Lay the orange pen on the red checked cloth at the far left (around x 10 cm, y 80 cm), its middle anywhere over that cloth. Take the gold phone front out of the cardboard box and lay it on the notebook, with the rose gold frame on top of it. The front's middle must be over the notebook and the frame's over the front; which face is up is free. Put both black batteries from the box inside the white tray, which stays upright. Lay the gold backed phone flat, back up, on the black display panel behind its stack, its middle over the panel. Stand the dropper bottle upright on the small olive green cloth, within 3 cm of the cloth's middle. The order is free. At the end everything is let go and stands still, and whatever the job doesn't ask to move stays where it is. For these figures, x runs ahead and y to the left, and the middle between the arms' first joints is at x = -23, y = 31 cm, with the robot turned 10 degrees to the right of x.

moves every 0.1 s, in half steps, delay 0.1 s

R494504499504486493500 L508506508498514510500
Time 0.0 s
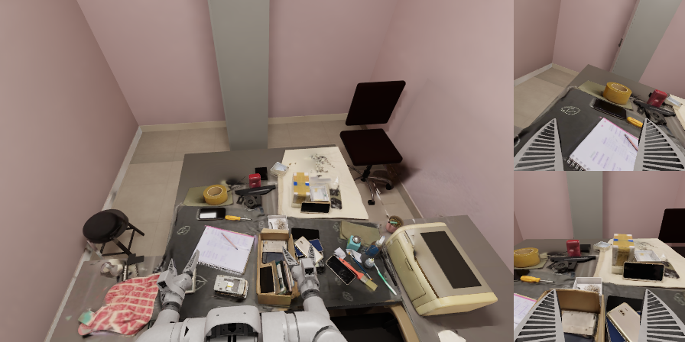C549 R539765365494537593600499506119e530724202 L411768358494536593593468518119e435726196

R491508496508472485500 L519510517496526518500
R487510495510466482493 L528510523495532521492e390534513
R485512494510466482493 L528512523495534521492e380530519
R484510496510466482492 L529514523495536521493
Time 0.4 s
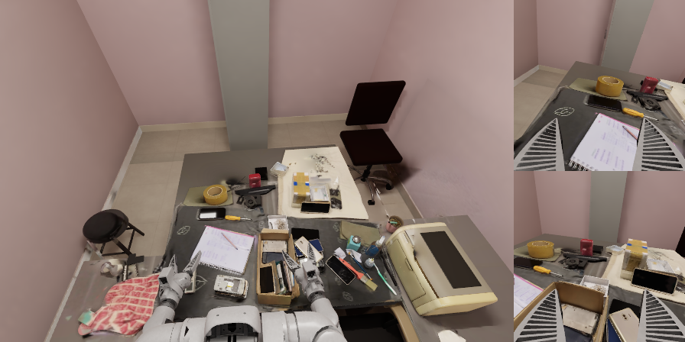C549 R537768363478533592595486528112e538726203 L414770361507539592598482500111e421731199

R484506498512466482495 L529512523495534521500
R484506498512466482493 L528510523495534521494
R486506499512466482500 L526512522497534522495
R486506499510466482494 L526512522497534522493
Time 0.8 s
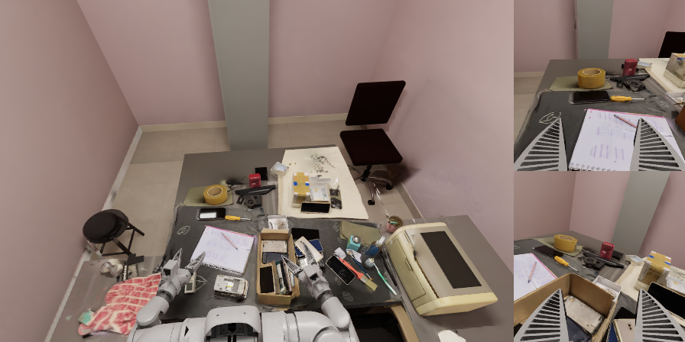C549 R534770362463531587585474546104e548730205 L419773365521544587598495479104e404735205

R486506499511466480500 L522514520495534523500
R486506499513464480494 L520514521494534525494
R488508499512464482495 L517514523495532523500
R488508499512466482493 L517514523497532524494
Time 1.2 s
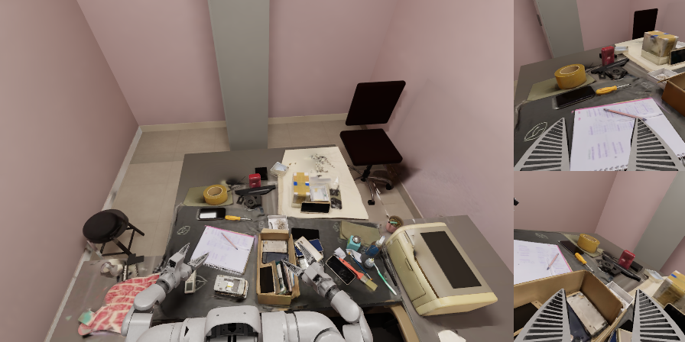C549 R532773361446531578567460562096e561734212 L424776368534552579590508456096e385735218

R487506501513466480495 L516514520497532524500e414470577
R488506499513466480494 L518514521495534523494
R488508499513466480500 L522512520495534523500
R490510500513466480494 L520514521495534523494
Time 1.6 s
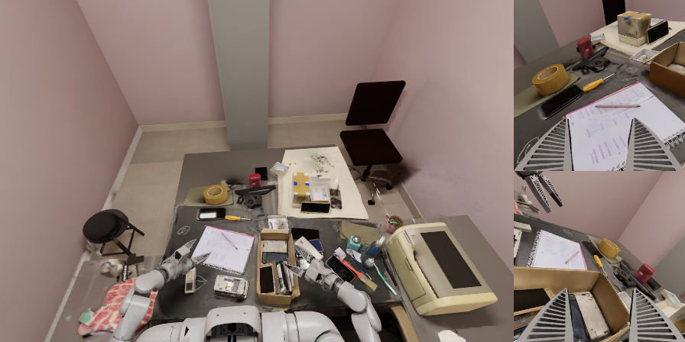C549 R529775359432533566545448573087e572738222 L427779372542560568575520437088e370730233

R492508500513464480495 L516514520497534524496
R492508500513464480493 L513510524498532524494
R487508501513466480495 L515510524497532524495
R486510499511466480494 L514510528497534524493
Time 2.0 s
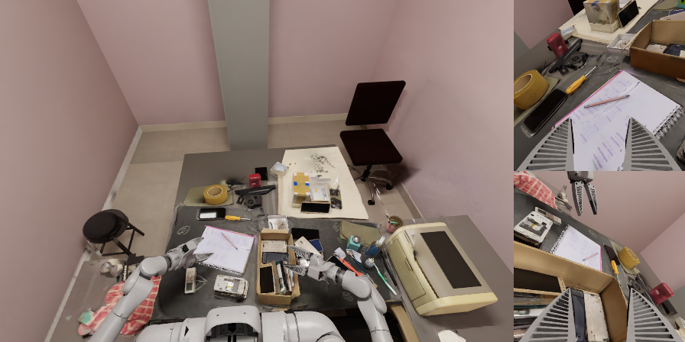C549 R528778358423539550518438576079e582741235 L432783374546570555554526420079e359721251

R488512497511464480500 L514508530498534524500
R488512497513464480494 L514506530498532524494
R488510499513466480495 L511502531498532524500
R488510499513466480493e546474574 L507494541500532525494e502472597
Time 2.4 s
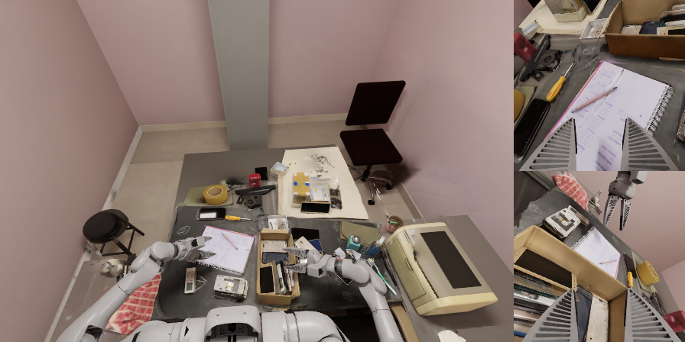C549 R525782357418548532488431572070e591740251 L437791376546581537525528407070e355709273

R490512500513464480495e548466577 L507486551505532524500e510502591
R493514496511464480494 L518480554506532520494
R494510501513466480500 L519482550504530519500
R494510501513464480494 L522486546502530519494
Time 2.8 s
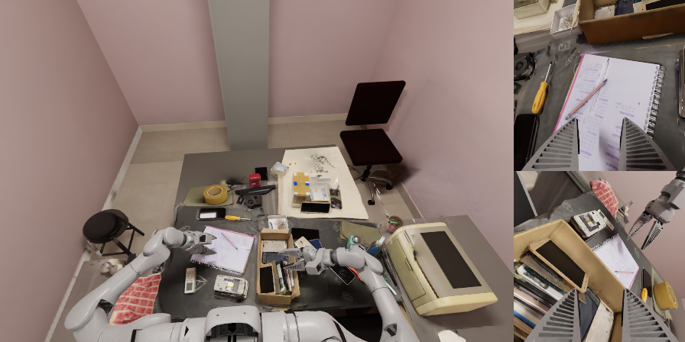C549 R523785355418555517465430562062e597735263 L439794380539588526501528404062e357708290

R493510503513464480495e525466580 L525492543500532518495
R496508509515466479493e519466578 L526496539499534520493e534484592
R496506507515466479495 L526498537499534520500e537474589
R494504509515466481494 L520488546502532519494
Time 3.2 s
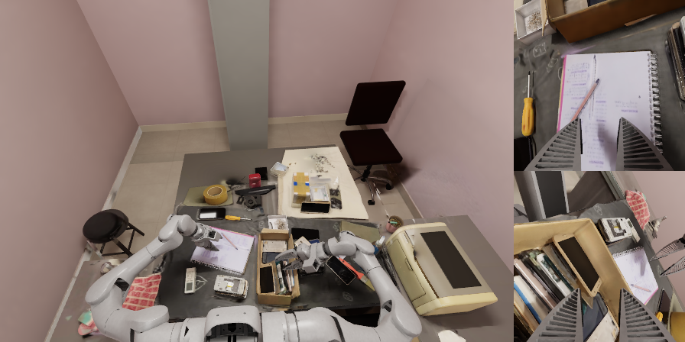C549 R520790353425567499440433544052e600731280 L443797385529595513472521407052e364707310

R495502511515466481500 L524498538499532520500
R494500515517466481494 L521498542501532521494
R492500515516466483495 L522490546502532519500
R491494514512480493500e498482545 L517486531502520511500e538444550
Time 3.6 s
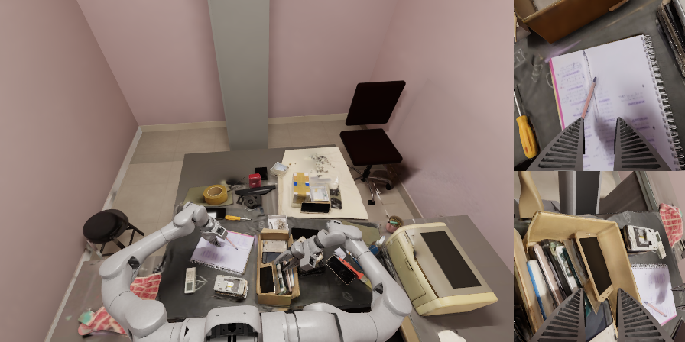C549 R520794351437577487423441522044e599730292 L446801389516599504448512415044e373699325

R490494516510482492496e501478539 L516486528502518511500
R501504506509478488500 L513498526501520513500
R493496513512478491500 L516504518499520512500
R492496508507488496500 L511498513500512508500e534464529
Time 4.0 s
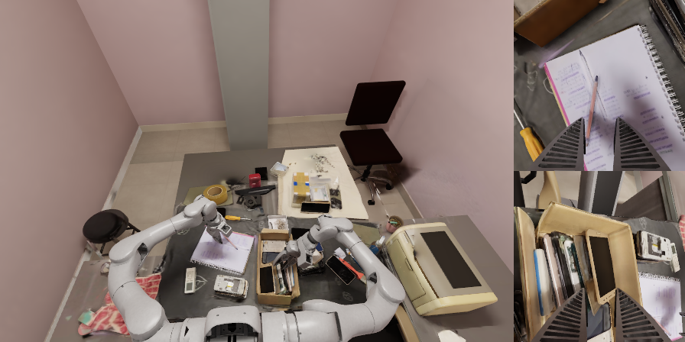C549 R519795352443581484418444510041e598728299 L448801393509600503439508421044e381693333

R493498504505490495495e503478521 L512496511499510506492e531466524
R496504499503488495495e505474524 L510494517501510506492
R501494513508490494500 L511500513501512506500
R500496510508490494500 L509504506499512506500
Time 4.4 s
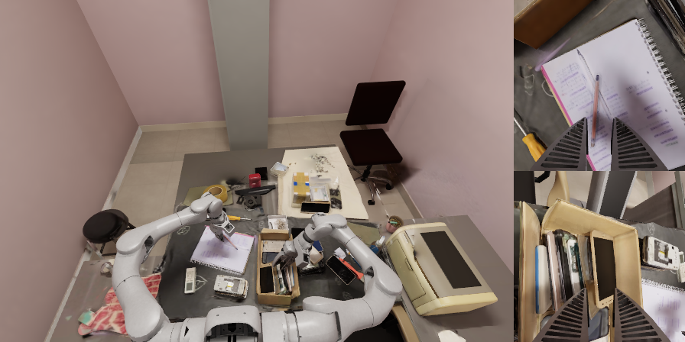C549 R518796352448583481415447502036e597727303 L450802395504600501433504426036e388687338

R496504501506488493500 L506506508498512508500e538466521
R494504501503488495500e496486526 L506506508498512508500e544458523
R496500501502492499500e504476519 L512486519503506503500
R500488516506498499500 L508490510
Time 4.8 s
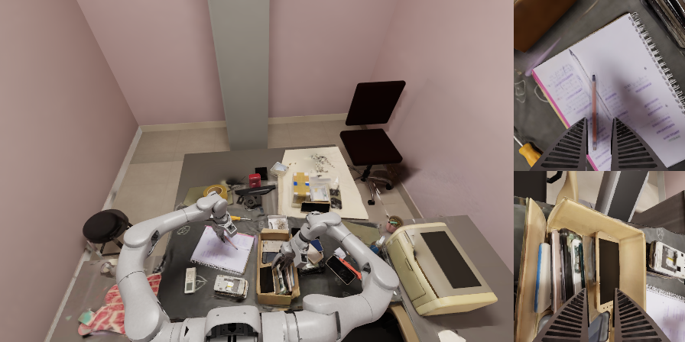C549 R517797351452585479413451495036e596726306 L450804395499600499427499431036e394684341

R502494509
hold
hold
hold
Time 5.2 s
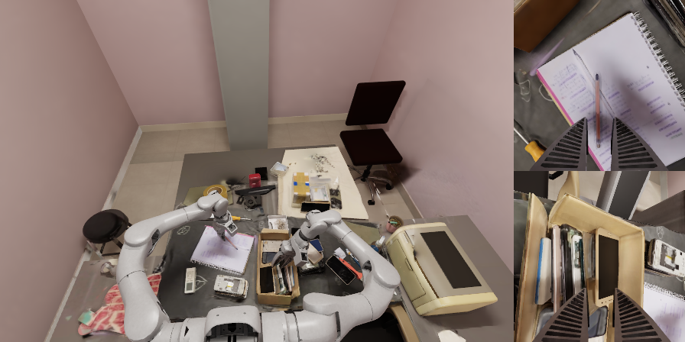C549 R517796353453586481413451493036e597724307 L451803396499600500427500432036e395683342

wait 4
L506520501500500500490
L509536504500500500490
L508538502
L504532501e526490510
L500528498e526480510
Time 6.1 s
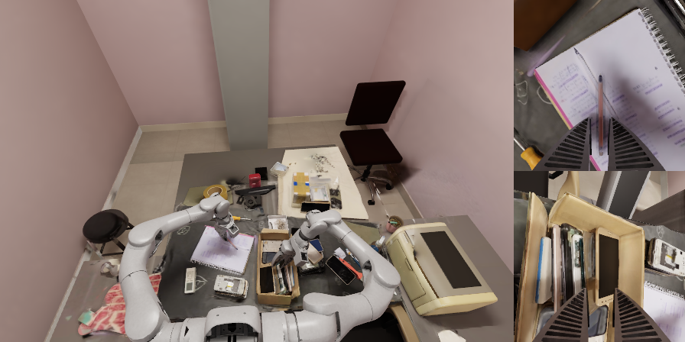C549 R517796353453586481413451494036e597724307 L452811395500600499428499431026e397685343

L504508511
L504506507
L504512501
L502514499e519488506
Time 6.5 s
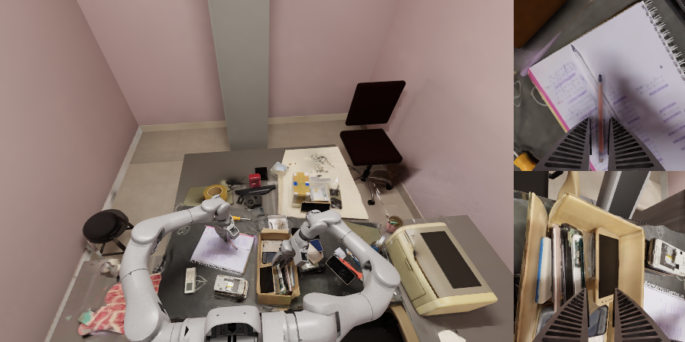C549 R517796353453586481413451493036e597724307 L452812397500600500428500431026e400683344

L500512498e521482507
L504496509
L504500507
L502504500
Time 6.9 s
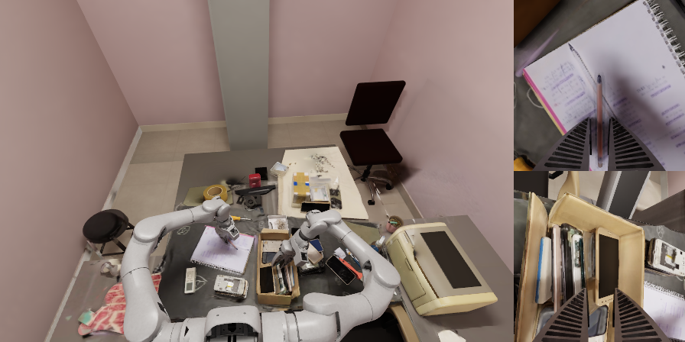C549 R517796353453586481413451493036e597724307 L452814397499600500427500431026e403681345

L502506499
L500508498e518488504
L500510498e519486505
hold
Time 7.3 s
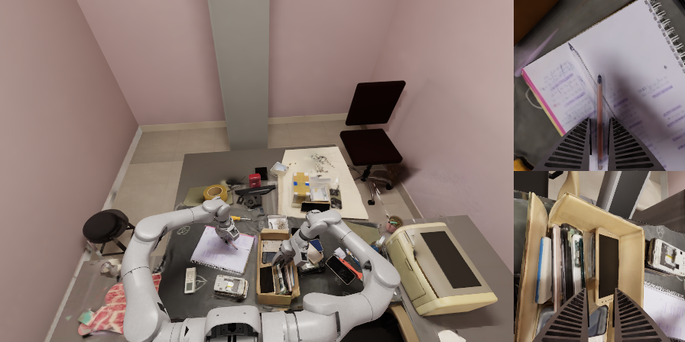C549 R517796353453586481413451493036e597724307 L452815396500600500428500431026e404680345

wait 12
L502504500
L502506500
L502506500
L502506500
L502506500
L502506500
L502506500
L502506500
L502506500
L502506500
L502506500
L502506500
L502506500
L502506500
L502506500
L502504500
L502502500
L502502500500500500495
L502502500500500500495
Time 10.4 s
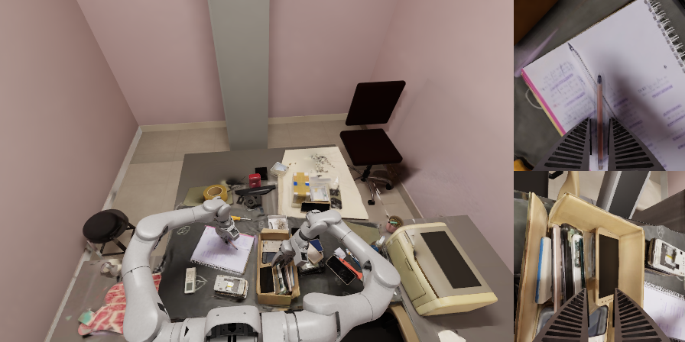C549 R517796353453586481413451494036e597724307 L452815397500600500427500431024e405679345

L500502500500500500495
L500502500500500500495
L500502500500500500495
L500502500500500500495
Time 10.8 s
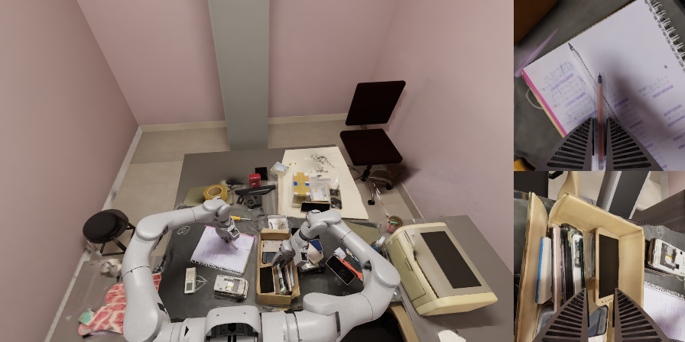C549 R517796353453586481413451494036e597724307 L452815397500600500427500431017e405679345

L500502500500500500495
L500500500500500500495
L500500500500500500495
L500500500500500500495
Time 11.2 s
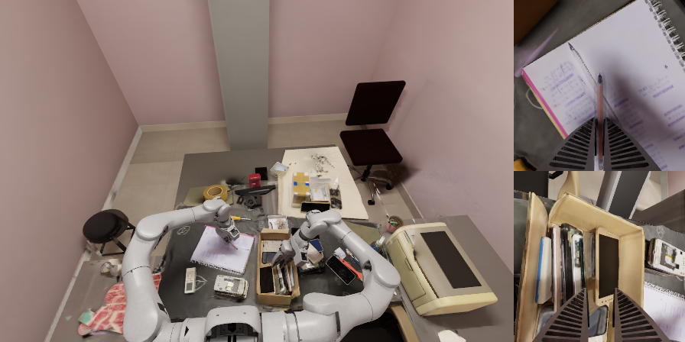C549 R517796353453586481413451494036e597724307 L452815397500600500427500431009e405679345

L500500500500500500495
L500500500500500500495
L500500500500500500495
L500500500500500500508
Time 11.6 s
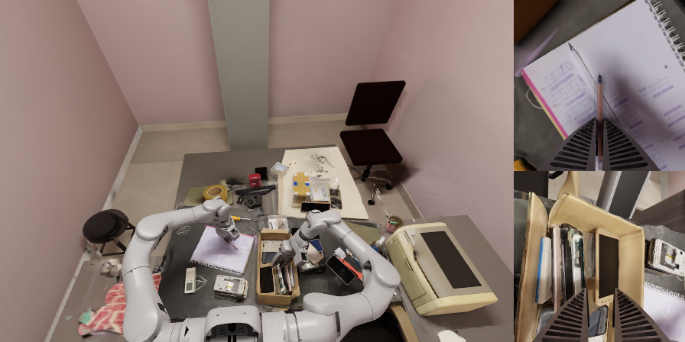C549 R517796353453586481413451494036e597724307 L452815397500600500427500431007e405679345

hold
hold
hold
hold
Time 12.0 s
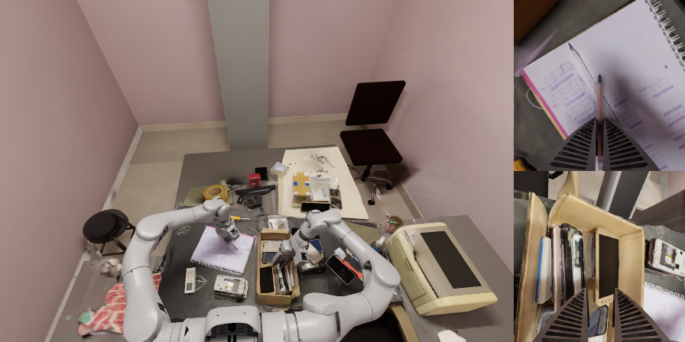C549 R517796353453586481413451494036e597724307 L452815397500600500427500431007e405679345

L495472497
L489444493
L465444484495494503500
L446458475493488504500
L437468469490488506500
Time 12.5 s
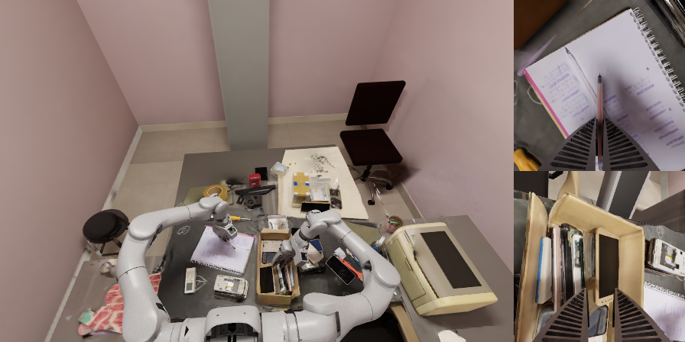C549 R517796353453586481413451494036e597724307 L448808393499600497429497430007e401674343

L457480480495492505500e492466490
L459482480495492503500e494464490
L454472479495492503500
L440470474493490504500
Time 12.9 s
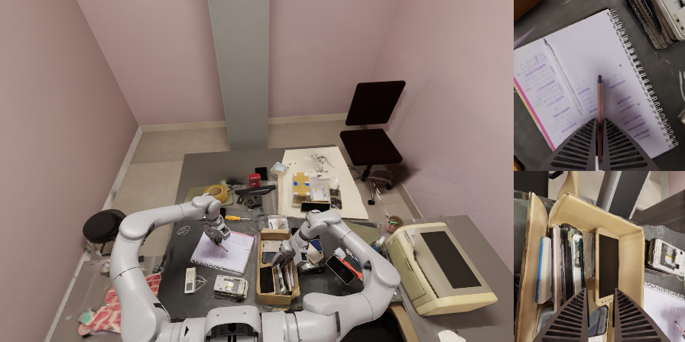C549 R517796353453586481413451494036e597724307 L438804387496600492434491425007e397669341

L459480480495492503500
L459482480495492503500
L446480467493490504500e491466486
L438476465490488506500e490460483
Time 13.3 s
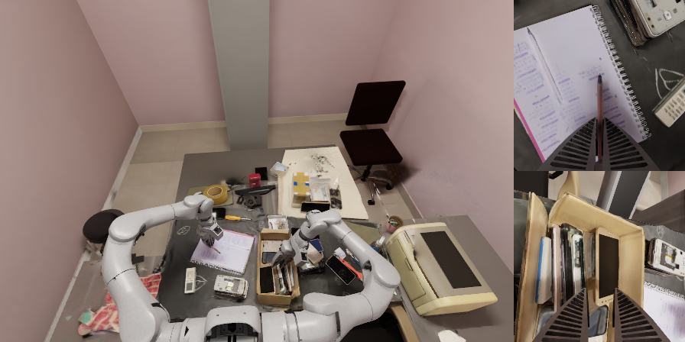C549 R517796353453586481413451494036e597724307 L428801381493599486440485422007e392665338

L467474490497494503500
L463482483495494503500
L446484467493490504500
L439482463491488504500e488472481
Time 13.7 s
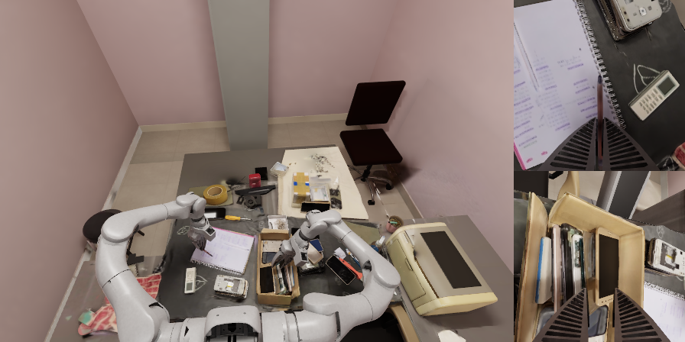C549 R517796353453586481413451494036e597724307 L418798376491598481445479419007e390660335

L462486477495492503500e504470491
L465484490498496501500
L453488473493492503500
L439490461491488504500
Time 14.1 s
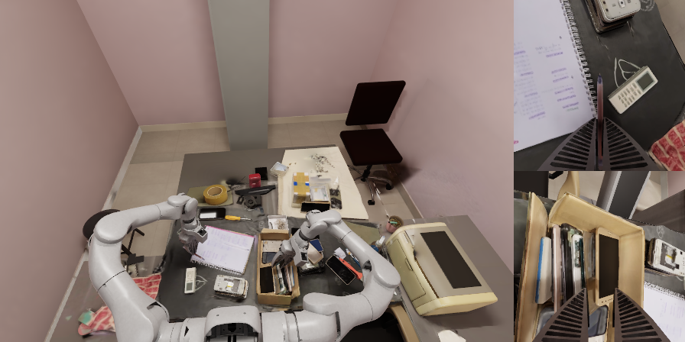C549 R517796353453586481413451494036e597724307 L408796370490596476451474417007e389657333

L464490477495492503500e506478493
L464494477496496501500e508476494
L452492478498500501500
L444496468498498501500
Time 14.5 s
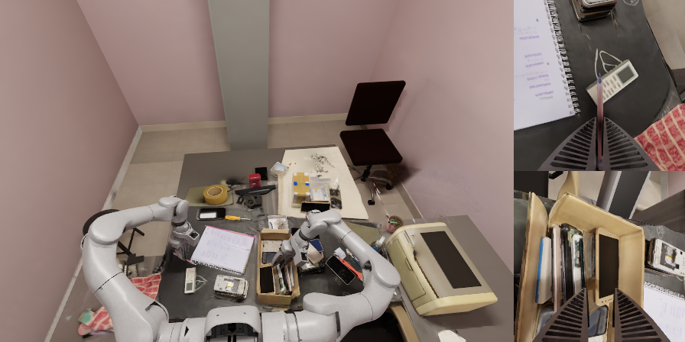C549 R517796353453586481413451494036e597724307 L396795362489595470457468416007e386654330

L464498479
L464500477498500500500e494490490
L448506467496502501500e489492487
L446504469
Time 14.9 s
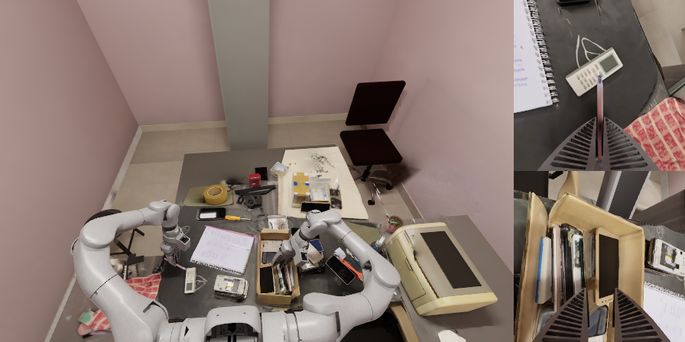C549 R517796353453586481413451494036e597724307 L388796356488594468458466416007e383653327

L465502482
L468506478498500500500
L452512468
L441516462496500501500
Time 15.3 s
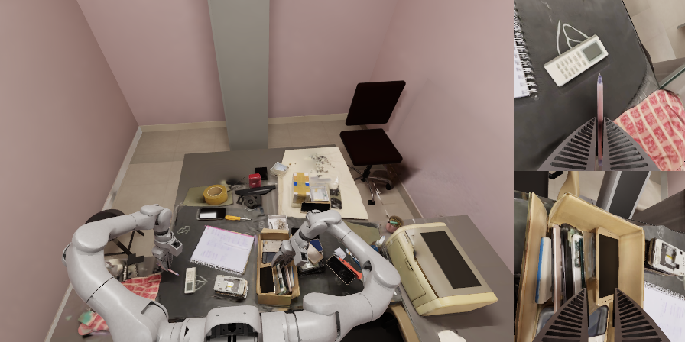C549 R517796353453586481413451494036e597724307 L379798350487593466458464417007e379654324

L468508478
L466510478e472514479
L450516468498502501500e464520471
L446520457
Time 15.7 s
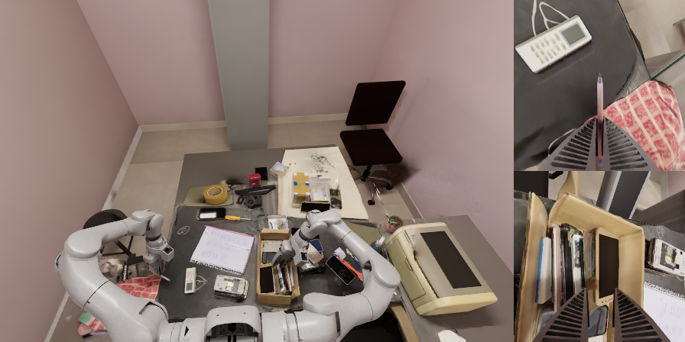C549 R517796353453586481413451494036e597724307 L369801345486593465458462417007e374656320

L466512471
L466512478498498500500
L451516472496500499500
L443520462e466530468
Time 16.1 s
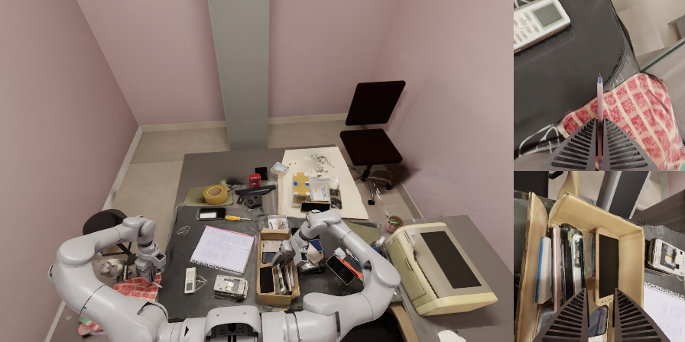C549 R517796353453586481413451494036e597724307 L360804338486592462459460418007e370659316

L465514473e468526468
L475516474498498500500
L472518477
L471518477498500501500
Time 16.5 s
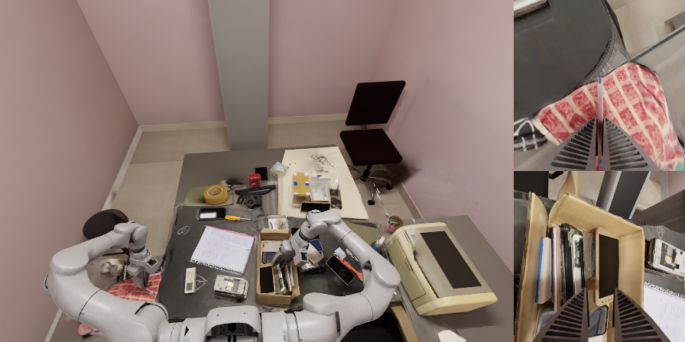C549 R517796353453586481413451494036e597724307 L352807333486591461459459419007e365663312

L477514482e485524486
L481512485e485524484
L489510485496500499500
L494510492
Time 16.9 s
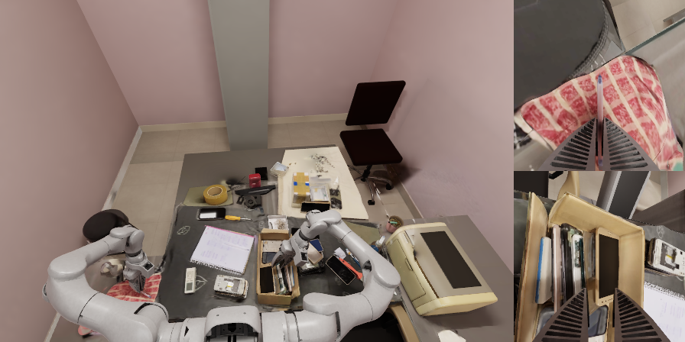C549 R517796353453586481413451494036e597724307 L347810330485591460459458419007e363667310

L499512496
L502512499e495514497
L502512500e495514495
L496514491
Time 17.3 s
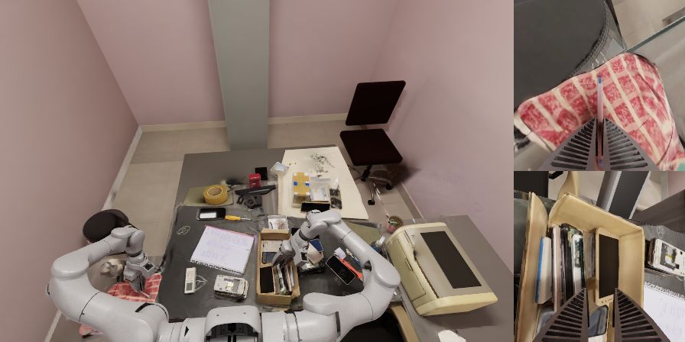C549 R517796353453586481413451494036e597724307 L348812330485591460459458419007e363669311

L496512493
L497508497
L498504500500500500514
L500500502500500500511
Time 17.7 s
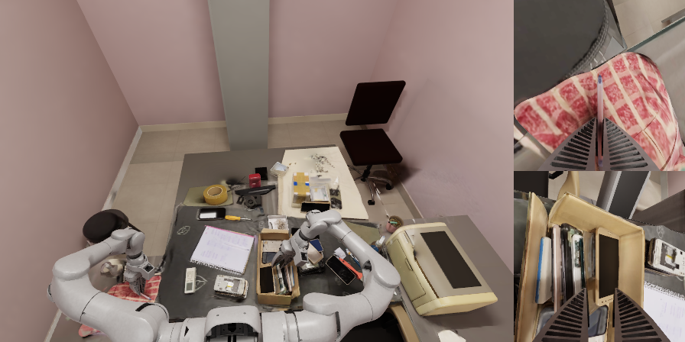C549 R517796353453586481413451494036e597724307 L347814329486590459459457419009e363670311

L500500502500502500506
hold
hold
hold
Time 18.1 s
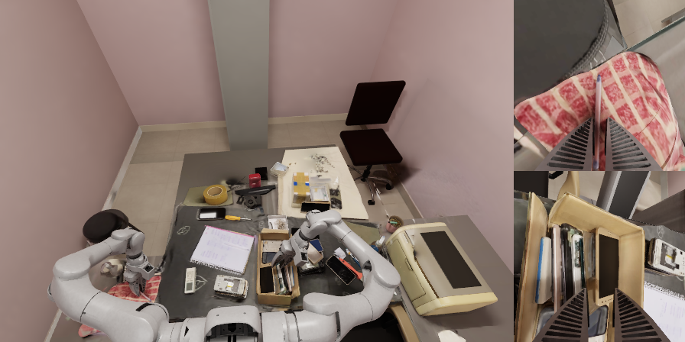C549 R517796353453586481413451494036e597724307 L347814329485590459459457420017e363670311

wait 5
R492508480 L500474500
R484516461500500502500 L500450500
R485522449 L501438504
R487522450498500501500 L503438507
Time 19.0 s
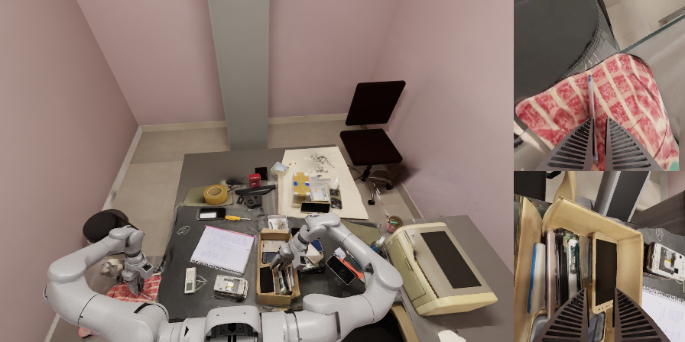C549 R515798349452586481414450493036e598724305 L347808328485590459459456420017e362668308

R491514467 L501460506
R493516484 L501486504
R490518498
R488518499 L499500496e507488506
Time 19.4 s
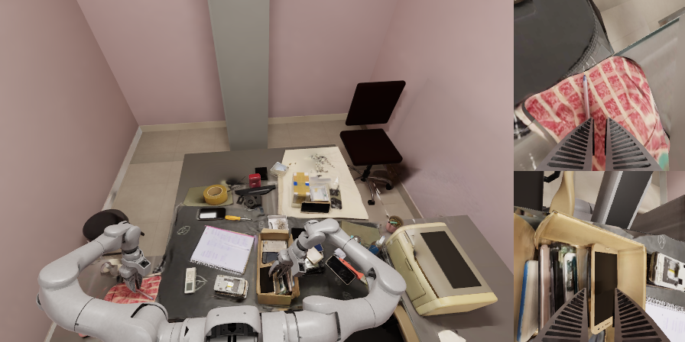C549 R513801343452586481414450493036e599724301 L347802330485590460458457420017e361664304

R488518497 Le508486508
R488522497 L501494504
R488522497
R491516496
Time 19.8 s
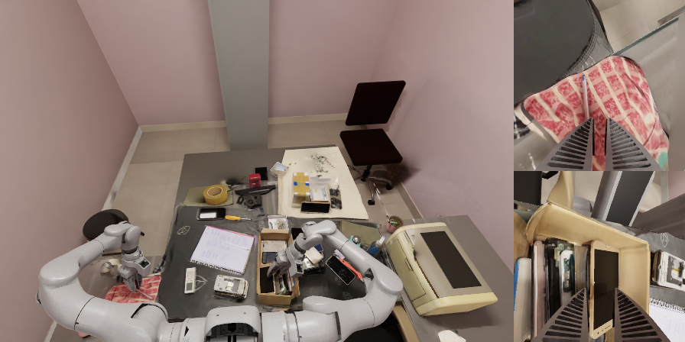C549 R511805344452586481414450493036e598726301 L347802329485590460458457420017e361663305

R496510493
R497506495
R495500495
R491494496
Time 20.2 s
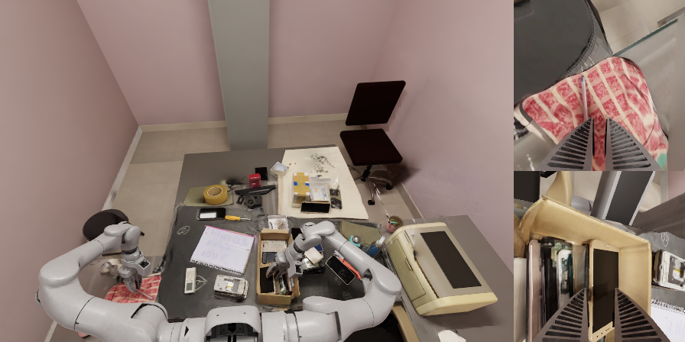C549 R510805344452586481414450493036e597727301 L347802329485590459459457420017e361663305

R491492496
R492494498
R492494498
R490492498
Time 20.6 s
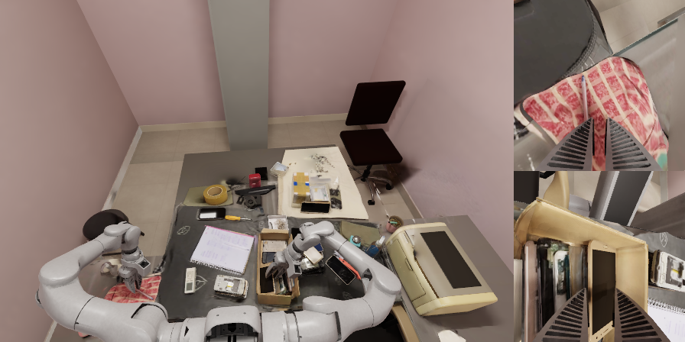C549 R509805343452586481414450493036e597727302 L347802329485590459459457420017e361663305

R490490498
R490490498
R494494499
hold
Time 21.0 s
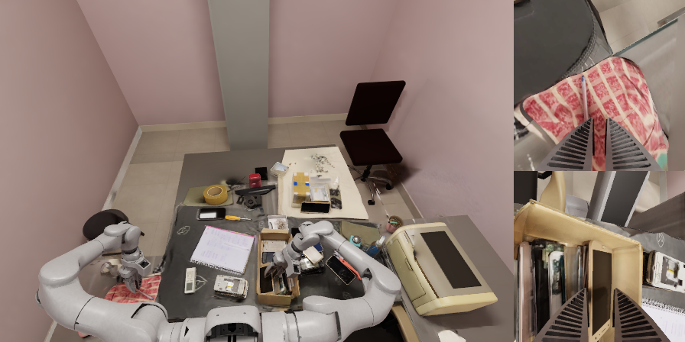C549 R508803343452586481414450493036e597727302 L347802329485590459459457420017e361663305

hold
hold
hold
R492496498498504501495
R488492499498510501495
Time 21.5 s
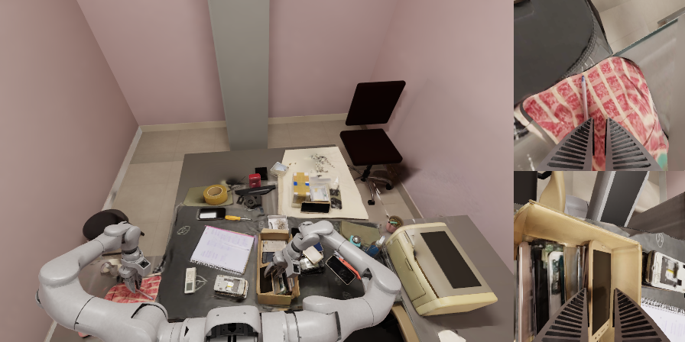C549 R507802343451585481414449494034e597727302 L347802329485590459459457420017e361663305

R488496497500508500491
R490500498500506500491
R490504500500504500491
R496504501500502500492
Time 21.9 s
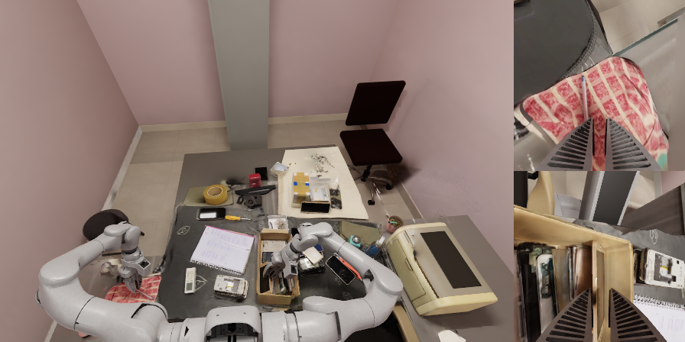C549 R505802343450585482414449499022e598726301 L347802329485590459459457420017e361663305

R496500501500502500491
R494498501500500500492
R496498499500500500494
R498498500500500500495
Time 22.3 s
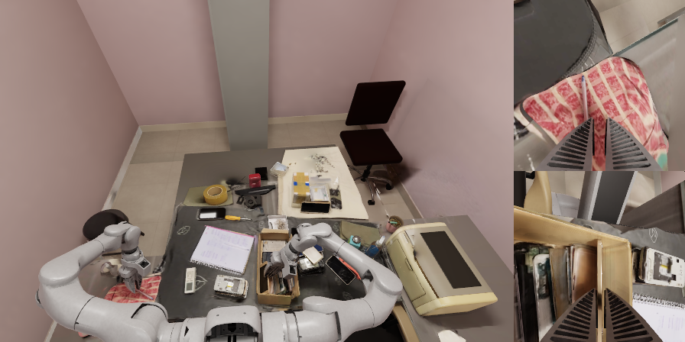C549 R504802343450585483414449499007e598727301 L347802329485590459459457420017e361663305

R500498500500500500495
R500498500502500500495
R500498500502500500495
R500500502500500500495
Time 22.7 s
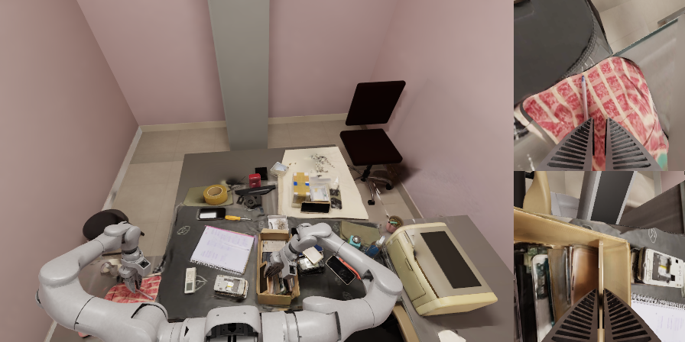C549 R504802343450585483414449499005e598727301 L347802329485590459459457420017e361663305

R500502502500500500506
hold
hold
hold
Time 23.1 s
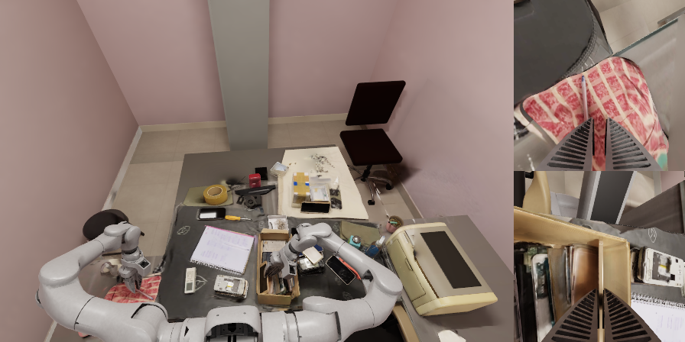C549 R504802343450585483414449499005e598726301 L347802329485590459459457420017e361663305

R512480503
R521458507
R523424516
R521400523
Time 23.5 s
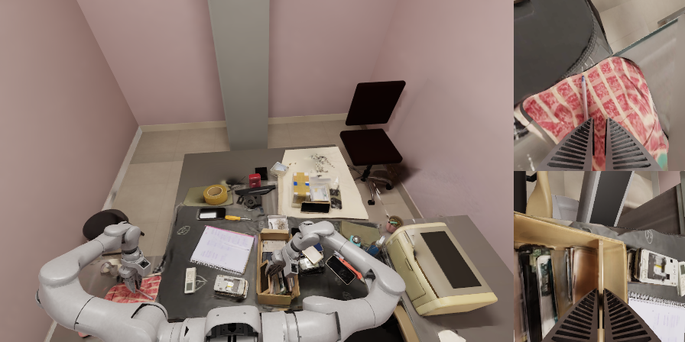C549 R506796343450585482414449500005e599724301 L347802329485590459459457420017e361663305

R500398537504500501500
R478406548503502503500
R452446546503504507500
R439484543503504507500
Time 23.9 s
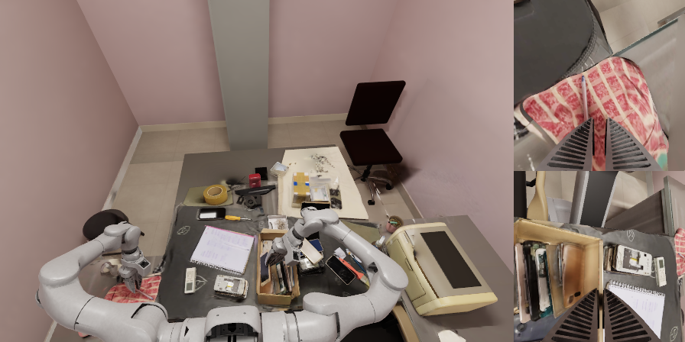C549 R503777351448584484415447500005e599719308 L347802329485590459459457420017e361663305

R434502538502504509500e472514539
R455500525501502506500e488494526
R460496532503504505500
R445502541503504505500
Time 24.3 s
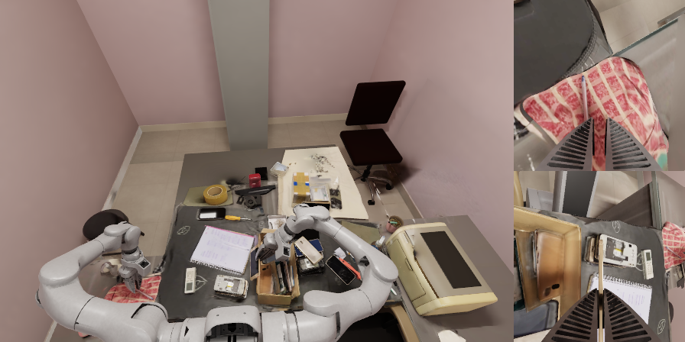C549 R493778355444582485417444501005e595722313 L347802329485590459459457420017e361663305

R434508536501504506500
R456504523501502506500e484500523
R458508523501502506500e487496522
R453508542505506505500
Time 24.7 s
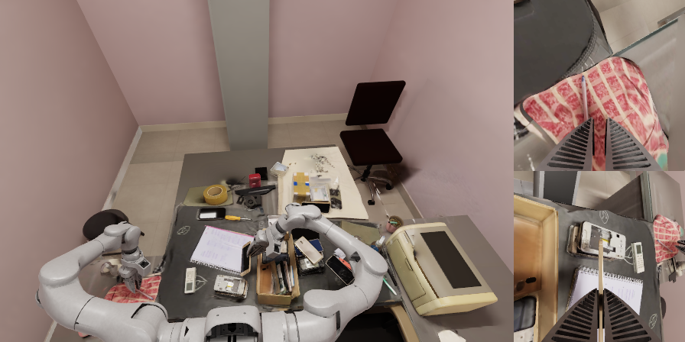C549 R483780361440579486420440503005e589725318 L347802329485590459459457420017e361663305

R437512541503506507500
R458510523
R458512521499504504500
R447518533501506506500e473512518
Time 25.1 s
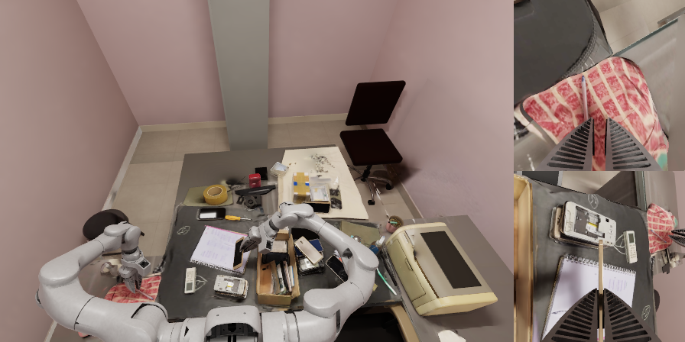C549 R474782368437577490422437504005e584727323 L347802329485590459459457420017e361663305

R438522537500508508500e467516519
R463510528501506504500
R462514524501506504500
R451526534501508504500
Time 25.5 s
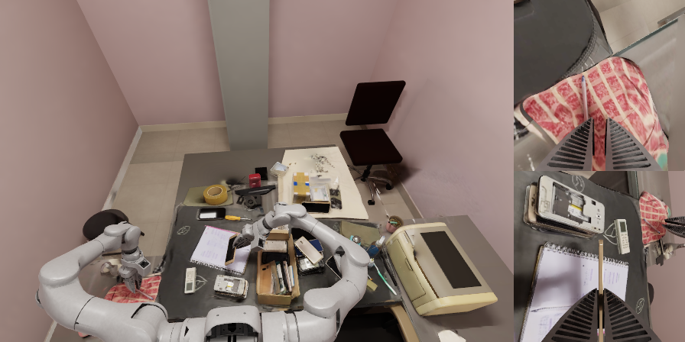C549 R463785375433574495426434507005e578731326 L347802329485590459459457420017e361663305

R443532534499508506500
R461520518
R463524518499504504500
R454532528501508504500
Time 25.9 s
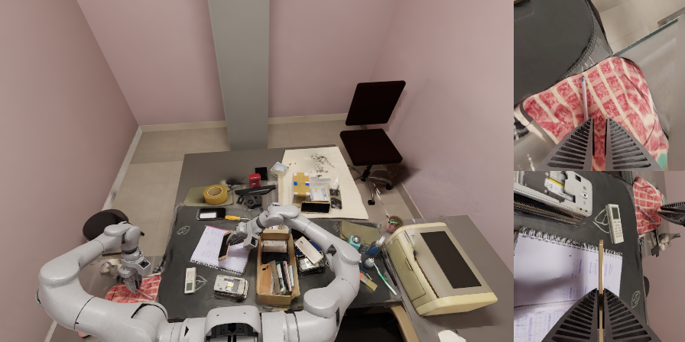C549 R455789381431572497428431510005e572734328 L347802329485590459459457420017e361663305

R451536526501508504500
R463526516499504504500
R477530509
R485532505
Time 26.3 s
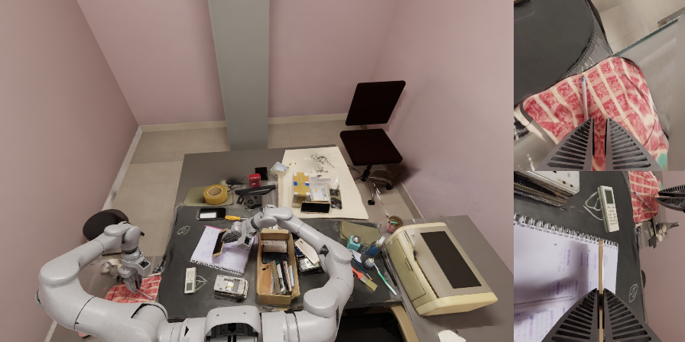C549 R448795386429570501431429512005e566737329 L347802329485590459459457420017e361663305

R488530499
R490520498
R495518495
R497520493
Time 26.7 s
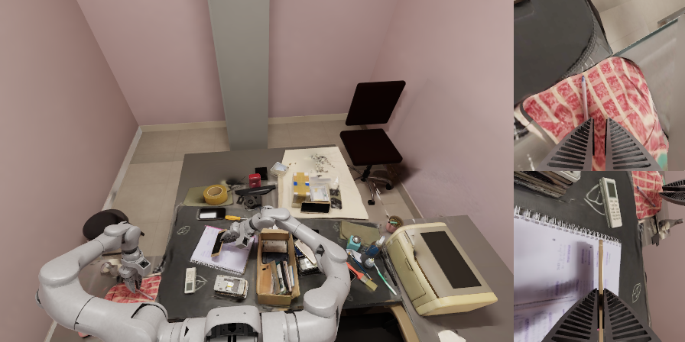C549 R446799388428570501431429513005e563738329 L347802329485590459459457420017e361663305

R499520494
R497518493
R497518493
R498518491
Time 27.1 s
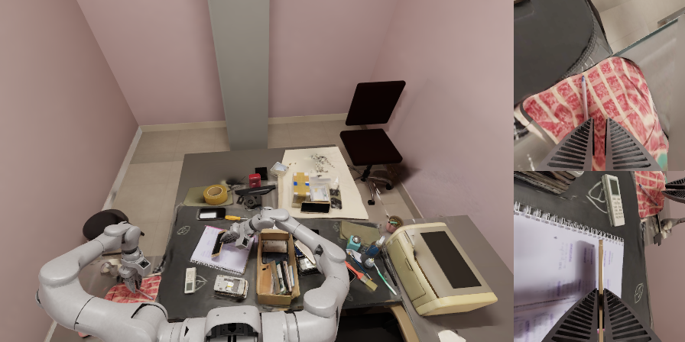C549 R445802388428570501431429512005e562739329 L347802329485590459459457420017e361663305

R500518492
R500514492
R500510492
R500506492
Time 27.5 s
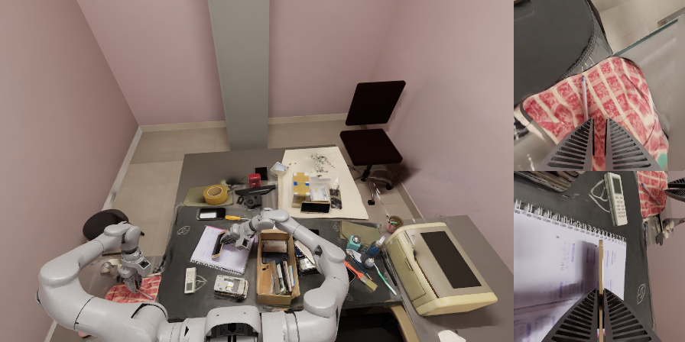C549 R445803388428570501431429513005e561739329 L347802329485590459459457420017e361663305

R500506492
R499504496
R499504498
hold
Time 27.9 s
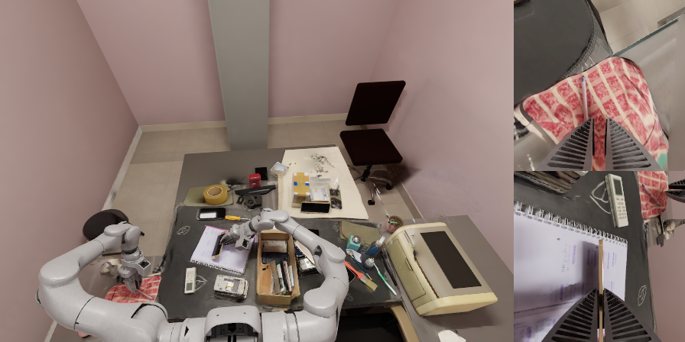C549 R445804387429570501431429512005e561740329 L347802329485590459459457420017e361663305

hold
hold
R502500500500502500514
R502500500500502500508
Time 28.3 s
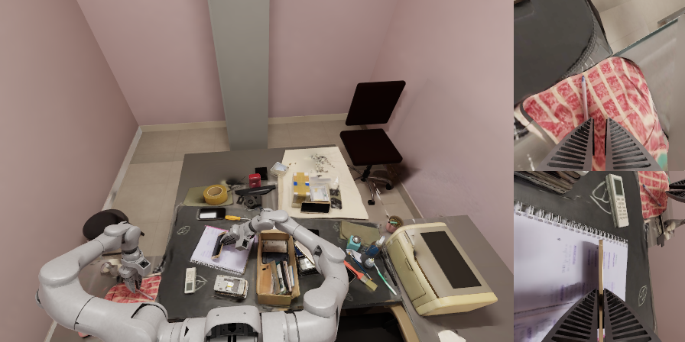C549 R445804386429570500431429512010e561740329 L347802329485590459459457420017e361663305

R514512501500502500517
R525522500500502500513
R521518497500500500508
R517516496500500500511
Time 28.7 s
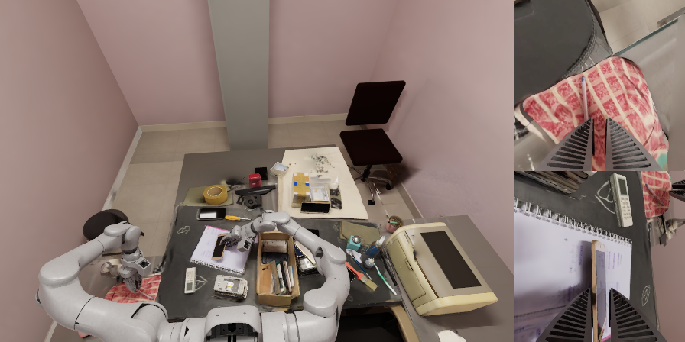C549 R447807386429570501431429513025e563740327 L347802329485590459459457420017e361663305

R515516497500500500511
R515516497500500500506
R515508495
R515502495
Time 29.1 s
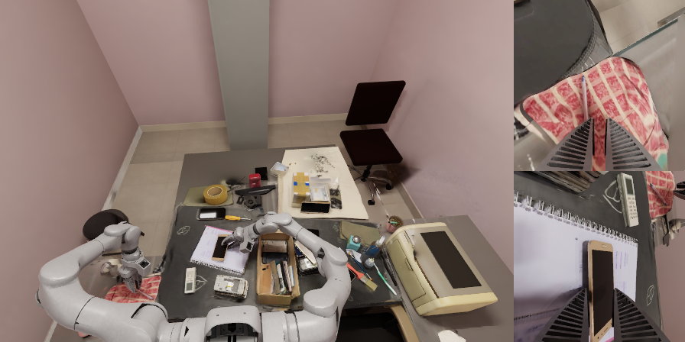C549 R450810386428570501431429513034e564741326 L347802329485590459459457420017e361663305

R513498497
R507496497
R507494497
R509492498
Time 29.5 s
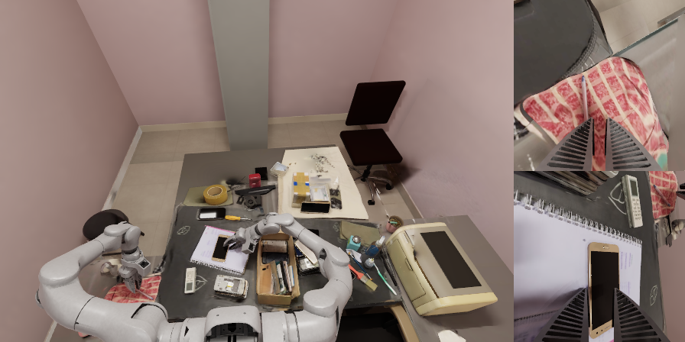C549 R452810385429570501430429512034e566740326 L347802329485590459459457420017e361663305

R510492500
R508492500
R504492501
R500492500
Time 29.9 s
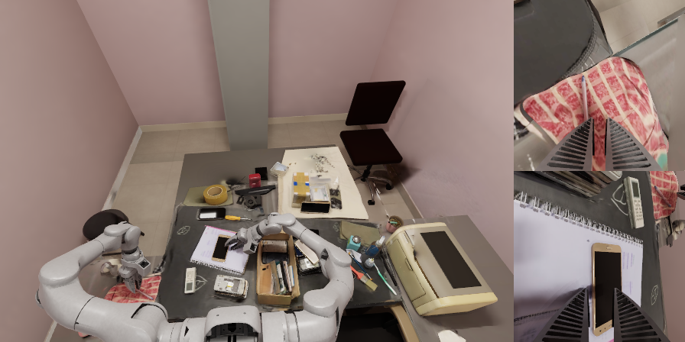C549 R454810385429570501430429512034e567740325 L347802329485590459459457420017e361663305

R498492500
R498492501
R500494502
R499494504
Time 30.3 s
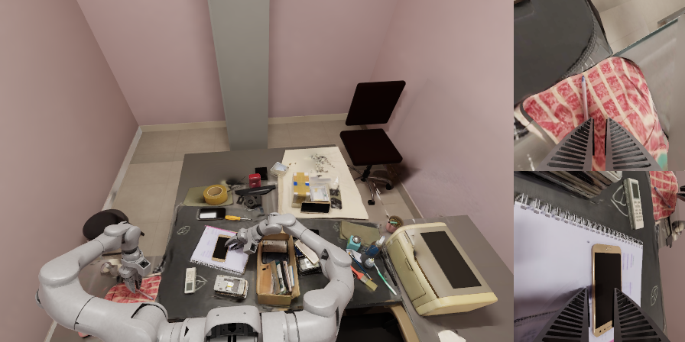C549 R454810385429570501430429512034e567740325 L347802329485590459459457420017e361663305

hold
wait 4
R502464499
R505428497
R531422491501498496500
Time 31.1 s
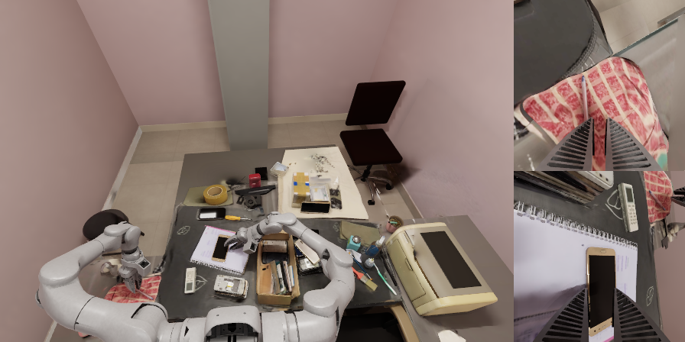C549 R454805384428569500431429513034e569739325 L347802329485590459459457420017e361663305

R555428482500494492500
R567450479500492490500
R567466477500492492500
R563474476500492492500
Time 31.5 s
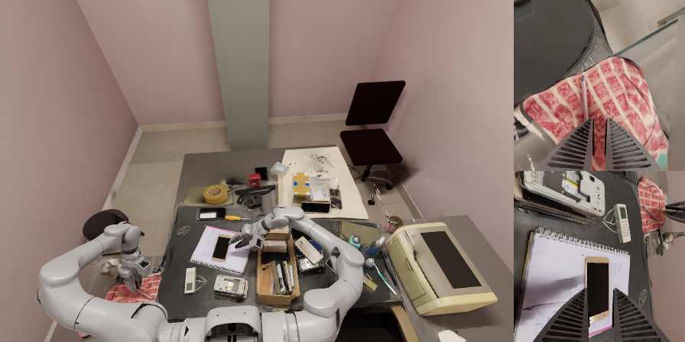C549 R464792378431572496428432511034e577733325 L347802329485590459459457420017e361663305

R565480476500492492500
R567482477502492492500
R569486477502492492500
R569490477500494492500
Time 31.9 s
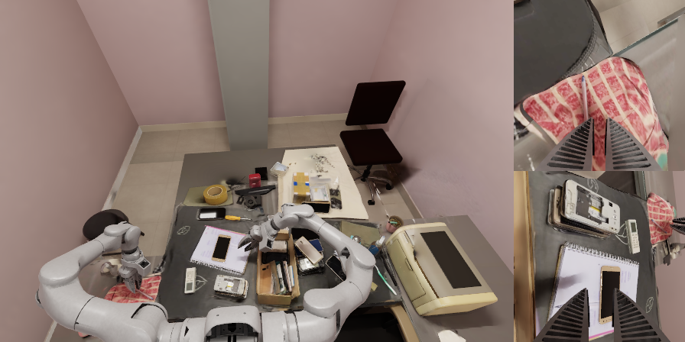C549 R476789372435575491424435507034e584728322 L347802329485590459459457420017e361663305

R571494477500494492500
R570496479500494492500
R570500479500492492500
R571502477500492492500
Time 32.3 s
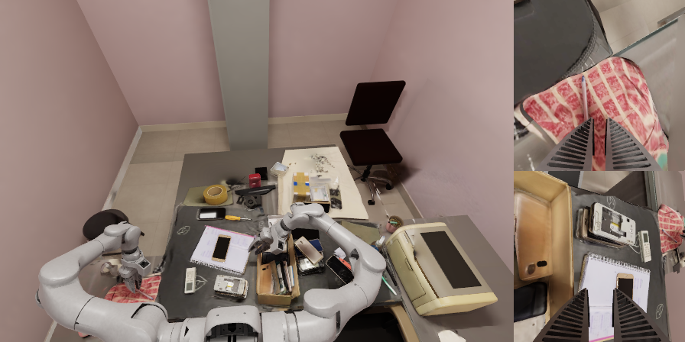C549 R490787367439578487421439504034e590723318 L347802329485590459459457420017e361663305

R571504477500494492500
R570514473500494490500
R567520468500492490500
R561524469498494489500
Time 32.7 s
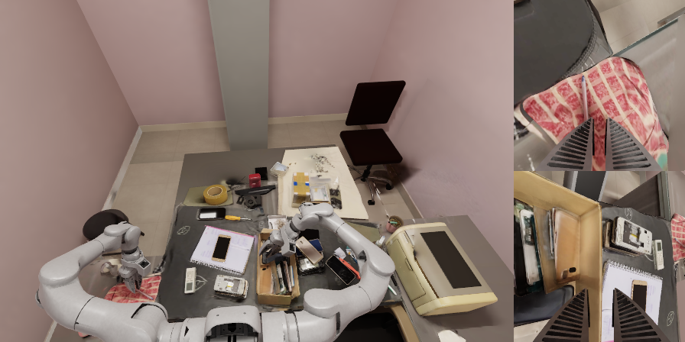C549 R503788363444581485418443500034e595720315 L347802329485590459459457420017e361663305

R542522479497496493500
R531524483499496494500
R529528482499496494500
R527524482499496494500
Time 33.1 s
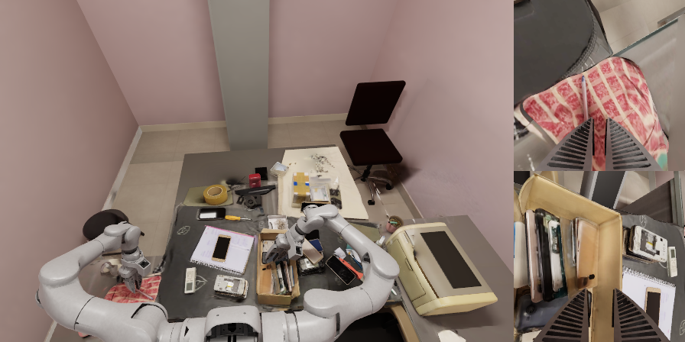C549 R511792358448584483415447498034e597718312 L347802329485590459459457420017e361663305

R522520485
R520518486
R517516490499498496500
R514512493
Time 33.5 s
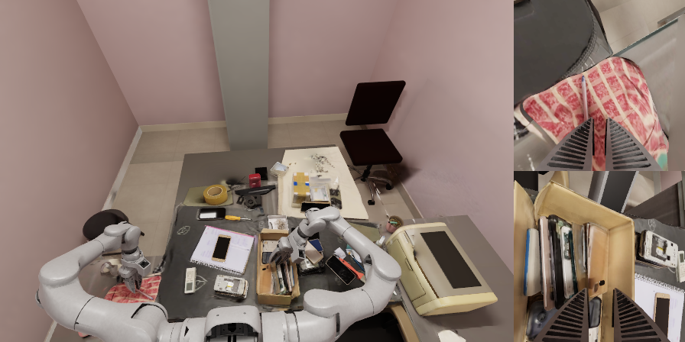C549 R514795356450585482414449497034e598718310 L347802329485590459459457420017e361663305

R510510492
R510510492
R512512493500498498500
R512510493
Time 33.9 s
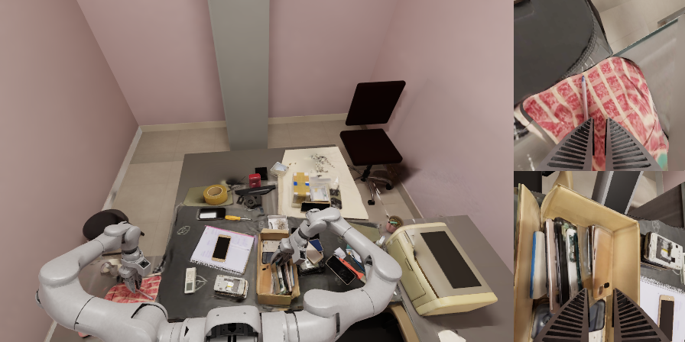C549 R516796355451585482414450496034e598718310 L347802329485590459459457420017e361663305

R507508496
R505506497
R504502499
hold
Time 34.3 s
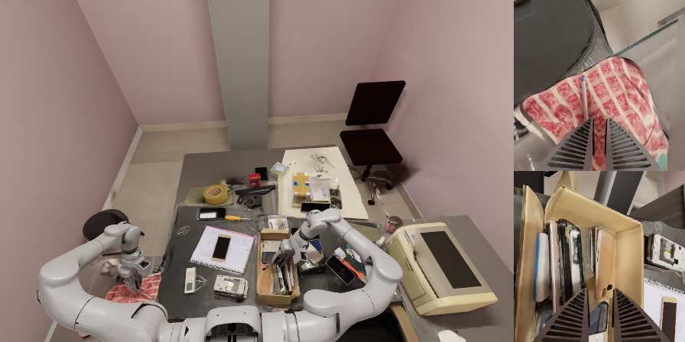C549 R517797354452586481413450496034e598719309 L347802329485590459459457420017e361663305

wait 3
R486514497
R473528494500498500500
R463532491
R463532491498498501500
R473530494
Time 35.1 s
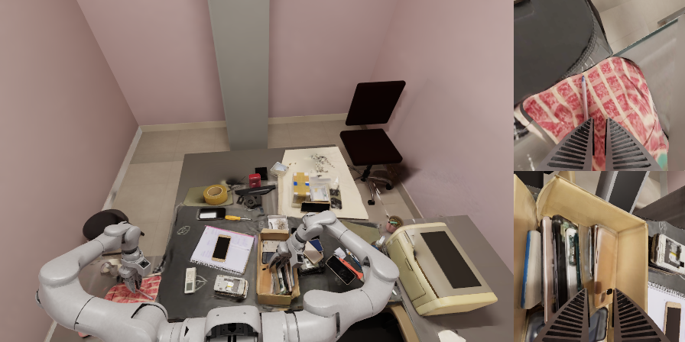C549 R513802353452586481413450494034e597721310 L347802329485590459459457420017e361663305

R483528494
R489524493
R491520496
R492516498
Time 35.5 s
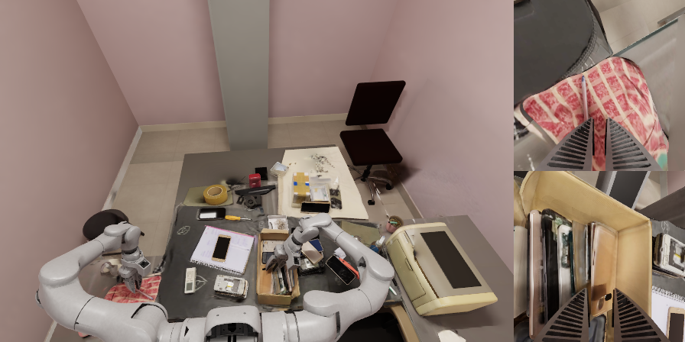C549 R509806352452585480414450494034e595724310 L347802329485590459459457420017e361663305

R494514501
R494514501
R490514500
R494512501
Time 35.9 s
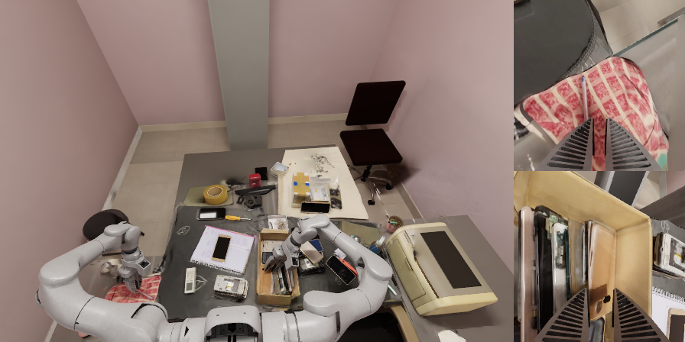C549 R508808352451585480414449494034e594725311 L347802329485590459459457420017e361663305

R498510500
R500508498
R499502498
R494498499
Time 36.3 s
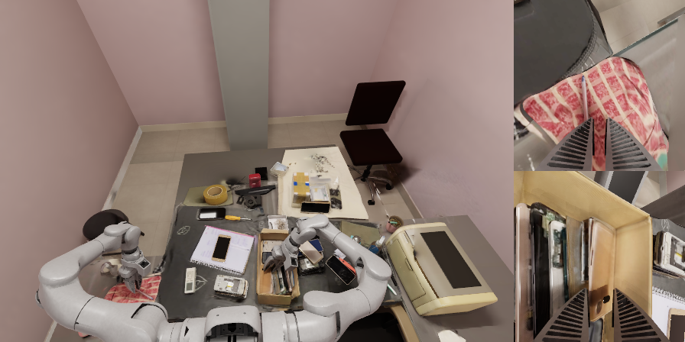C549 R507808352452585480414450494034e594726311 L347802329485590459459457420017e361663305

R490494498
R486490499
R487492501
R493498503
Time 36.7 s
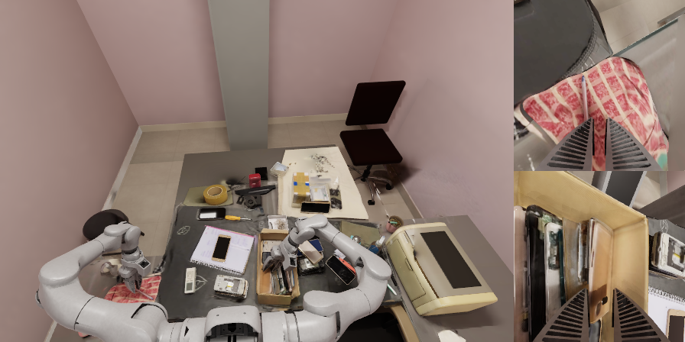C549 R505807352452585480414450494034e594726311 L347802329485590459459457420017e361663305

hold
hold
hold
R492502500500508500495
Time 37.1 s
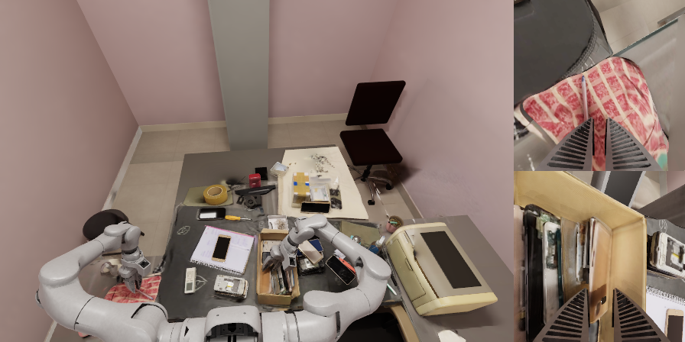C549 R505807352452585480414450494034e594726311 L347802329485590459459457420017e361663305

R485504501500514500495
R490504498500510502491
R494506499500504500491
R494508499500504500491
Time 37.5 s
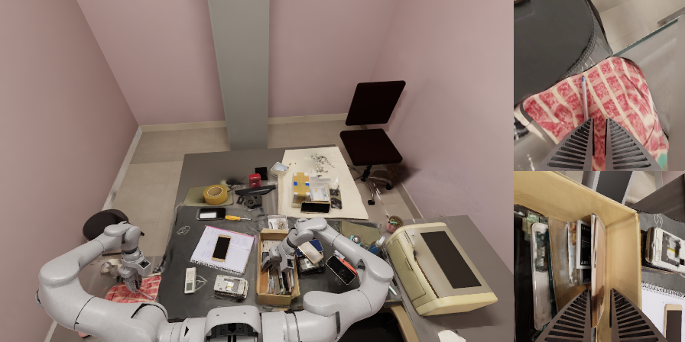C549 R503808352450585483414449499025e595726309 L347802329485590459459457420017e361663305

R492508498500504500494
R496506499
R496500501500502500492
R491496502500500500495
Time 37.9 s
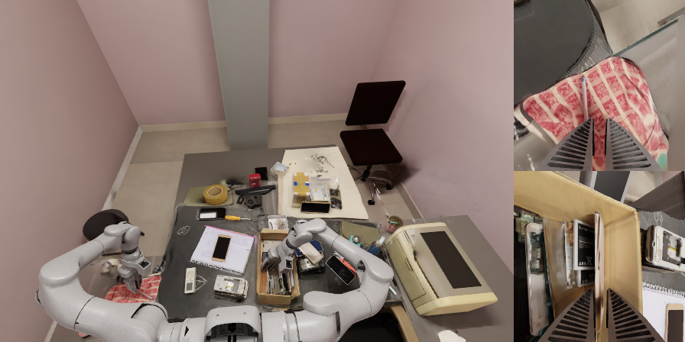C549 R502809352450585484414450501015e595726309 L347802329485590459459457420017e361663305

R494496501
R496498501500500500495
R498498501500502500495
R498498501500500500495
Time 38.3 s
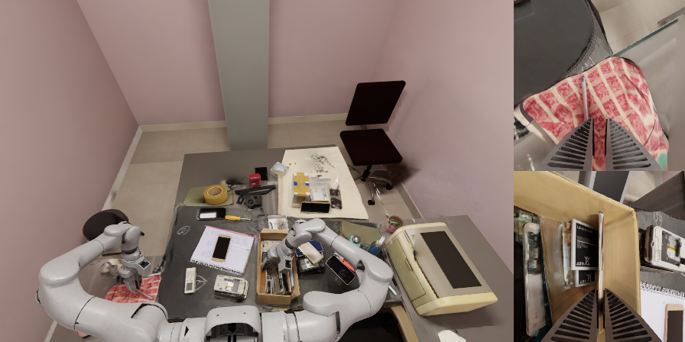C549 R501809351450585483413450501007e594726309 L347802329485590459459457420017e361663305

R498498501500500500495
R500498502500500500495
R500498500500500500506
hold
hold
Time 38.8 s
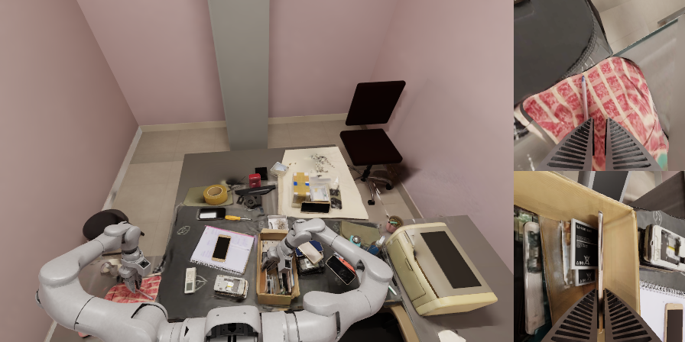C549 R501808352451585484413450501007e594726309 L347802329485590459459457420017e361663305

hold
R509480504
R519460506
R525432514
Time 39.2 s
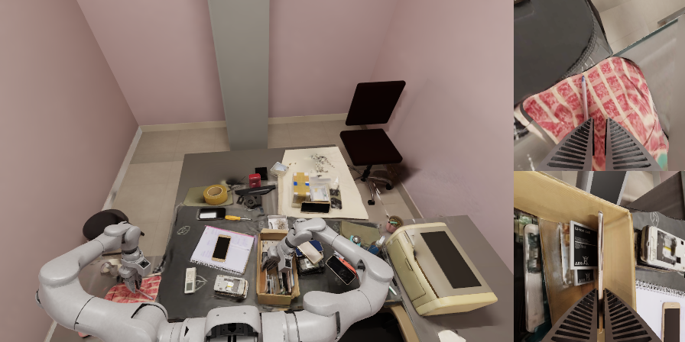C549 R502806352450585483414450501007e595725310 L347802329485590459459457420017e361663305

R522408521
R504400534
R490400541506500501500
R463436543505502505500
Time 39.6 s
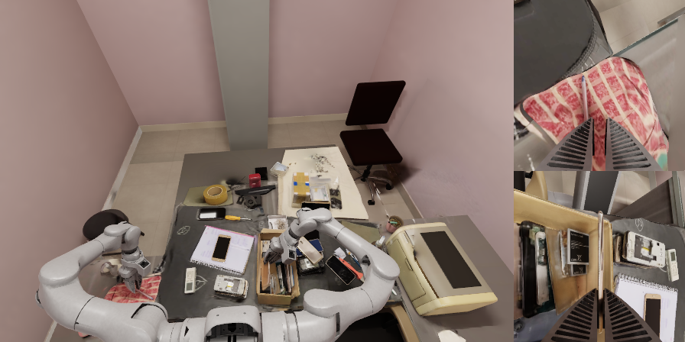C549 R504788355450585483414449501007e596719312 L347802329485590459459457420017e361663305

R445470543504504507500
R437484541502504509500
R437490541502504509500
R435496540504504509500e471506534
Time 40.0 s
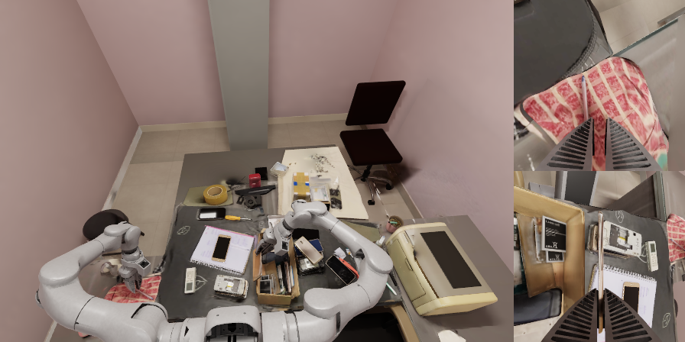C549 R493781363445582485417445502007e592719319 L347802329485590459459457420017e361663305

R434498538502504509500e470504534
R436500545504504507500
R436506545504504509500
R436512538502504509500
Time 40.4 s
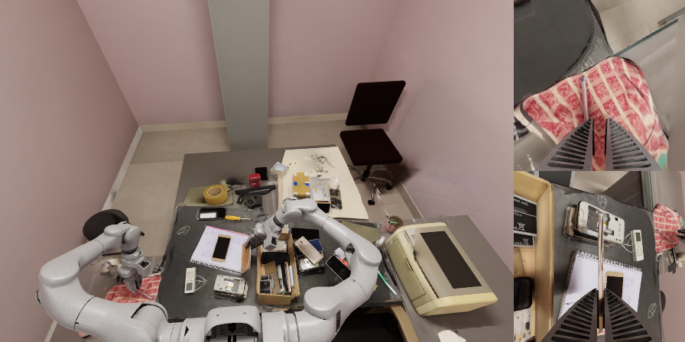C549 R480781371440579489420440503007e586722325 L347802329485590459459457420017e361663305

R438520539502506509500
R440526537504510509500
R442528538504512507500
R444528538504510509500
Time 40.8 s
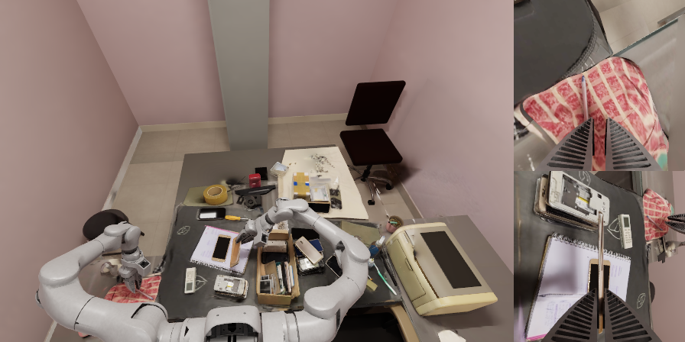C549 R468784379435575494424435505007e579727328 L347802329485590459459457420017e361663305

R445530541504510509500
R447534541504512509500
R447536541504512509500
R453538536504510509500
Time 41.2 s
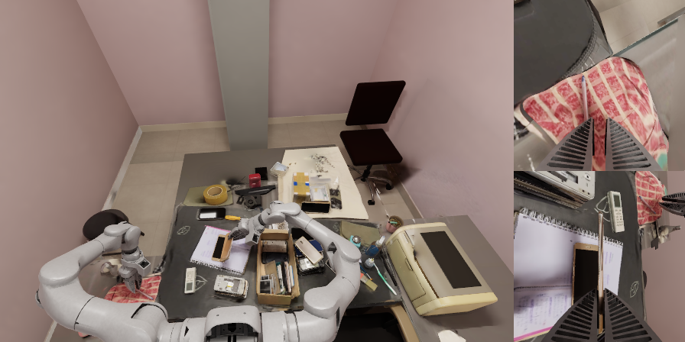C549 R457790388430571502429430508007e573732329 L347802329485590459459457420017e361663305

R458536531503510507500
R471530520501508504500
R483532510
R491536504
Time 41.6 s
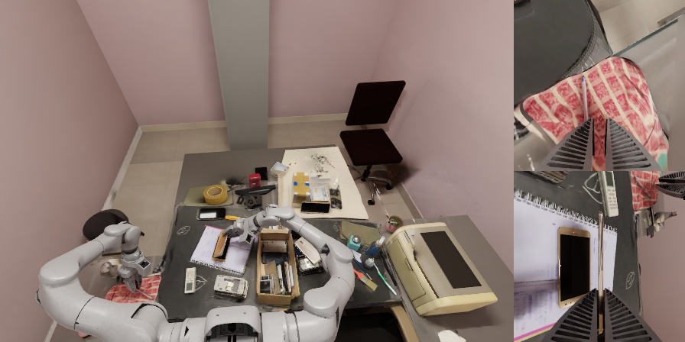C549 R449795394427568508433426510007e567736329 L347802329485590459459457420017e361663305

R494534501
R495522495
R497522493
R499524494
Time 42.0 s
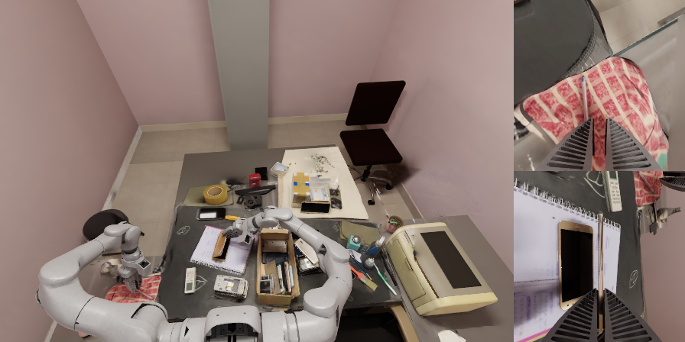C549 R448800395427567509433426511007e565737329 L347802329485590459459457420017e361663305

R499524494
R499520494
R499520494
R500522492
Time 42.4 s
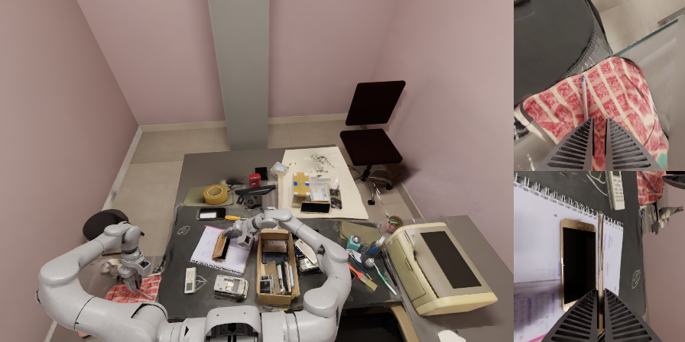C549 R448802396427567509433426511007e564738329 L347802329485590459459457420017e361663305

R500522492
R502518492
R502512492
R502510492
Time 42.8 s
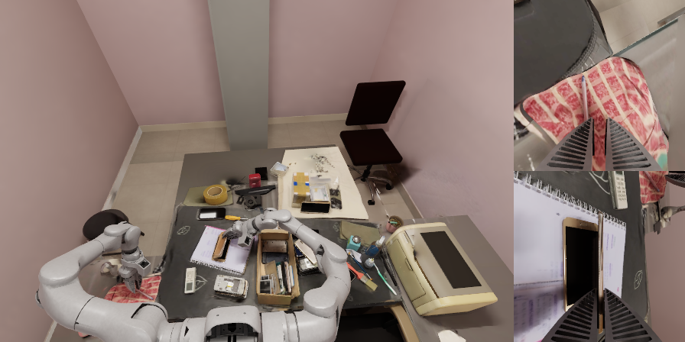C549 R447804396427567509433426511007e563739329 L347802329485590459459457420017e361663305

R502510492
R502510492
R502510492
R501506496
hold
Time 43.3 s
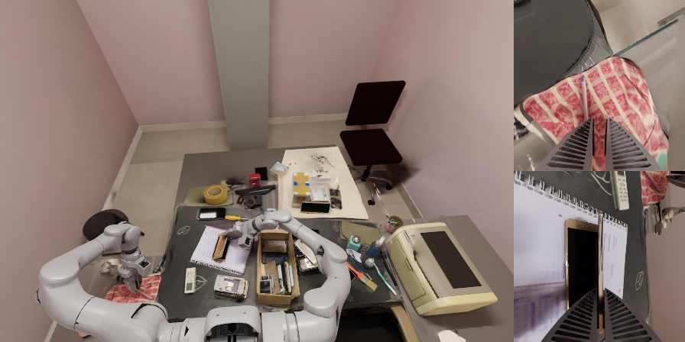C549 R448805395427568508433426511007e563739328 L347802329485590459459457420017e361663305

hold
hold
R500502498500500500514
R500502498500500500507
R509508498500500500517
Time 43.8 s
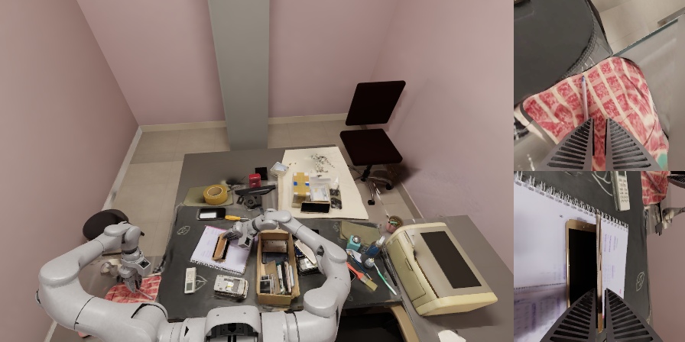C549 R448805395427568508433427511013e563739328 L347802329485590459459457420017e361663305

R519514498500500500513
R523520497500500500516
R523520497500500500510
R515514497500500498506
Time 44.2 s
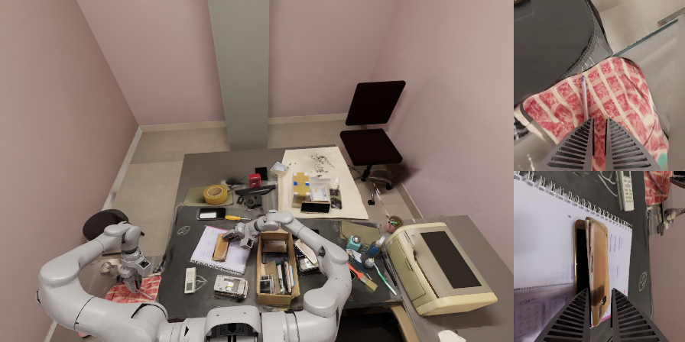C549 R450807394426567508433426510032e565739327 L347802329485590459459457420017e361663305

R515504499
R515500499
R516500500
R508498500
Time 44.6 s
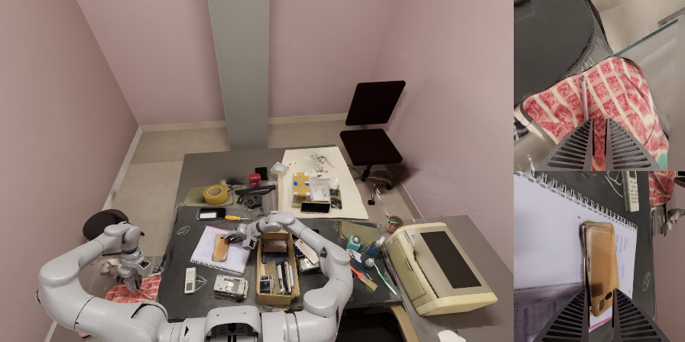C549 R453809393427568508433427510034e566739326 L347802329485590459459457420017e361663305

R508496500
R510494500
R512492501
R510492502
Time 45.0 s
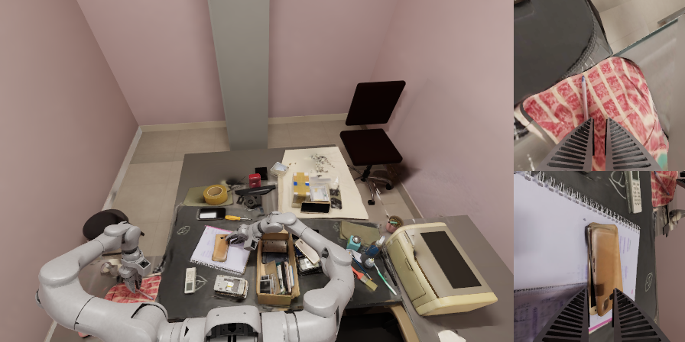C549 R455809393427568508432427510034e568739326 L347802329485590459459457420017e361663305

R505492503
R501492504
R499492504
R501492504
R501492504
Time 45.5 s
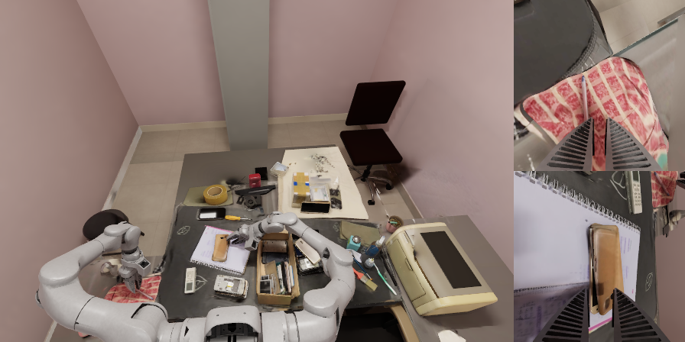C549 R456809393427568508432427510034e568739326 L347802329485590459459457420017e361663305

R501496502
hold
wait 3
R502462499
R505426497
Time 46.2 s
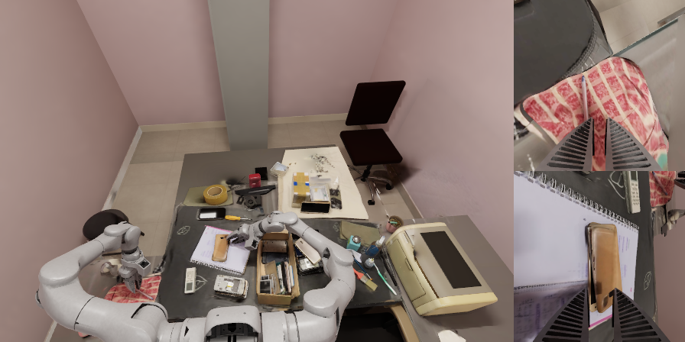C549 R456806391427568507433427511034e570738325 L347802329485590459459457420017e361663305

R516432502498510491500
R526454502494518482500
R531470497491522477500
R532478495489524477500
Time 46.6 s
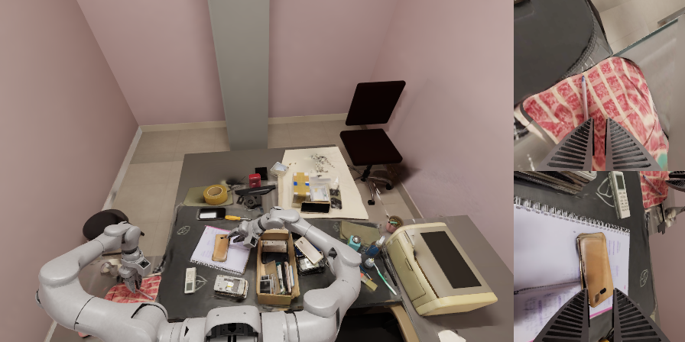C549 R460796389436576509427435521034e574735325 L347802329485590459459457420017e361663305

R532482493489526475500
R534482494489526475500
R533480491489526475500
R533480491489526475500
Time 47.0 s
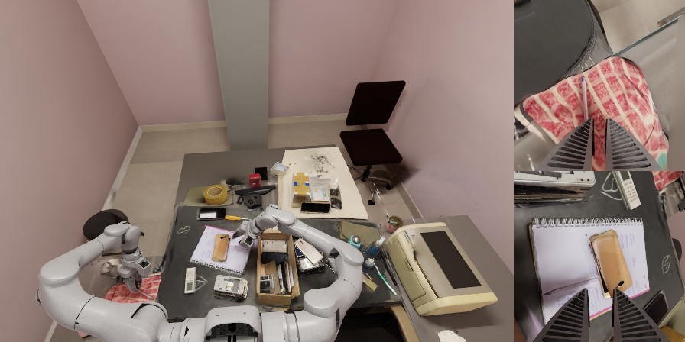C549 R467794386451586512422451538034e575732327 L347802329485590459459457420017e361663305

R530482486489526477500e489462537
R528486484487524476500e492444545
R535476498491526475500
R531476497492526473500
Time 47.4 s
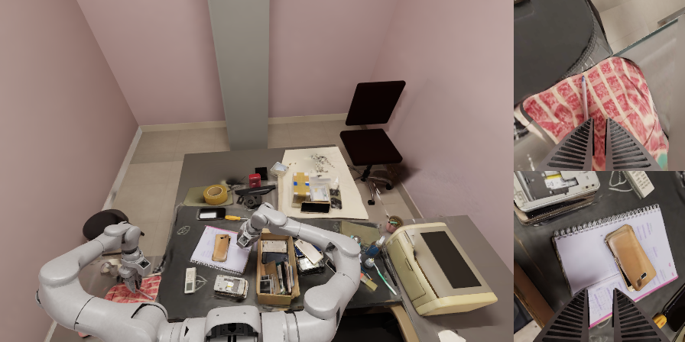C549 R476793380472596509423473558034e572723335 L347802329485590459459457420017e361663305

R532478495492526473500e479396563
R532470503496524474500
R530472503495524476500
R530480493491526475500
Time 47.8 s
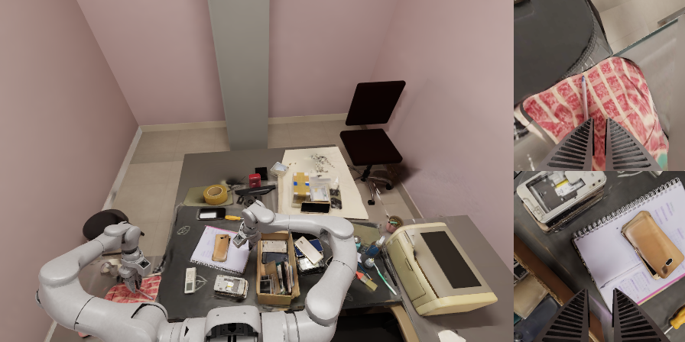C549 R483791375492600502431493572034e568707344 L347802329485590459459457420017e361663305

R541486483496528481496e480434524
R547488476503530488500
R539494480503522495500
R544504471503522497495
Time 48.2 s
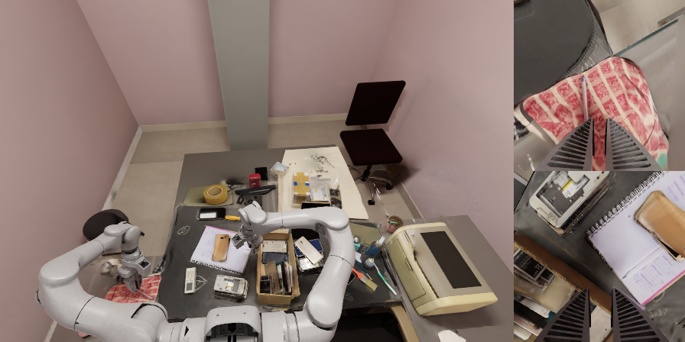C549 R490790370501600500443501582031e566699347 L347802329485590459459457420017e361663305

R551508458503528495495e527482492
R549512456501526494500e522482493
R548504468505524495494
R551510458503528497495
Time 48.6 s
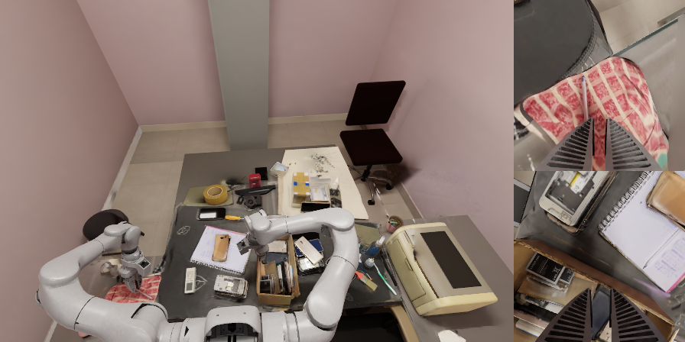C549 R498791361504600501458501591025e570697346 L347802329485590459459457420017e361663305

R548514452501528496500
R549510464505526495494e501416506
R555504466508528494495e503412505
R560504463508532494500e509432498
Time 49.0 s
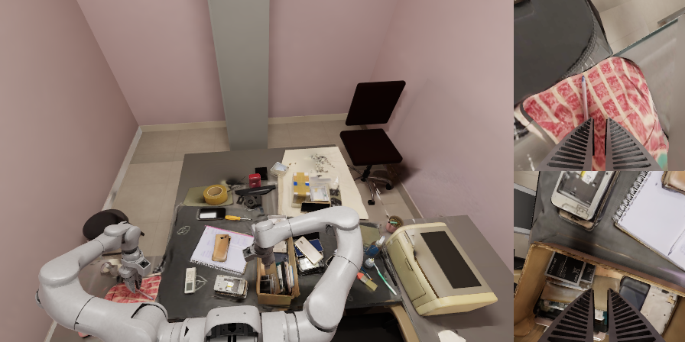C549 R506795350505600498474503596016e573691345 L347802329485590459459457420017e361663305

R547500474508524494500e507446496
R540498478507522496495e510464494
R529498488507516497495
R523502489504512499495
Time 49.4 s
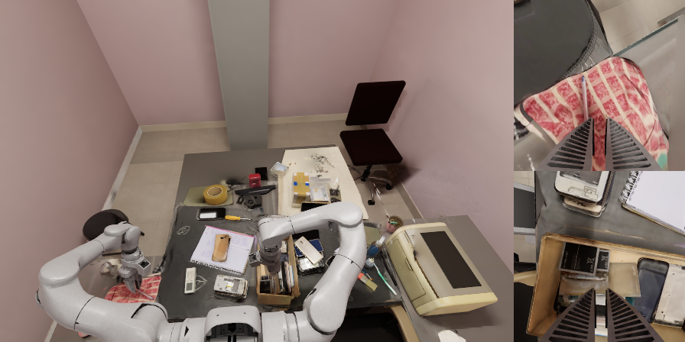C549 R513796344507600500487501599013e574684344 L347802329485590459459457420017e361663305

R521504488502510499500
R516504491500508498500e500458498
R514502495500506498500e494448499
R504494507504504499500
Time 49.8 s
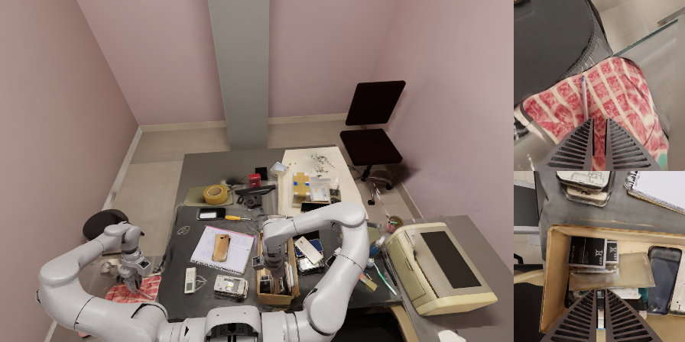C549 R516797340508600499494502600009e576681343 L347802329485590459459457420017e361663305

R507498504
R511500498502504499500e494464499
R511500496e493454496
R504496507504502499500
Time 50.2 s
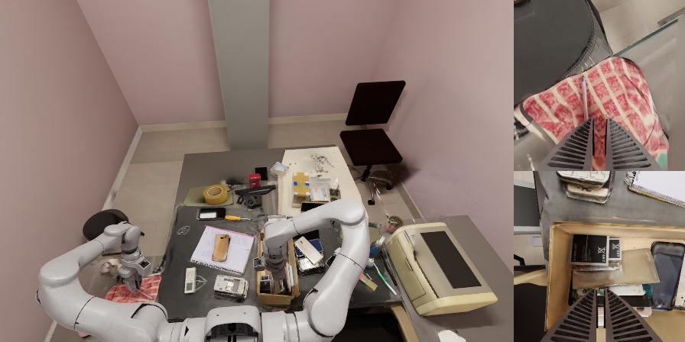C549 R518798338509600499497502600009e575676343 L347802329485590459459457420017e361663305

R505498505
R505500505
R505500505
R505498505
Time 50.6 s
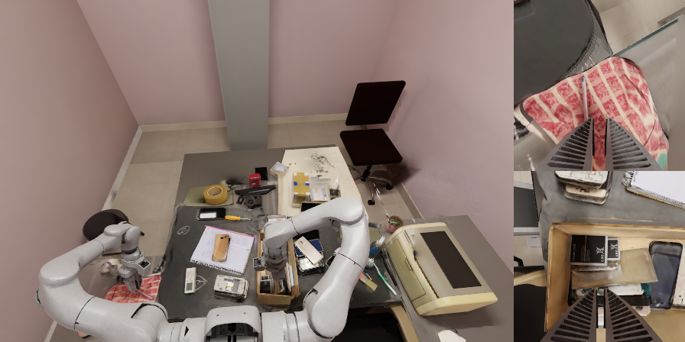C549 R518797338509600500498501600009e575672343 L347802329485590459459457420017e361663305

R505498505
R505500505
R505500503
R503500503
hold
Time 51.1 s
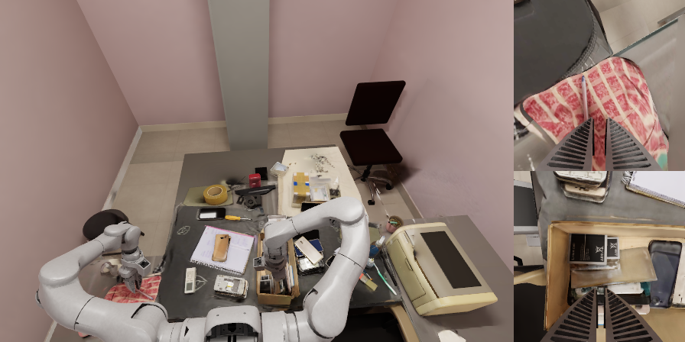C549 R518797338509600500498500600009e574673343 L347802329485590459459457420017e361663305

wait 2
R484510488487506501500
R469520476473512502500
R458526470467514502500
R461526466465516502500e460516523
R463526465465516500500e456514523
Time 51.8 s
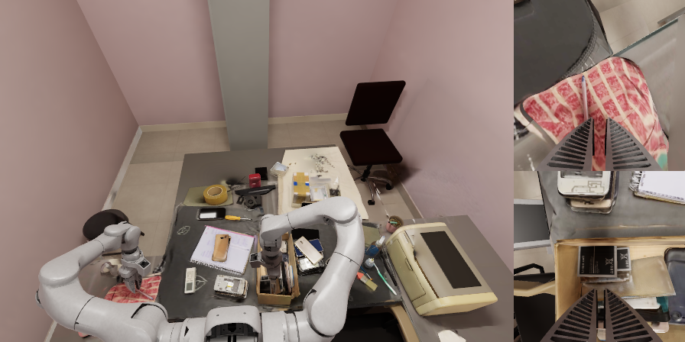C549 R512800334507598480507519598009e570677346 L347802329485590459459457420017e361663305

R457526472467514502500
R458528468467514502505
R457528463467514502505
R468534480475510502505
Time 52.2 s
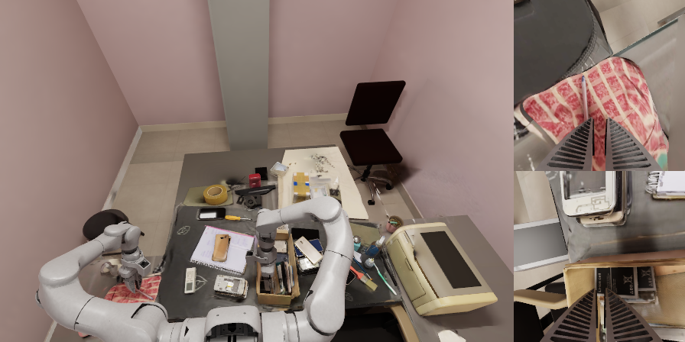C549 R505805328503590457517542589011e563682350 L347802329485590459459457420017e361663305

R479540495485504501500
R492532508494502501500e476518507
R498520518e483506504
R498508528
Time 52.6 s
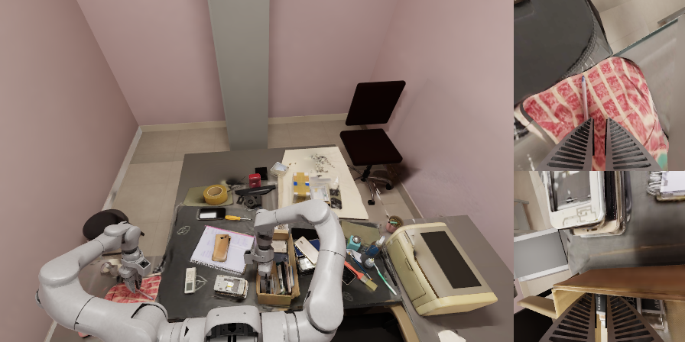C549 R501810328500585448520551584013e558689351 L347802329485590459459457420017e361663305

R500508535
R503508531
R503506531
R503496521
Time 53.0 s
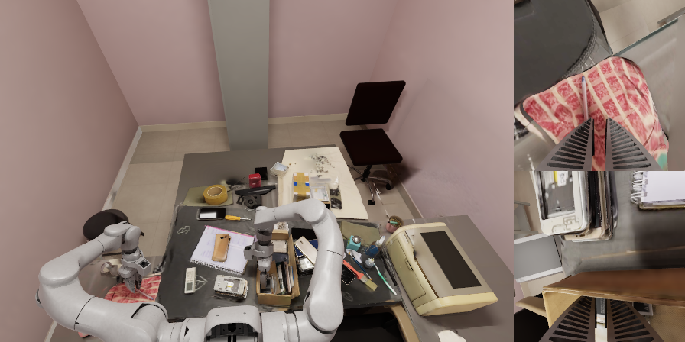C549 R501811333499586448520551584013e556688352 L347802329485590459459457420017e361663305

R504484511
R504486501514490493508
R502490490526484487508
R500490484528480486512
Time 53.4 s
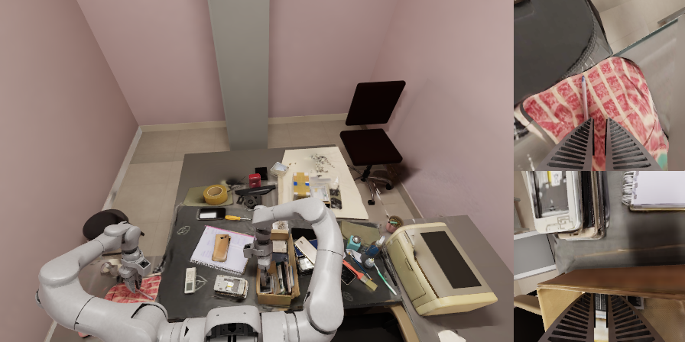C549 R501810336504589455518543588018e554686352 L347802329485590459459457420017e361663305

R506492485528480484509
R512494494528482484535e445454506
R516496504526484487532e446446504
R509498512521486490517
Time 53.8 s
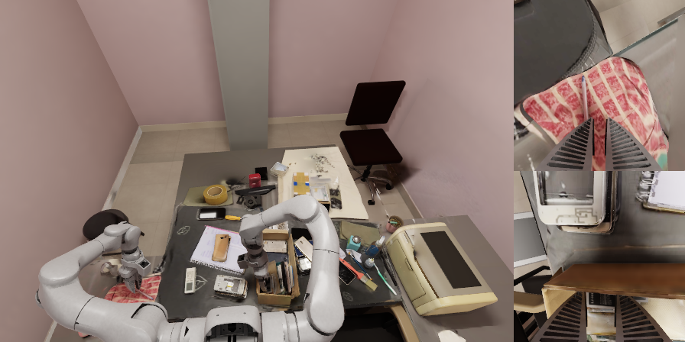C549 R503809334518595476511523597048e547680353 L347802329485590459459457420017e361663305

R506498510514490493535
R507500504512492494533
R509500504512494494517
R507500504510494494500e466474496
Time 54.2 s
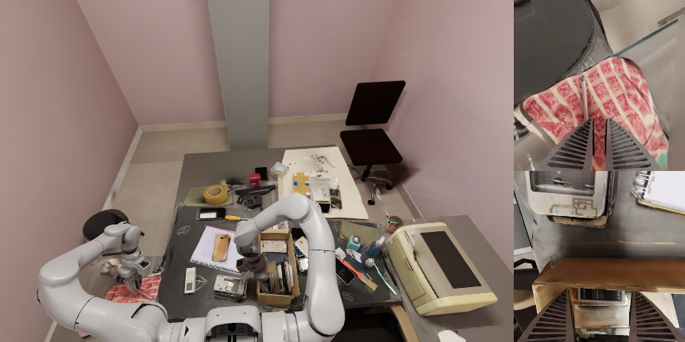C549 R505809337525596488505511599087e540674353 L347802329485590459459457420017e361663305

R507502504510494494500e464474496
R503500505509494496500
hold
hold
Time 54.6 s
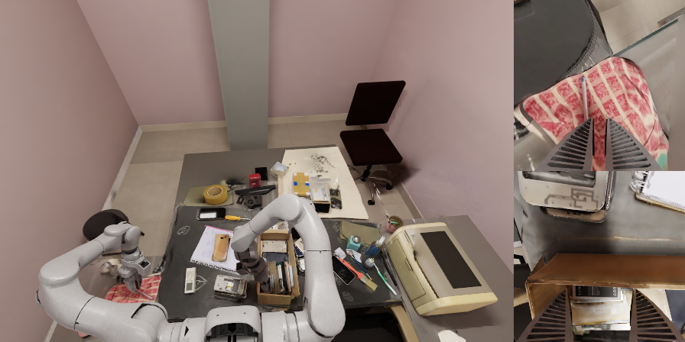C549 R507809338528596495502505600088e535671353 L347802329485590459459457420017e361663305

hold
R501500496
hold
hold
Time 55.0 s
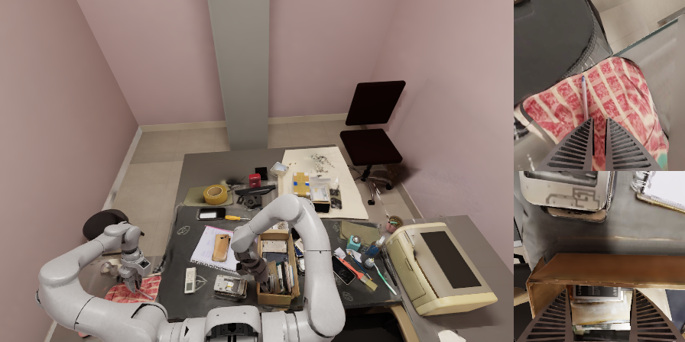C549 R507809338528596495501505600088e535671353 L347802329485590459459457420017e361663305

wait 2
R500504498
R503508497500504500500
R503508497
R501510496
R503512495500502500500
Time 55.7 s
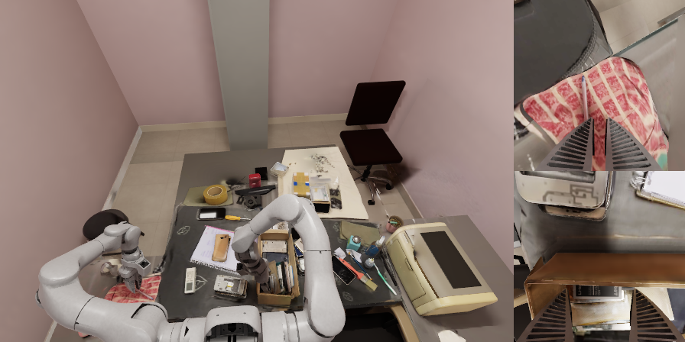C549 R508810337528596495503504600088e535671353 L347802329485590459459457420017e361663305

R503510495
R499506494
R499504494
R501504496
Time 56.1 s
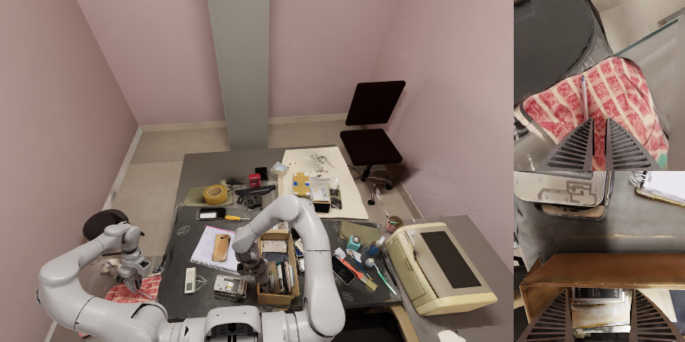C549 R508811337528596495504504600088e535671353 L347802329485590459459457420017e361663305

R501504496
R499504496
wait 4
R500500500500502500495
R500500500500500500495
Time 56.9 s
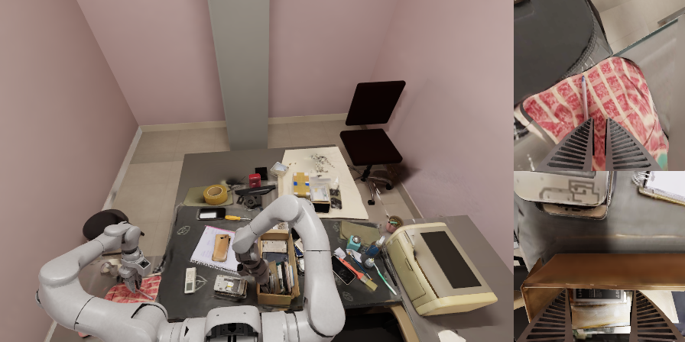C549 R508812337528596495504504600088e535672353 L347802329485590459459457420017e361663305

R500500498500500500492
R500500498500500500492
R500500498500500500492
R501500496500500500492
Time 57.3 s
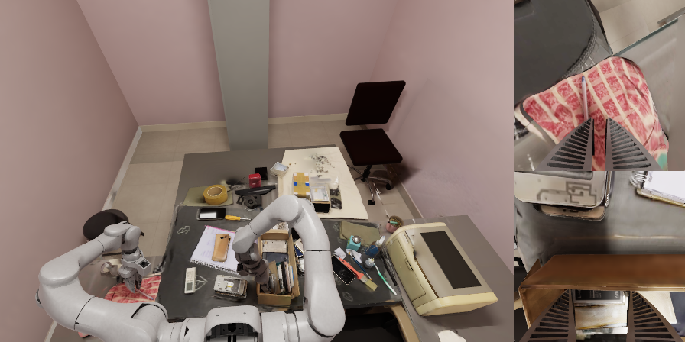C549 R508812337528596496504503600076e535672353 L347802329485590459459457420017e361663305

R501500496498500500492
R501500494498502500492
R501500496500502500492
R501500496500500500495
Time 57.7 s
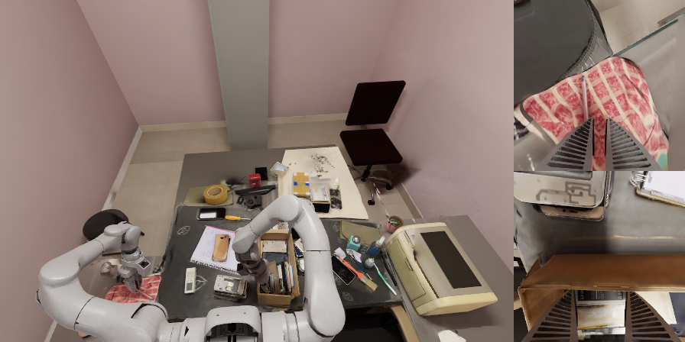C549 R508812337528596495504503600072e535672353 L347802329485590459459457420017e361663305

R501500496498500500495
R501498496498500500506
R501498496
hold
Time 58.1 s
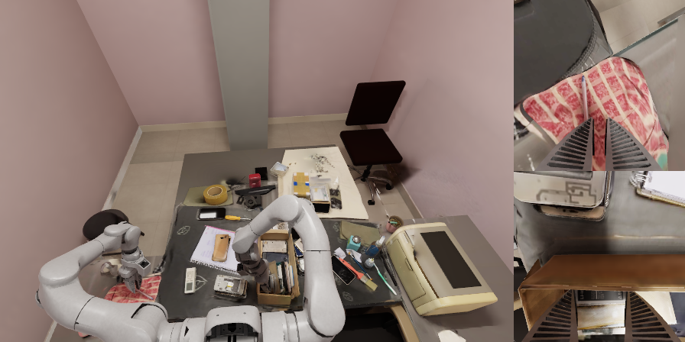C549 R508812337528596495504504600072e535672353 L347802329485590459459457420017e361663305

hold
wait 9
R506476501
R511452505
R518416521
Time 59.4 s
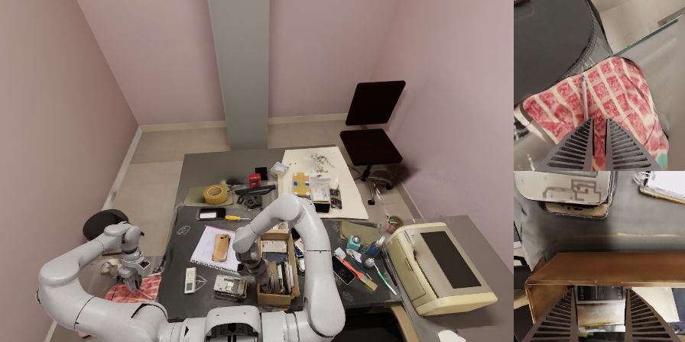C549 R509808336528596494504505600072e537668352 L347802329485590459459457420017e361663305

R519394531
R519406552504492499500
R518428564506484499500
R517456561504474501500
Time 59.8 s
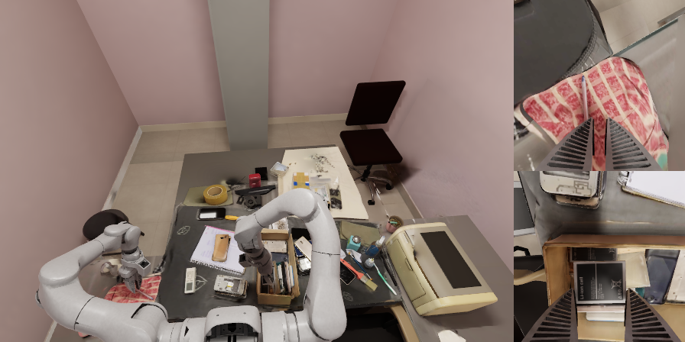C549 R512792344529596496498505600072e543659349 L347802329485590459459457420017e361663305

R515474561502466500500e513468487
R514488557500466500500e504460484
R505488567504464501500
R507490567504464501500
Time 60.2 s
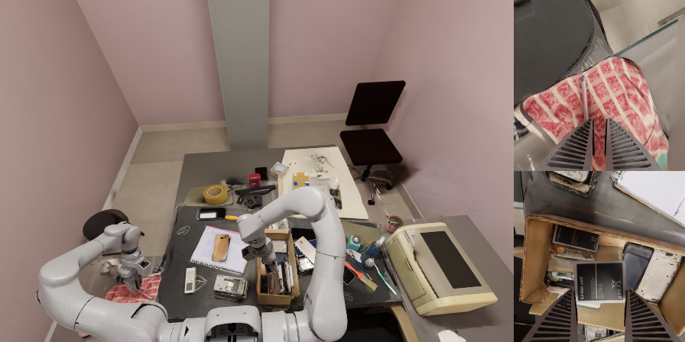C549 R515789354528596503476504597072e547655348 L347802329485590459459457420017e361663305

R507492565504464501500
R505492567502464500500
R505492567502462500500
R505492569504462501500
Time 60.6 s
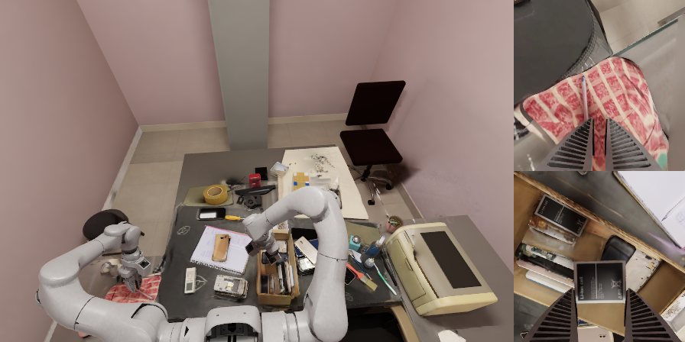C549 R517789368527596511451503587072e549650345 L347802329485590459459457420017e361663305

R505490567503464503500
R505490569501464502500e528488486
R502490570502464500500e529492488
R505492569504464501500
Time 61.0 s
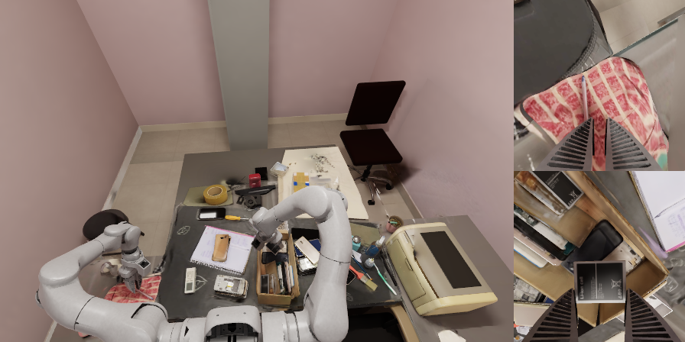C549 R519789381522596519429503570072e554647343 L347802329485590459459457420017e361663305

R505492567503464503500
R505490569501464502500
R502490570501464502500
R504490571503464503500
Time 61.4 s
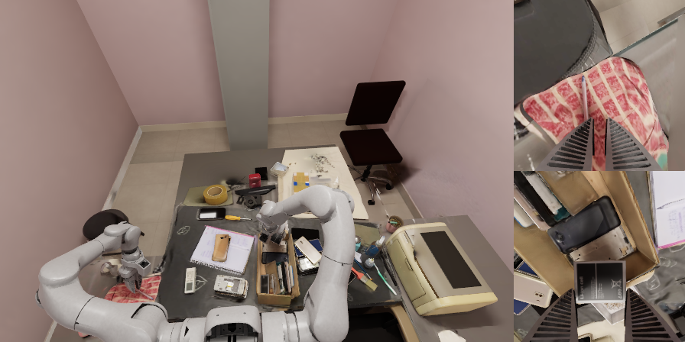C549 R521788394516596525413502549072e558647341 L347802329485590459459457420017e361663305

R504492571503464503500
R505492569502464500500e531522501
R505494565502464500500e532532503
R504500561501464502500
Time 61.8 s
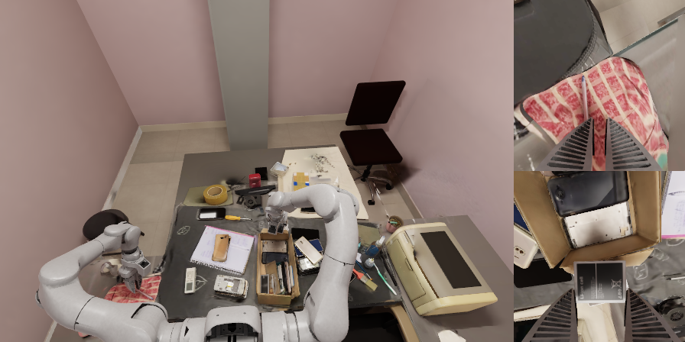C549 R523787409509595530403502523072e562649341 L347802329485590459459457420017e361663305

R502502560501464502500
R509514551500466502500
R508522547500466502500e516546512
R509534531500482500500e515550514
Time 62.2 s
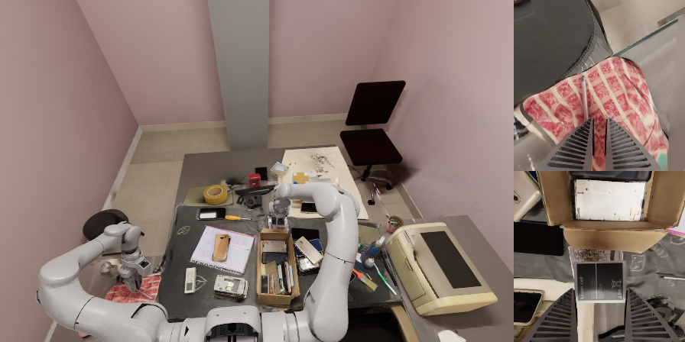C549 R524789421499595532400501496072e565655343 L347802329485590459459457420017e361663305

R503536515
R498532510
R494522515
R492516517
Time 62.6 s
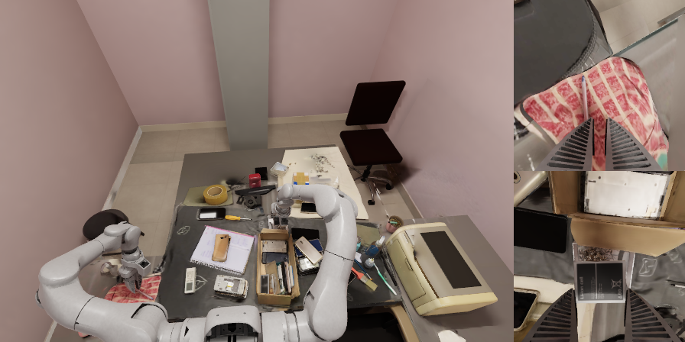C549 R526796423498595530400501492072e566662345 L347802329485590459459457420017e361663305

R491510514e507524504
R491506512e508522502
R500510508
R498508510
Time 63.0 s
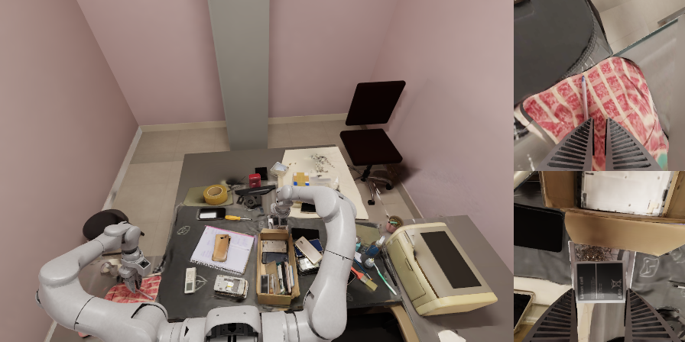C549 R526799425498595531400501492072e566666346 L347802329485590459459457420017e361663305

R495506511
R493504511
R492500508
R492498508
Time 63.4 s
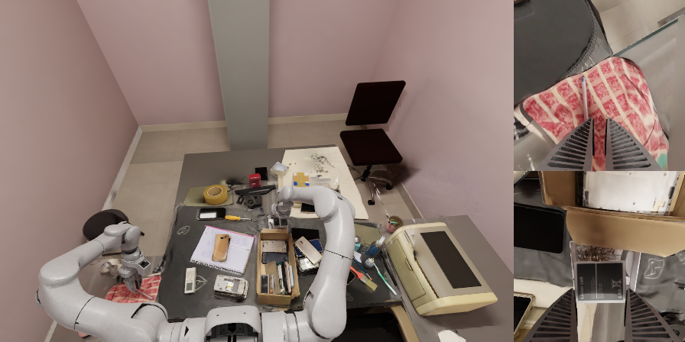C549 R527801425498595531400501492072e566668346 L347802329485590459459457420017e361663305

R490496508
R490494508
R492492508
R492494508
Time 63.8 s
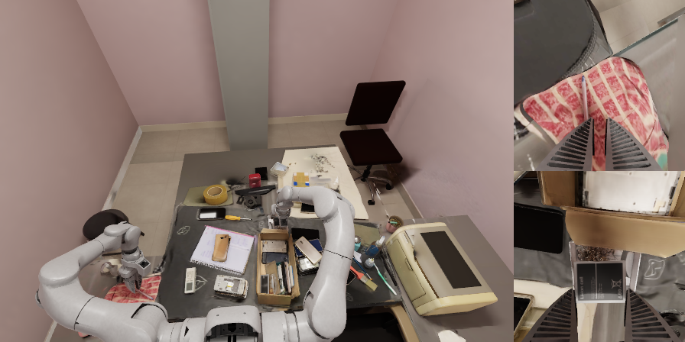C549 R526801425498595531400501492072e566668346 L347802329485590459459457420017e361663305

R494494507
R497496505
R497496503
R499498504
hold
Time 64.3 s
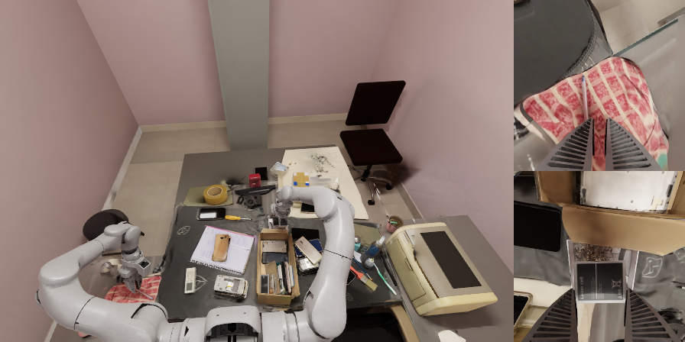C549 R526801426498595531400500492072e566668347 L347802329485590459459457420017e361663305

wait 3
R496520499
R494536499500502500500
R496542493
R497536493
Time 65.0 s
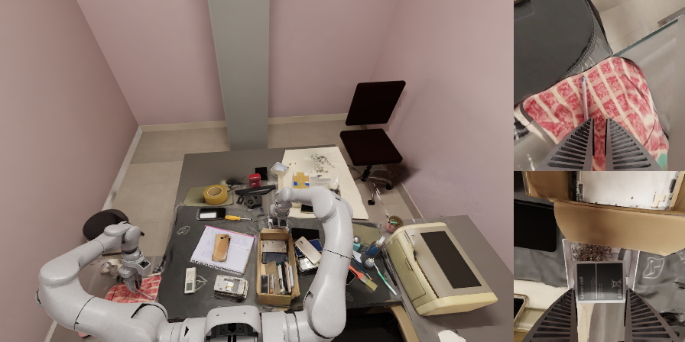C549 R525805427498595532400500493072e565670347 L347802329485590459459457420017e361663305

R497530493
R499524496
R499516496
R499514496
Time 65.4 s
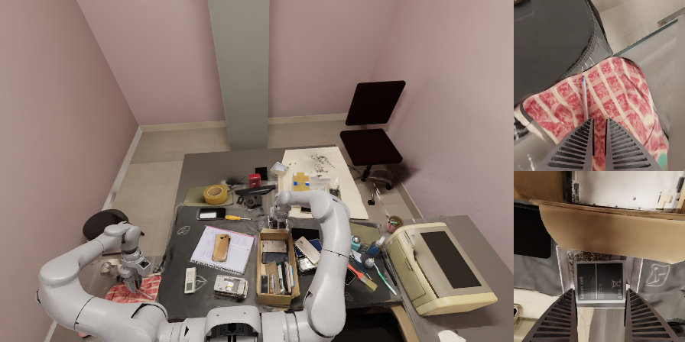C549 R525809426498595532400500493072e564674348 L347802329485590459459457420017e361663305

R499516498
R500516498
R501516496
R501516496
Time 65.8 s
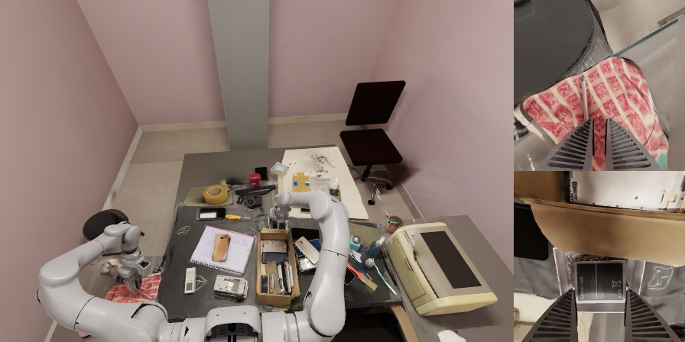C549 R525812426498595532400500493072e564675349 L347802329485590459459457420017e361663305

R501514496
R501510496500502500514
R501506496500502500507
R501506494
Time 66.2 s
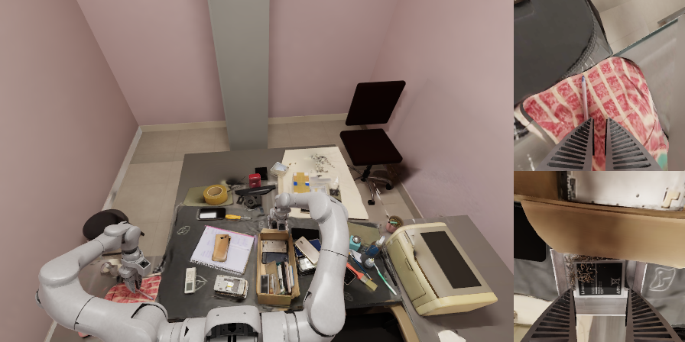C549 R524813427498595532400500493078e564676349 L347802329485590459459457420017e361663305

R501506494
R501504494
R501502496
R501502496
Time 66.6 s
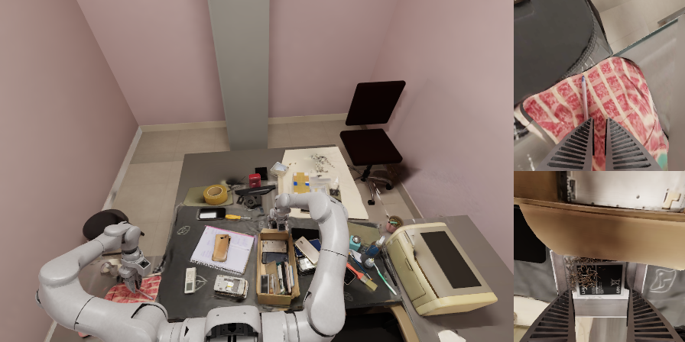C549 R524813426498595532400500494079e564676349 L347802329485590459459457420017e361663305

hold
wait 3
R500466500
R500430500
R500396500
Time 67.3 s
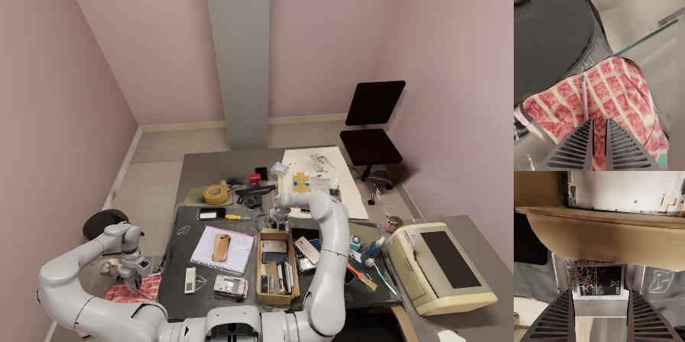C549 R525808425498595531400500494079e565672347 L347802329485590459459457420017e361663305

R500382498
R497400479500508500500
R493422461498518501500e527456473
R488454448498528501500e526474477
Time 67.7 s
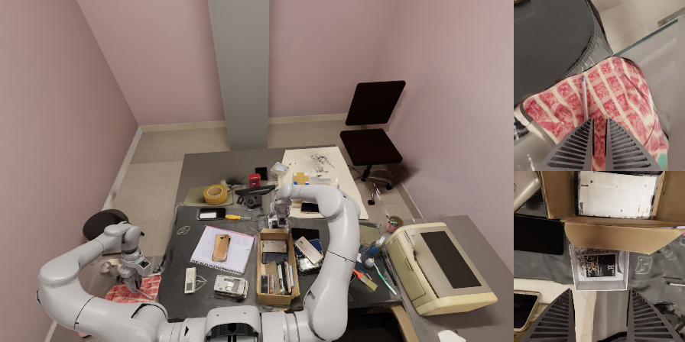C549 R524792421500595530400500499079e568662344 L347802329485590459459457420017e361663305

R489476440497536503500
R487488433497536503500
R488490438498534501500
R492492463498520500500
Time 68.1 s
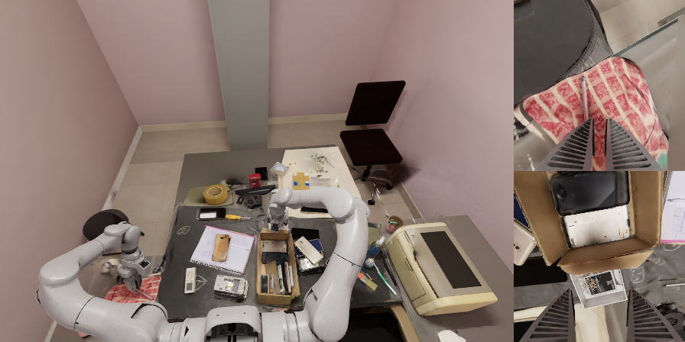C549 R522788406505596526403499524079e572658341 L347802329485590459459457420017e361663305

R493492461498522501500
R488494444498530501500
R491494461500520502500
R495496462500522502500e507506497
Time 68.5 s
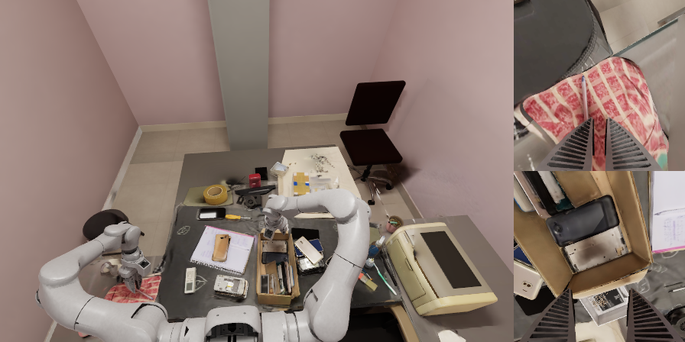C549 R520788396509597522409499540079e572657340 L347802329485590459459457420017e361663305

R492496445498532501500e506510501
R496502456496522499500
R498506454496522501500
R496506439496530501500
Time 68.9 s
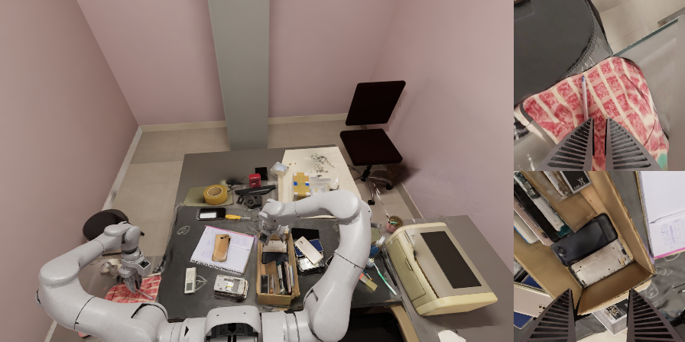C549 R519787386512598518417500556079e572658340 L347802329485590459459457420017e361663305

R498506456498522501500
R498508463500522502500
R495508452499532504500
R499512442499538504500
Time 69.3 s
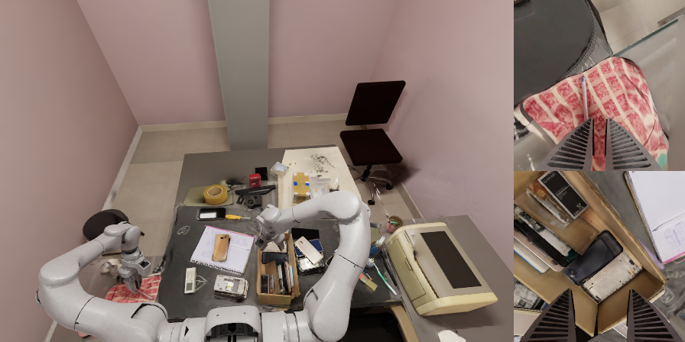C549 R517789376513598513430500571079e572660341 L347802329485590459459457420017e361663305

R503514443499538504500
R505516442497538503505
R505518442497538503505e515560508
R507520442497538503505e515568506
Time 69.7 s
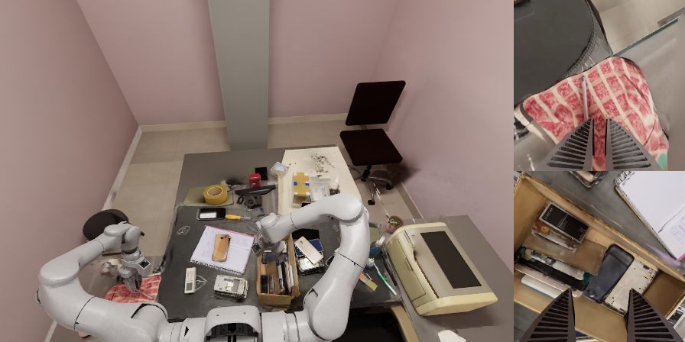C549 R516791364512599509452498588081e573667342 L347802329485590459459457420017e361663305

R511524437497538503500
R509522443497534503505
R512522447496528501500
R512520458498524501500e500516502
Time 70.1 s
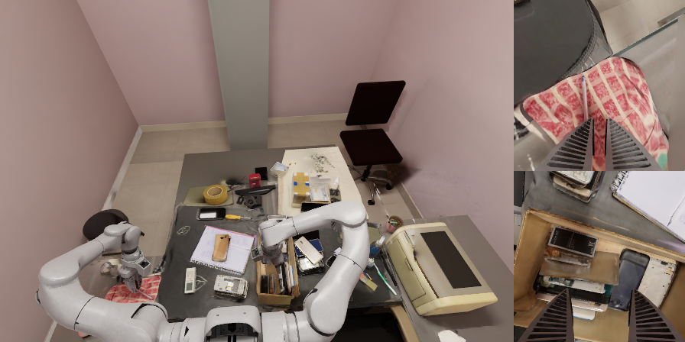C549 R517794350511599503478500598086e576681343 L347802329485590459459457420017e361663305

R504508484500514500500
R499502496502510500500
R496504491501510502500
R501506486500512502500e500474498
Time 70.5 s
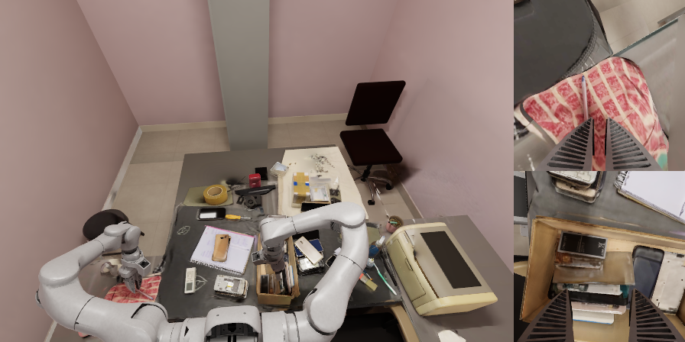C549 R517796346510599502488500599086e575682344 L347802329485590459459457420017e361663305

R500504490500510502500e496458499
R492496508505506503500
R495498505504506501500
R499502496502508500500e492466500
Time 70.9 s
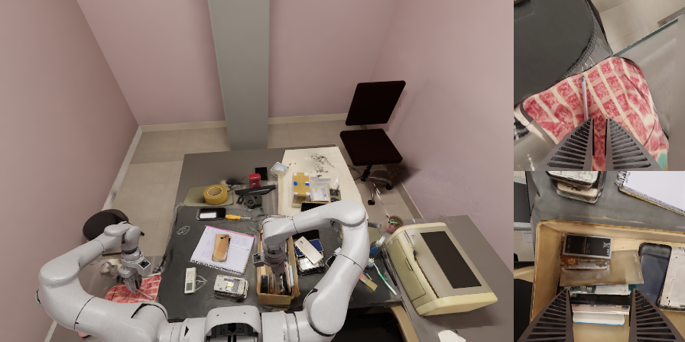C549 R518796343510600500493500600086e576678343 L347802329485590459459457420017e361663305

R499504498501508502500e492458500
R492496508503504503500
R494496507
R497500503e494486501
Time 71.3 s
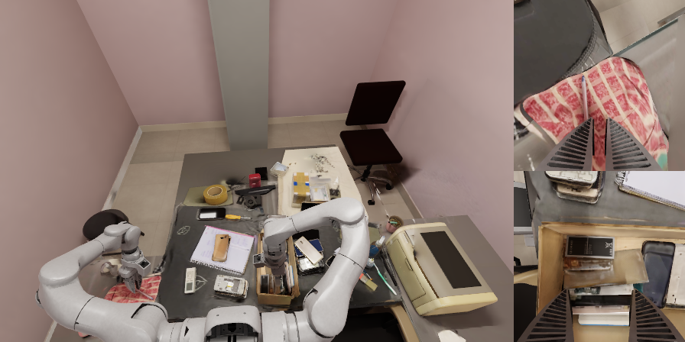C549 R518797342509600500498501600086e575674343 L347802329485590459459457420017e361663305

R499500504e496488501
R498498508
R499498506
R499500506
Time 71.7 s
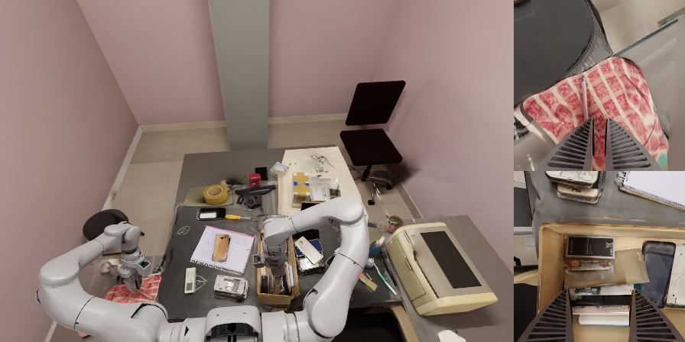C549 R518797341509600500498501600086e574673343 L347802329485590459459457420017e361663305

R499500506
hold
hold
hold
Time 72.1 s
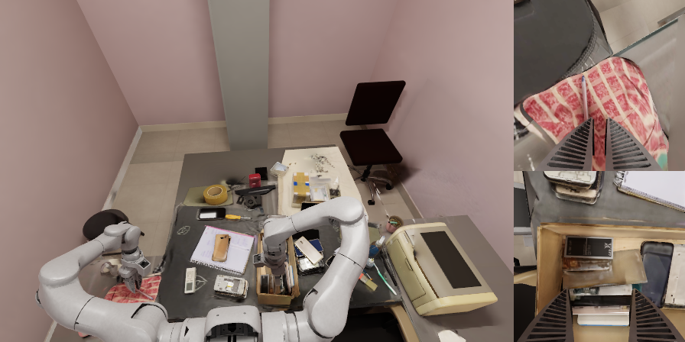C549 R518797342509600500498500600086e574672343 L347802329485590459459457420017e361663305

hold
R500500500500500500495
R500500500500500500495
R500500500500500500492
R500500500500500500492
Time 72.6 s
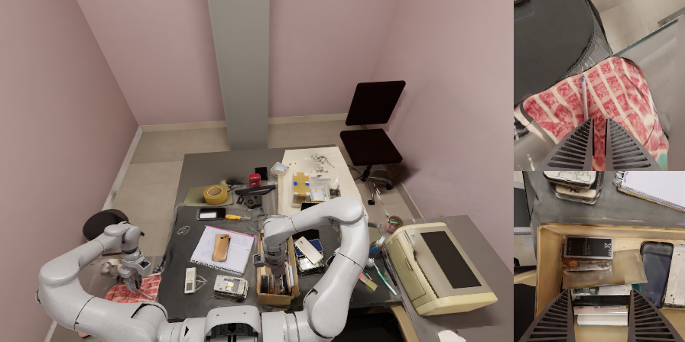C549 R518797342509600500498500600081e574672343 L347802329485590459459457420017e361663305

R500500500500500500492
R500500500500500500492
R500500500500500500492
R500500500500500500492
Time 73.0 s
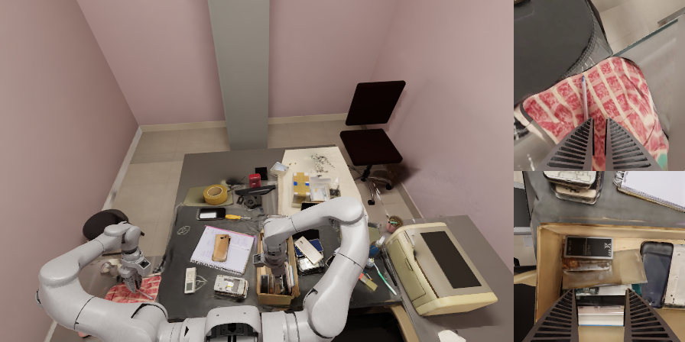C549 R518797342509600500498500600068e574672343 L347802329485590459459457420017e361663305

R500500500500500500492
R500500500500500500492
R500500500500500500492
R500500500500500500492
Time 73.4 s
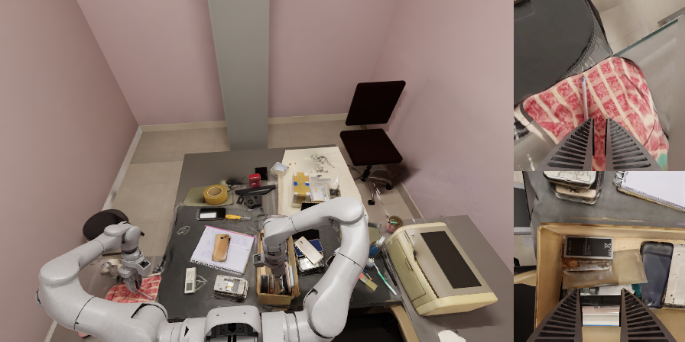C549 R518797342509600500498500600055e574672343 L347802329485590459459457420017e361663305

R500500500500500500492
R500500500500500500492
R500500500500500500492
R500500500500500500492
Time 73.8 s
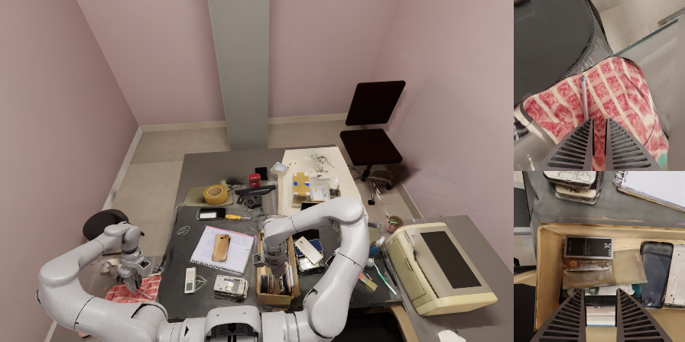C549 R518797342509600500498500600041e574672343 L347802329485590459459457420017e361663305

R500500500500500500492
R500500500500500500492
R500500500500500500492
R500500500500500500492
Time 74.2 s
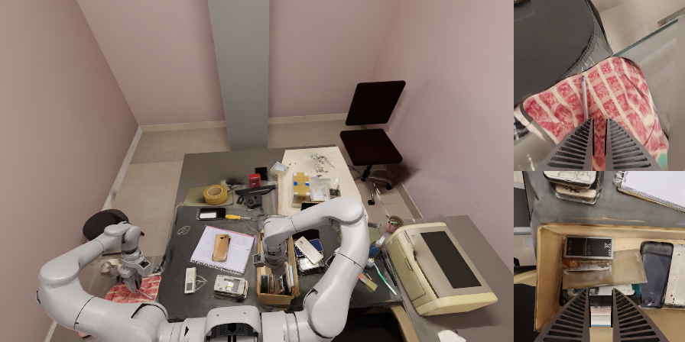C549 R518797342509600500498500600029e574672343 L347802329485590459459457420017e361663305

R500500500500500500492
R500500500500500500492
R500500500500500500492
R500500500500500500494
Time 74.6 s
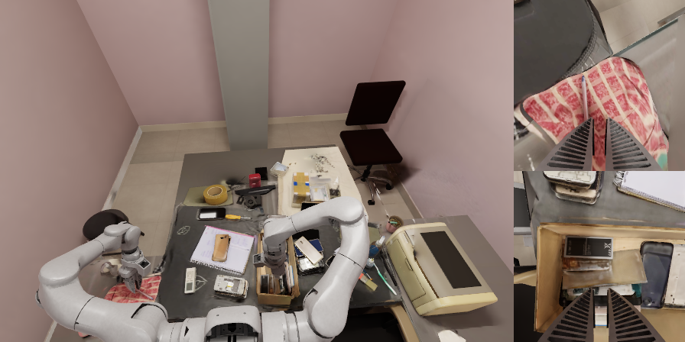C549 R518797342509600500498500600016e574672343 L347802329485590459459457420017e361663305

hold
hold
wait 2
R483512486487506501500
R467524474474512504500
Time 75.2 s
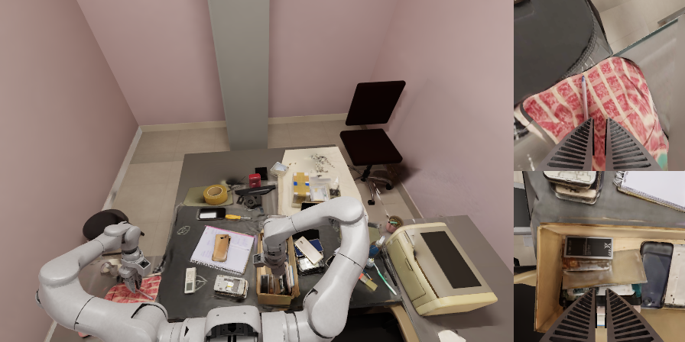C549 R517797342509600498499502600013e574673343 L347802329485590459459457420017e361663305

R458530470468514507500
R459530466468516507500e469518517
R456530467468516505500e464516520
R457528474470514505500
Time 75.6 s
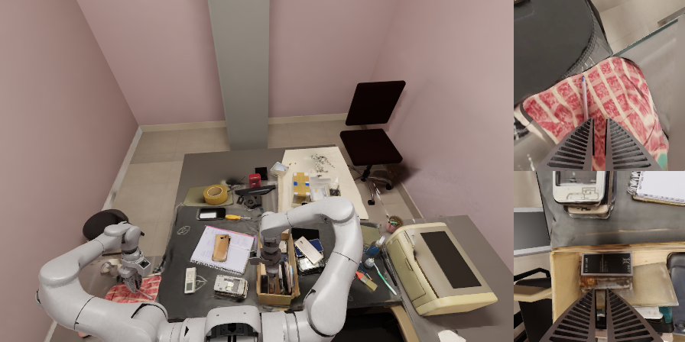C549 R510802335504597476509524597013e570678346 L347802329485590459459457420017e361663305

R458532470468514505500
R459534464468514505500
R472538481479510503500
R485542494487504501500
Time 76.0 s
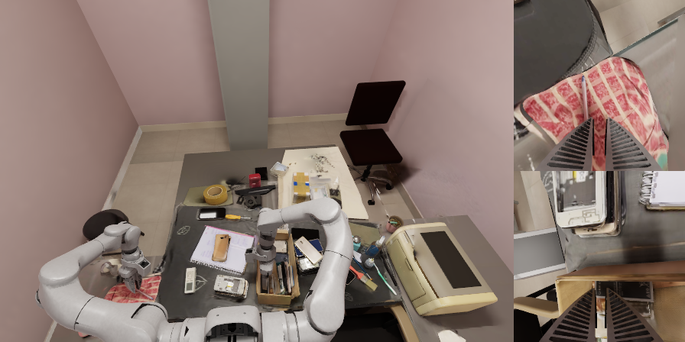C549 R501808331497589455517545588013e563686349 L347802329485590459459457420017e361663305

R496532509494502501500
R497520520
R499510522
R501508523
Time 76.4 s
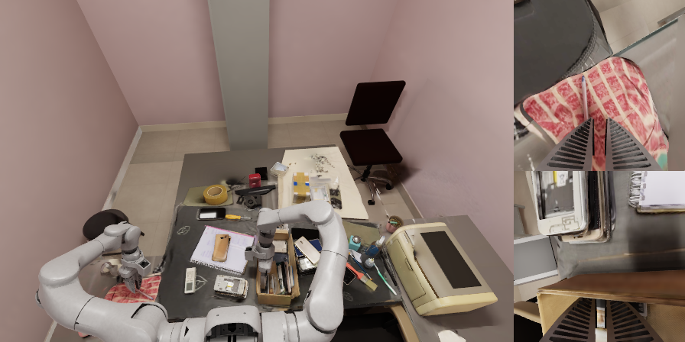C549 R500812334496588453518547586012e561690350 L347802329485590459459457420017e361663305

R503506523
R503506523
R503494515
R503484507
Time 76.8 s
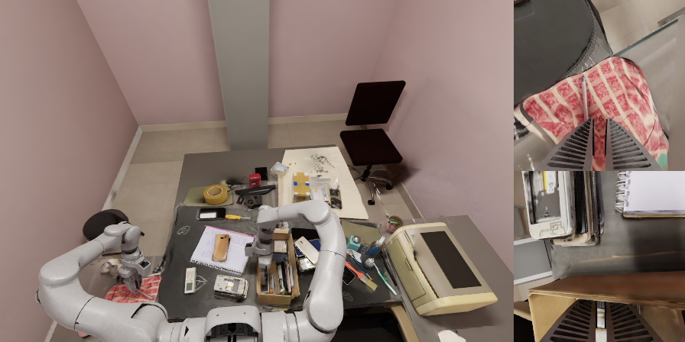C549 R500812338496588453518547586011e559689351 L347802329485590459459457420017e361663305

R502484499514492493510
R504492491526486486510
R500492484528482484513
R504494484530480484509
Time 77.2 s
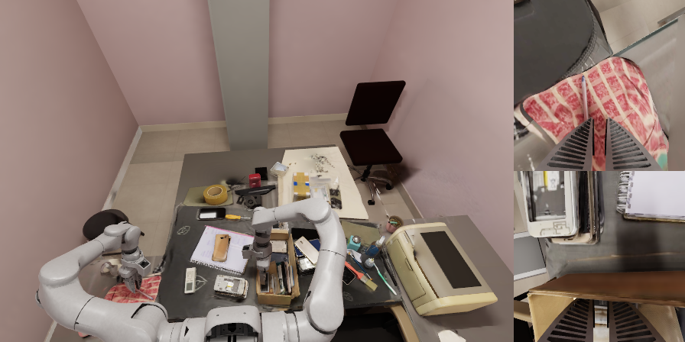C549 R500811338504593464515535593021e556686352 L347802329485590459459457420017e361663305

R505500495531482483540
R507504504531484483540e430462510
R504506509530484484540e422456507
R501506515528486486540
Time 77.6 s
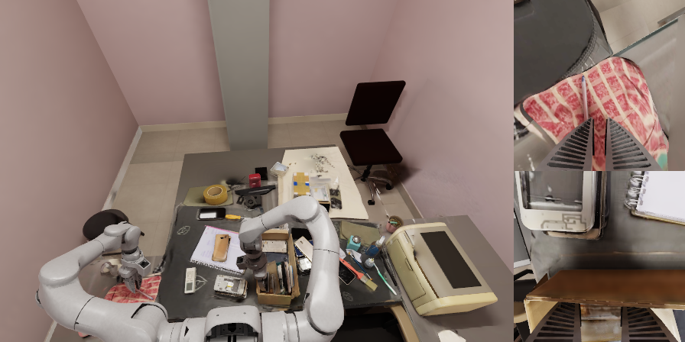C549 R502812338518597487508512599067e547682353 L347802329485590459459457420017e361663305

R500506508521490490534
R500504502509494496518
R500500498500498498506
R502504499
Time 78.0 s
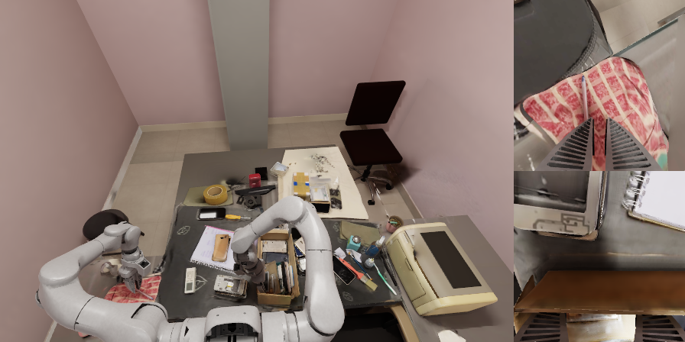C549 R502813340524597499502500600105e538678354 L347802329485590459459457420017e361663305

R505508497
R507508496
R505510495
R505512495
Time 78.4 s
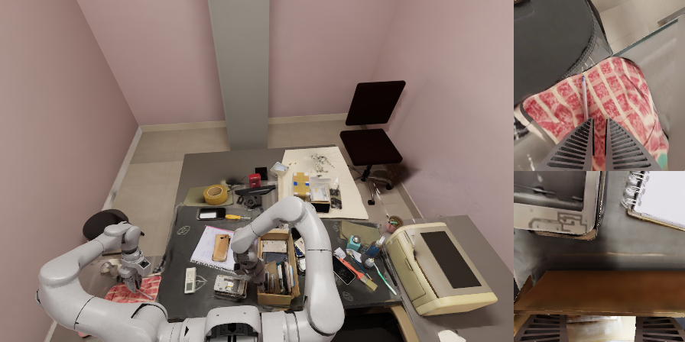C549 R502814340524597499502500600106e537679354 L347802329485590459459457420017e361663305

R503510495e496500499
R501506496e496496499
hold
hold
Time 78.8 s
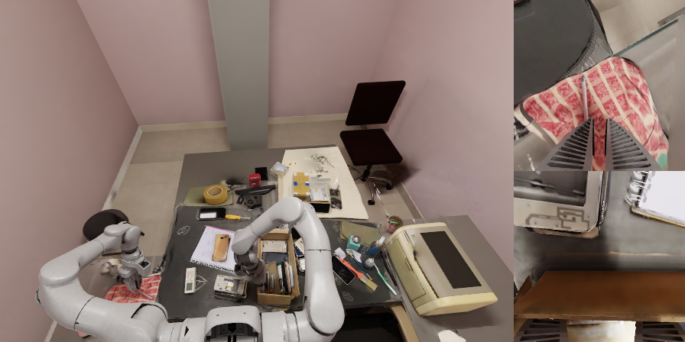C549 R503816340524597499502501600106e537679354 L347802329485590459459457420017e361663305

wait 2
R500500500500500500495
R500500500500500500495
R500500500500500500492
R500500500500500500492
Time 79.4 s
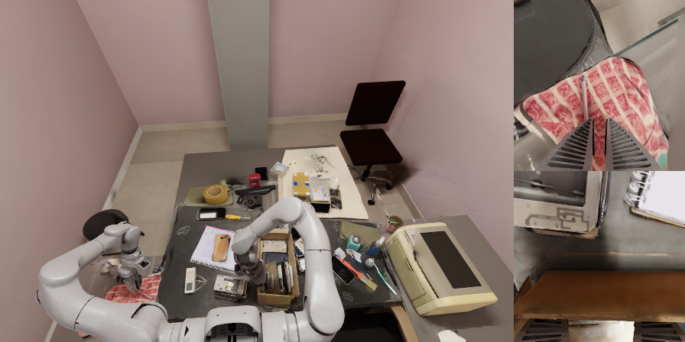C549 R503815340524597499502500600099e537679354 L347802329485590459459457420017e361663305

R500500500500500500492
R500500500500500500492
R500500500500500500492
R500500500500500500495
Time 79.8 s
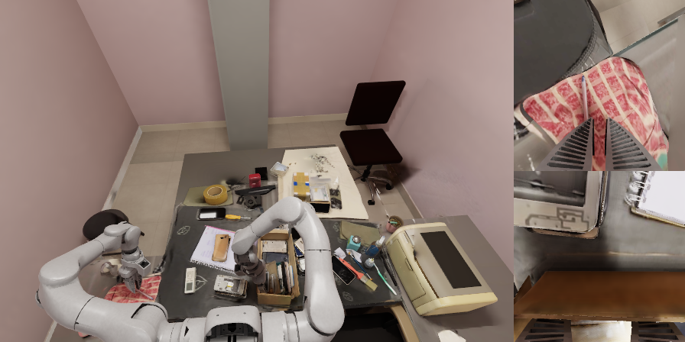C549 R503815340524597499502500600092e537679354 L347802329485590459459457420017e361663305

R500500500500500500495
R500500500500500500506
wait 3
R505478503
R511456507
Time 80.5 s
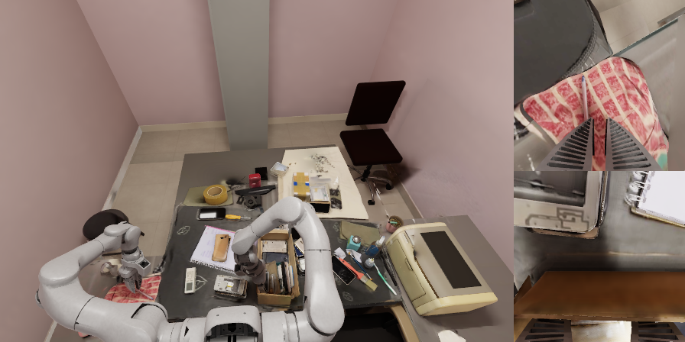C549 R503814340524597499502500600092e538676353 L347802329485590459459457420017e361663305

R513422513
R515398516
R519396533502498500500
R522402546
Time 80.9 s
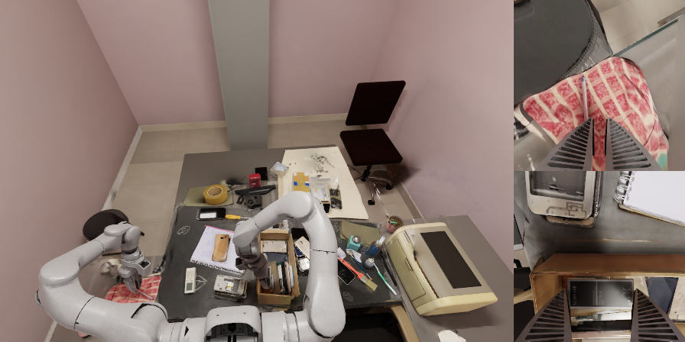C549 R505800342524597499502501600092e542668352 L347802329485590459459457420017e361663305

R523436561502486500500e535458483
R521466569500474500500e531478489
R518482554498478500500
R517490551500482502500
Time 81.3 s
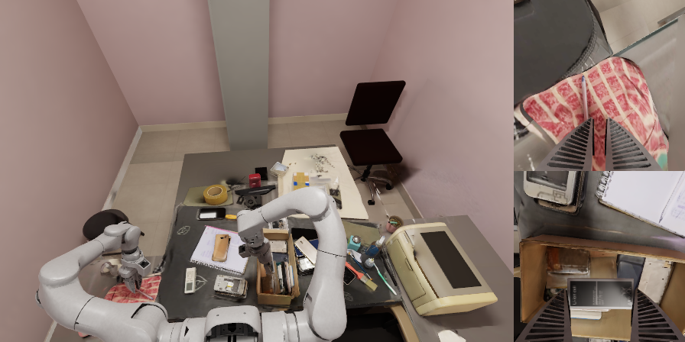C549 R509789355523597502489500599092e549660349 L347802329485590459459457420017e361663305

R515494561500478502500e520472486
R517498561498478501500e512464484
R506492569501476504500
R508494572501476504500
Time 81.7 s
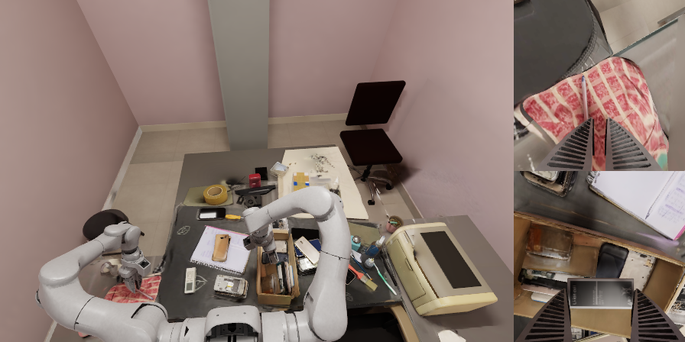C549 R514788367522597505473501596092e553656347 L347802329485590459459457420017e361663305

R509494568500478502500
R509494568500478502500
R510496570499476504500
R509498568499476504500e523510497
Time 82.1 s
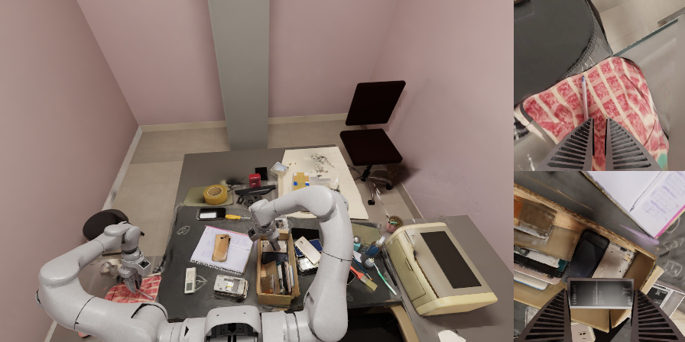C549 R517788382520598508457501590092e556654345 L347802329485590459459457420017e361663305

R509496568499476504500e523516499
R514502565497478503500
R512504562498478501500
R512506562500478502500
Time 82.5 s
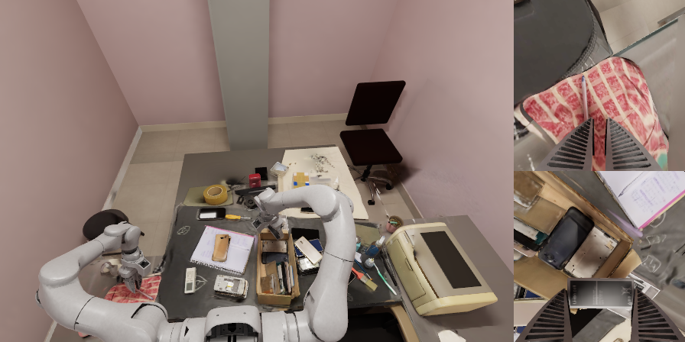C549 R520786399517598512439500580092e560656345 L347802329485590459459457420017e361663305

R514506563497476503500
R515506561497478503500
R513522558497478503500
R512534552498478501500e507556514
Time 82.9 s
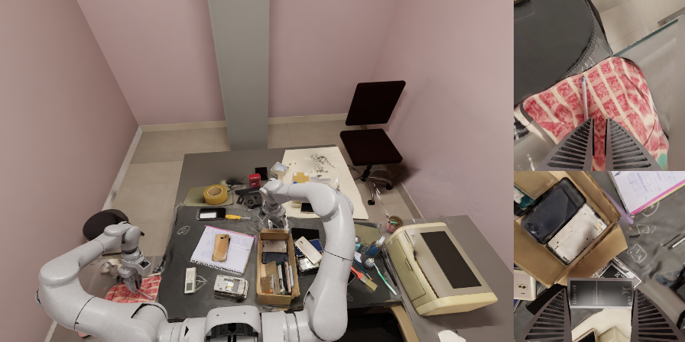C549 R522786411513598514428499569092e562660346 L347802329485590459459457420017e361663305

R512536538498482501500
R500540516497492503500
R496542507
R495538505
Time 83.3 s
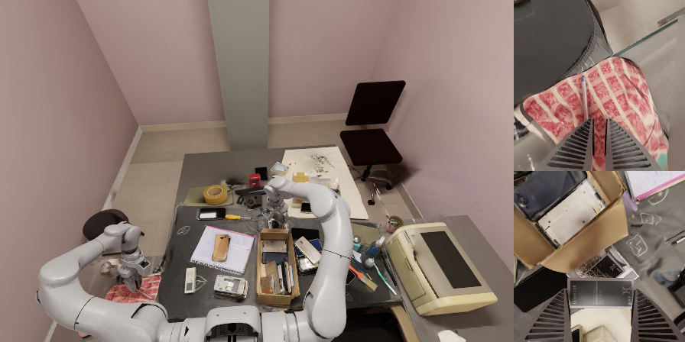C549 R526794419512598515422500562092e562669348 L347802329485590459459457420017e361663305

R495532503
R493526503
R494522501
R494518501
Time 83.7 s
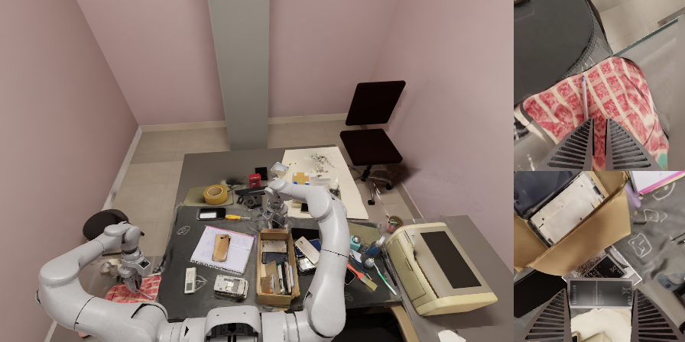C549 R526798420512598514422500562092e561672349 L347802329485590459459457420017e361663305

R494516501
R494514501
R494514501
R494516501
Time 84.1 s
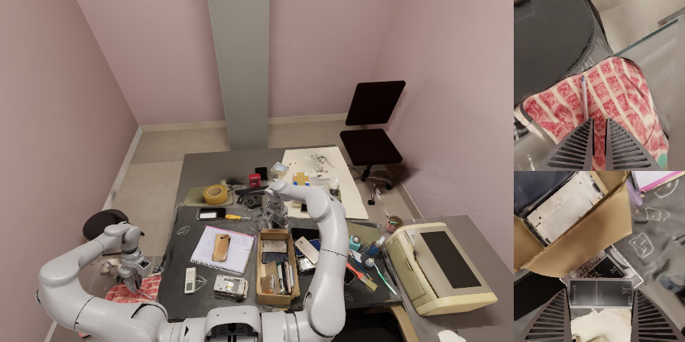C549 R526800420512598514422500562092e561674350 L347802329485590459459457420017e361663305

R492512500
R492508498
R492504498
R492504498
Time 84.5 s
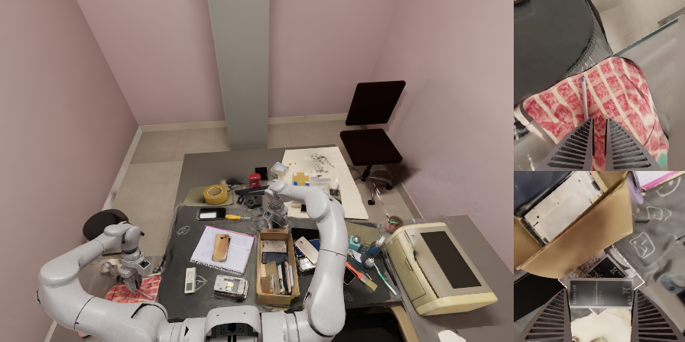C549 R526801420512598514421500562092e560675350 L347802329485590459459457420017e361663305

R492504498
R492504498
R494502499
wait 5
R500512500
R500524500
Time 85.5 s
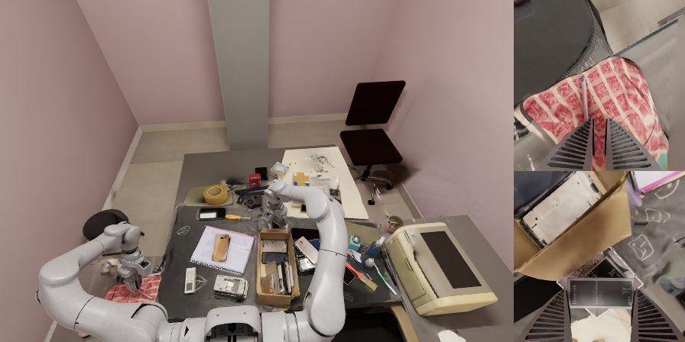C549 R525802420511598514421500562092e560676350 L347802329485590459459457420017e361663305

R502528500
R502524500
R502514500
R502514499
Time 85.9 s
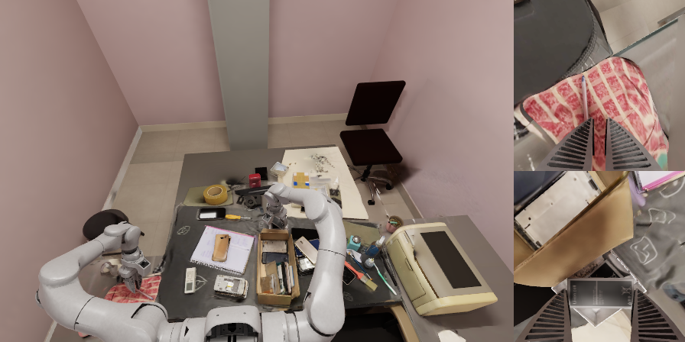C549 R525807420510598514421499561092e559678351 L347802329485590459459457420017e361663305

R504514499
R505514503
R505508503
R503508503
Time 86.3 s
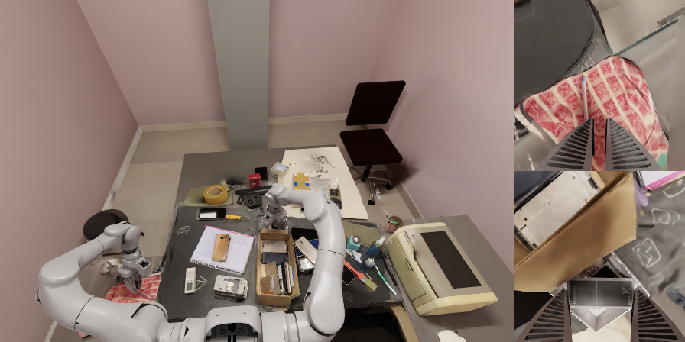C549 R525809420510598514421500561092e559680351 L347802329485590459459457420017e361663305

R503510503
R505512503
R505510503
R506506501
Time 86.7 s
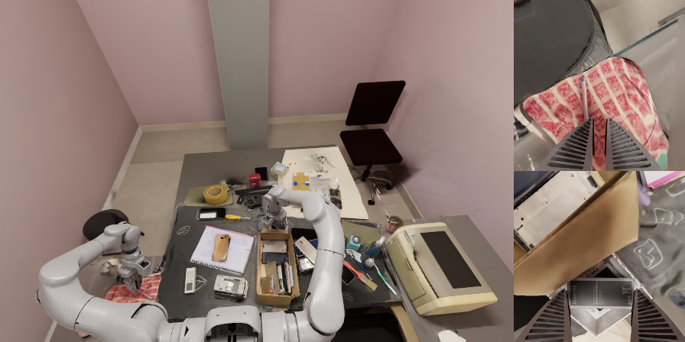C549 R524811420510598514421500561092e559681351 L347802329485590459459457420017e361663305

R504502501500500498514
R505500503500500498508
R505502503
R506502501
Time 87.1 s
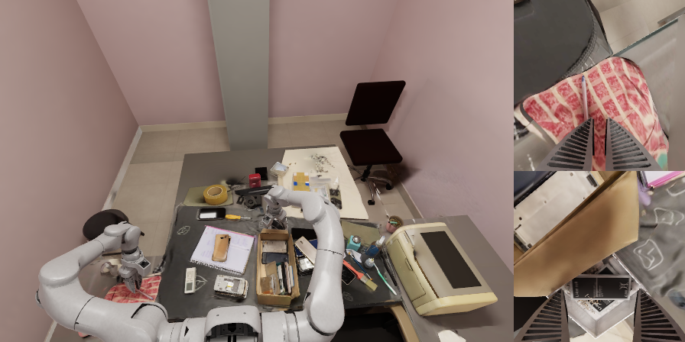C549 R524812420510598514421499561101e558682351 L347802329485590459459457420017e361663305

R504500499
R504500501
R506500501
R506500501
R504500501
hold
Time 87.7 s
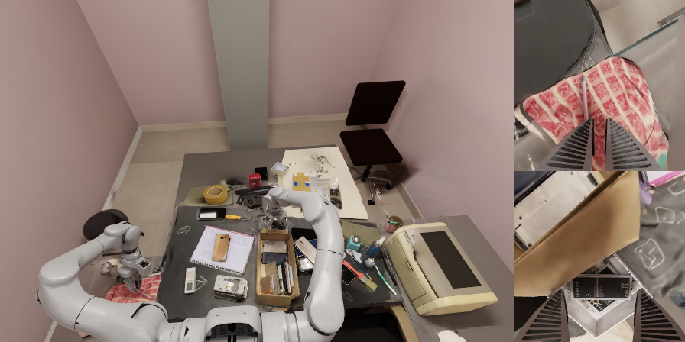C549 R525812420511598514421500561101e559681351 L347802329485590459459457420017e361663305

hold
R507466497500502500500
R509432496500504500500
R513434499501520502500
R517456498501534504500
R518470492499538504500
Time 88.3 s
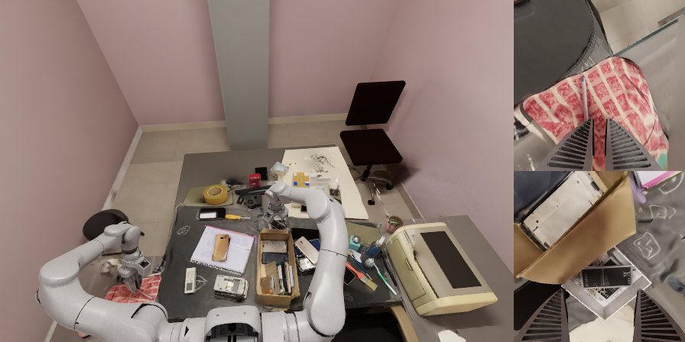C549 R528803418512598512427500568101e561675350 L347802329485590459459457420017e361663305

R516470491501538504500
R518472492501538504500
R520472492499538504500e523500491
R518472492499538504500e523502491
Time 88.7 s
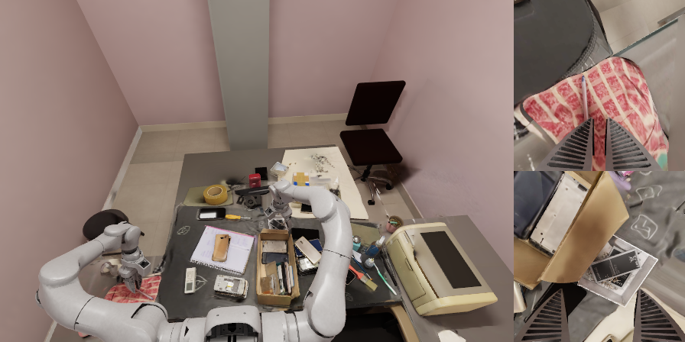C549 R533798416514599509449500586101e564673348 L347802329485590459459457420017e361663305

R522482485499538506500
R521484482499538506500
R518478486501538504500
R518478486501538504500
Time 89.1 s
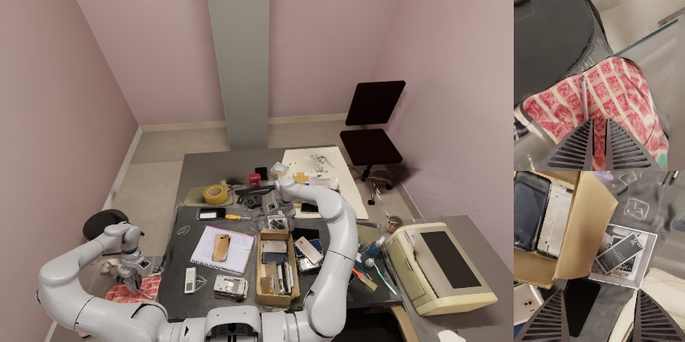C549 R538795412513599503474500597101e568673346 L347802329485590459459457420017e361663305

R515478487501538504500
R519480482501538504500
R522480476501538504500
R526482469503538505500
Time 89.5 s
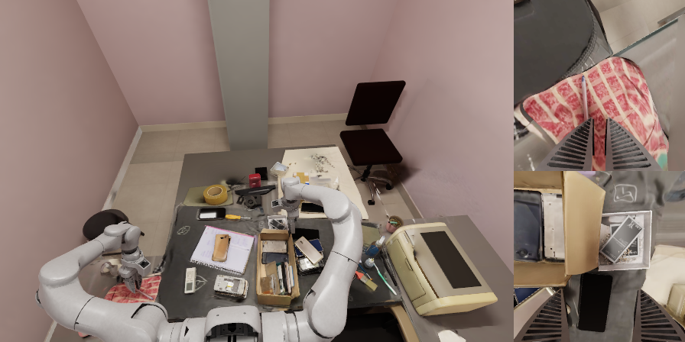C549 R543792407512599500501500600101e572672344 L347802329485590459459457420017e361663305

R525484465505538505500e548504472
R524488458503538505500e550512469
R528496451503540507500
R527500447503538507500
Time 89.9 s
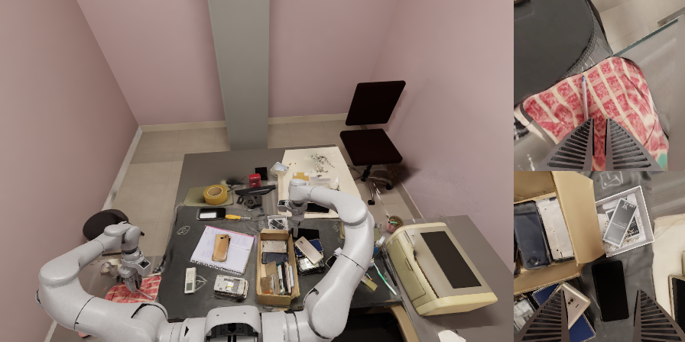C549 R548790398508600499532498595101e581673338 L347802329485590459459457420017e361663305

R529498447501538504500
R526494451503538505500
R526498449503538505500
R518502465499524504500e525498473
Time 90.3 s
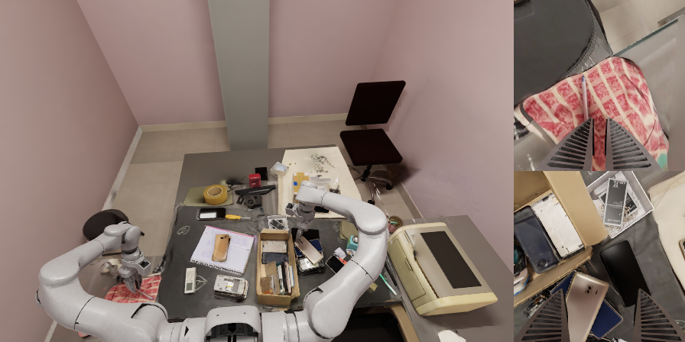C549 R553789389505600500553497584101e589676332 L347802329485590459459457420017e361663305

R517502469499520504500e520490476
R509490486505522503500
R513492478503522503500
R507494487503512503500
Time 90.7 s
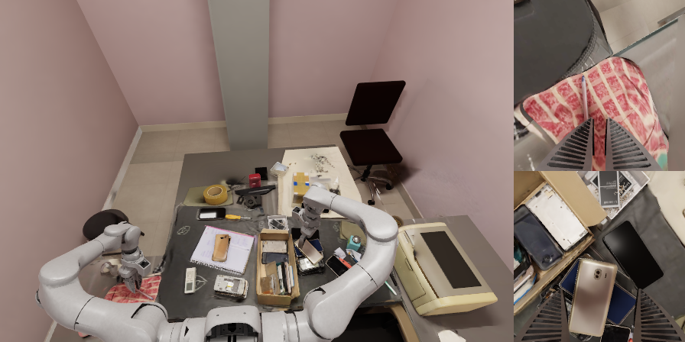C549 R557790382503600498567499574101e594677327 L347802329485590459459457420017e361663305

R504494491503510503495e510478482
R502492490503512503495e508470483
R499484506505510503500
R497490503503508503500
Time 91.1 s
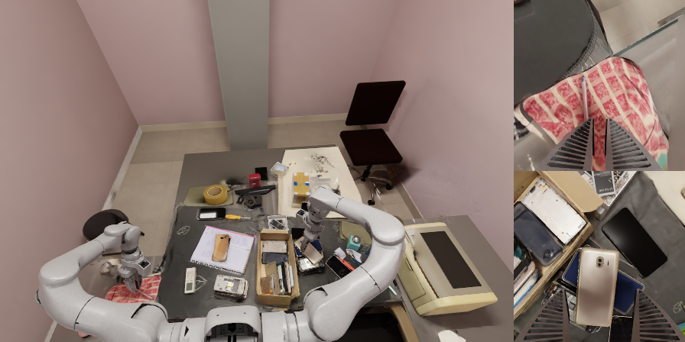C549 R559791378503600498573499568096e596675323 L347802329485590459459457420017e361663305

R500496498503508503500
R503496497501508502500e505478487
R501496494501508502500e502470490
R495486511506506501500
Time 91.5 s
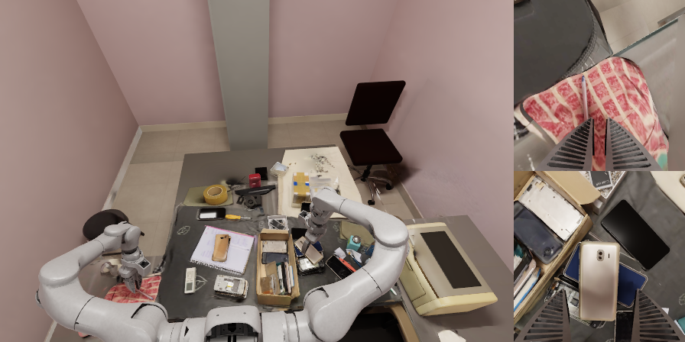C549 R561791375502600498577500563096e598674321 L347802329485590459459457420017e361663305

R496490509506506501500
R495496505
R495496505e499488498
R494496507e498488500
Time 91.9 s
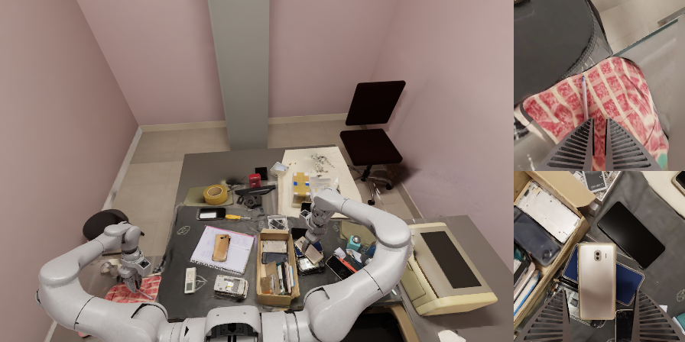C549 R561790375502600499579499561096e598672320 L347802329485590459459457420017e361663305

R489492512
R490496508
R490496508
R494496507
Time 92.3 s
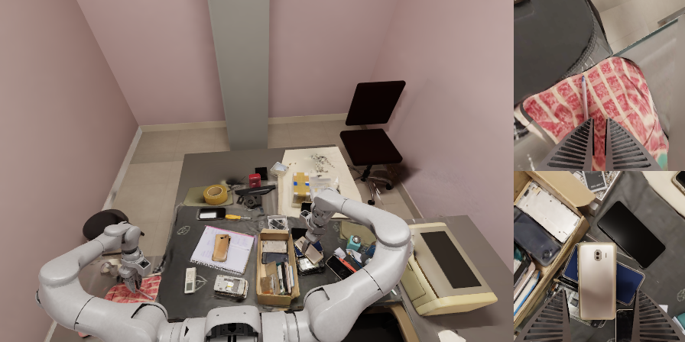C549 R561790375502600499579499561096e598671319 L347802329485590459459457420017e361663305

R497496505
R497498503
hold
hold
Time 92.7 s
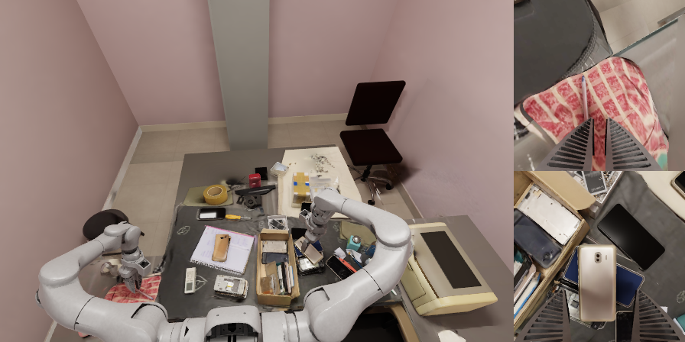C549 R560790376501600500579499561096e598671319 L347802329485590459459457420017e361663305

hold
R499520498500498502495
R497538495500498502495
R496544489
R501540488e493502511
R503534488e494498509
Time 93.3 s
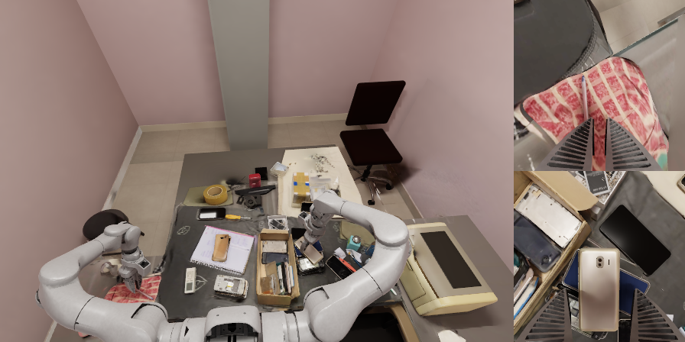C549 R559796376500600501579500562091e598673320 L347802329485590459459457420017e361663305

R502524492
R502520492
R507522489
R506520491
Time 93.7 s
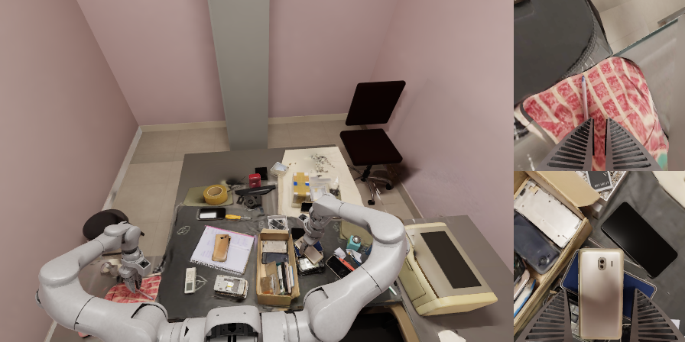C549 R558799376499600501578500562091e597673321 L347802329485590459459457420017e361663305

R508520492
R508520492
R508518494
R510514494
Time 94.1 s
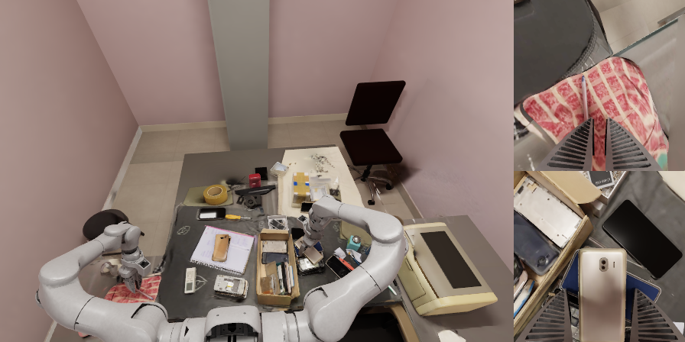C549 R558801375499600501579500562091e597674321 L347802329485590459459457420017e361663305

R510510494
R508508494499500498495
R508508494499500498495
R506508493499500498490
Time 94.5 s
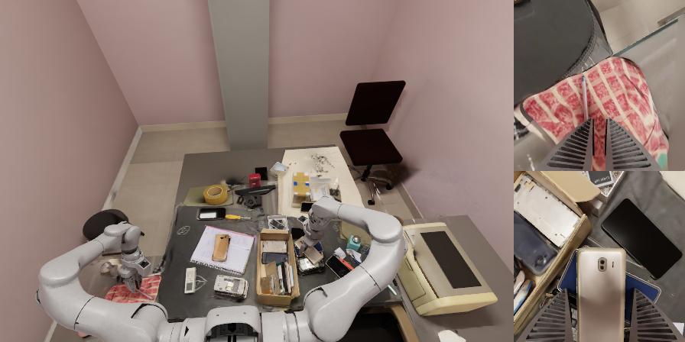C549 R559802375500600501578500562088e597674322 L347802329485590459459457420017e361663305

R505504495498500500490
R503502497498500500490
R504502499500500498490
R503502497500500500490
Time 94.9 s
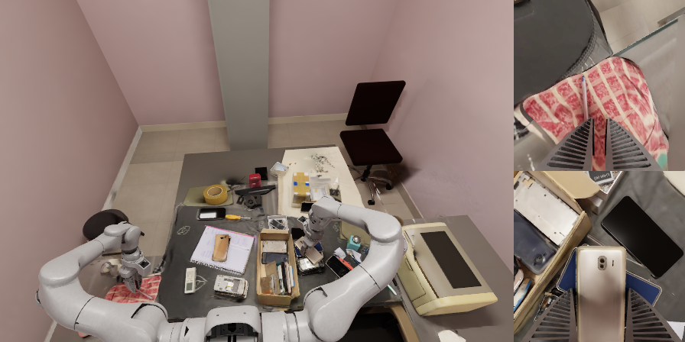C549 R560803375501600501578499562070e597674322 L347802329485590459459457420017e361663305

R499500496498500501490
R499500496498500500495
R499500496500500500495
R501500496500500500495
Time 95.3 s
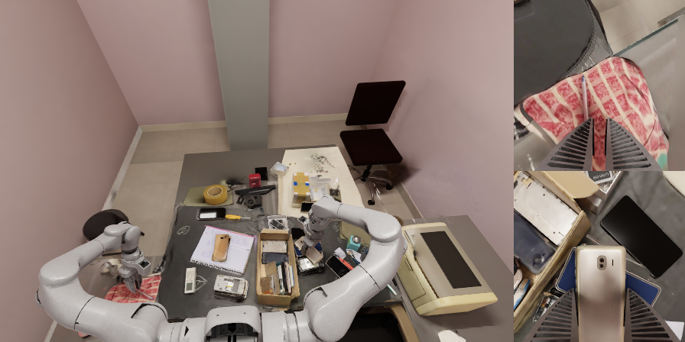C549 R559803375501600500578499562070e597674322 L347802329485590459459457420017e361663305

R500500498498500500505
hold
hold
hold
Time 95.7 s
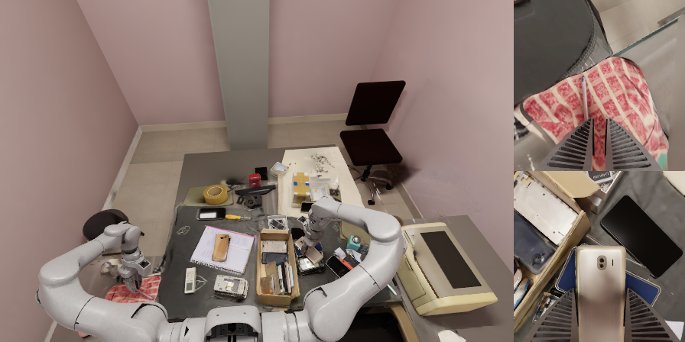C549 R559803375501600500578499562070e596673322 L347802329485590459459457420017e361663305

hold
R505476505
R507452512500498500500
R512456544502482500500
R514472565504468501500
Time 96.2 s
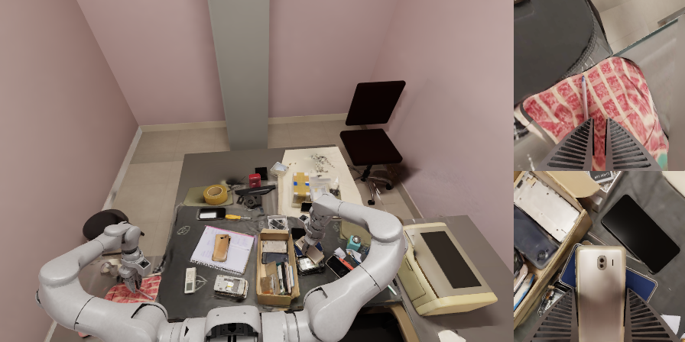C549 R561798376500600498577501564070e596672322 L347802329485590459459457420017e361663305

R511484568504466499500
R505492567502464500500
R504498561500464500500
R501500556502464500500
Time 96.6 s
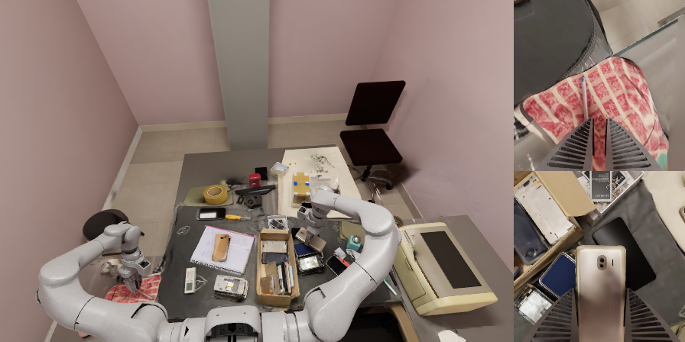C549 R564795388501600499559500581070e592669327 L347802329485590459459457420017e361663305

R497502549502464500500
R496502544502462500500
R494504544500462500500
R494506542500464500500
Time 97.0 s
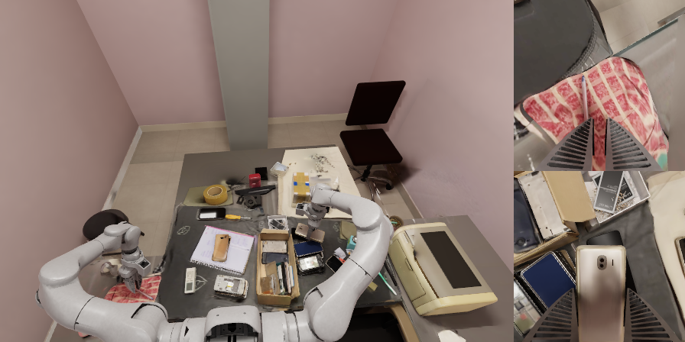C549 R564796398501600500533500595070e588669331 L347802329485590459459457420017e361663305

R496512536502464500500e491522514
R495516530500462500500e495526511
R489540522500478502500
R490556516501492502500
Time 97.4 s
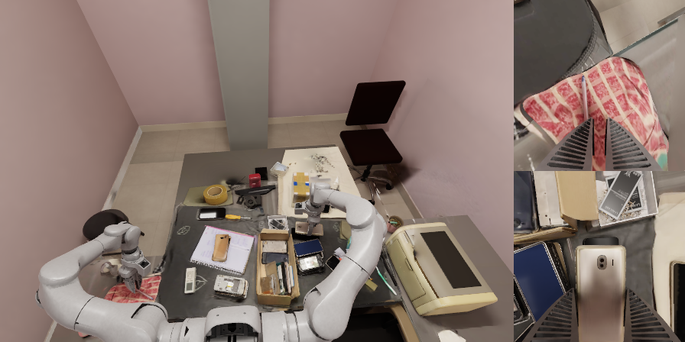C549 R564799403501600500512500599070e586672334 L347802329485590459459457420017e361663305

R491552510
R492540508
R492534506
R490530506
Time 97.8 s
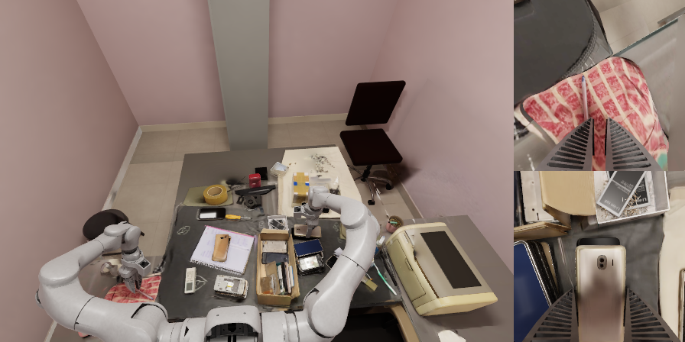C549 R564809405501600500511500599070e584678337 L347802329485590459459457420017e361663305

R490522506
R490516506
R490512506
R488510506
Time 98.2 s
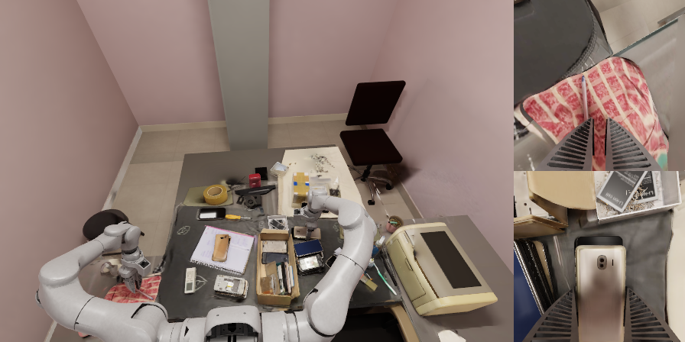C549 R564814404501600500510500599070e584682338 L347802329485590459459457420017e361663305

R488508507
R490508508
R490508508
R490506508
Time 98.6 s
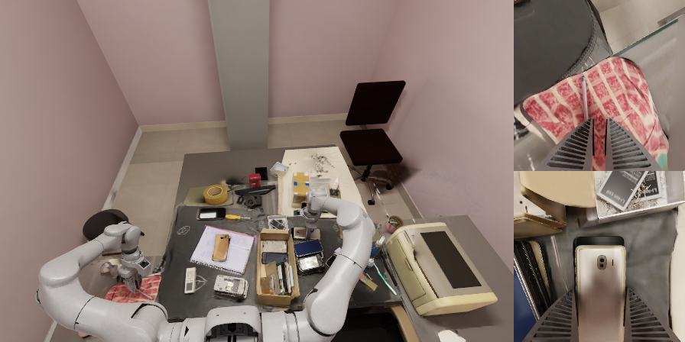C549 R564816404501600500510500599070e583683338 L347802329485590459459457420017e361663305

R490502508501500502515
R490500506500500502515
R490498506500498500509
R488498506
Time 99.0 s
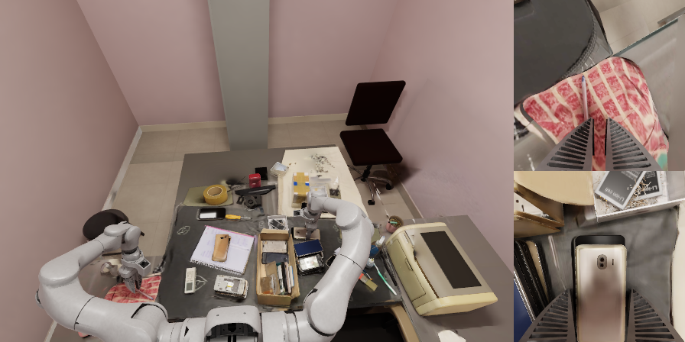C549 R564817405501600500511500599082e583684338 L347802329485590459459457420017e361663305

R491498504e505506497
R493496504e505506495
hold
hold
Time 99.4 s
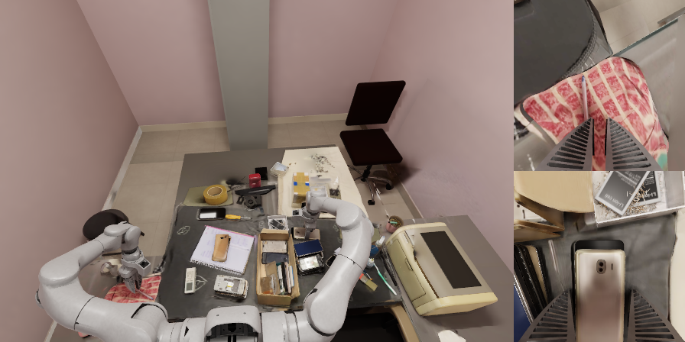C549 R563817405501600500510500599082e583685338 L347802329485590459459457420017e361663305

hold
hold
hold
hold
hold
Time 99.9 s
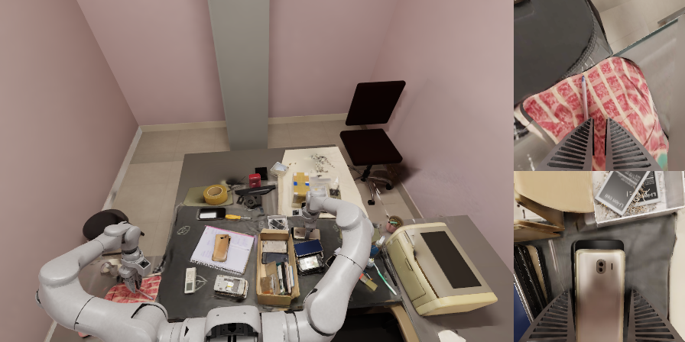C549 R563816405501600500510500600082e583683338 L347802329485590459459457420017e361663305

R504460499
R507418496501500496500
R526392496501502486500
R539384491501504480500
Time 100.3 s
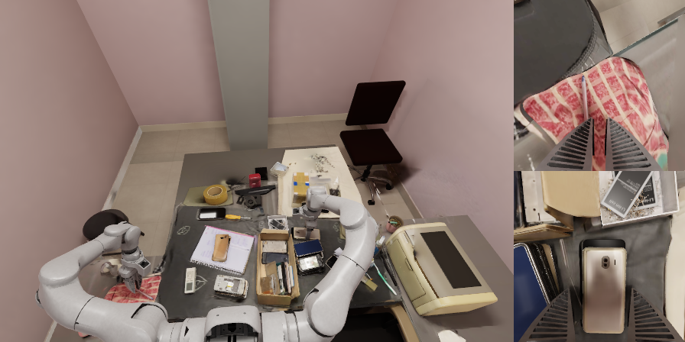C549 R564807403503600499510501600082e584679336 L347802329485590459459457420017e361663305

R549414483501502480500e508448481
R553442475501500480500e513466480
R553460465498502481500
R535474481500502490500
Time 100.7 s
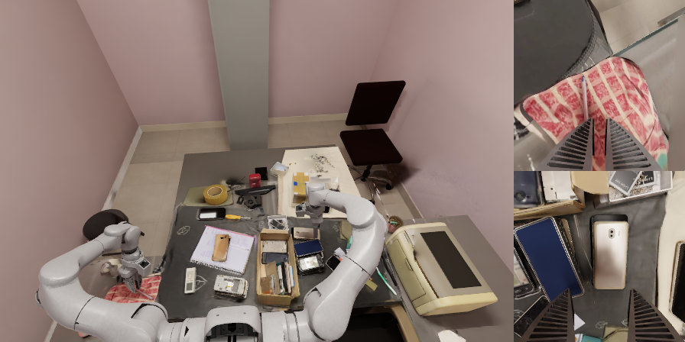C549 R574793397518598498511501599082e586669333 L347802329485590459459457420017e361663305

R538488480500500490495
R555496466499500485495
R560496461500500484500
R540494478500500490500
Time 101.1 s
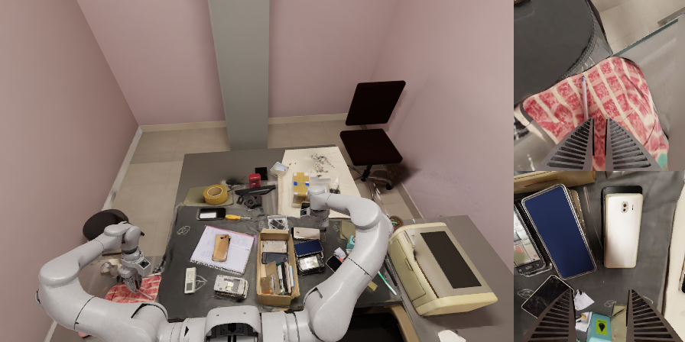C549 R583791391527596496511501599077e588666331 L347802329485590459459457420017e361663305

R540496477500500490500e521508480
R555496466501500486500e526510475
R556500453499502487500
R539498472500500492500
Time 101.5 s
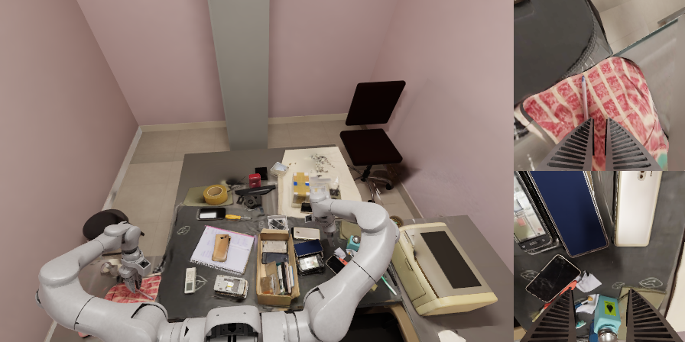C549 R594791382537593495511501599077e591666327 L347802329485590459459457420017e361663305

R538496478500500490495
R553496467499500485495
R561498459500500484495e522512474
R540496477500500490500e522520476
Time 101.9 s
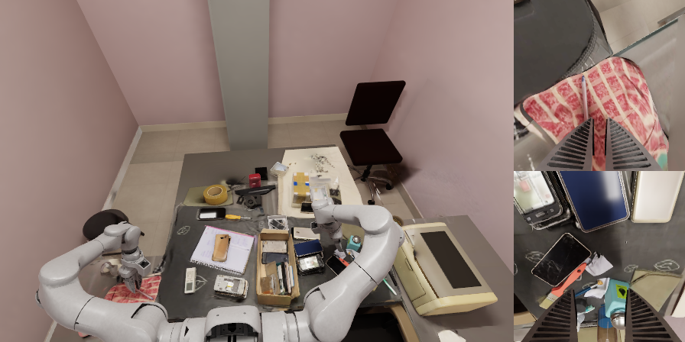C549 R602791377544590495510500599072e593666324 L347802329485590459459457420017e361663305

R537502465498502491495
R550500462499500487500
R557500458499500485500
R538496478500500490500
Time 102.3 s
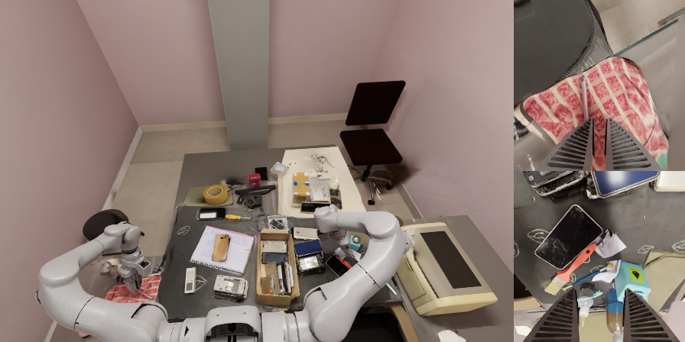C549 R612792369551586494510501599067e597668320 L347802329485590459459457420017e361663305

R531496481500500492500e512512482
R535496481500500492500e515514481
R530504470497502493500
R525500481499500494500
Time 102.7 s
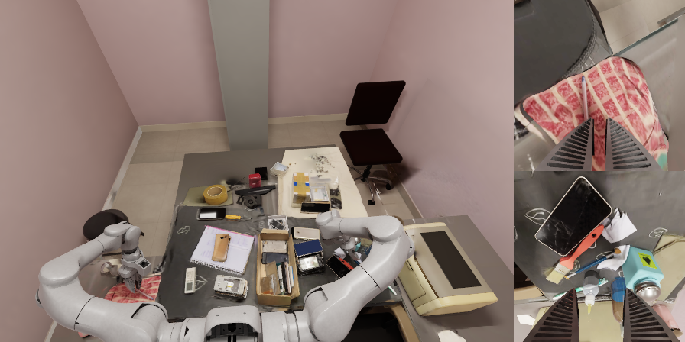C549 R619791365557582494510501599067e599669318 L347802329485590459459457420017e361663305

R522498487
R517498490501500496500
R514496495
R514498495501500496500
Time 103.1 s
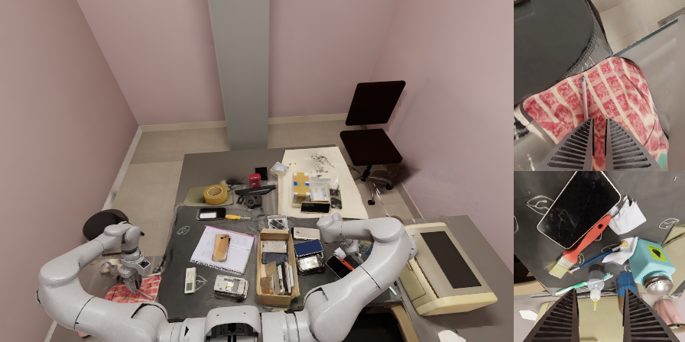C549 R622791362559580493510501599067e599669316 L347802329485590459459457420017e361663305

R511498496e506514491
R512500494499500496500e509514490
R509504488
R506502491
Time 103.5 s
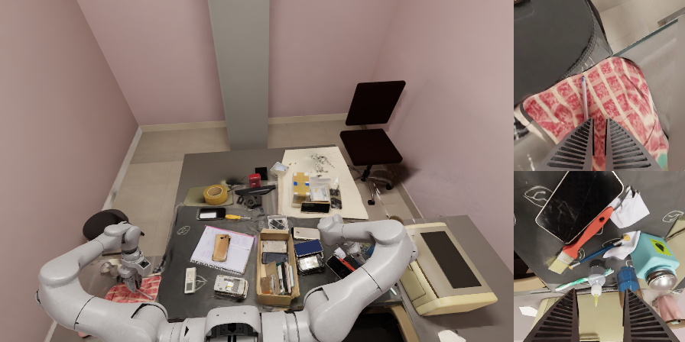C549 R624791361561579493510501599067e600671315 L347802329485590459459457420017e361663305

R505500495
hold
hold
hold
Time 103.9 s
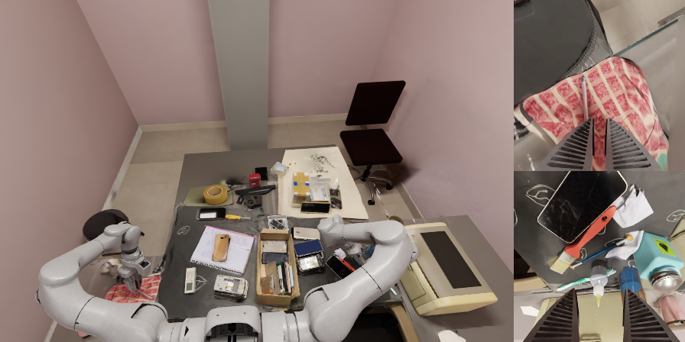C549 R625791360561579493510501599067e601671315 L347802329485590459459457420017e361663305

hold
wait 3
R517526498500506500495
R534550496500514500495
R527550488498512500494
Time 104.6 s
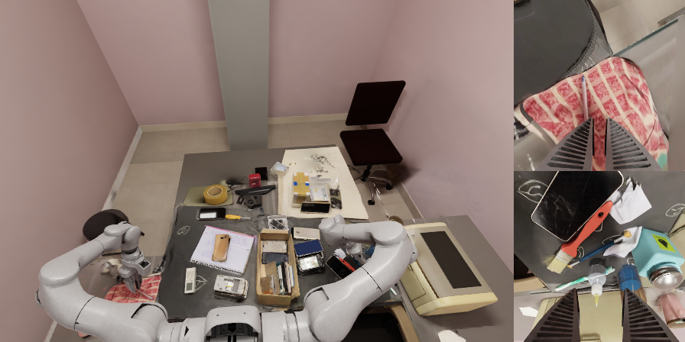C549 R629795361561579492515499599063e601674315 L347802329485590459459457420017e361663305

R525548481498508500494
R524546487498504501495e509544488
R515534487e509536486
R512532482
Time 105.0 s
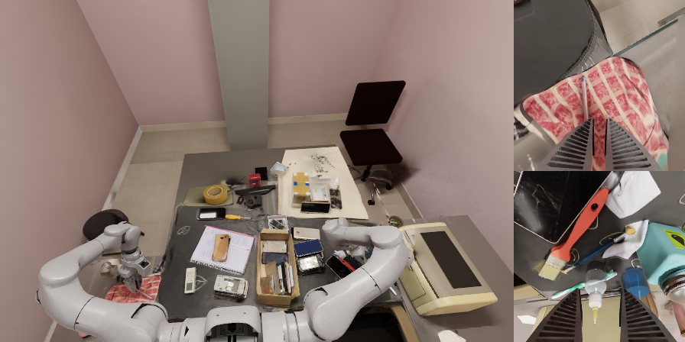C549 R633801360561578489518500598057e602681315 L347802329485590459459457420017e361663305

R512530491
R514528495
R507516497
R505514497e505520489
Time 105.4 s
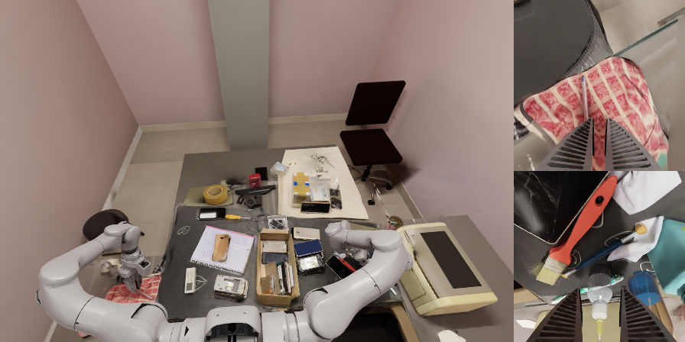C549 R636806358561578488519501598057e602685313 L347802329485590459459457420017e361663305

R506516499e505524487
R505520487
R504516491
R502512499
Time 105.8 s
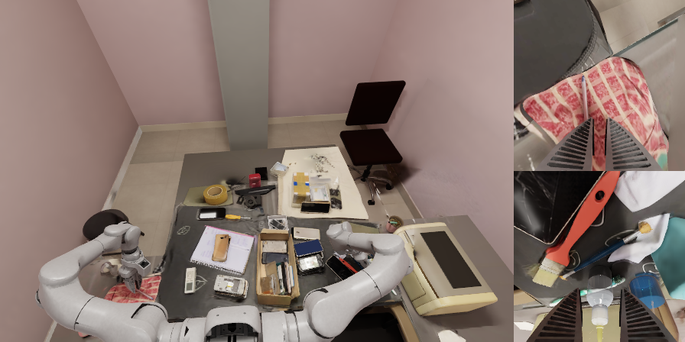C549 R638808358561578488519501598057e603688311 L347802329485590459459457420017e361663305

R504512501
R504512499
R502510499
R498508500
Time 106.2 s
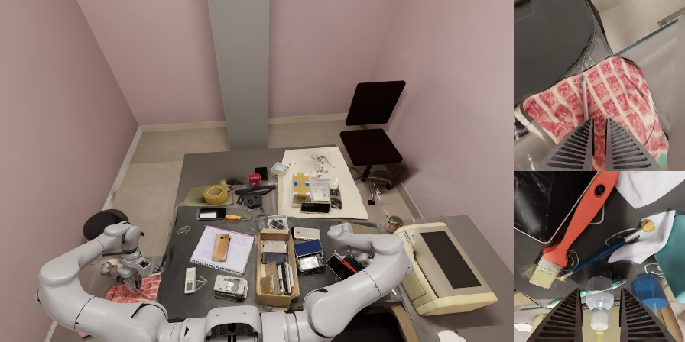C549 R640810358561578488518501598057e603689311 L347802329485590459459457420017e361663305

R496506499e501512494
R496504499500500500495e501510494
R496506493500502502495
R497502497500502500494
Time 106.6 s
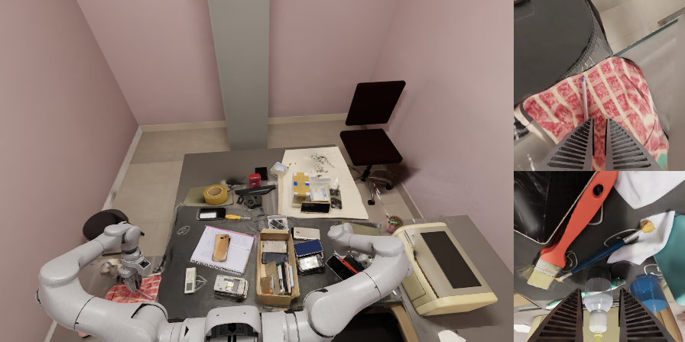C549 R640810358561578488518500598053e603690310 L347802329485590459459457420017e361663305

R498500500500500500494
R500500502500500500494
R500500500500500500494
R500500500500500500494
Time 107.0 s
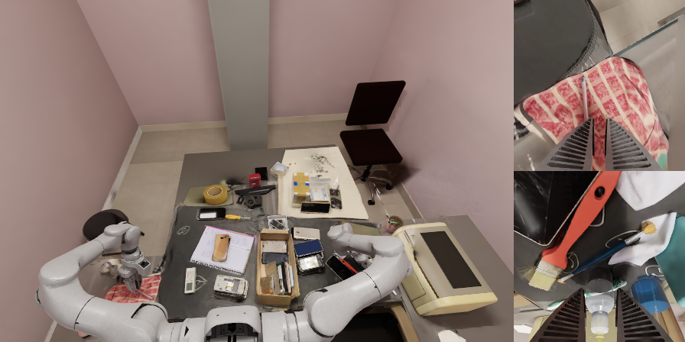C549 R639811358561578488519501598044e603690310 L347802329485590459459457420017e361663305

R500500500500500500494
R498500500500500500494
R498500500500500500495
R500500500500500500495
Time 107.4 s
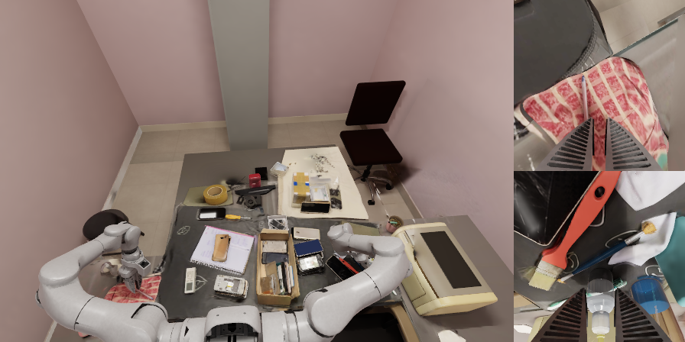C549 R639811358561578488519501598040e603690310 L347802329485590459459457420017e361663305

R500500500500500500507
hold
hold
hold
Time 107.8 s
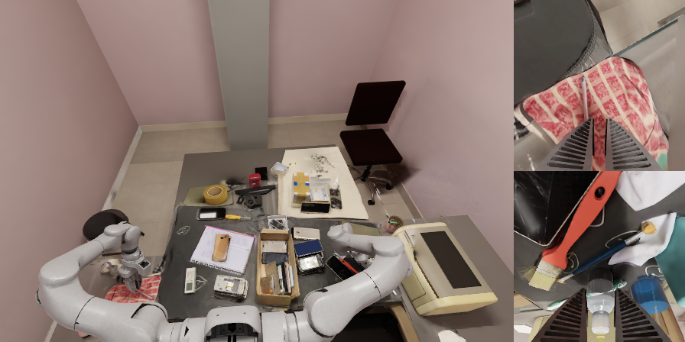C549 R639811358561578488518501598040e604689310 L347802329485590459459457420017e361663305

R489466502
R478430505
R470404524
R467394537
R470394549
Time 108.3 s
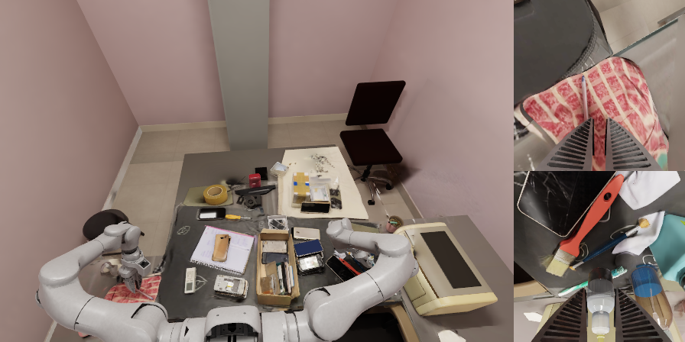C549 R634798357560579486519503598040e604683309 L347802329485590459459457420017e361663305

R472398557
R487434567502494499500
R499466576502490500500e476468540
R507484567500492500500e476476540
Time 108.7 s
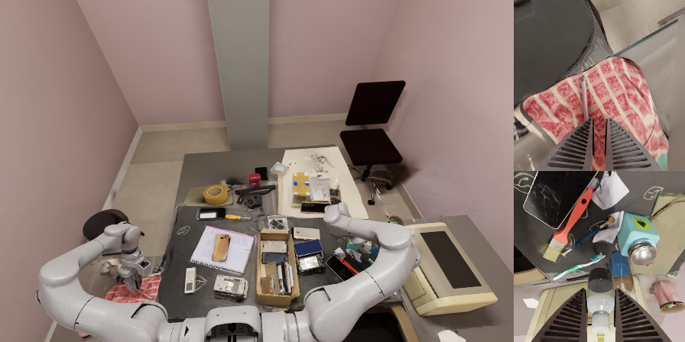C549 R630782368561579489517500599040e602674313 L347802329485590459459457420017e361663305

R512488573500490498500
R510496572498490500500
R511502568498492500500
R515508567498492500500
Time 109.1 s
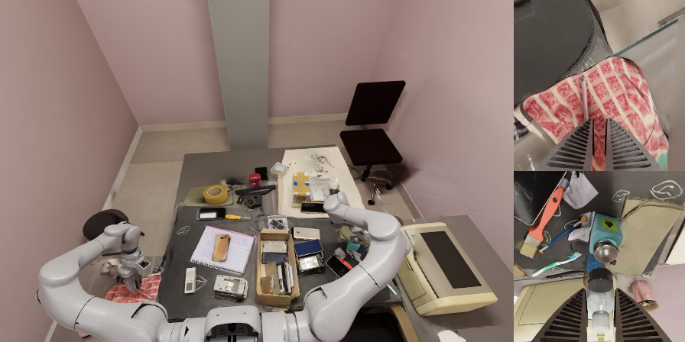C549 R632780385561579494511500599040e597673322 L347802329485590459459457420017e361663305

R518514566498490500500
R518516564498490500500
R524532549498490500500
R532550538498490500500
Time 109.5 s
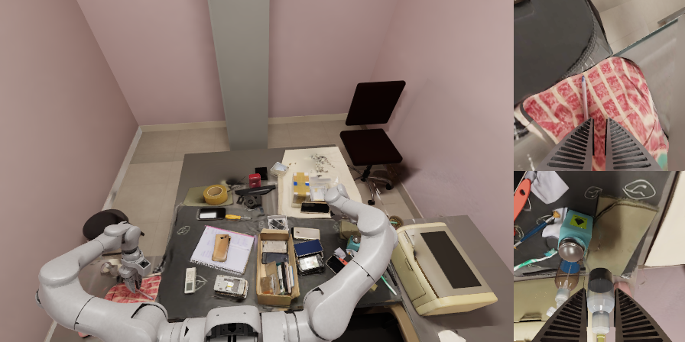C549 R636782397562578497505500600040e593677327 L347802329485590459459457420017e361663305

R534556529498490500500
R531560524498492500500
R528562519500492502500
R526560512498494501500
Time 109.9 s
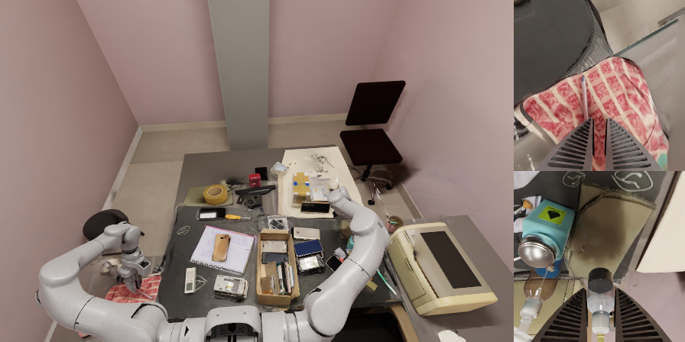C549 R642792404562578501498500600040e591684330 L347802329485590459459457420017e361663305

R515538506
R504534501
R497534503
R498536501
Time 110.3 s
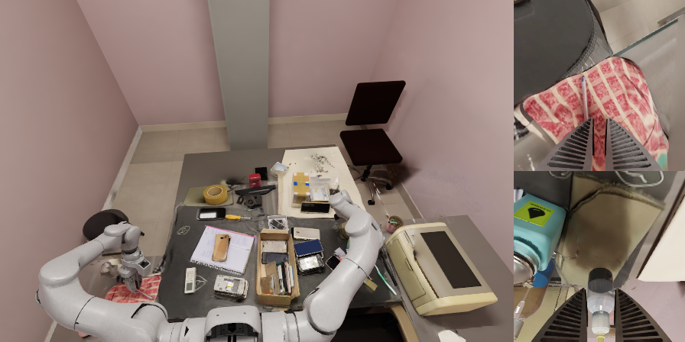C549 R646800405562578501497501600040e590690332 L347802329485590459459457420017e361663305

R498530501
R498524500
R496518501
R495510503
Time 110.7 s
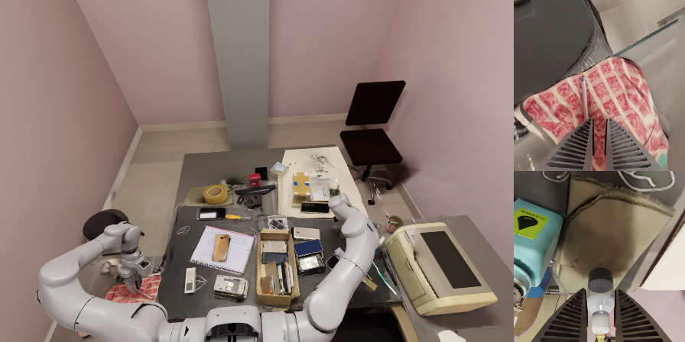C549 R646805405562578501497501600040e588694333 L347802329485590459459457420017e361663305

R495510503
R497512503
R497514503
R495512503
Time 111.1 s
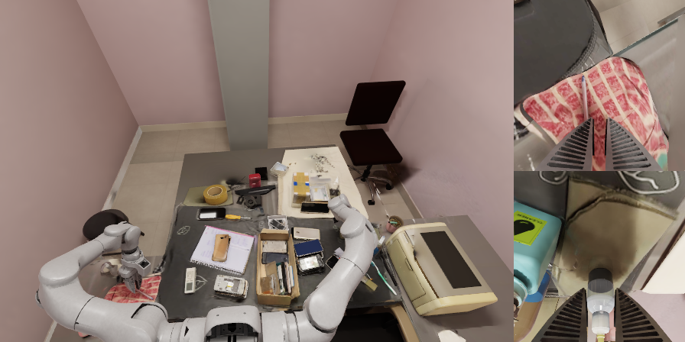C549 R646808405562578501497501600040e588696333 L347802329485590459459457420017e361663305

R495512503
R495508503
R495504503
R495502505
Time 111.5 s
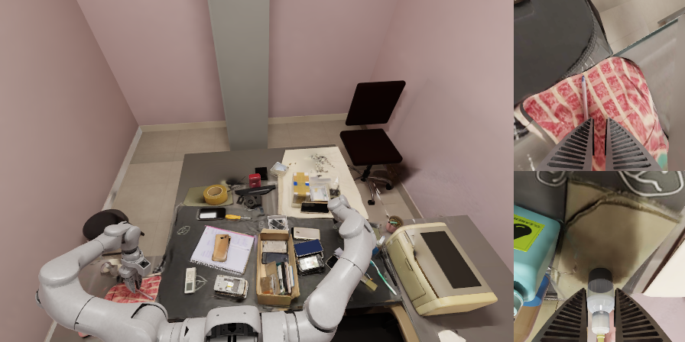C549 R646809405562578501497501600040e587697333 L347802329485590459459457420017e361663305

R495502503
R497502503
hold
hold
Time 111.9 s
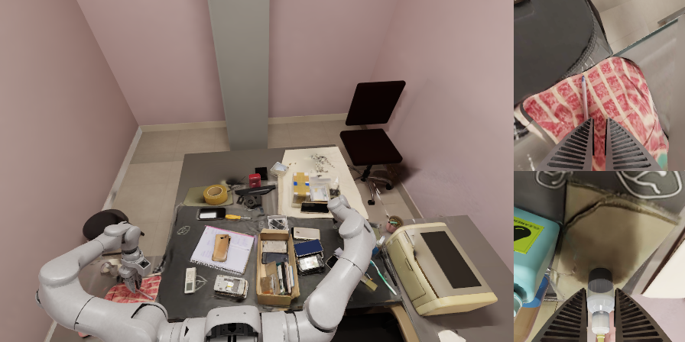C549 R645809405562578501497501600040e587697333 L347802329485590459459457420017e361663305

hold
hold
R500500500500498500522
R500500500500498500522
R502498499500500500513
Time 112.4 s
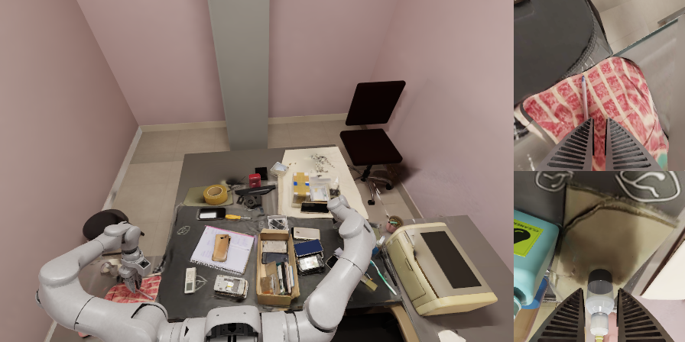C549 R645810405562579502496501600053e587697333 L347802329485590459459457420017e361663305

R504496501
R504496501
hold
hold
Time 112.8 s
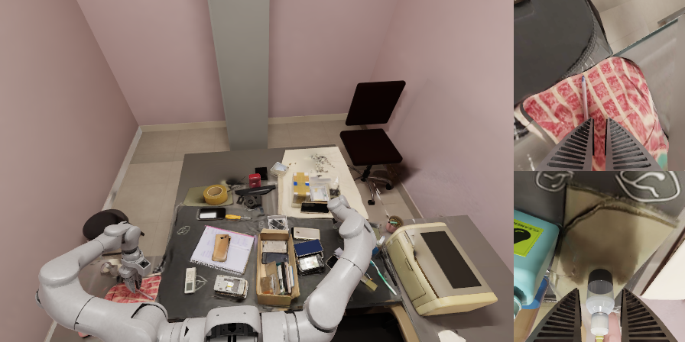C549 R645809405562579502496501600060e587696333 L347802329485590459459457420017e361663305

R484478498
R467458499
R457436507502500499506
R457428510502500499506
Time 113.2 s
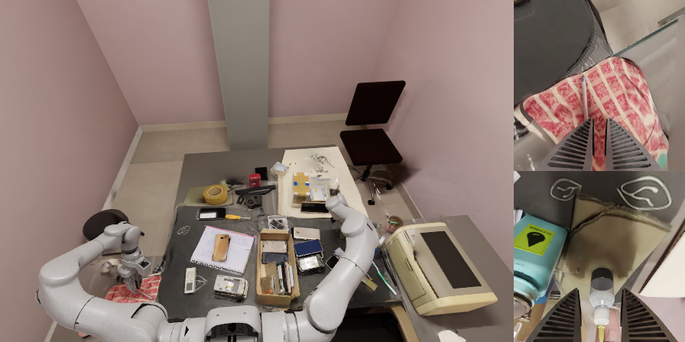C549 R640803405562579501495502600062e588690333 L347802329485590459459457420017e361663305

R451416517502502500511
R448408521502502500509
R467440519504500499505
R489476510
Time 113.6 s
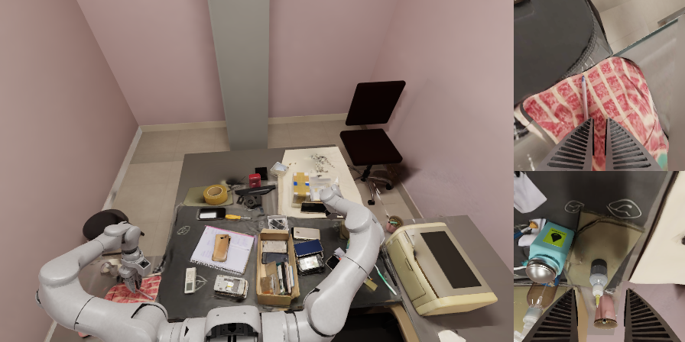C549 R631790407561579501496501600071e588682333 L347802329485590459459457420017e361663305

R502496500
hold
hold
hold
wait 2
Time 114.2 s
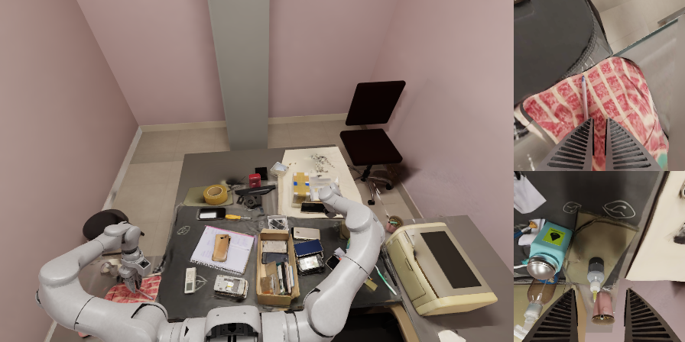C549 R631788407562579502496500600071e588681333 L347802329485590459459457420017e361663305

hold
hold
hold
hold
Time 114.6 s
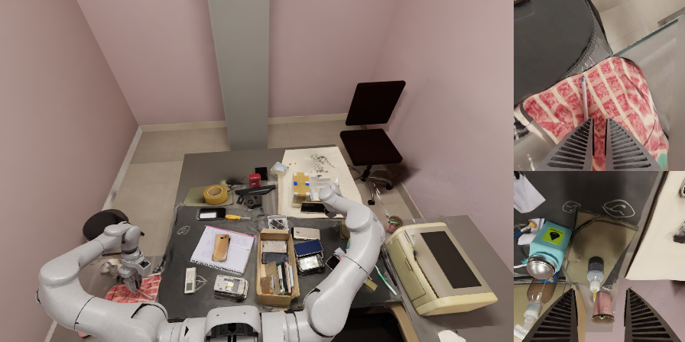C549 R631788407562578502496500600071e588681333 L347802329485590459459457420017e361663305

hold
hold
hold
hold
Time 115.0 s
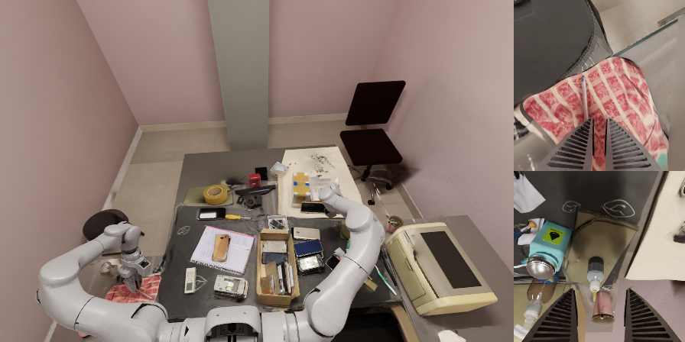C549 R631788407562578502496500600071e588681333 L347802329485590459459457420017e361663305

done
